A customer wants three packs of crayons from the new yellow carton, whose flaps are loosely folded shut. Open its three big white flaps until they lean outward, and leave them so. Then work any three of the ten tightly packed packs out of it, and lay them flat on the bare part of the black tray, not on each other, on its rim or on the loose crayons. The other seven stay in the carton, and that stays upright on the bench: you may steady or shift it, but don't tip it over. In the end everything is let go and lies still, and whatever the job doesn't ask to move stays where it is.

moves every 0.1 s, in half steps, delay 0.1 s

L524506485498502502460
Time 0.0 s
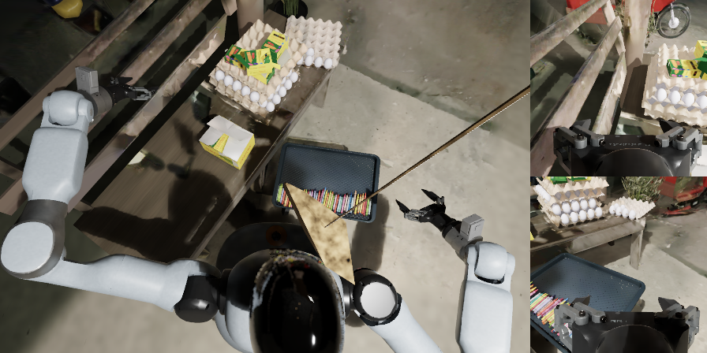C572 R623730311471558576593500536102e618691168 L397697401530560574593500463102e381647254

L546512471494504503460
L563516463494506503460
L561518463494504503460e509472479
L561522461492504503460e514460482
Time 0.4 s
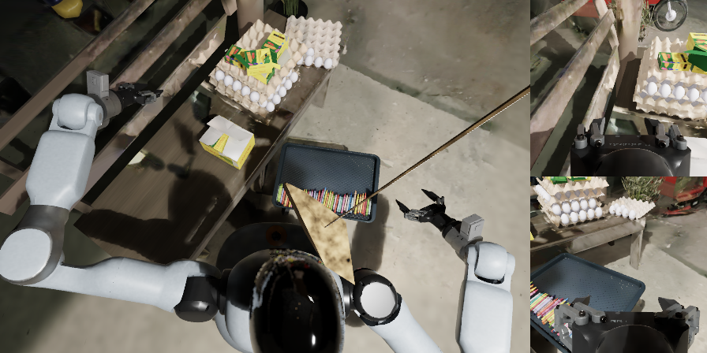C572 R623730311471558576593500536102e618691168 L406699396530563572592500461055e380647252

L557524460493506507460
L557528460493506505467
L559528461492506503481e517462490
L559528463492504503495e527448493
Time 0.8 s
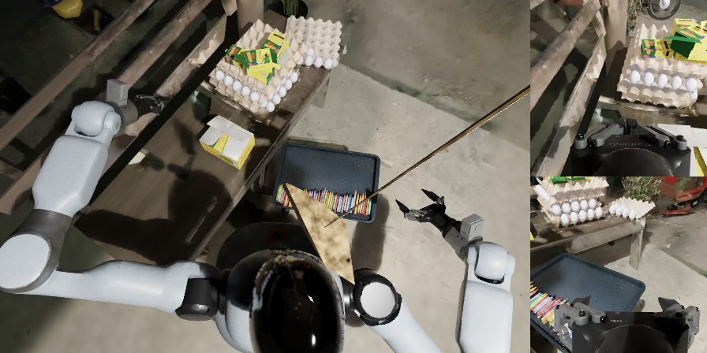C572 R623730311471558576593500536102e618691168 L417704388530568567591501458002e382642249

L551530462493504507500
L555536460493506505500
L557534462492506503500e528456501
L557534462492504503500e539444507
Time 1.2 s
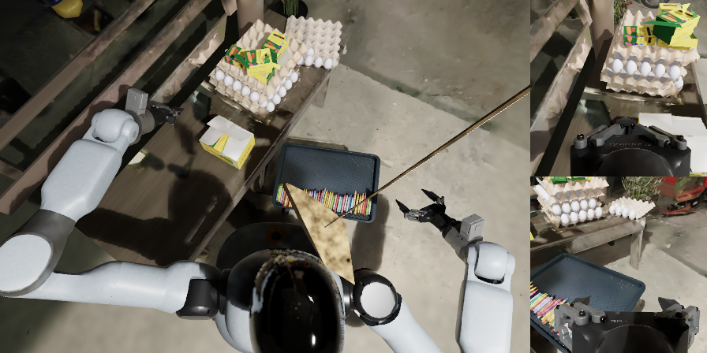C572 R623730311471558576593500536102e618691168 L429710381530572563590501456000e386635248

L549534464493504507500
L551540462491504505500
L555536464492506503500e531466512
L555538462492506503500e536460516
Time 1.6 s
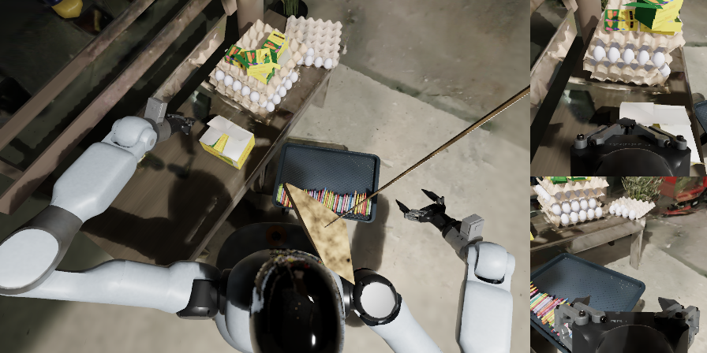C572 R623730311471558576593500536102e618691168 L439717375530575558589501453000e391627249

L549542462491504505500
L529530475496502503500
L531522479496504503500
L531524479496504503500e528476515
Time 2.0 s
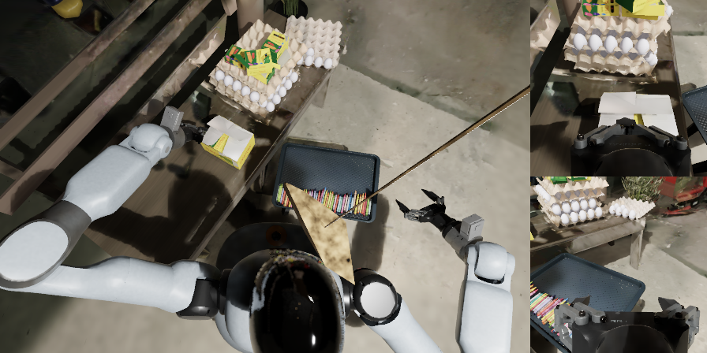C572 R623730311471558576593500536102e618691168 L447723369529579555587501451000e396622252

L533526478496504502500e530474518
L516520484
L514516488496502502500
L515514490
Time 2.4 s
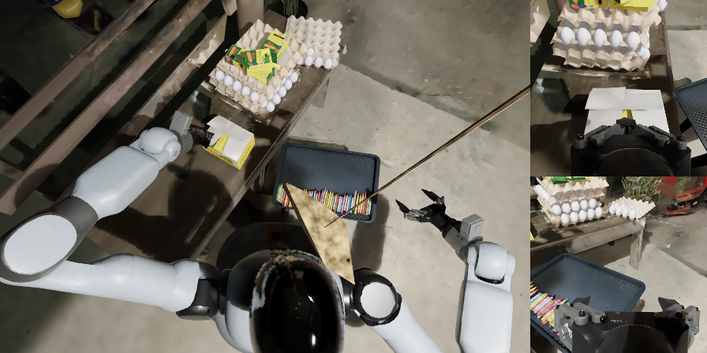C572 R623730311471558576593500536102e618691168 L452727366530580552586501450000e400619254

L515514490
L513512490498502502500
L513510490e517488510
L513510491e517488508
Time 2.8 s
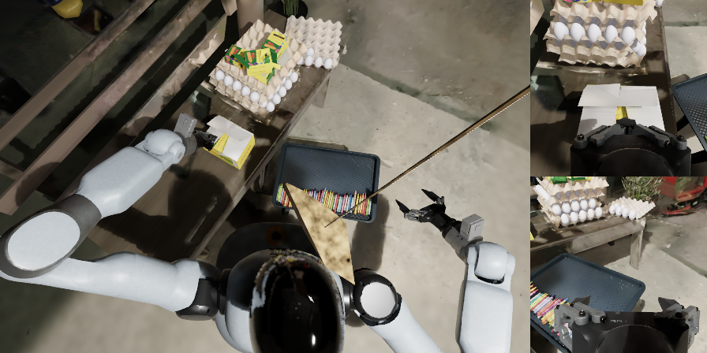C572 R623730311471558576593500536102e618691168 L455729364529581551586501449000e401618256

L509512491498500502500
L507512491
L507506495
L504504497
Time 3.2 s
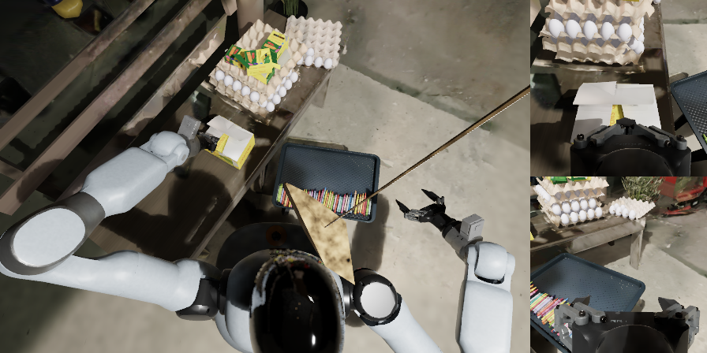C572 R623730311471558576593500536102e618691168 L456730363529581550586501449000e404617257

hold
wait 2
L510528497498502502500
L521554496
L523568495
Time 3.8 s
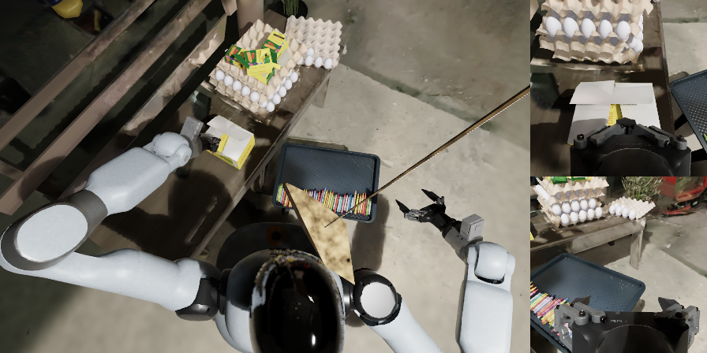C572 R623730311471558576593500536102e618691168 L458734363529582550586501449000e404617260

L523568497
L523546513
L523526525
L523504543
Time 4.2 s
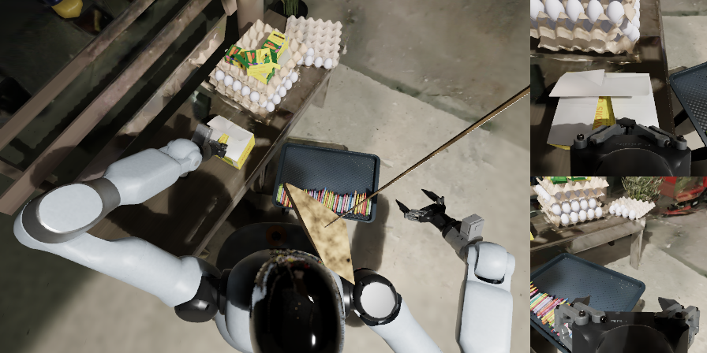C572 R623730311471558576593500536102e618691168 L463745364529582549585501448000e406620270

L523498545
L523478545500500502500
L523462545497500506500
L528452550497500506500
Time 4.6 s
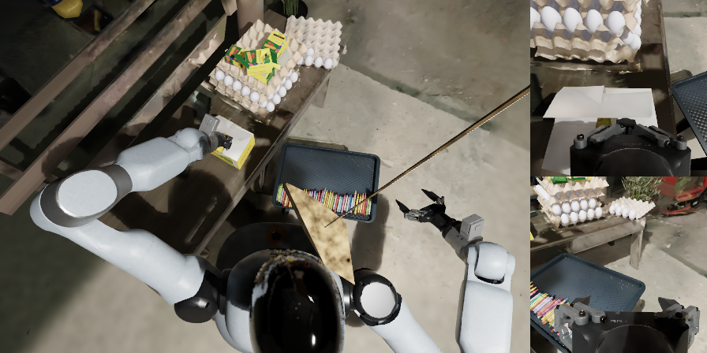C572 R623730311471558576593500536102e618691168 L467743372528583548586501448000e412620277

L530454552497500506500
L532466556497498506500
L533476560497498506500
L533492560497498508500
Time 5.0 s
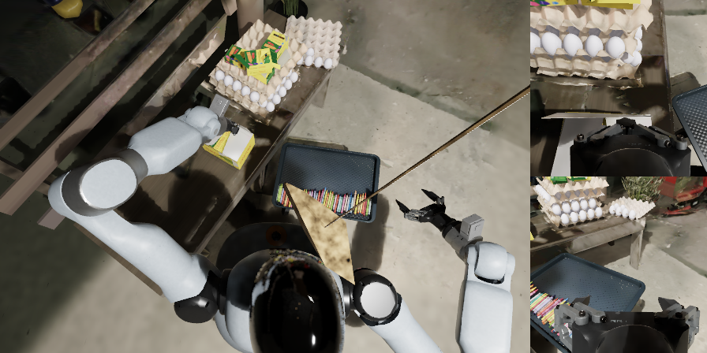C572 R623730311471558576593500536102e618691168 L473736381523586545586503449000e421618282

L535504561497498506500
L534520556495500505500
L528530552495498505500e562524554
L503510512497496508500e535498514
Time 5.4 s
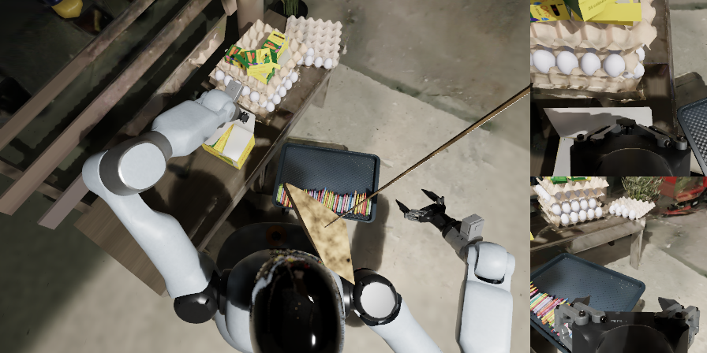C572 R623730311471558576593500536102e618691168 L480738392519588543586506450000e432620291

L473488475501498510500
L459480457501496508500
L460486451501496508500
L458492451501498508500
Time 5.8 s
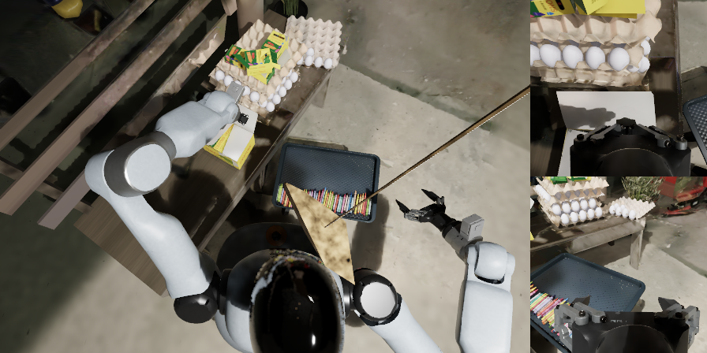C572 R623730311471558576593500536102e618691168 L476737388513589543587511452000e434617289

L458496449499498508500
L454498450499496508500
L455500452501496508500e501474462
L473500471501498506500e509480477
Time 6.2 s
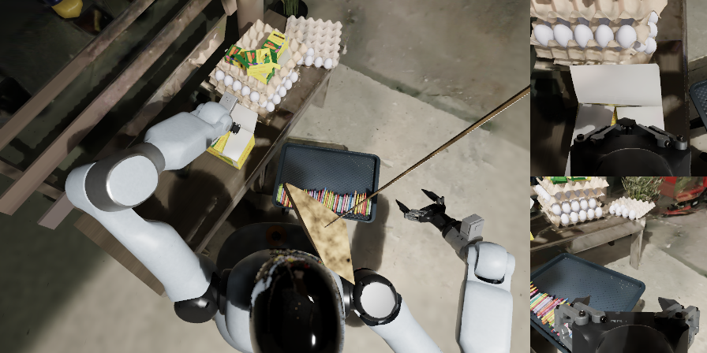C572 R623730311471558576593500536102e618691168 L467737378507590543587516454000e431613282

L477502471499498506500
L475502471499498506500
L473504471500498504500
L484500484
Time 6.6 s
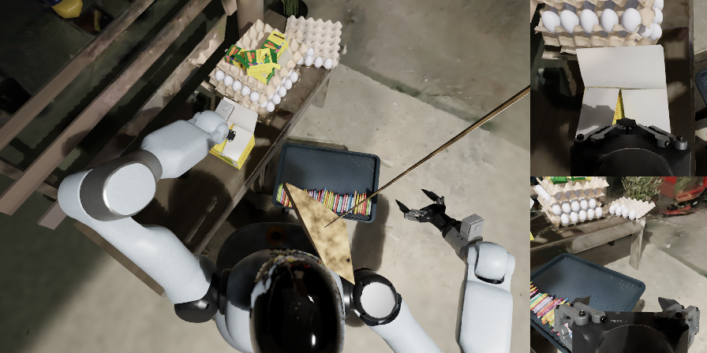C572 R623730311471558576593500536102e618691168 L462737372502590543587519455000e431610278

L486500484502498502500
L486502484
L488504482500498504500
L488502486e509492493
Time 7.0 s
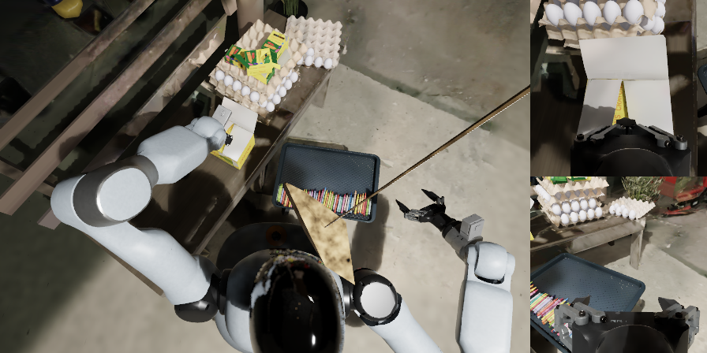C572 R623730311471558576593500536102e618691168 L459738369500590544587521456000e430609275

L491500489
L489502489
L491502487500500502500
L493500489
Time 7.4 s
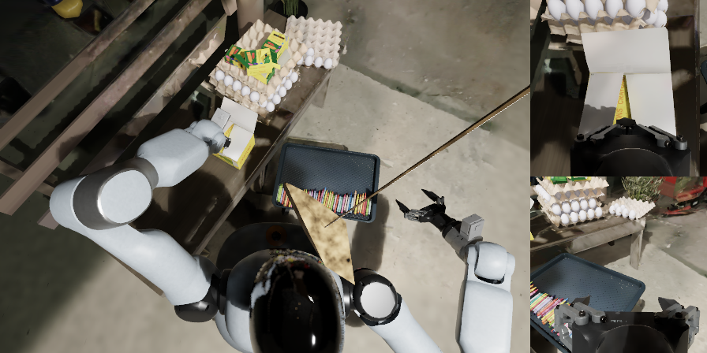C572 R623730311471558576593500536102e618691168 L458739367499590544587522456000e431608274

L497498496
hold
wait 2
L494520501
L490540499
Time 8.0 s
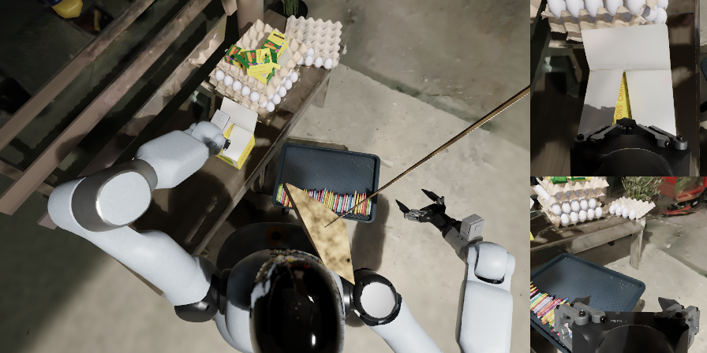C572 R623730311471558576593500536102e618691168 L457739366498590544587523456000e431608274

L489556493
L489554493
L477532503
L466510514
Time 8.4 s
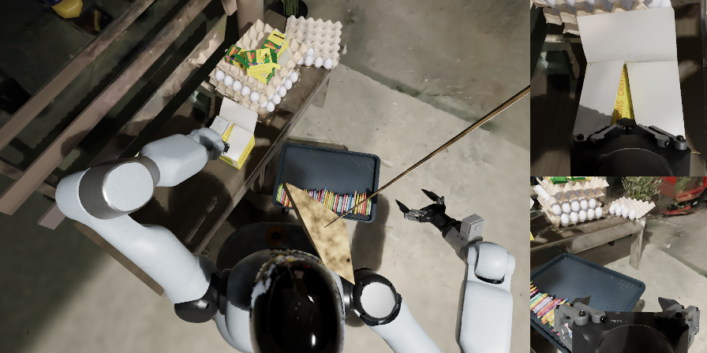C572 R623730311471558576593500536102e618691168 L455748366498590544587523456000e430611279

L465484522
L469472521
L465456524498500496500
L454446529495502491500
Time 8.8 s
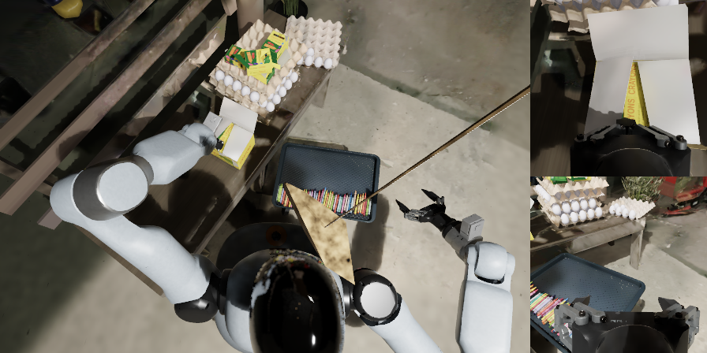C572 R623730311471558576593500536102e618691168 L450745368500591542587521455000e427612278

L443448538493502489500
L445456542493502489500
L440472545493502489500e504508517
L438486545493502489500e514512532
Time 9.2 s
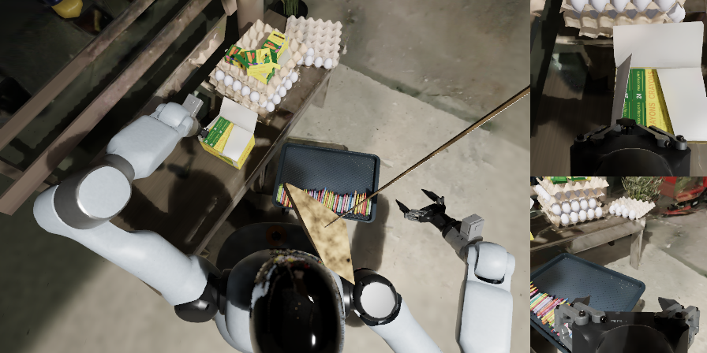C572 R623730311471558576593500536102e618691168 L440736374509593536586511451000e421613275

L430502544493502491500
L436514543491504491500
L443530538491504489500e497544556
L449538536491502489500e503548561
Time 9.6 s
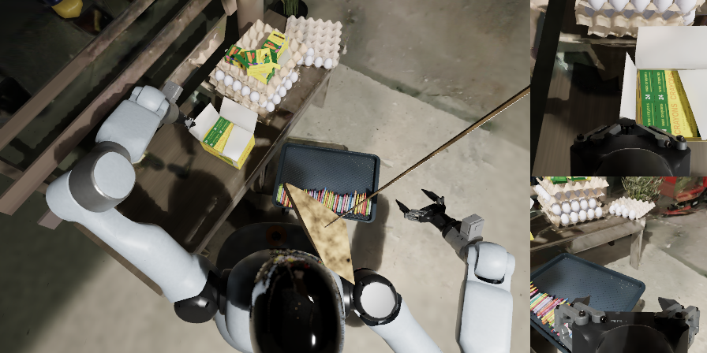C572 R623730311471558576593500536102e618691168 L429737382518594530585501447000e420618282

L485524506490506487500
L526502485490508479500
L547496473491510475500
L548502469491510475500e497512510
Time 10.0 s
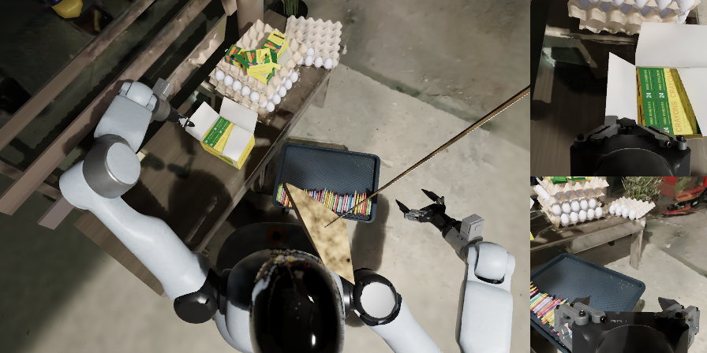C572 R623730311471558576593500536102e618691168 L430740382532592522581486443000e419624289

L548512467489510475500e498516516
L542518465488510478500
L544524467489510476500
L548524467489512475500
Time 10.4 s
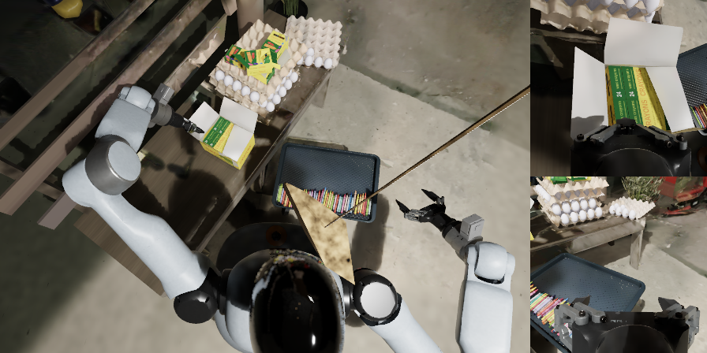C572 R623730311471558576593500536102e618691168 L440742374549586512572467439000e418628291

L544528469489512475500
L542530471489510475500
L542532473489510476500
L542532473491510477500
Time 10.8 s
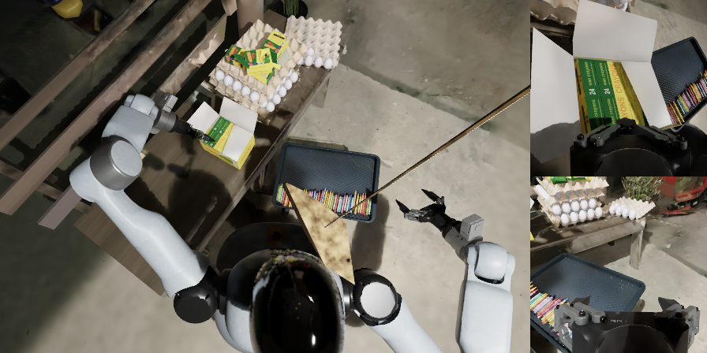C572 R623730311471558576593500536102e618691168 L450748368565576500559450437000e414636295

L537520480496506485500
L528510481
L534500482e488490484
L539498476e488488482
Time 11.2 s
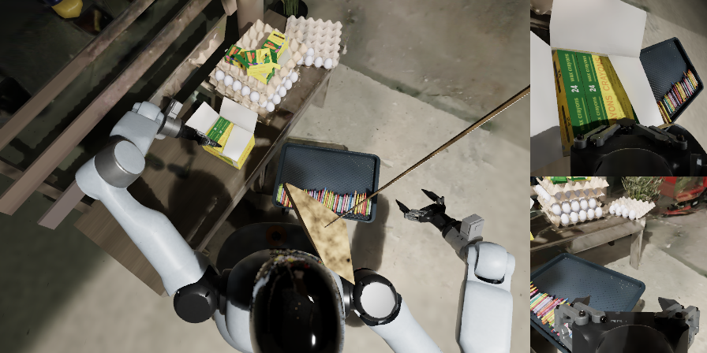C572 R623730311471558576593500536102e618691168 L456751364570571496553444436000e413640297

L535472474503496508500
L529448473508490521500
L540434473511490524500
L546440467511492524500
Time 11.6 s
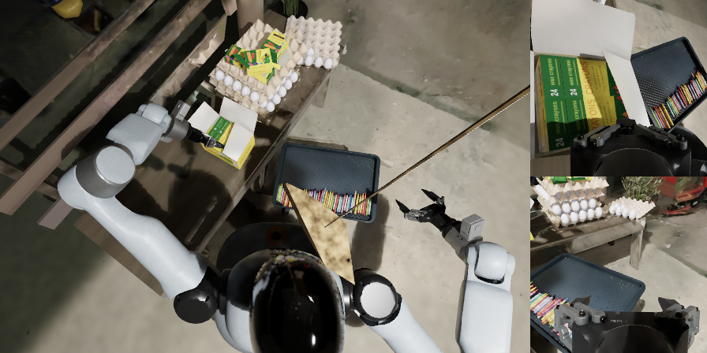C572 R623730311471558576593500536102e618691168 L462745361563578503562453437000e414629288

L553456462509490523500
L561468461509490523500
L566490455509492523500
L566504455511492524500
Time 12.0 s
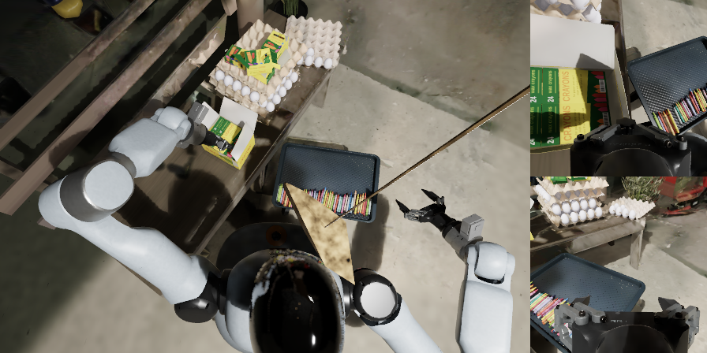C572 R623730311471558576593500536102e618691168 L472738356547587516575471440000e422613277

L562524457509492523500e577458481
L557536460509492525500e571472496
L510524485504496517500
L473502507
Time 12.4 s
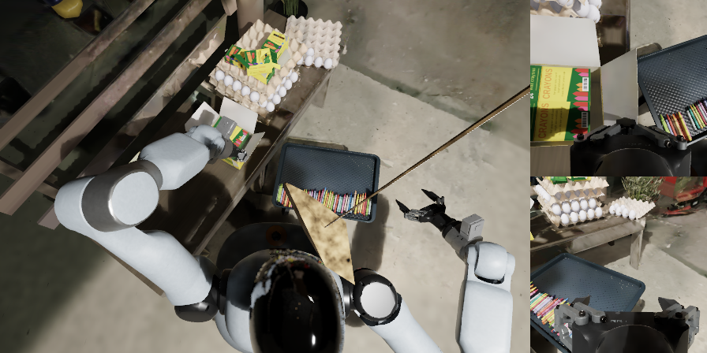C572 R623730311471558576593500536102e618691168 L481742350530592525582489444000e435606273

L446494534502498502500
L445496538502498504500
L447500536e475514509
L445500538502498502500e475516511
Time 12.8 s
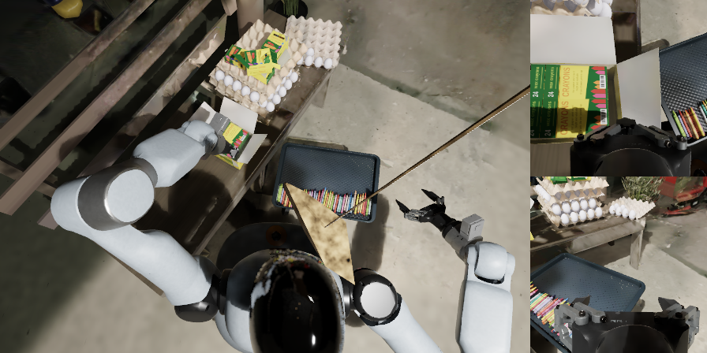C572 R623730311471558576593500536102e618691168 L472741355527593526582492444000e432607274

L445504538502496504500
L447506536
L447508536500498502500
L445510536500498504500
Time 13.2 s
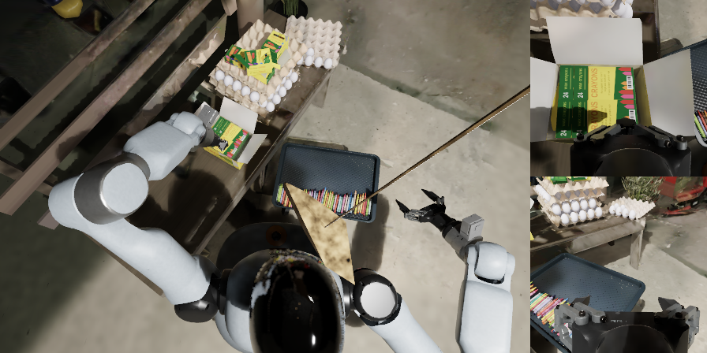C572 R623730311471558576593500536102e618691168 L461742362525593527583494445000e429610276

L467506522
L472508519
L469512521500498500500e510508517
L467512522e514506520
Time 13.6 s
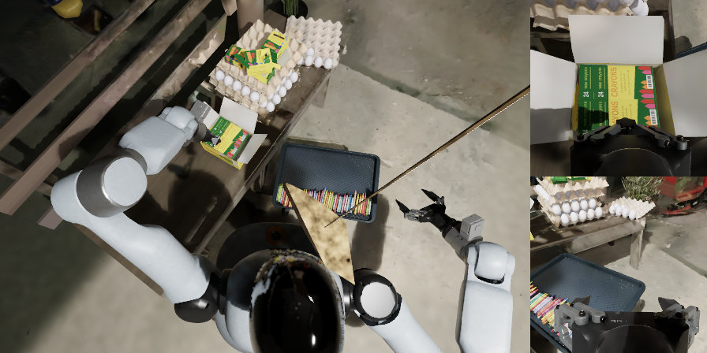C572 R623730311471558576593500536102e618691168 L454744367523594527583495445000e428612279

L478508514
L483508510500500502500
L485508508
L487508509
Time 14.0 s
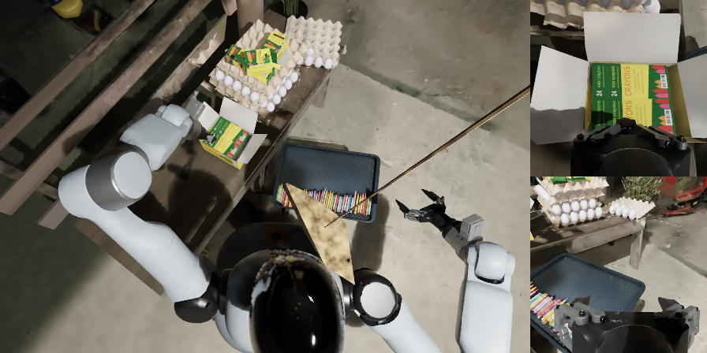C572 R623730311471558576593500536102e618691168 L450745369522594527584496446000e429613282

L487508509500498502500
L489508509
L489508509
L487508509
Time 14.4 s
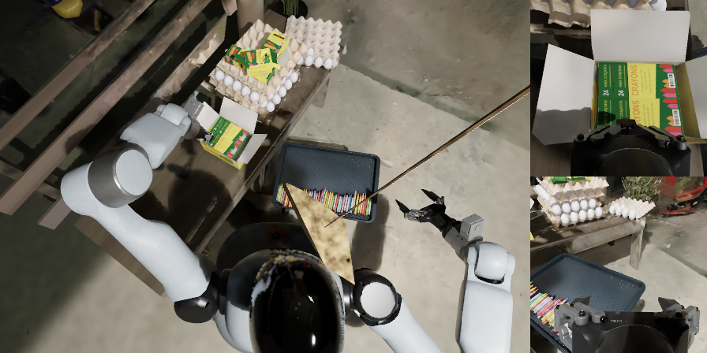C572 R623730311471558576593500536102e618691168 L447747371521594528584497446000e429614283

L491506505
L496504502
hold
hold
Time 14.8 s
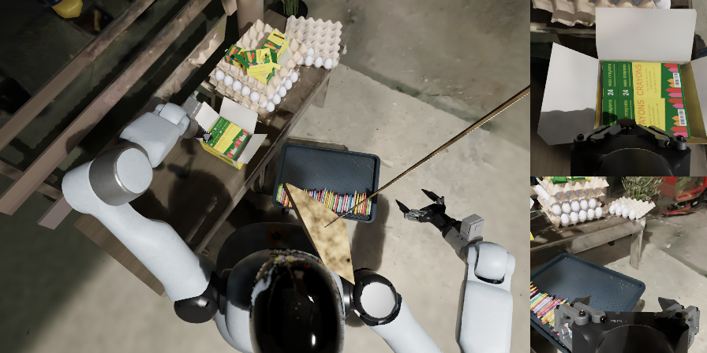C572 R623730311471558576593500536102e618691168 L446747372521594527584497446000e428615284

hold
L502504500498500498540
L504504500498498498540
L506504501498498498540
L508504501498498498540
L508504501498498496540
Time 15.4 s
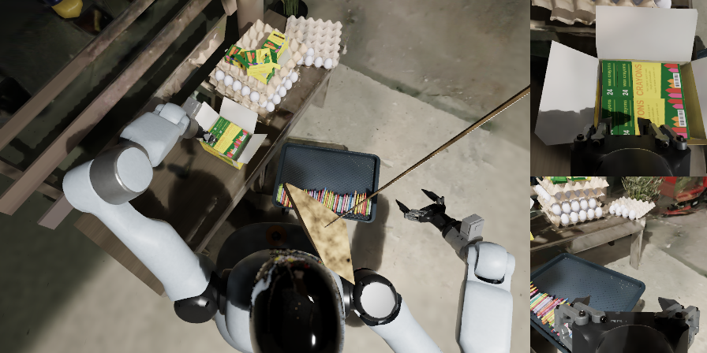C572 R623730311471558576593500536102e618691168 L446748372522594527585496447046e428616285

L508504501498498496540
L508504501497496496530e511502509
L510504501497496496516e513502510
L506504503498498498506
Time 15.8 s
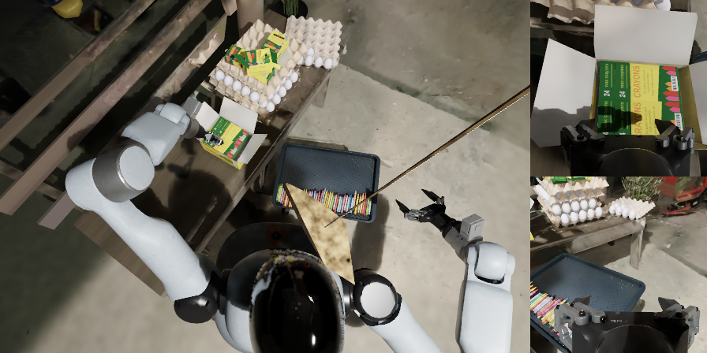C572 R623730311471558576593500536102e618691168 L448749372524594526586492449093e429617286

L506504501498498498500
L504510500
L504516500
L502518500
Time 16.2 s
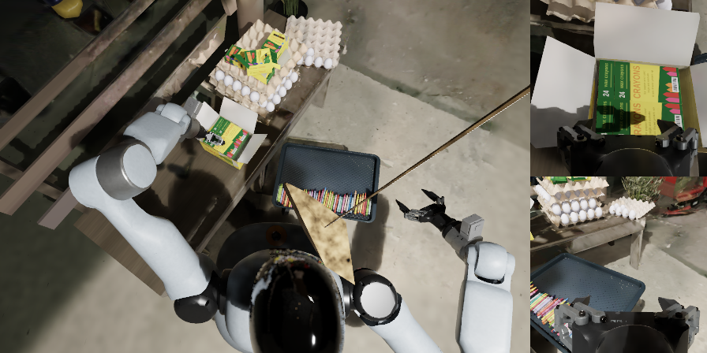C572 R623730311471558576593500536102e618691168 L449750372524594525586491450097e429617287

L502518500
L509512495
L515504492
L519500490
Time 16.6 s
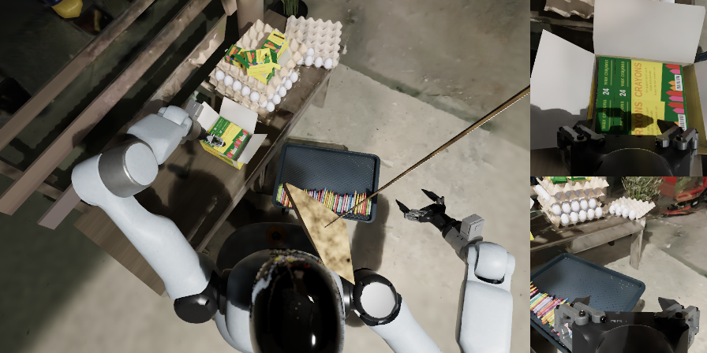C572 R623730311471558576593500536102e618691168 L449753372524594525586491451097e429618288

L519496492
L513486495
L508476497502502502500
L524482489503502504500
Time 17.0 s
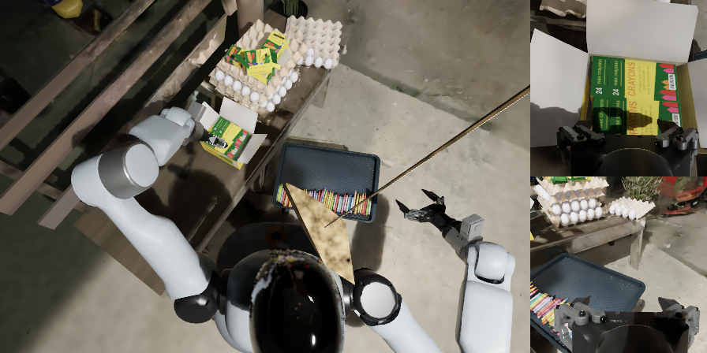C572 R623730311471558576593500536102e618691168 L451752371524594525586491450097e430617287

L535494480505500507500
L537500474503500506500
L522500483
L520498488e487500492
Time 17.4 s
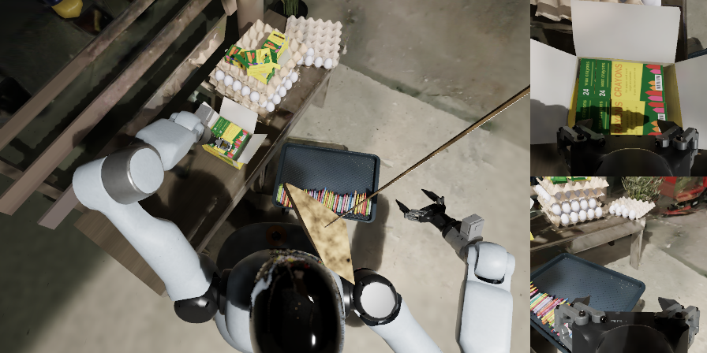C572 R623730311471558576593500536102e618691168 L456751367520594528587497450097e434613285

L517498490502500502500e483500492
L522498488
L520500488502502502500
L517500492
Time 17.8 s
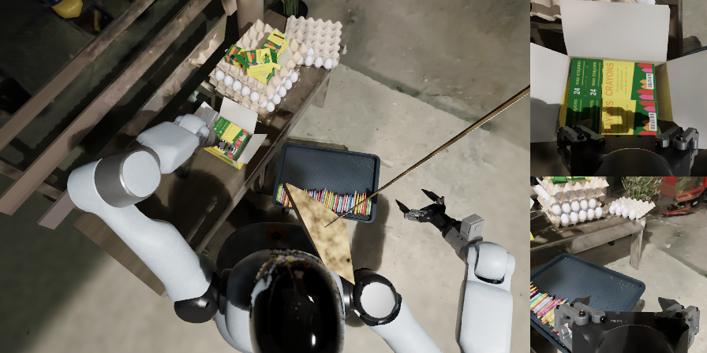C572 R623730311471558576593500536102e618691168 L459751366518594529587498450097e432613283

L517498490502500502500
L515498492e491500495
L513498493e484502496
L508498497
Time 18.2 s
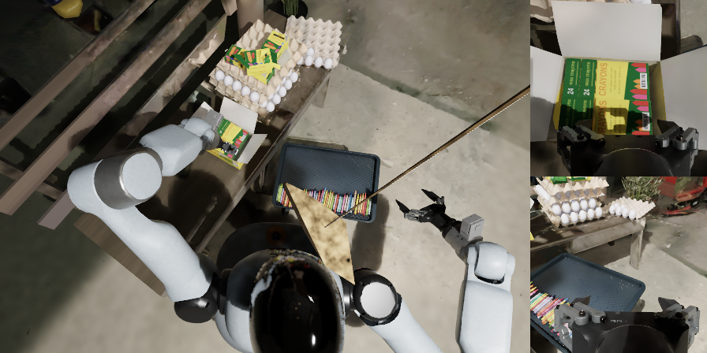C572 R623730311471558576593500536102e618691168 L461751364517594530587501451097e433612283

L504500498
hold
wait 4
L493504505497500496500
L487508510495500491500
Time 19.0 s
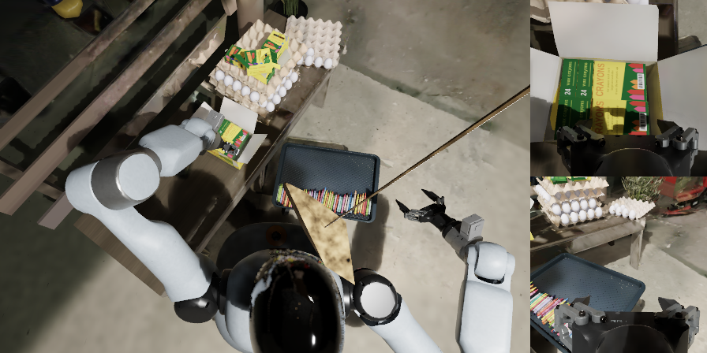C572 R623730311471558576593500536102e618691168 L462751364518594529587499450097e432613283

L486506512497500494500
L491506507
L495508505498500496500
L498508502
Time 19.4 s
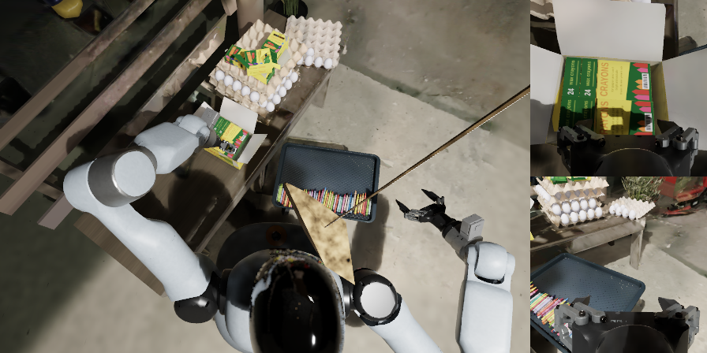C572 R623730311471558576593500536102e618691168 L461752365521594527586495450097e429615284

L498506502
L502504498
L507504495
L511504491
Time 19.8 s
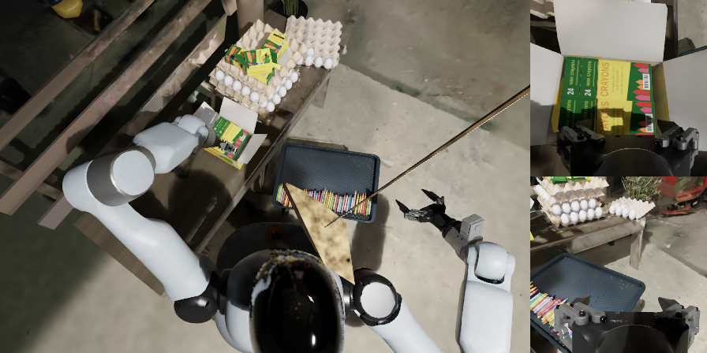C572 R623730311471558576593500536102e618691168 L461753365522594527586494450097e428616285

L513504490
L509502493
L505502495
L505502495
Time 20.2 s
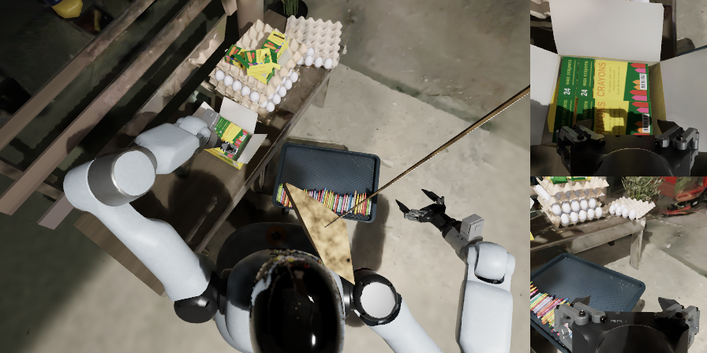C572 R623730311471558576593500536102e618691168 L462753365522594528586494450098e429615284

L505502495
L503502494
L502502496
L502502496
L502502496
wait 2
L502500496
L504496497
L502500498
L499502506502500502500
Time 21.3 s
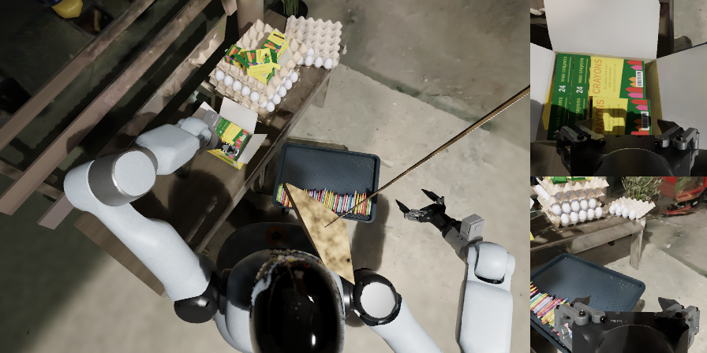C572 R623730311471558576593500536102e618691168 L463753363523594526586493450098e429615285

L495504507503500504500
L493504509503500506500
L493502511503500504500
L492502513505500505500
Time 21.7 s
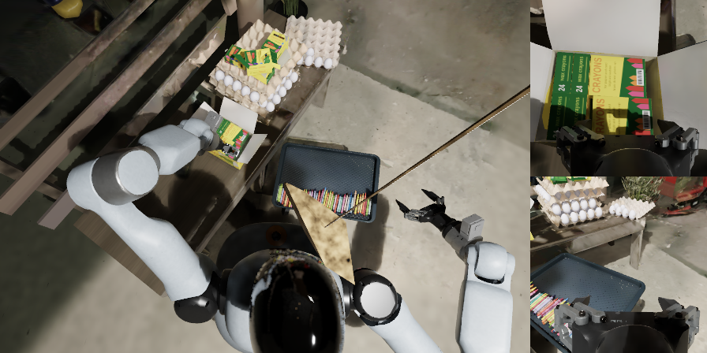C572 R623730311471558576593500536102e618691168 L463754363520594527586496450098e430615285

L491502511505498507500
L493504507503500506500
L497500510e492504501
L497498510e488504499
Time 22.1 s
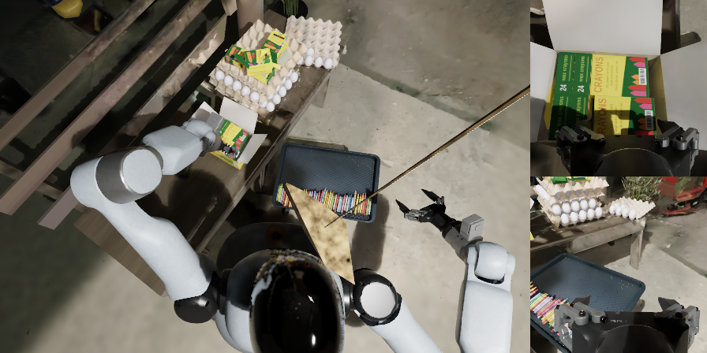C572 R623730311471558576593500536102e618691168 L462756363517594528586499450098e431615286

L497496510
L495496509
L495496509
L495496509
L497496508
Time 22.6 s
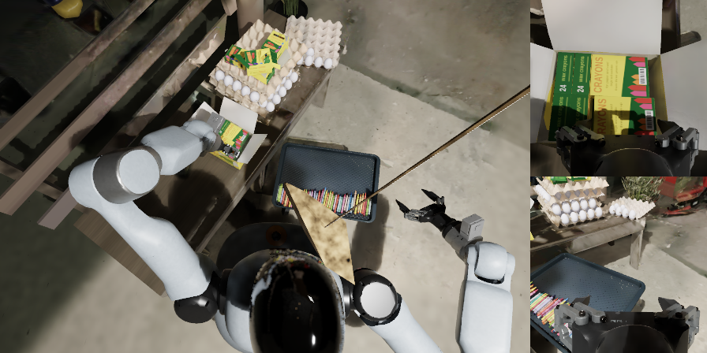C572 R623730311471558576593500536102e618691168 L462756364517594528586500449098e430616286

L497496506
L498498504
hold
hold
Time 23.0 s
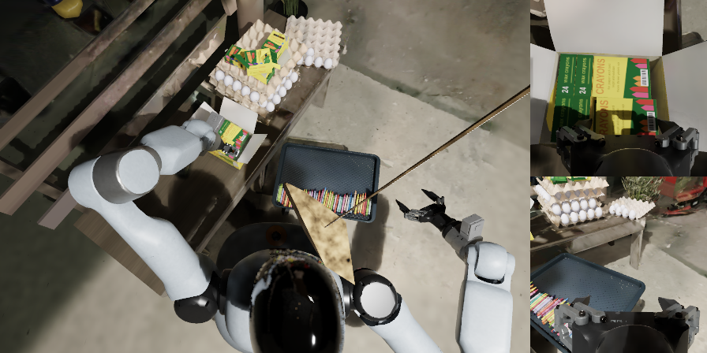C572 R623730311471558576593500536102e618691168 L461755364517594529586500450098e430616286

hold
L500502498
L503506494502500500500
L503512494
L503516492
L500512496
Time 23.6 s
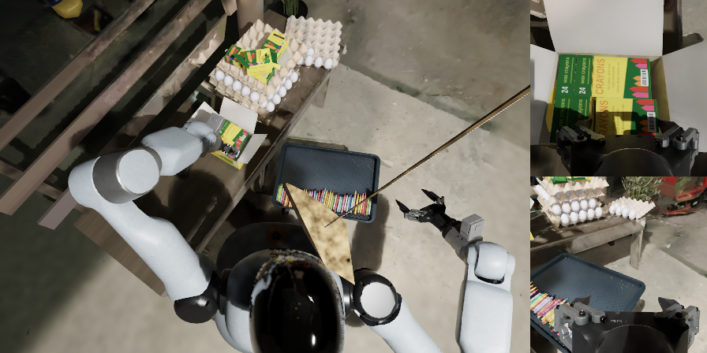C572 R623730311471558576593500536102e618691168 L462756365517594530586501450098e430616286

L500506496
hold
hold
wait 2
L500500498500500500482
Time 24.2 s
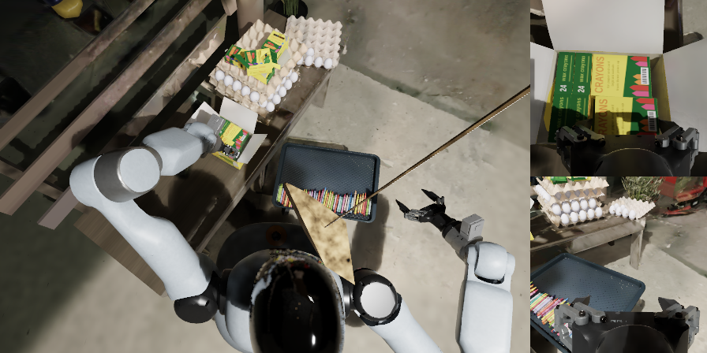C572 R623730311471558576593500536102e618691168 L462757364517594530586501450098e430616287

L500500498500500500482
L500500500500500500487
L500498500500498500491
L500492500500498500491
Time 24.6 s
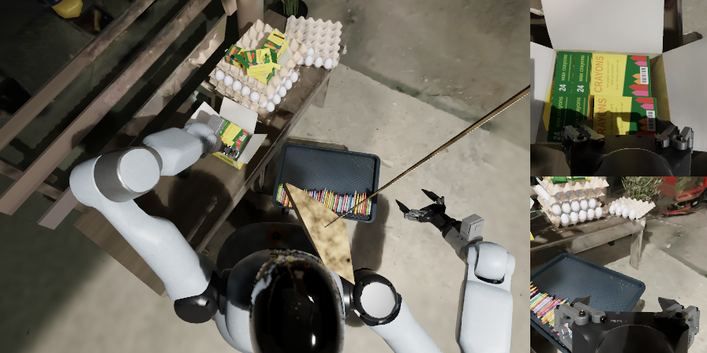C572 R623730311471558576593500536102e618691168 L462757364517594530587501450089e430616286

L500488500500500502491
L500474500e490492483
L500462500e491486477
L500472502
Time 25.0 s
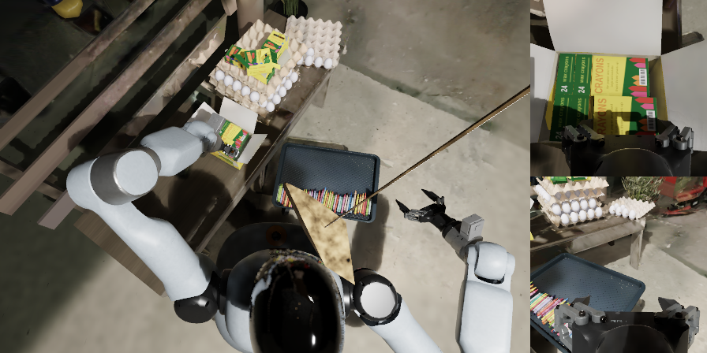C572 R623730311471558576593500536102e618691168 L462754364516594530587501450089e429615285

L502488502
hold
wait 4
L500452500
L500404500
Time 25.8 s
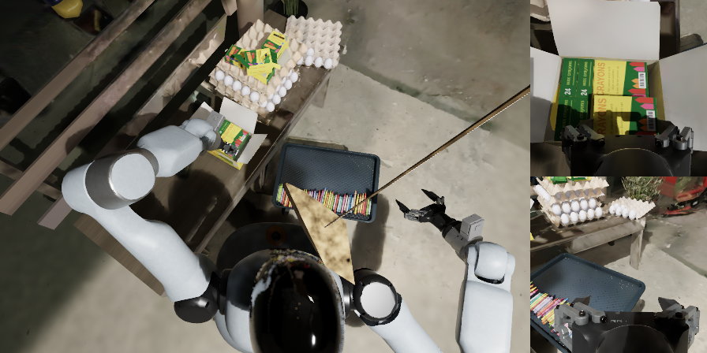C572 R623730311471558576593500536102e618691168 L462751363516594529587501450089e429613282

L518406498
L537432492506500499490
L551452480506500497490
L555456480507500495490e529472461
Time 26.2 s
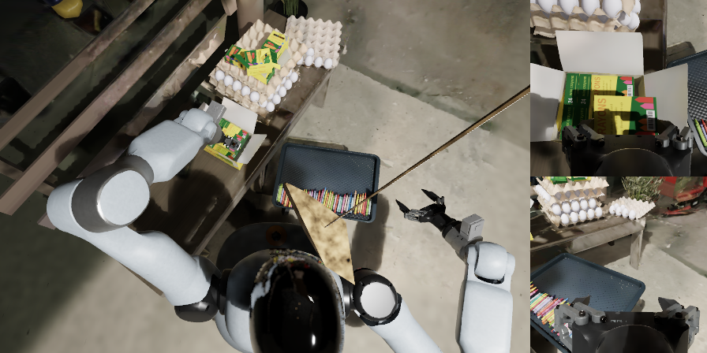C572 R623730311471558576593500536102e618691168 L467735362517594531587501451089e431607272

L560462485509498495490e526476467
L560466487511494493490
L566474486513494491490
L568478488513496493490
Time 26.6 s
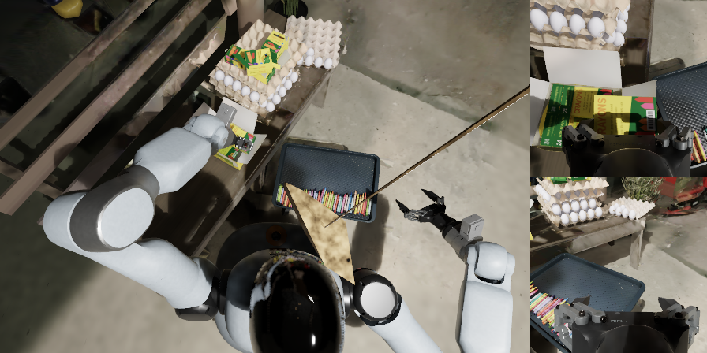C572 R623730311471558576593500536102e618691168 L479727359520590538589499454089e435602266

L570486488513496493490e478506499
L571492492515494492490e464516514
L580502489511496489490
L578510491509496493490
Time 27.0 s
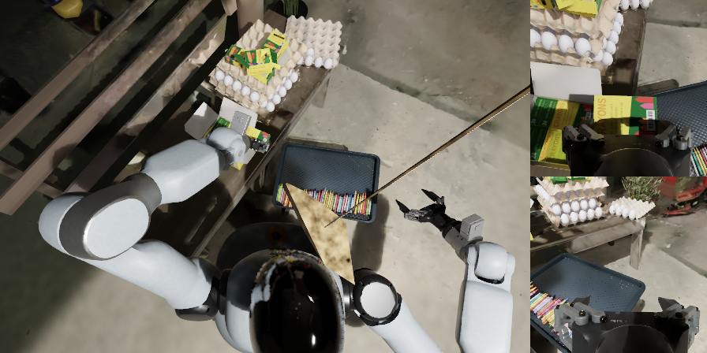C572 R623730311471558576593500536102e618691168 L493724358523584549591499459089e433603266

L571518496511494495490e492528553
L569524496509494495490e458554578
L575534493503496492490
L575536497503496494490
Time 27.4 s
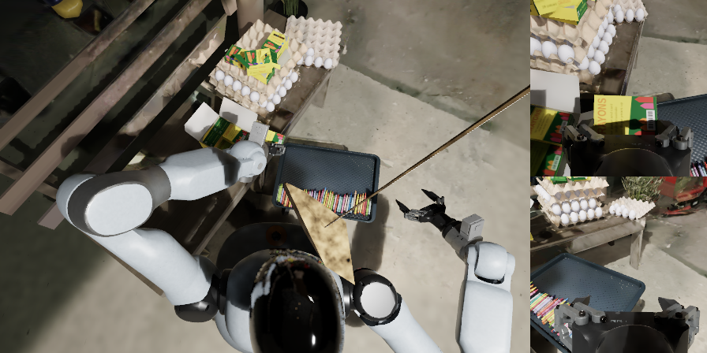C572 R623730311471558576593500536102e618691168 L507727358523579556593498464089e433609276

L566542500502494496490e508558584
L562546501498494496490
L558552501494496497490
L552554506494494497490e528560570
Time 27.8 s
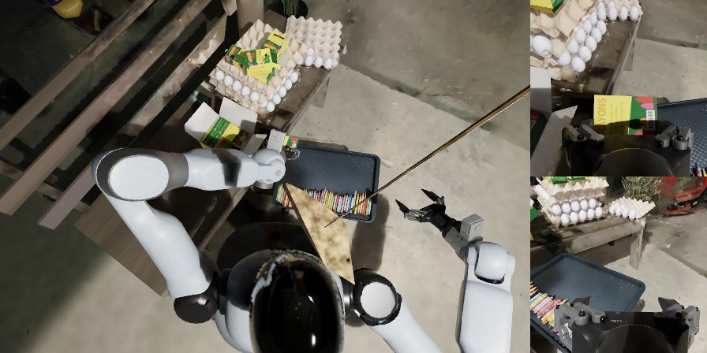C572 R623730311471558576593500536102e618691168 L519736359522579557595497468089e436619292

L546558505492494499490e524568569
L544562503490494501490
L540562505490494501490
L535564508488492501490e518576552
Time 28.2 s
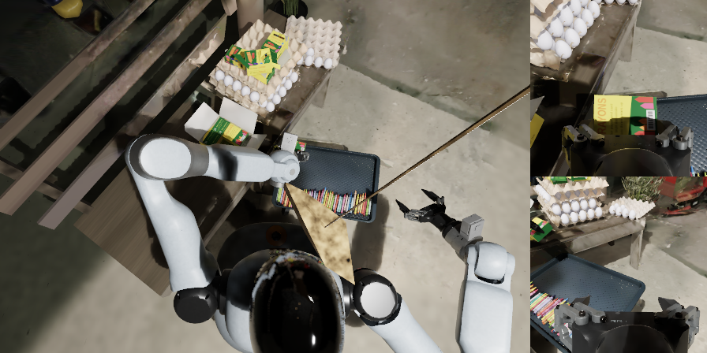C572 R623730311471558576593500536102e618691168 L528748359520582554596495472089e442631304

L529566508486492500490e508586551
L530568506484494498490
L524568505486494498490
L519570506488492501490e510582533
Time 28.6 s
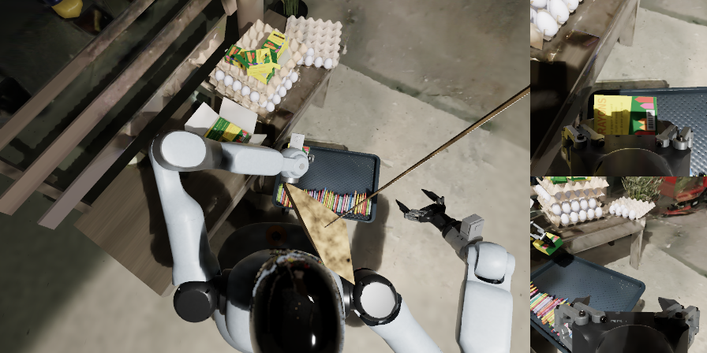C572 R623730311471558576593500536102e618691168 L534761360517587546597493477089e446645313

L516572504488496503490e502592532
L516574500486498500490
L511566505492498499490
L507558505494498499490e498574516
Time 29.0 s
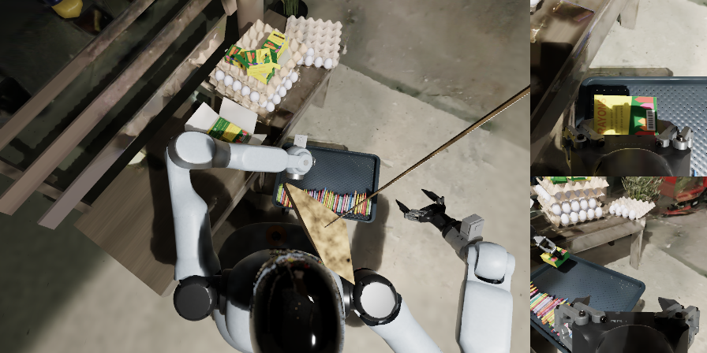C572 R623730311471558576593500536102e618691168 L537775360515591539598492479089e448660319

L502548502e486576512
L504540498
L504530498
L502524502e488554503
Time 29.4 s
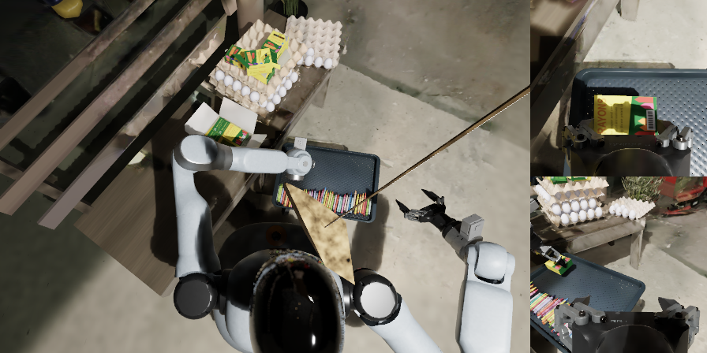C572 R623730311471558576593500536102e618691168 L538784360515592537598492480089e448671321

L500522502498500502490e482564502
L500518496
L504512500
L502514502e492534499
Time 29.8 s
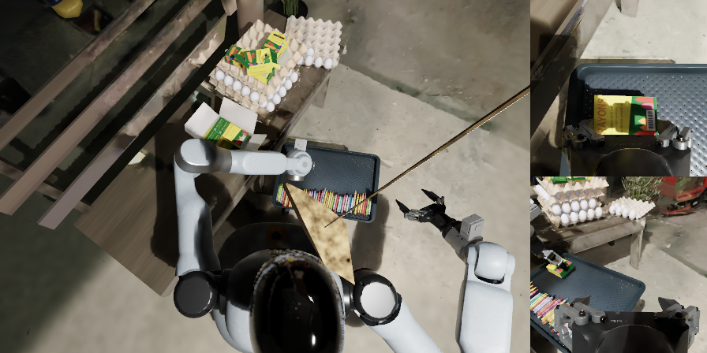C572 R623730311471558576593500536102e618691168 L538788360514592536598493480089e446679321

L502516502e490538499
L500518498
L500508502
hold
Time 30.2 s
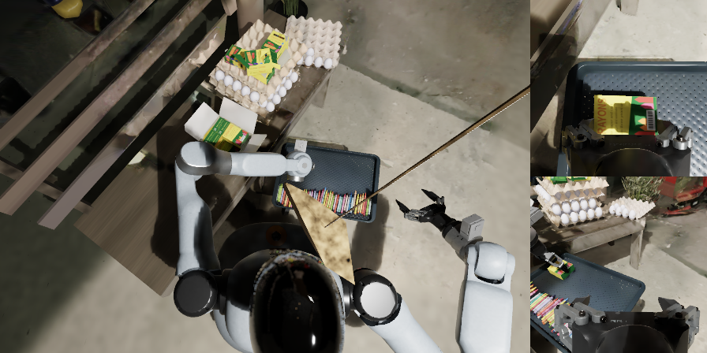C572 R623730311471558576593500536102e618691168 L538790361514592536598493480089e446684321

hold
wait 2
L498500500500500500514
L498498500500500500513
L496468500500500500510
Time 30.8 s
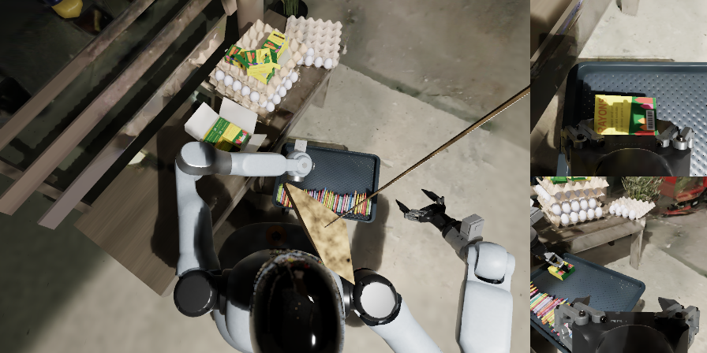C572 R623730311471558576593500536102e618691168 L538791361514592536598493480094e445683321

L494438497
L494406501504500498500
L492392499e463468492
L486384496508504499500e457470489
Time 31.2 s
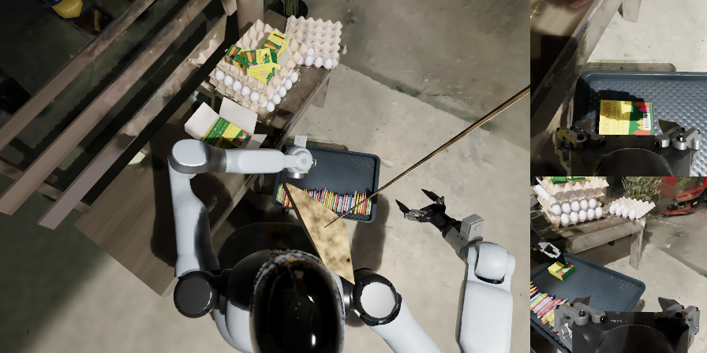C572 R623730311471558576593500536102e618691168 L536778361514592537598493481100e441677320

L485382494512508499500
L475384491514510502500
L466386494516510502500
L452396494516510502500e439454471
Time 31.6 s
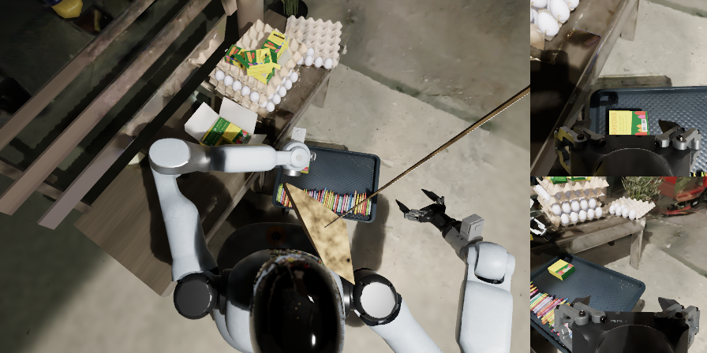C572 R623730311471558576593500536102e618691168 L532755360515589543597495476100e432669317

L445404491516510504500e432460464
L442424493512508503500
L446440494510508501500
L444454495508508501500
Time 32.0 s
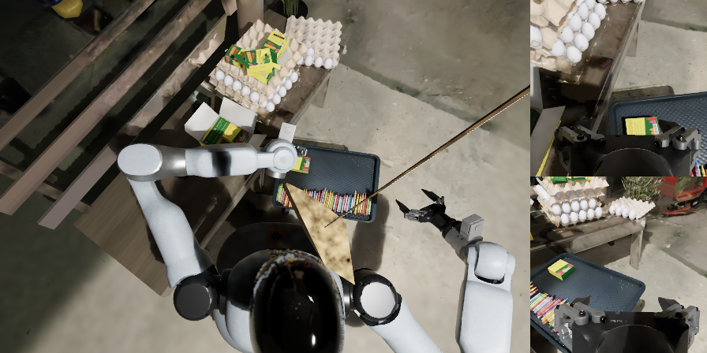C572 R623730311471558576593500536102e618691168 L520738360516585551595500470100e419661310

L442460495506508503500
L438466497504506502500
L438470497502506502500
L434480498502506504500e448478449
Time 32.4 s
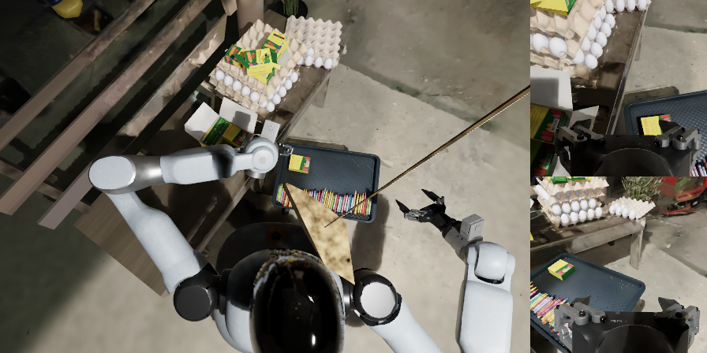C572 R623730311471558576593500536102e618691168 L508730359517583552594502465100e407659301

L433484502499506506500e452478448
L427492503497506508500
L429496506497504506500
L429504508495504505500
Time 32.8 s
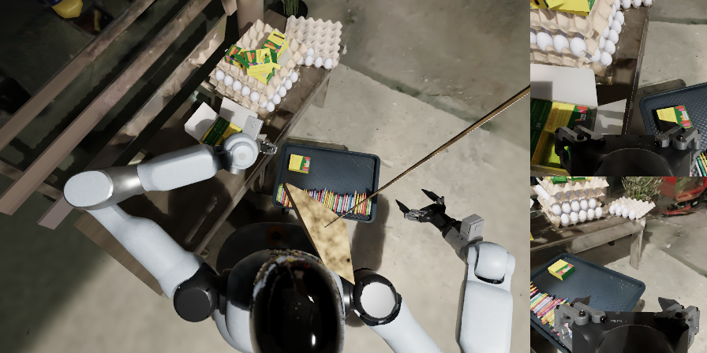C572 R623730311471558576593500536102e618691168 L494728360516585551592506461100e397656291

L431506508493506505500e469480454
L428510512493504507500e484440448
L424512513495502509500
L424516515493502511500
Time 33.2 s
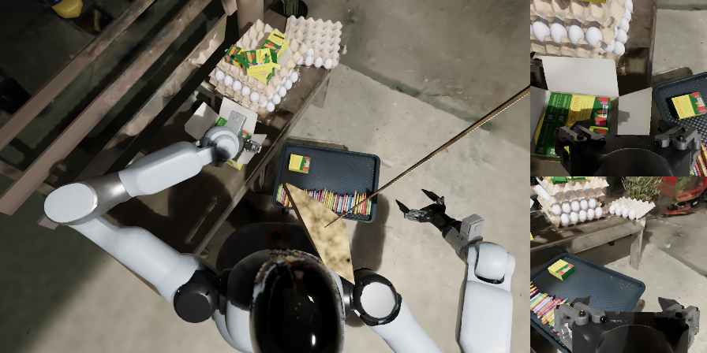C572 R623730311471558576593500536102e618691168 L481730361516588546590507456100e392650282

L421518517493502511500e543384457
L417520522495502511500
L419524521493502511500
L429528520493502509500e537452494
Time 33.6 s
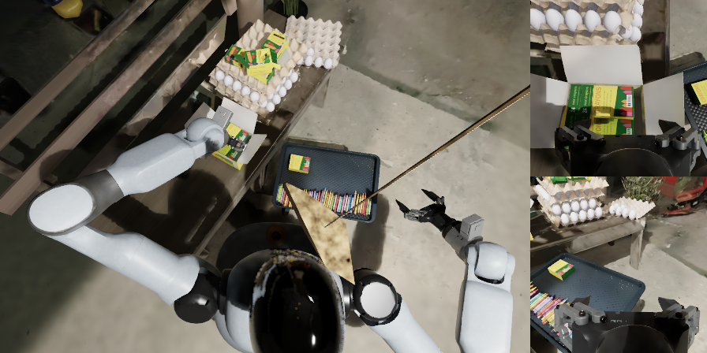C572 R623730311471558576593500536102e618691168 L467734364512591540587510452100e398633275

L429526524495502509500
L454516515497500506500
L466516512498498504500e526478505
L466522512e533472508
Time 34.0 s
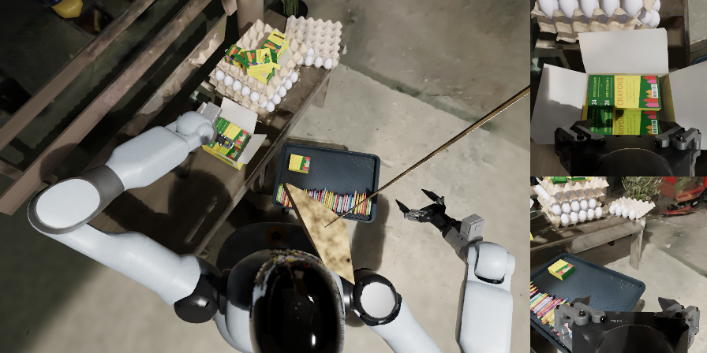C572 R623730311471558576593500536102e618691168 L456739368508592537586512450100e402628275

L456520517498498504500
L473512509
L483510508e532478506
L483512506e541470507
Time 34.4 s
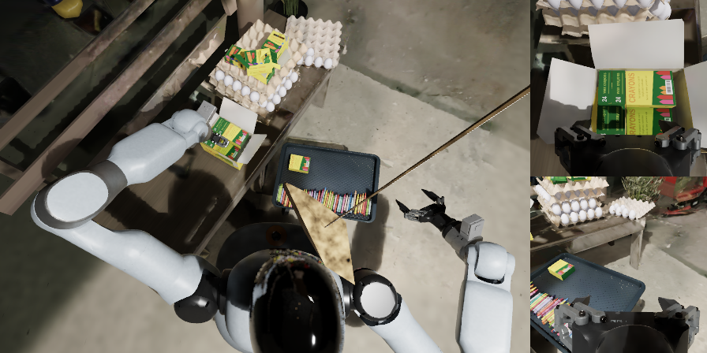C572 R623730311471558576593500536102e618691168 L451742370507593536586513450100e406625276

L475508507
L479508506
L487506507e535478508
L487508505e549472512
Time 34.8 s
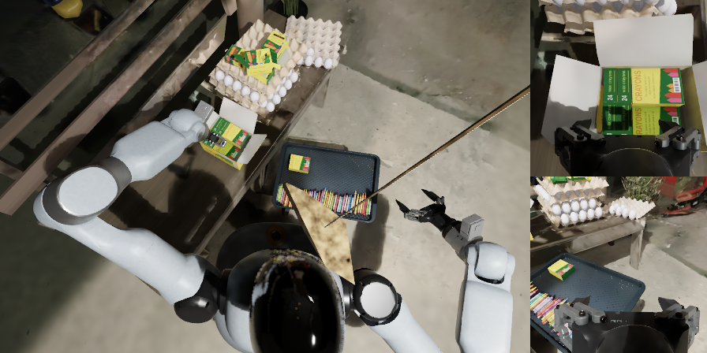C572 R623730311471558576593500536102e618691168 L448744372507593536586513450100e411621278

L479506506
L483506506
L494504503e521490507
Le522488505
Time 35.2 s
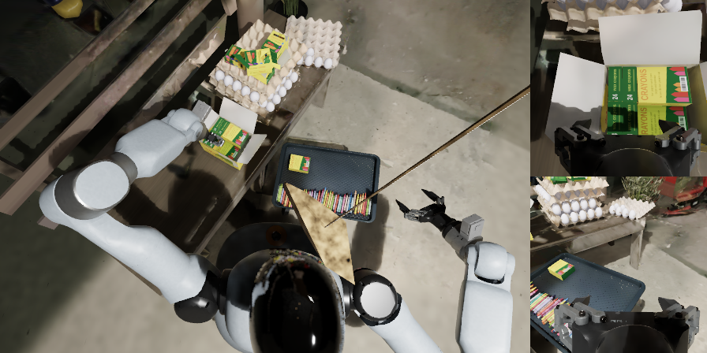C572 R623730311471558576593500536102e618691168 L446745373507593536586513450100e417618279

L494500497
hold
hold
hold
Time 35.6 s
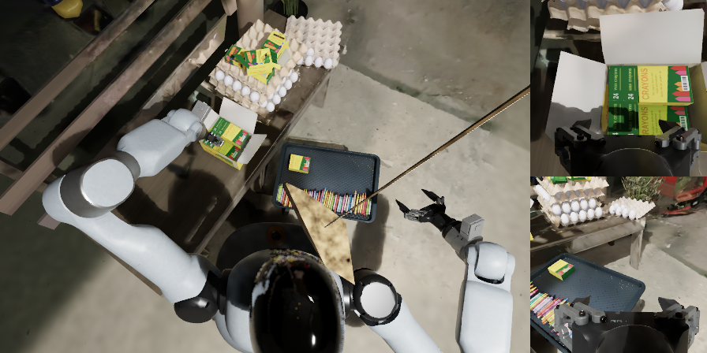C572 R623730311471558576593500536102e618691168 L445746373507593536586513451100e419617280

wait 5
L500504498500500502460
L498510496500500502460
L498514498500500502460e527490509
L498518498500498502460e535490514
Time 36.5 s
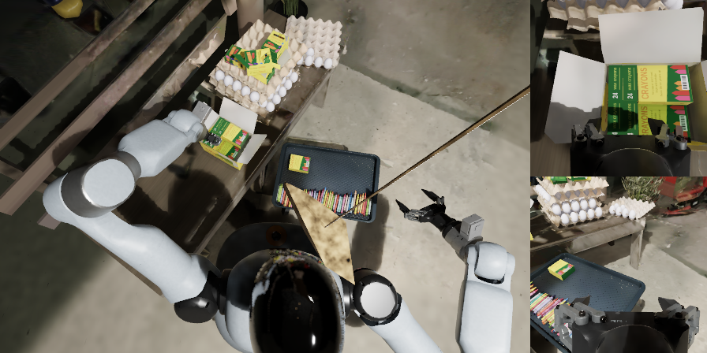C572 R623730311471558576593500536102e618691168 L445746373506593536586514451066e420617280

L496518498500500502472
L496520498500500502485
L498518498e517500512
L500518498e521498513
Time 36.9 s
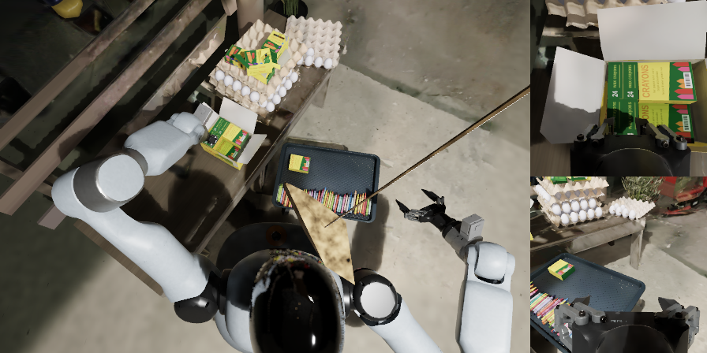C572 R623730311471558576593500536102e618691168 L445749373505593537586515451032e424616282

L498512496
L498508496
L507506493
L514508488
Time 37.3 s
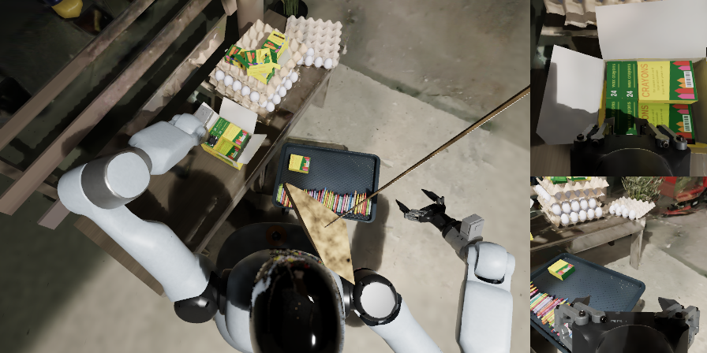C572 R623730311471558576593500536102e618691168 L445750373505593537586515451032e427615283

L512508487
L512508487e514496504
L512508487496500498500e512496503
L514510486
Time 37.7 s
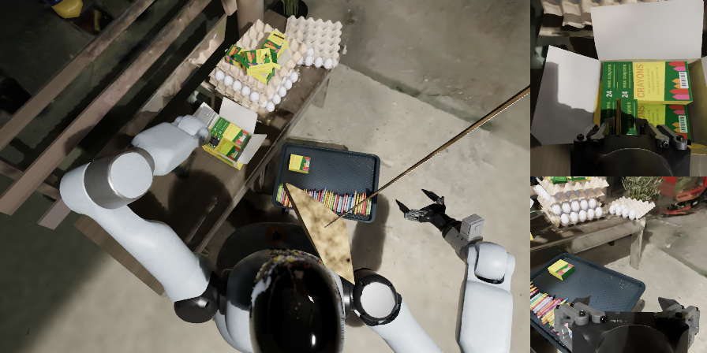C572 R623730311471558576593500536102e618691168 L448751372505593537586515451032e427615283

L505510491490500485500
L503512492483500472500
L491506505483498470500
L491504507483498472500
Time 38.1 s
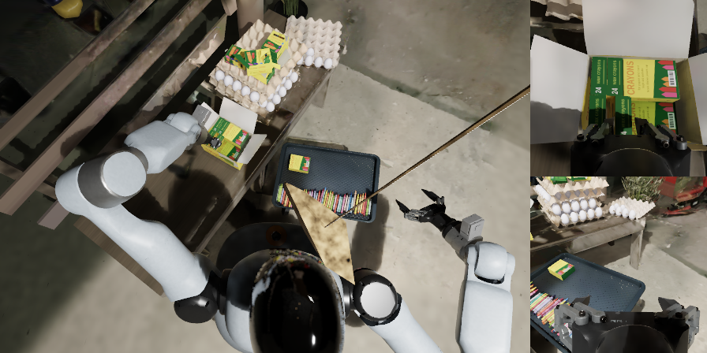C572 R623730311471558576593500536102e618691168 L450752369519594529586498450032e424618284

L493498507488498478500e494518517
L493494505493498487500e510506513
L492498503
L494502503
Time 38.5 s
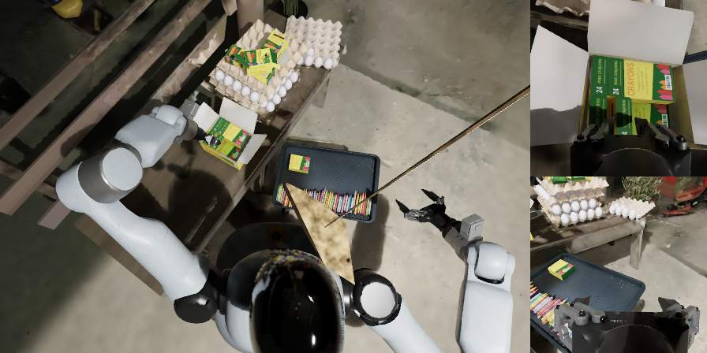C572 R623730311471558576593500536102e618691168 L450751370532592522585482451032e421621286

hold
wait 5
L502502498507500513505
L506502497515500526505
L511506491517502528500
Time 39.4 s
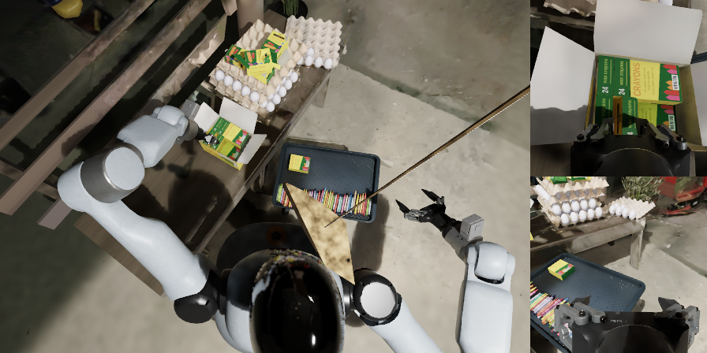C572 R623730311471558576593500536102e618691168 L449752371525593526587490452034e423620286

L509514489513502526500
L503514490508502517500
L501522490505502513500
L497526492503500512500
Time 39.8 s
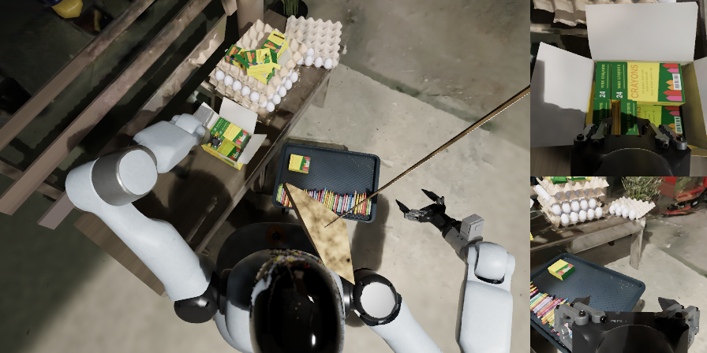C572 R623730311471558576593500536102e618691168 L450751371512593534587507451037e430615284

L500500500500500500500
L500500500
L502504496
hold
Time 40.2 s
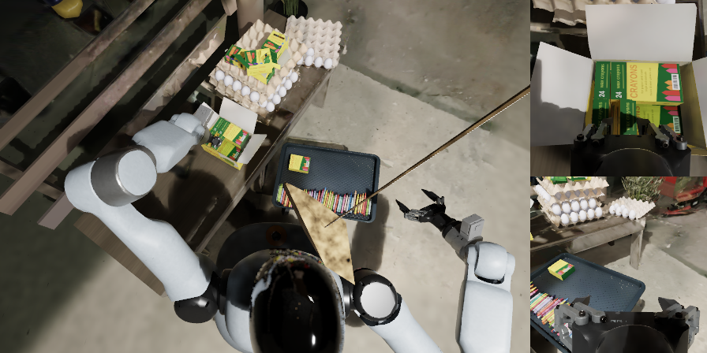C572 R623730311471558576593500536102e618691168 L450751371512593534587506451037e430614284

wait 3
L503498494500500502505
L505496491500502504505
L505500493502502504500
L502506496
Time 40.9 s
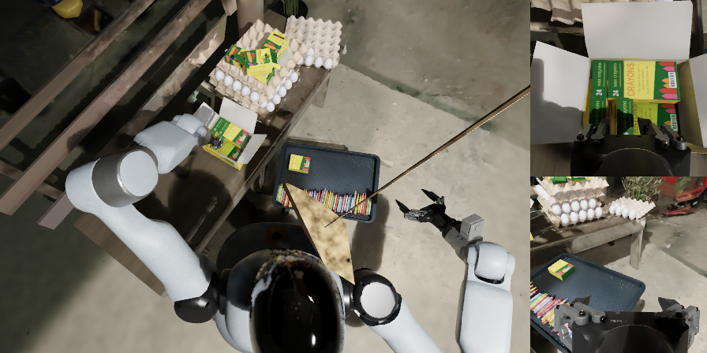C572 R623730311471558576593500536102e618691168 L451751370511594534586508450041e431614284

L502512498502500502500
L500514500502500504500
L500514498e485510504
L500514498502500502500e479512504
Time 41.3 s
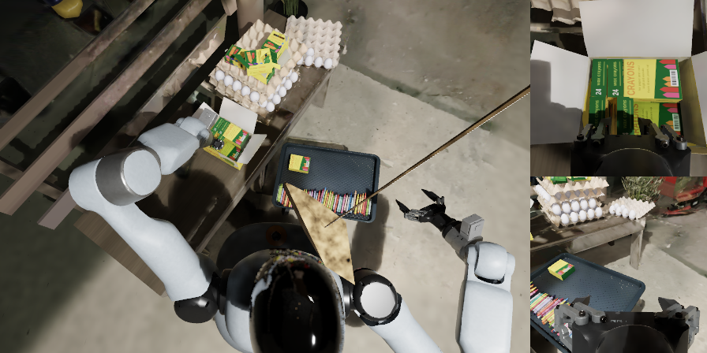C572 R623730311471558576593500536102e618691168 L451753370508593535586511450041e432614285

L498516500
L500514496500500502500
L498508498
hold
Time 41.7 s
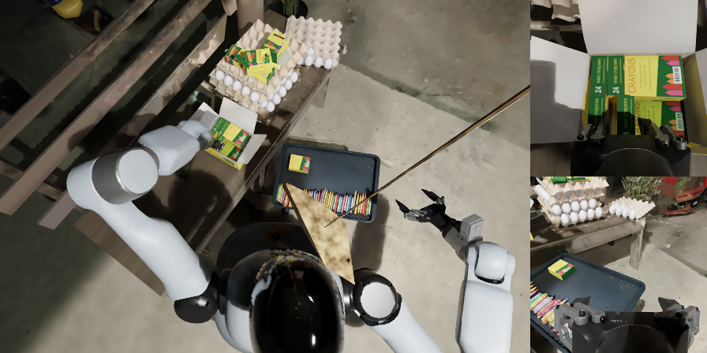C572 R623730311471558576593500536102e618691168 L450755370507593536586513451041e430616285

hold
hold
L500502500502500500472
L500502502502500502472
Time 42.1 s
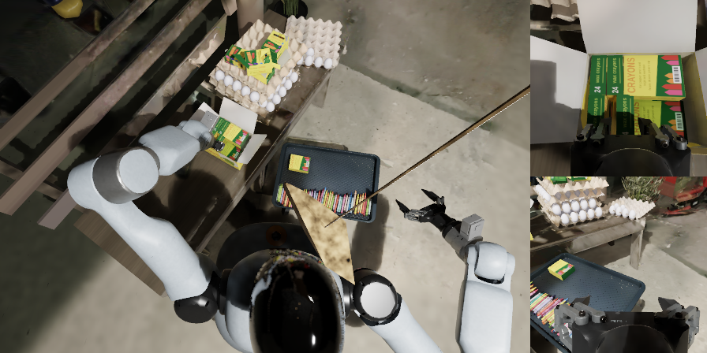C572 R623730311471558576593500536102e618691168 L450755370507593536586513451037e430616286

L496500502498500500481
L492500503498500498487
L489498505498500496487
L489498507497500494487
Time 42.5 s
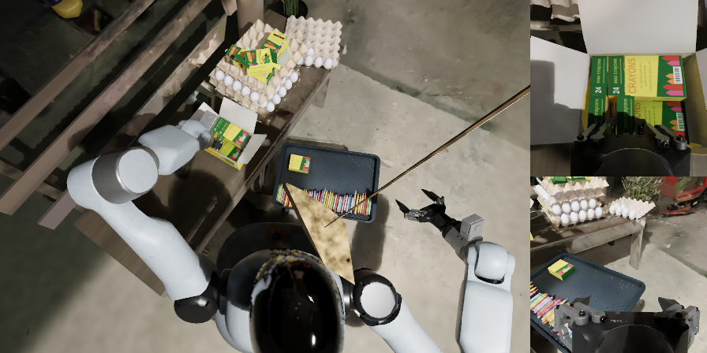C572 R623730311471558576593500536102e618691168 L450755370508593535586512450027e429616286

L489490507497500496490e482504496
L491484507498498496490
L497476506
L497468506
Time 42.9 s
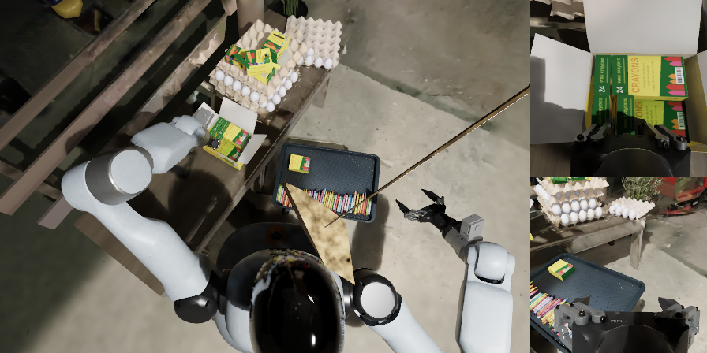C572 R623730311471558576593500536102e618691168 L449754370511594533586507450027e426617285

L497476506
L497488506
L498496504
L498496504
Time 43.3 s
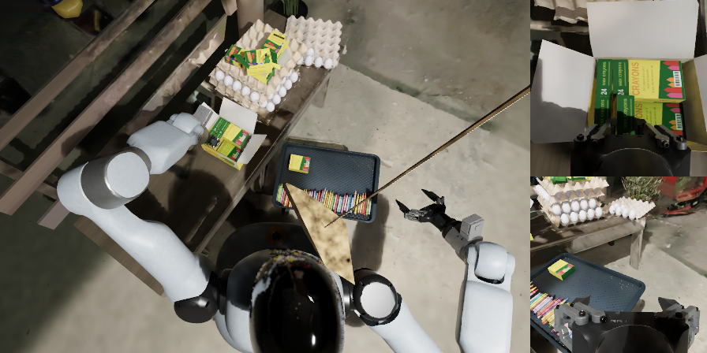C572 R623730311471558576593500536102e618691168 L448751370511594533587507451027e426615282

L500496504
L500496504
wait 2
L502452500
L504404500
L503378504
L503380504e539452442
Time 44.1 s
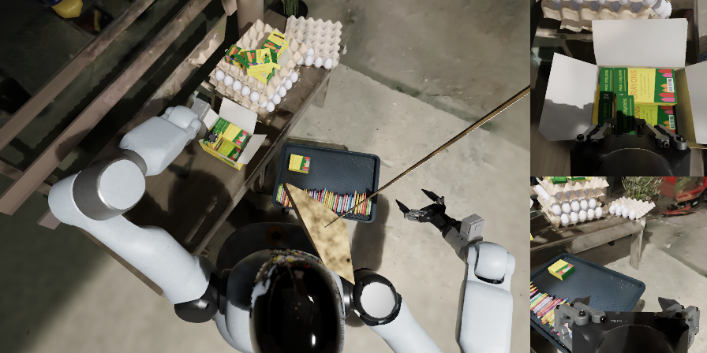C572 R623730311471558576593500536102e618691168 L449739370511594533587507451026e428610276

L520410488e550456450
L529438473
L541462459498502500490
L549464462500504500490
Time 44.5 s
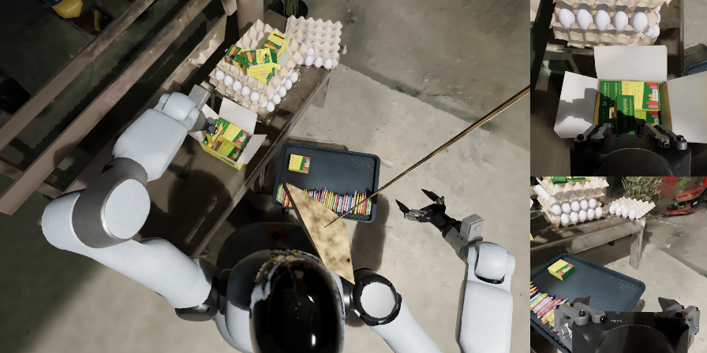C572 R623730311471558576593500536102e618691168 L453721367511593534587507451026e435602266

L555468464508514501490e526476453
L558470467514522502490e514480447
L561478465514524502490
L566482470514524502490
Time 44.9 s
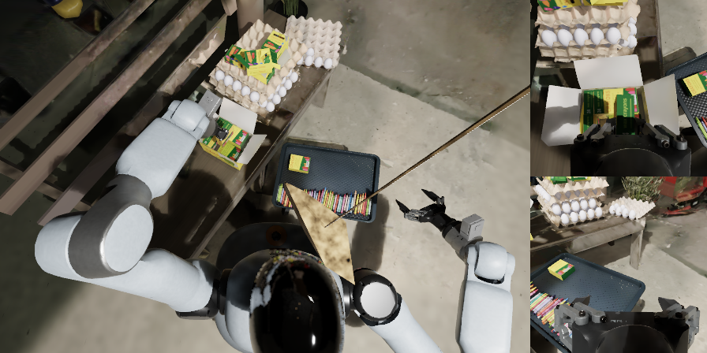C572 R623730311471558576593500536102e618691168 L464714361515591539581512443026e438598256

L568488472514526502490
L568490474514526502490e477500475
L569492476514526500490e472504485
L575494479516526500490
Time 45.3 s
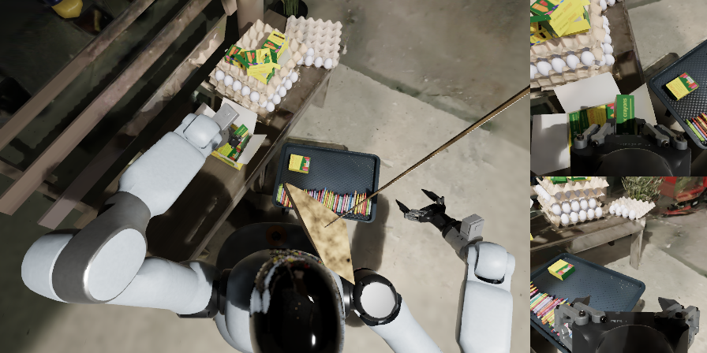C572 R623730311471558576593500536102e618691168 L478711357521586546569520431026e436597250

L573500479516524502490
L571504478514526502490e477508507
L571506482514526502490e470512519
L576508485514526500490
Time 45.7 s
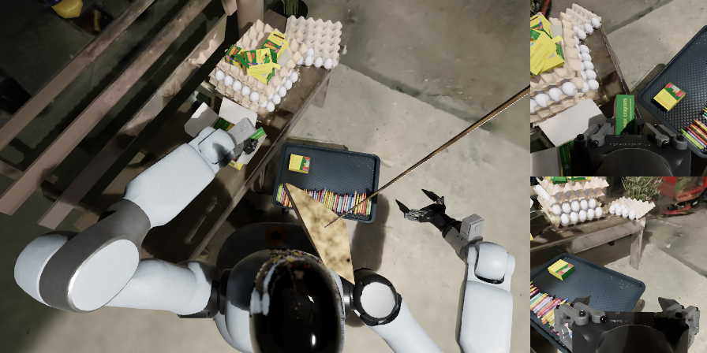C572 R623730311471558576593500536102e618691168 L492710355529580552556530422026e434598250

L575514483514526502490
L570516484514526502490
L570518486514526502490e493512541
L570520486514524502490e490516549
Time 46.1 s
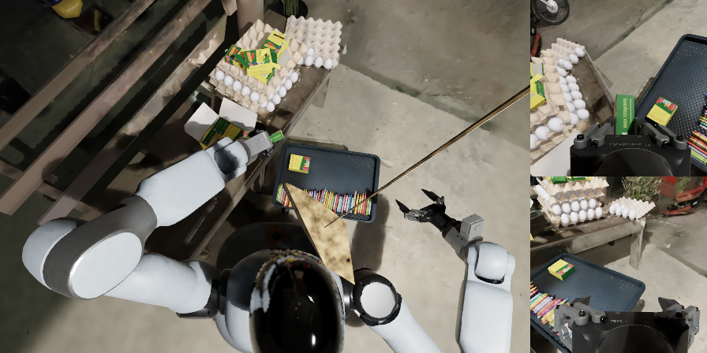C572 R623730311471558576593500536102e618691168 L507711353539574555540540418026e434599255

L574522487514524500490
L574524487514526502490
L570526488512526501490
L570526490514526502490e502526565
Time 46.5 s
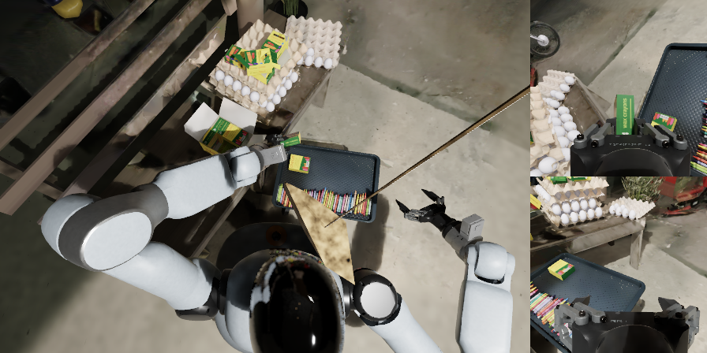C572 R623730311471558576593500536102e618691168 L522714352549568555525550417026e436602264

L567528494514524502490e498532570
L569528492512524499490
L569528494514524500490
L567530496516524500490e514538570
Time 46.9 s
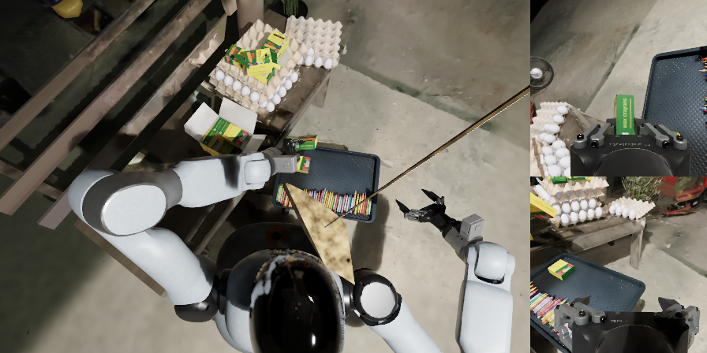C572 R623730311471558576593500536102e618691168 L536718351558562553509560420026e439606276

L565534496514524502490e503550575
L567534496512524499490
L567534498514524500490
L563538497514524502490e514556566
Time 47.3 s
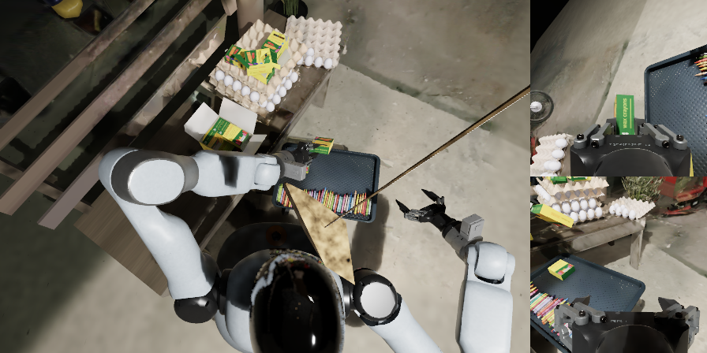C572 R623730311471558576593500536102e618691168 L550724351567556549495569428026e443614289

L561540499516524502490e502568571
L562538501514522498490
L561542497514524500490
L557544499514524500490e516566554
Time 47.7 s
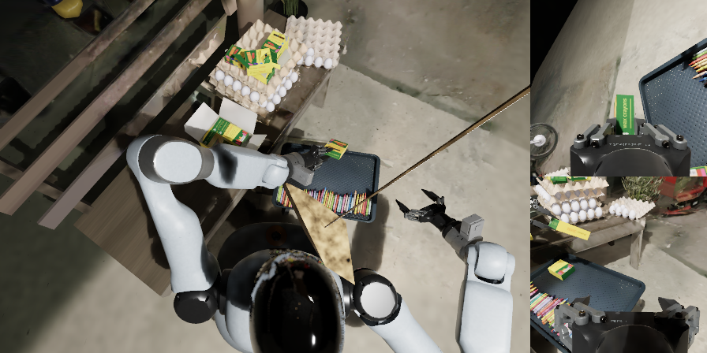C572 R623730311471558576593500536102e618691168 L563731350575551542481577439026e448625301

L552546502514522500490e505578557
L554548502512522499490
L556550501514524500490
L552552502516522500490e517576540
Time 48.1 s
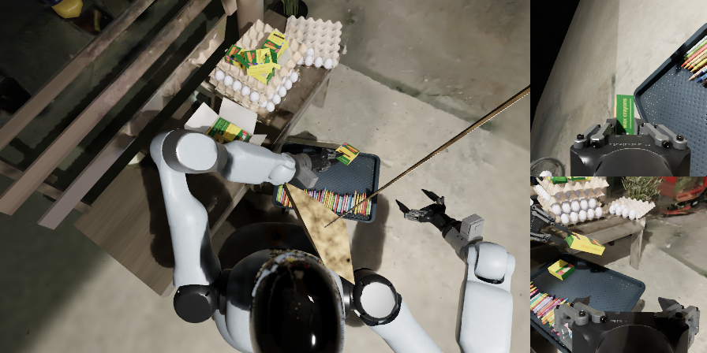C572 R623730311471558576593500536102e618691168 L575740349582547533471583453026e453637310

L546556503514518502490e505586541
L546554501508514499490
L544554499506508499490
L540560499e515582526
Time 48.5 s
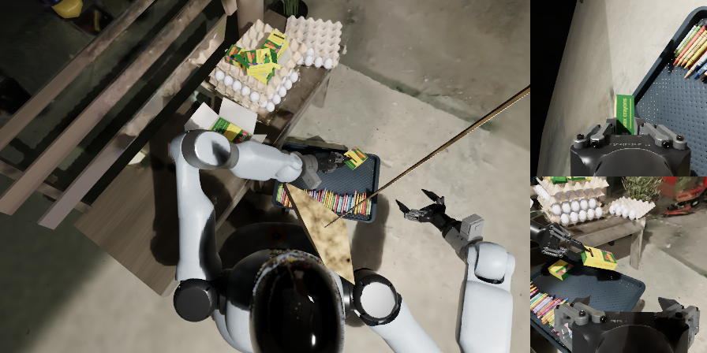C572 R623730311471558576593500536102e618691168 L584751350585545526465587465026e458651317

L536562498e501592524
L532554498
L522538499
L517532496e489560509
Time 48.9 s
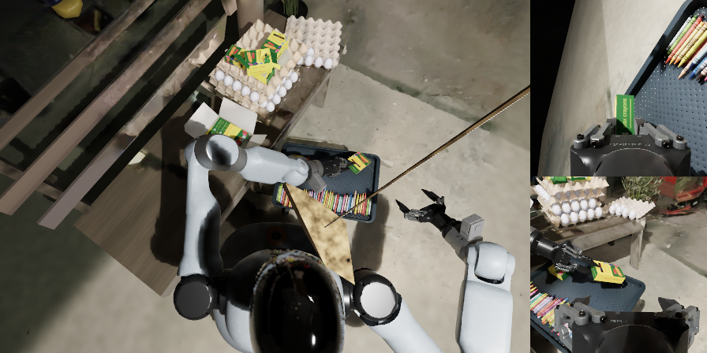C572 R623730311471558576593500536102e618691168 L591762349585545526465587466026e461666321

L512530499e481564508
L512526497
L510520497
L508514497e484542502
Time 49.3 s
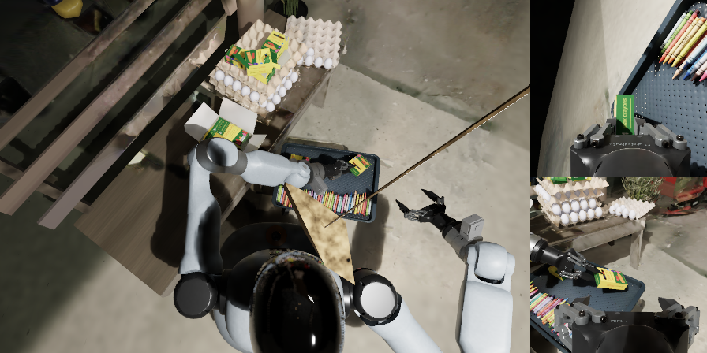C572 R623730311471558576593500536102e618691168 L593768349585545526465587466026e459675322

L506512499e478548501
L504512500
L504512498
L504514498
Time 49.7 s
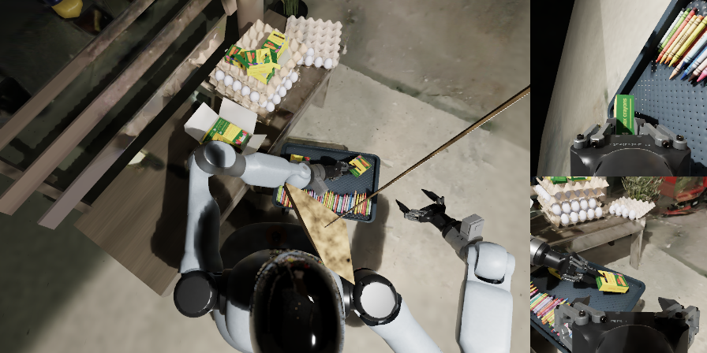C572 R623730311471558576593500536102e618691168 L594771349585545526465587466026e457682322

L504514498e492530499
L502510498e490526499
hold
hold
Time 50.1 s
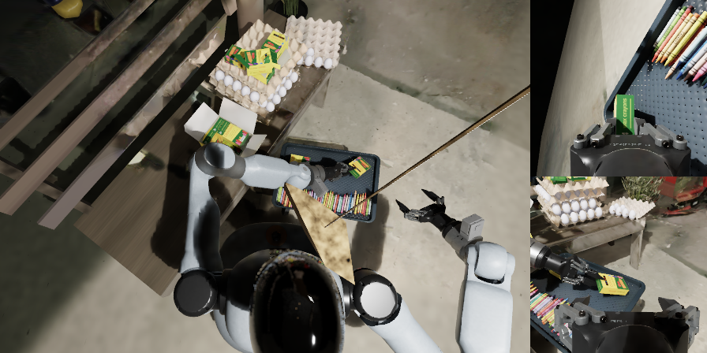C572 R623730311471558576593500536102e618691168 L595773348586545526465587466026e457685322

hold
hold
L498506498498500500525
L495510495500500500525
L487526488500500500519
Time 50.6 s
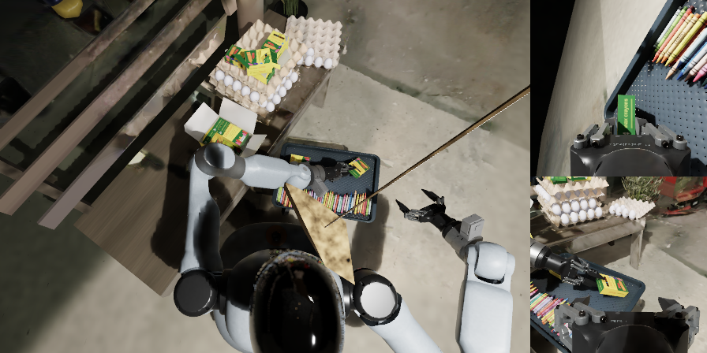C572 R623730311471558576593500536102e618691168 L595773348586545526465587466037e457686322

L482540482500500500506
L475538473
L473524471
L470498468e466500498
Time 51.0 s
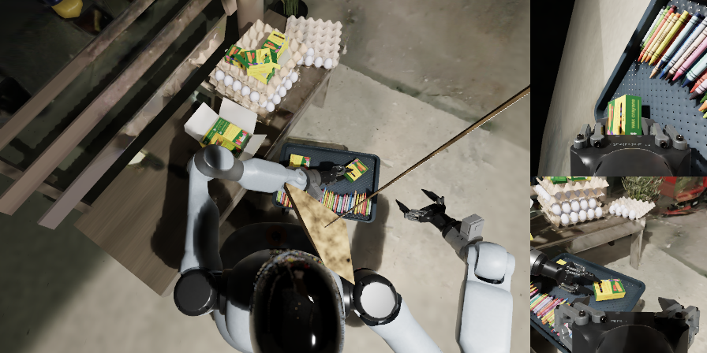C572 R623730311471558576593500536102e618691168 L591779346586544527465588466050e454688321

L466480466e458488497
L469438476
L471404488
L464388498
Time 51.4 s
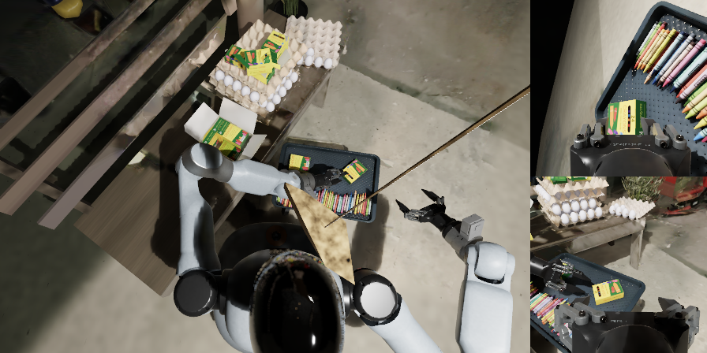C572 R623730311471558576593500536102e618691168 L584771341585545527465587466050e446684321

L454394497
L444404497492492501500
L440410499486482500500
L444426493484478498500e431470472
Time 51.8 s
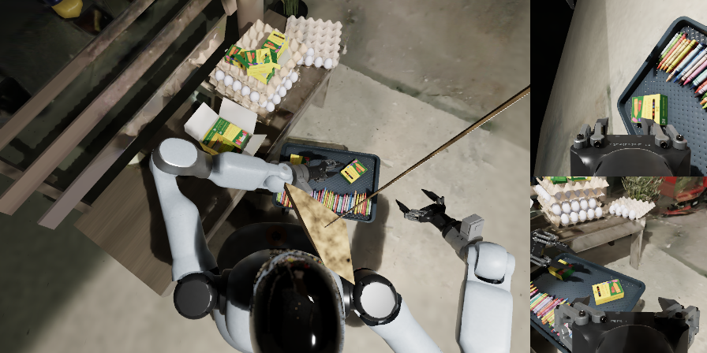C572 R623730311471558576593500536102e618691168 L573751343584546530467586460050e433669317

L451440492484478498500e441482473
L451452492484478498500
L448452496484478498500
L444458497482478498500
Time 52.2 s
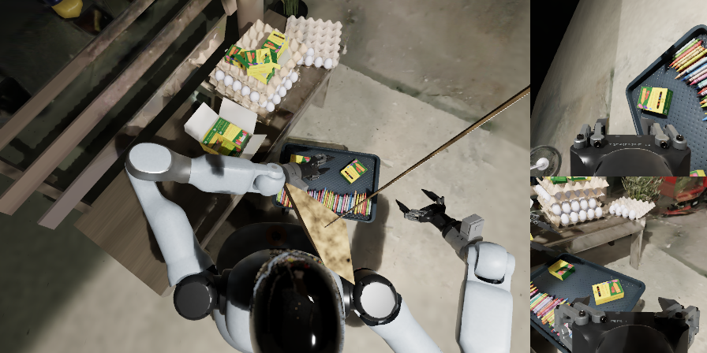C572 R623730311471558576593500536102e618691168 L562739344578549539477580445050e420665311

L444458499484476498500
L441464501484476498500e462464467
L444464499484478498500e464456463
L437468505486478500500
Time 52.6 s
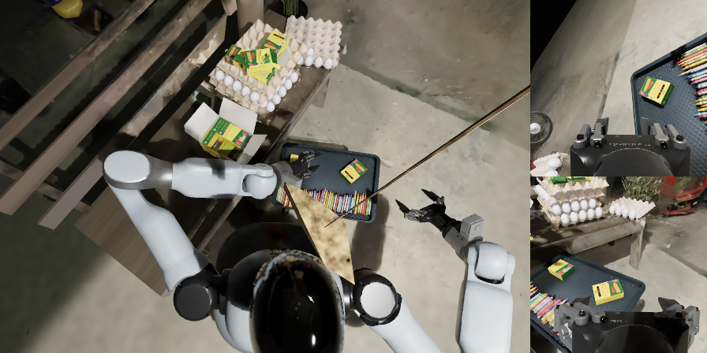C572 R623730311471558576593500536102e618691168 L549732344571554545489572431050e410660304

L437470505486478500500
L435474504484476498500e467462456
L435476504484476498500e471452454
L432480510486476500500
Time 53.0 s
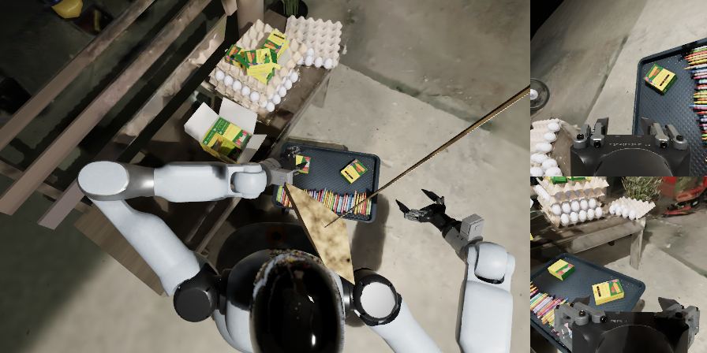C572 R623730311471558576593500536102e618691168 L535727346563559550503563422050e403654296

L432484510486476500500
L432486510484476500500e476462451
L432486510484476498500e480452447
L428488516486476500500
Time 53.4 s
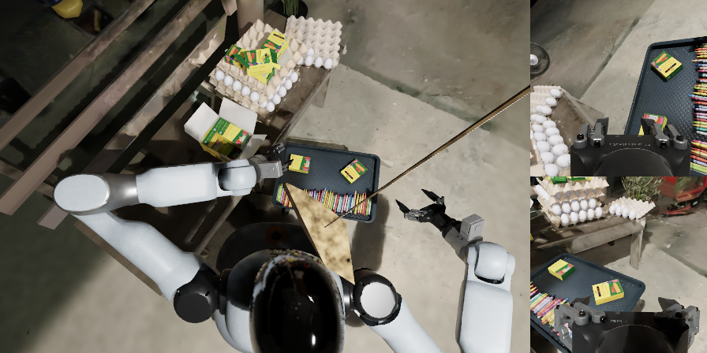C572 R623730311471558576593500536102e618691168 L521724348554566553518552417050e397648287

L428492514486476500500
L430494514484476500500e485470454
L430496514484474498500e491460455
L425498519486474500500
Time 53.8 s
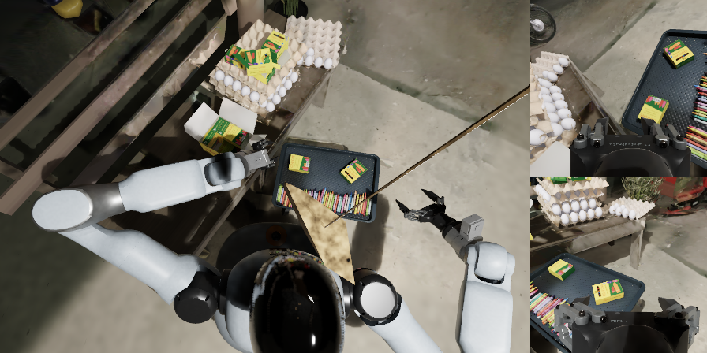C572 R623730311471558576593500536102e618691168 L507723350545572553533542415050e392644277

L425502519484474500500
L429504518484474500500e496474465
L429506518484476500500e504462466
L427508519484476500500
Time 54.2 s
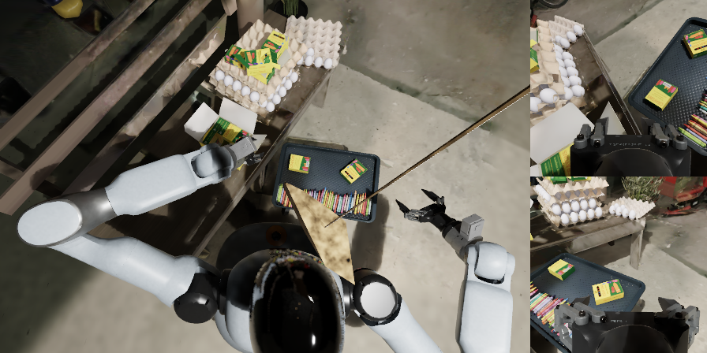C572 R623730311471558576593500536102e618691168 L492724353535578551549532419050e391640270

L427510521484474500500
L429512522484474498500e515464480
L429514524484474500500e522456483
L426518525484472500500
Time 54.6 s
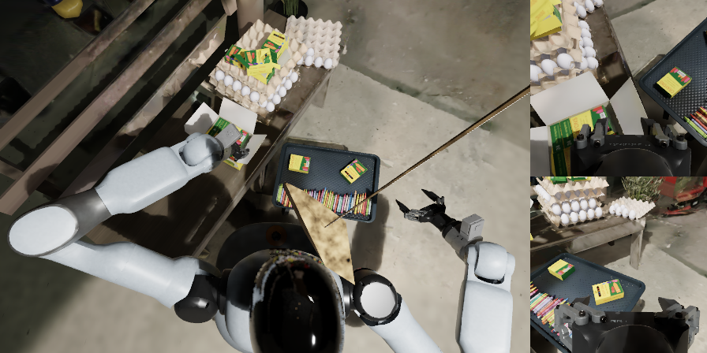C572 R623730311471558576593500536102e618691168 L478726356527584547563521425050e392634266

L429520524484474500500
L431522524484474500500e536458504
L432524526482474500500e543454511
L430528530484474502500
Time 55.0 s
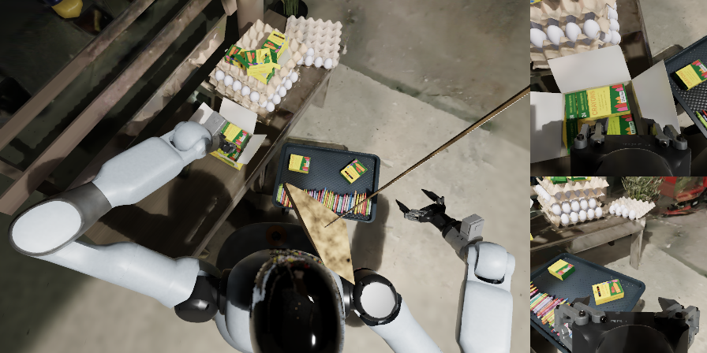C572 R623730311471558576593500536102e618691168 L465730360520589540576512436050e397627266

L432530532484474502500
L438536529486480500500e541478531
L440538531490484501500e537482531
L460526517494490501500
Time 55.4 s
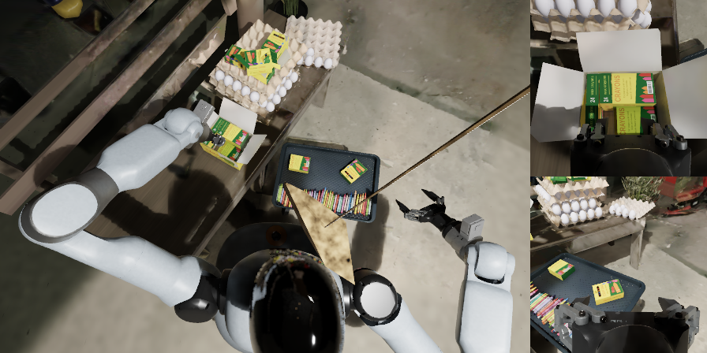C572 R623730311471558576593500536102e618691168 L453736366514593534585506448050e404623271

L470526517
L474528519e530488520
L470530519e542480523
L475518509
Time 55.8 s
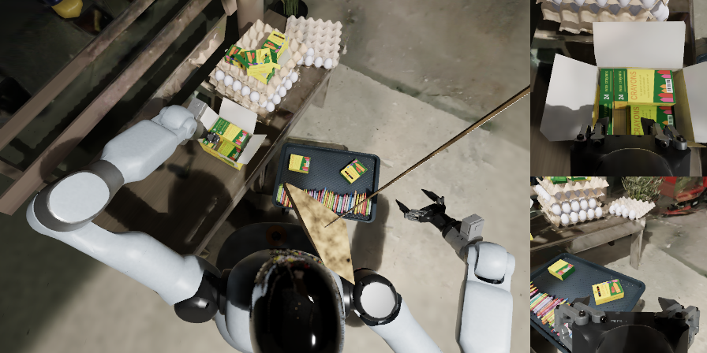C572 R623730311471558576593500536102e618691168 L448741370514594533586505450050e408622275

L481518508
L489518509e538486519
L489518509e548478522
L483514508
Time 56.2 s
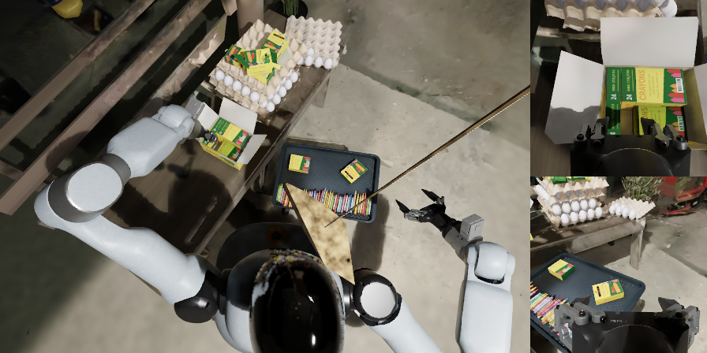C572 R623730311471558576593500536102e618691168 L445744373514594533586505450050e414620278

L485514506
L489514505e528492515
L491514505e536488516
L487512505
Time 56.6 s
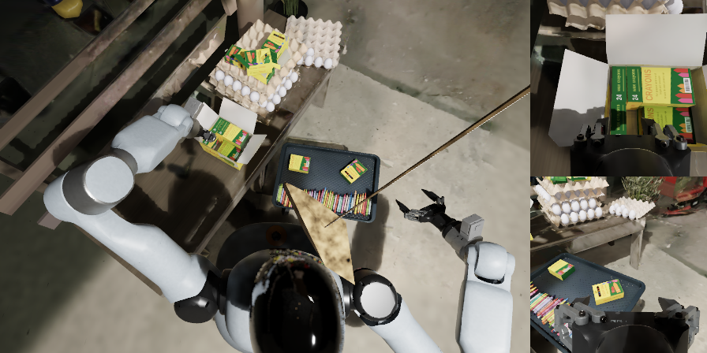C572 R623730311471558576593500536102e618691168 L443746374514594533586505450050e419618281

L490508501
L496504500
hold
hold
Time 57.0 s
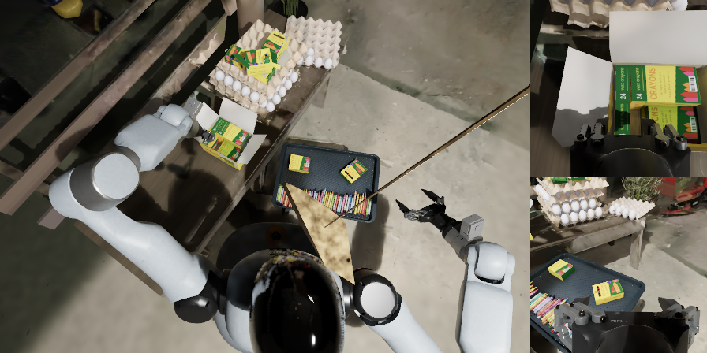C572 R623730311471558576593500536102e618691168 L442747375513594532587505450050e421618282

L498508498500500500488
L497516496500500500488
L495520495500500500491
L497522496e520498515
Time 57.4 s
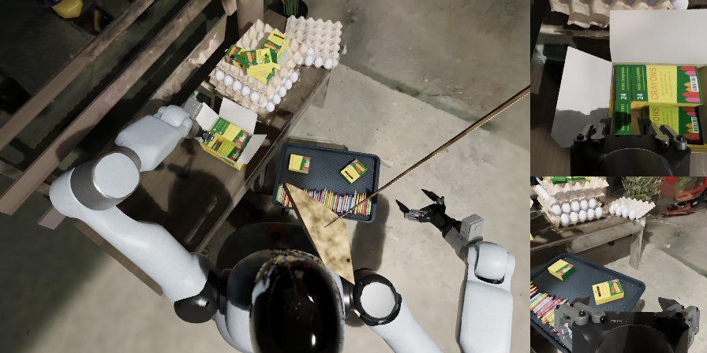C572 R623730311471558576593500536102e618691168 L442749375513593533587505450040e421618283

L498520496e526498515
L497520496
L497518496
L498516498
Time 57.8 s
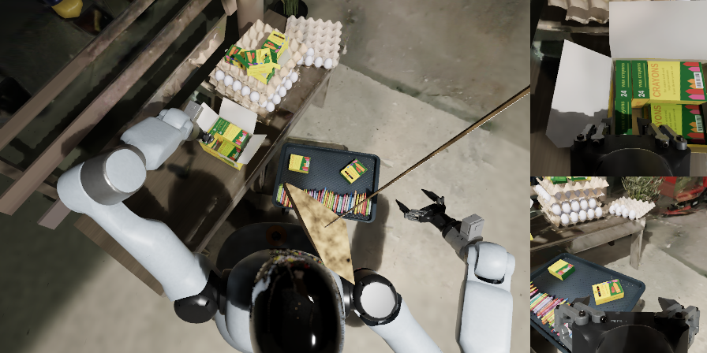C572 R623730311471558576593500536102e618691168 L442752375513593533586505450038e424619285

L498516498
L498516498
L498510498e511500507
L498504498e511498505
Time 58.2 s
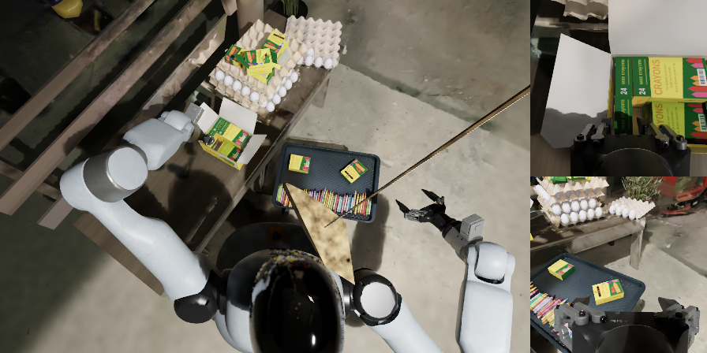C572 R623730311471558576593500536102e618691168 L442755375513594533586505450038e424620287

hold
hold
L500502500498498500476
L500502500500498500476
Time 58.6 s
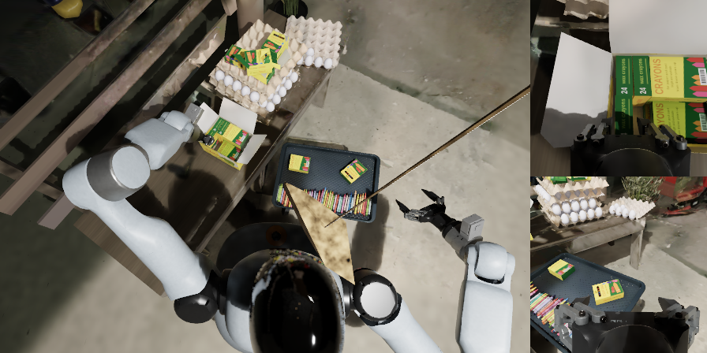C572 R623730311471558576593500536102e618691168 L441755375513594533587505450034e425619287

L500500502500500500483
L500498500500500500489
L500490500500500500489
L498484500500500500489
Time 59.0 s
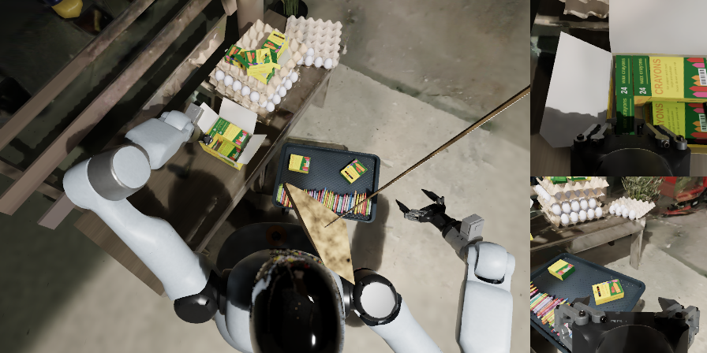C572 R623730311471558576593500536102e618691168 L441755375513594532587505451025e425619287

L500474500
L500470502e516482488
L502478502e517486494
L500490502
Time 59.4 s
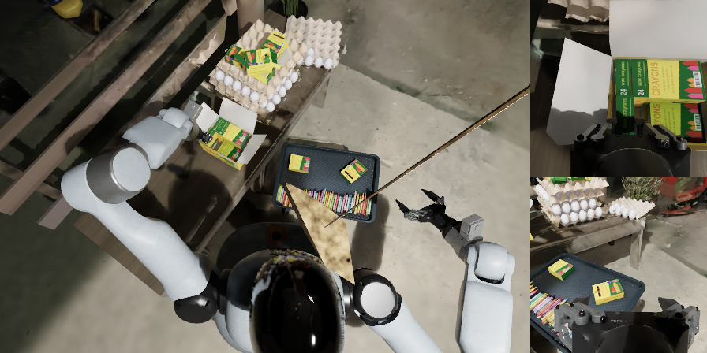C572 R623730311471558576593500536102e618691168 L441751374513594532587505450025e426617285

hold
hold
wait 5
L502454500
L504406498
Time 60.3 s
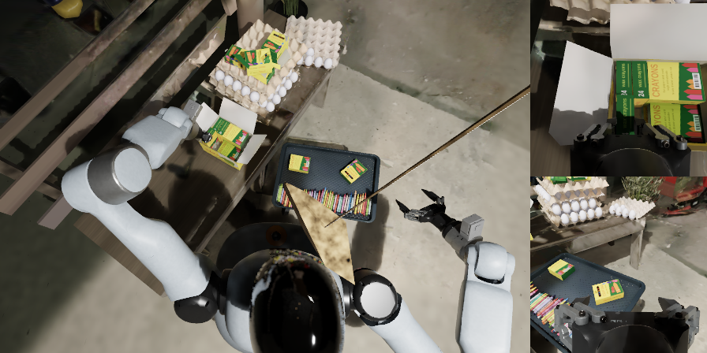C572 R623730311471558576593500536102e618691168 L442749374513594532587505451025e427615284

L501378506
L499378508
L515406492e540458450
L529434475e544460451
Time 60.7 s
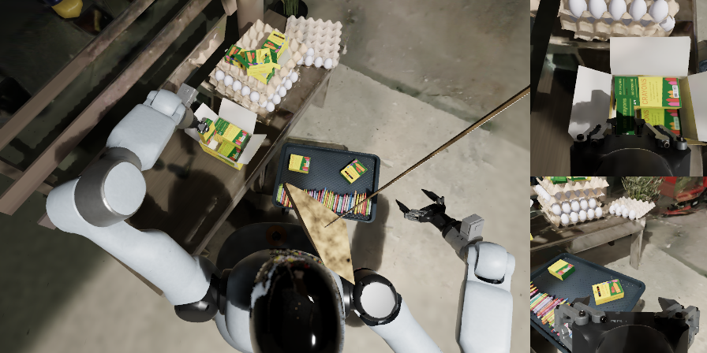C572 R623730311471558576593500536102e618691168 L443727373514594532587504451025e430608273

L539456462512512501490
L543462463520522500490
L551466462524526499490
L556468466527528497490
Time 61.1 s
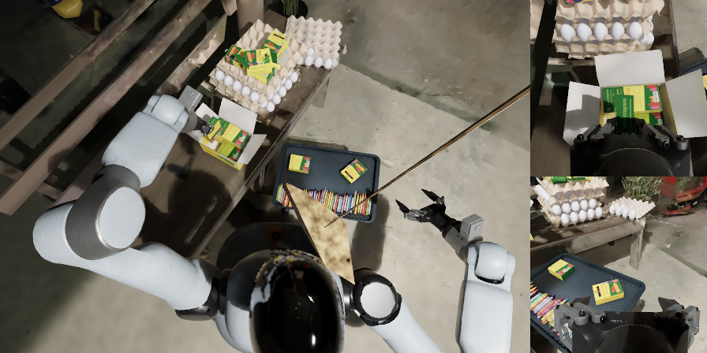C572 R623730311471558576593500536102e618691168 L451717368517590541581511443025e433601261

L560474467525528497490
L560478469525528497490
L564480471525528497490e461508457
L566484474525528497490e460512467
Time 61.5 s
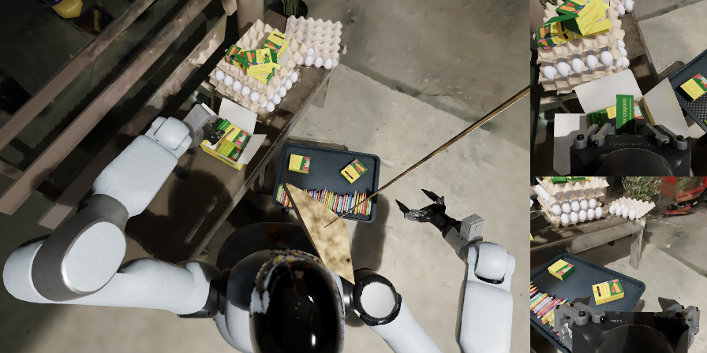C572 R623730311471558576593500536102e618691168 L463711363528580553568522430025e428600249

L571488478525530495490
L571492478523530497490
L571496480522530499490
L573498482522530499490
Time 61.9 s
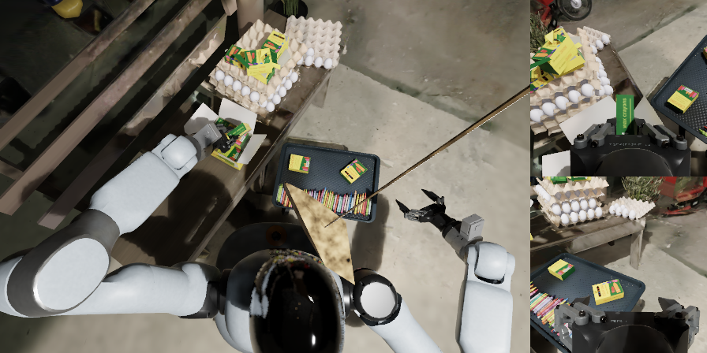C572 R623730311471558576593500536102e618691168 L477709359542569559552535422025e422602246

L572506484520528500490
L572510486518528502490
L574512489517528506490
L572514490517526506490
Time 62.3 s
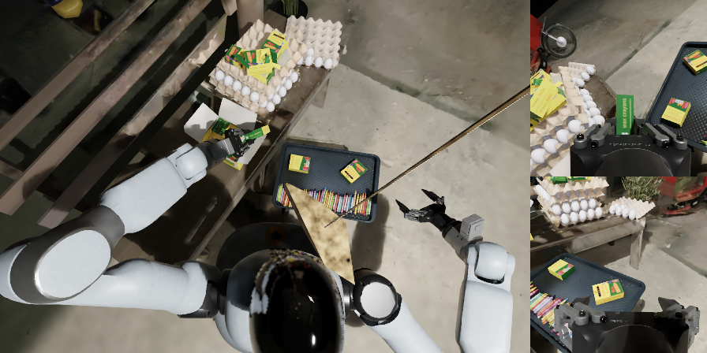C572 R623730311471558576593500536102e618691168 L492709357553561559534548419025e422603250

L572518490517526508490e516506548
L570524490517524508490e520506553
L573524493519522508490
L571528492517522510490
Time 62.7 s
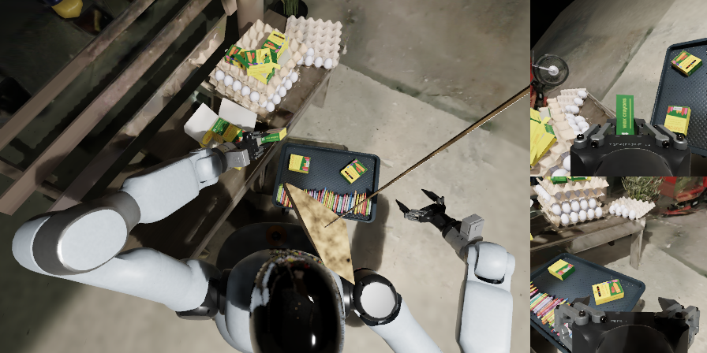C572 R623730311471558576593500536102e618691168 L506712356560556557517561423025e426603260

L571530492517524510490
L567530496519522510490e523520563
L567534498521522511490e514528568
L569534498519522506490
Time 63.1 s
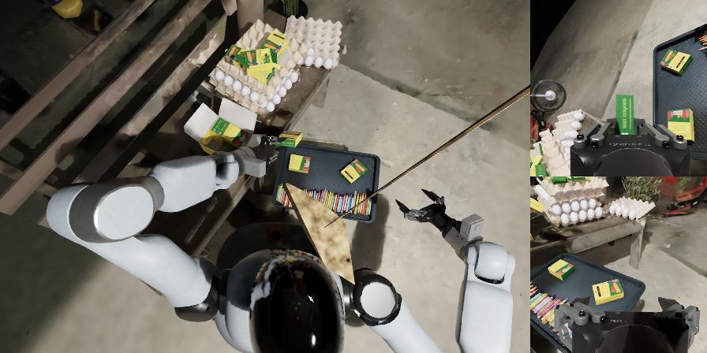C572 R623730311471558576593500536102e618691168 L520718355565553554498572431025e434605271

L564538500519522506490
L560540501521524507490e511544574
L558544501520526504490e495558578
L560542503518524500490
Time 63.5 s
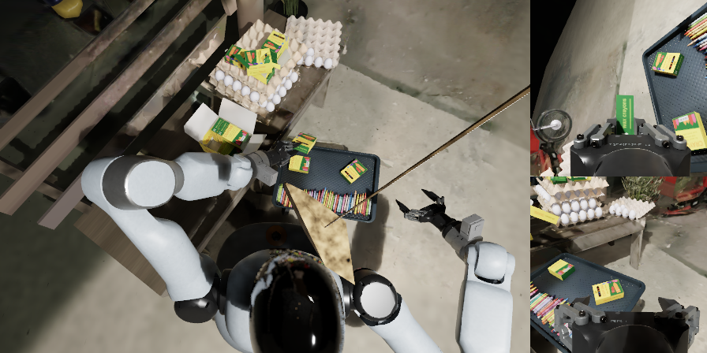C572 R623730311471558576593500536102e618691168 L533725354571549550482582445025e439612285

L556546505514518502490
L554550502510514501490e502566565
L552550502506508501490e484576565
L550552504
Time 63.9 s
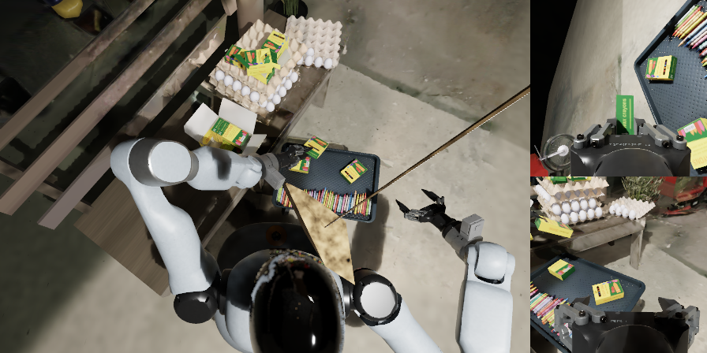C572 R623730311471558576593500536102e618691168 L544735354577546545474586456025e442624299

L550552500
L546556501e504578553
L542558501e490590551
L540558501
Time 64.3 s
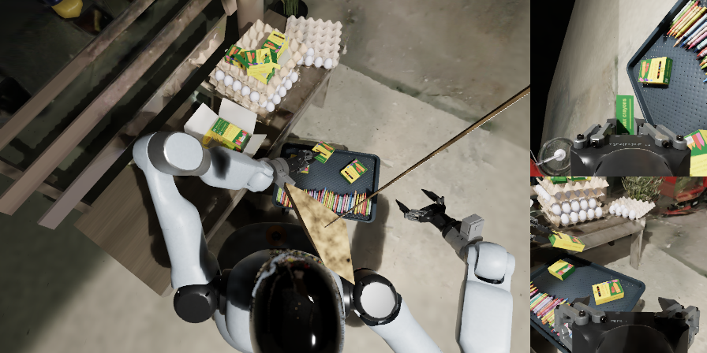C572 R623730311471558576593500536102e618691168 L553747354577546545473586457025e444637309

L540560501
L536562500e502590536
L530562502e486598531
L524556503
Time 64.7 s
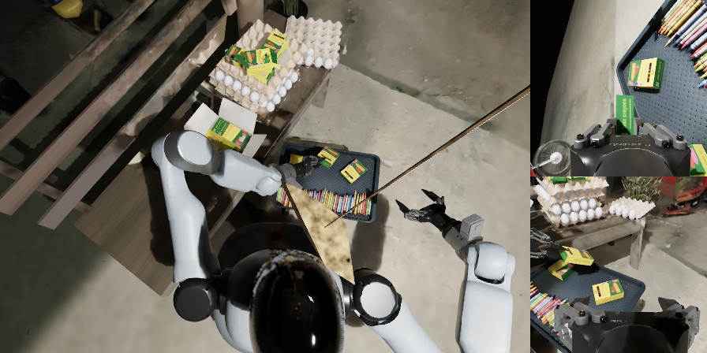C572 R623730311471558576593500536102e618691168 L560759354577546544473586457025e446653316

L518540502
L514530502e487558510
L510528503e477562507
L508528503
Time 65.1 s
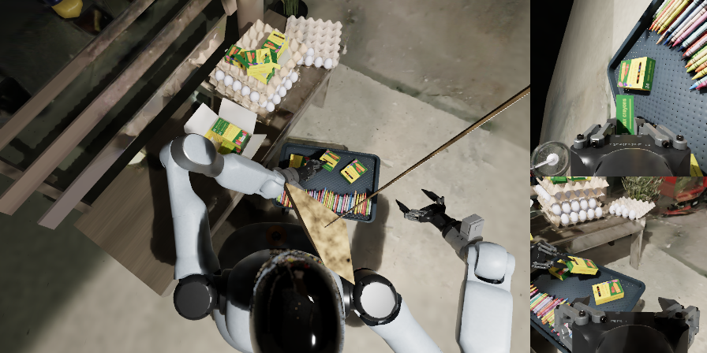C572 R623730311471558576593500536102e618691168 L564768353577546544474586457025e445665319

L508520503
L506512503e484536500
L504510502e478540499
L502512504
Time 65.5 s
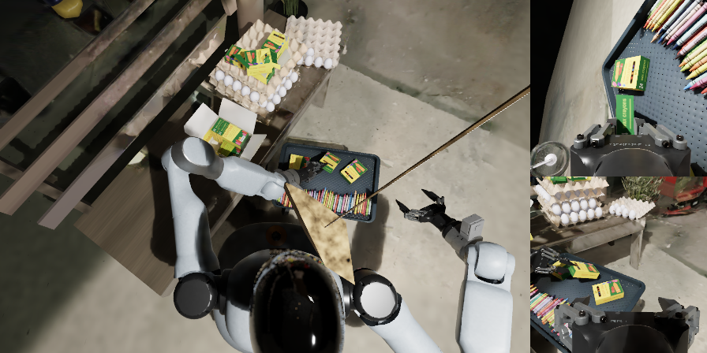C572 R623730311471558576593500536102e618691168 L565772353577546544474586456025e443672320

L504512502
L504512502
L504512502e492528499
L502508502e488524499
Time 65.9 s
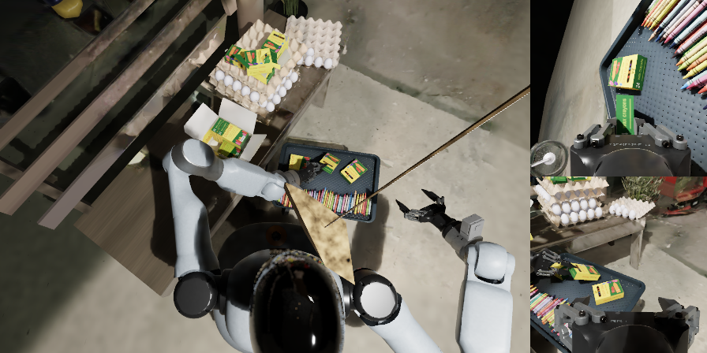C572 R623730311471558576593500536102e618691168 L565775353577546544474586456025e442676320

L500502504
L502498504
L500498504
hold
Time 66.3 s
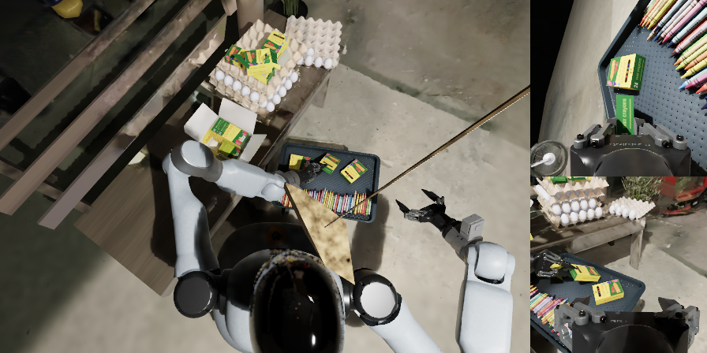C572 R623730311471558576593500536102e618691168 L565776353577546544474586456025e441679320

hold
hold
hold
L498504498500500498526
L497510496500500500526
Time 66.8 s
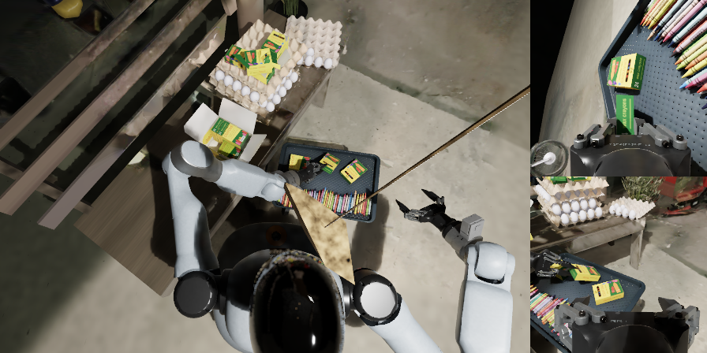C572 R623730311471558576593500536102e618691168 L566775353577545545475586456027e441679320

L492528485500500500519
L486540478500500500505
L479538469
L479524469
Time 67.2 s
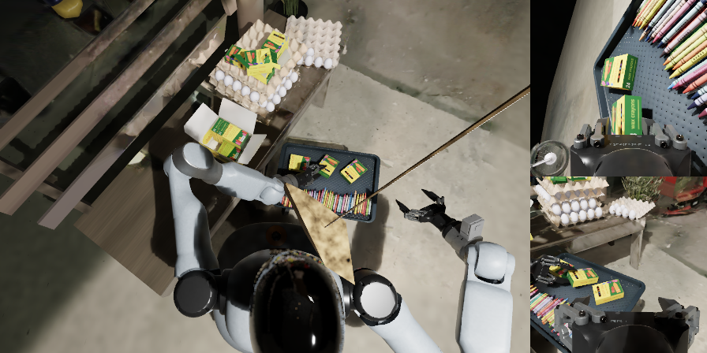C572 R623730311471558576593500536102e618691168 L564780351578544545475587457049e440682320

L476498465
L473480458
L476446467
L481426472
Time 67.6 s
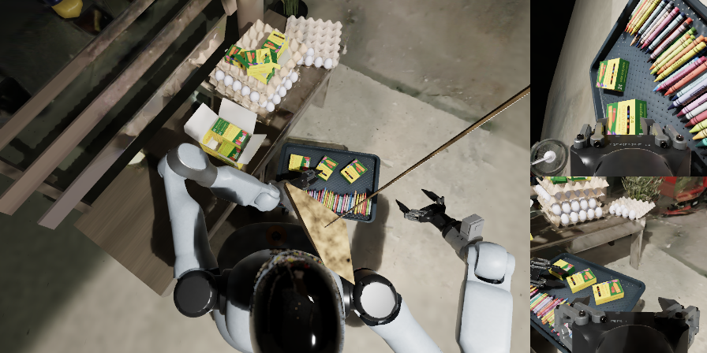C572 R623730311471558576593500536102e618691168 L559778345577545545475587456049e436680319

L486404482
L488394484
L489392491
L491398491
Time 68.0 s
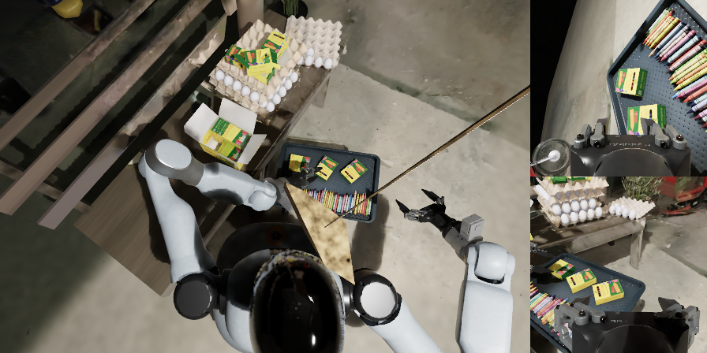C572 R623730311471558576593500536102e618691168 L555759342577545545475586456049e429667315

L497440494
L501478494
L498504496
L498504498
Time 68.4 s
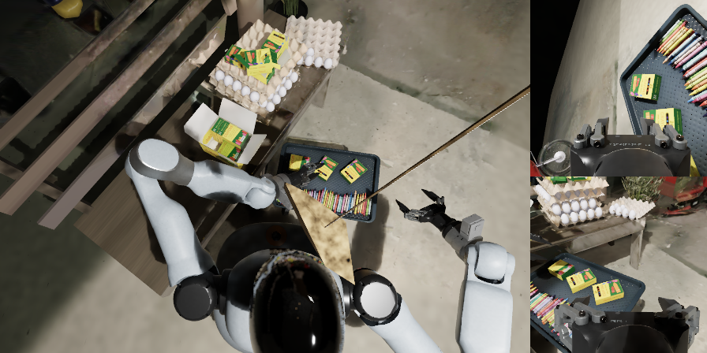C572 R623730311471558576593500536102e618691168 L555749341578544545476587457049e425659312

L498504498
L498504498
hold
hold
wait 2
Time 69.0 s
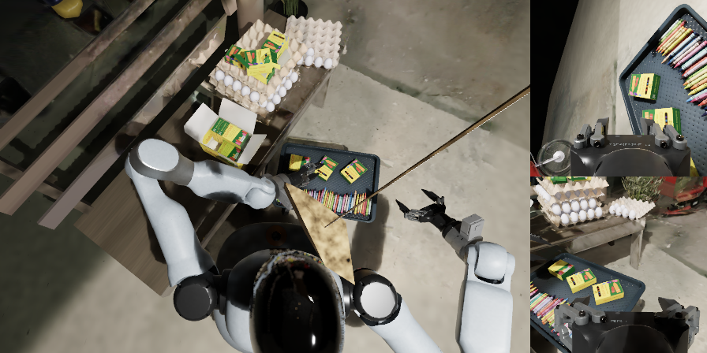C572 R623730311471558576593500536102e618691168 L555749341577545545475587456049e425659312

hold
hold
hold
hold
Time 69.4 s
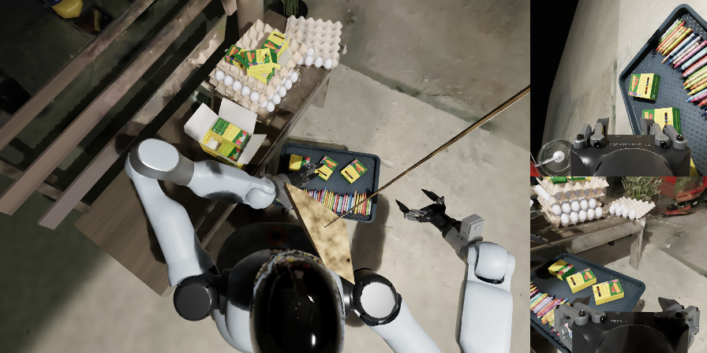C572 R623730311471558576593500536102e618691168 L555749341577545545475587456049e425659312

hold
hold
hold
hold
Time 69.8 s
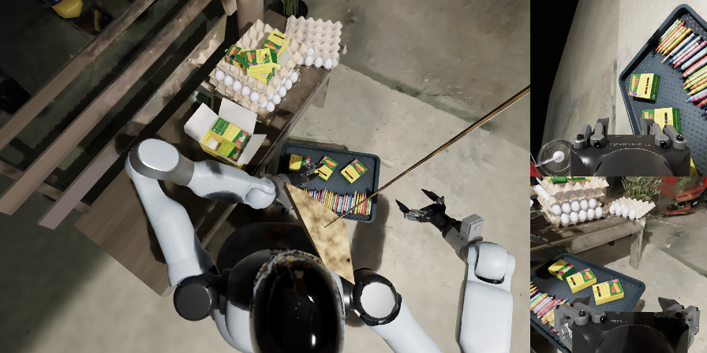C572 R623730311471558576593500536102e618691168 L555749341577545545475587456049e425659312

hold
hold
hold
hold
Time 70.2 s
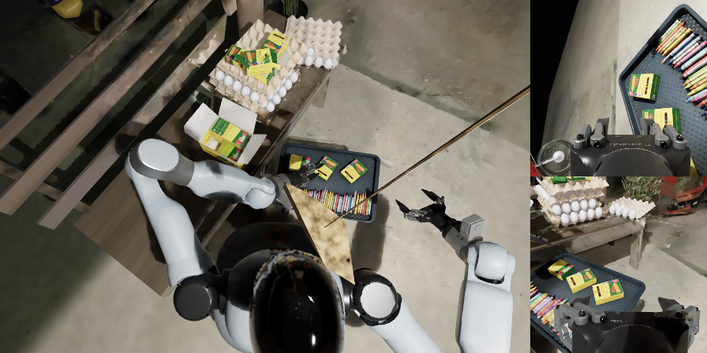C572 R623730311471558576593500536102e618691168 L555749341577545545475587456049e425659312

done
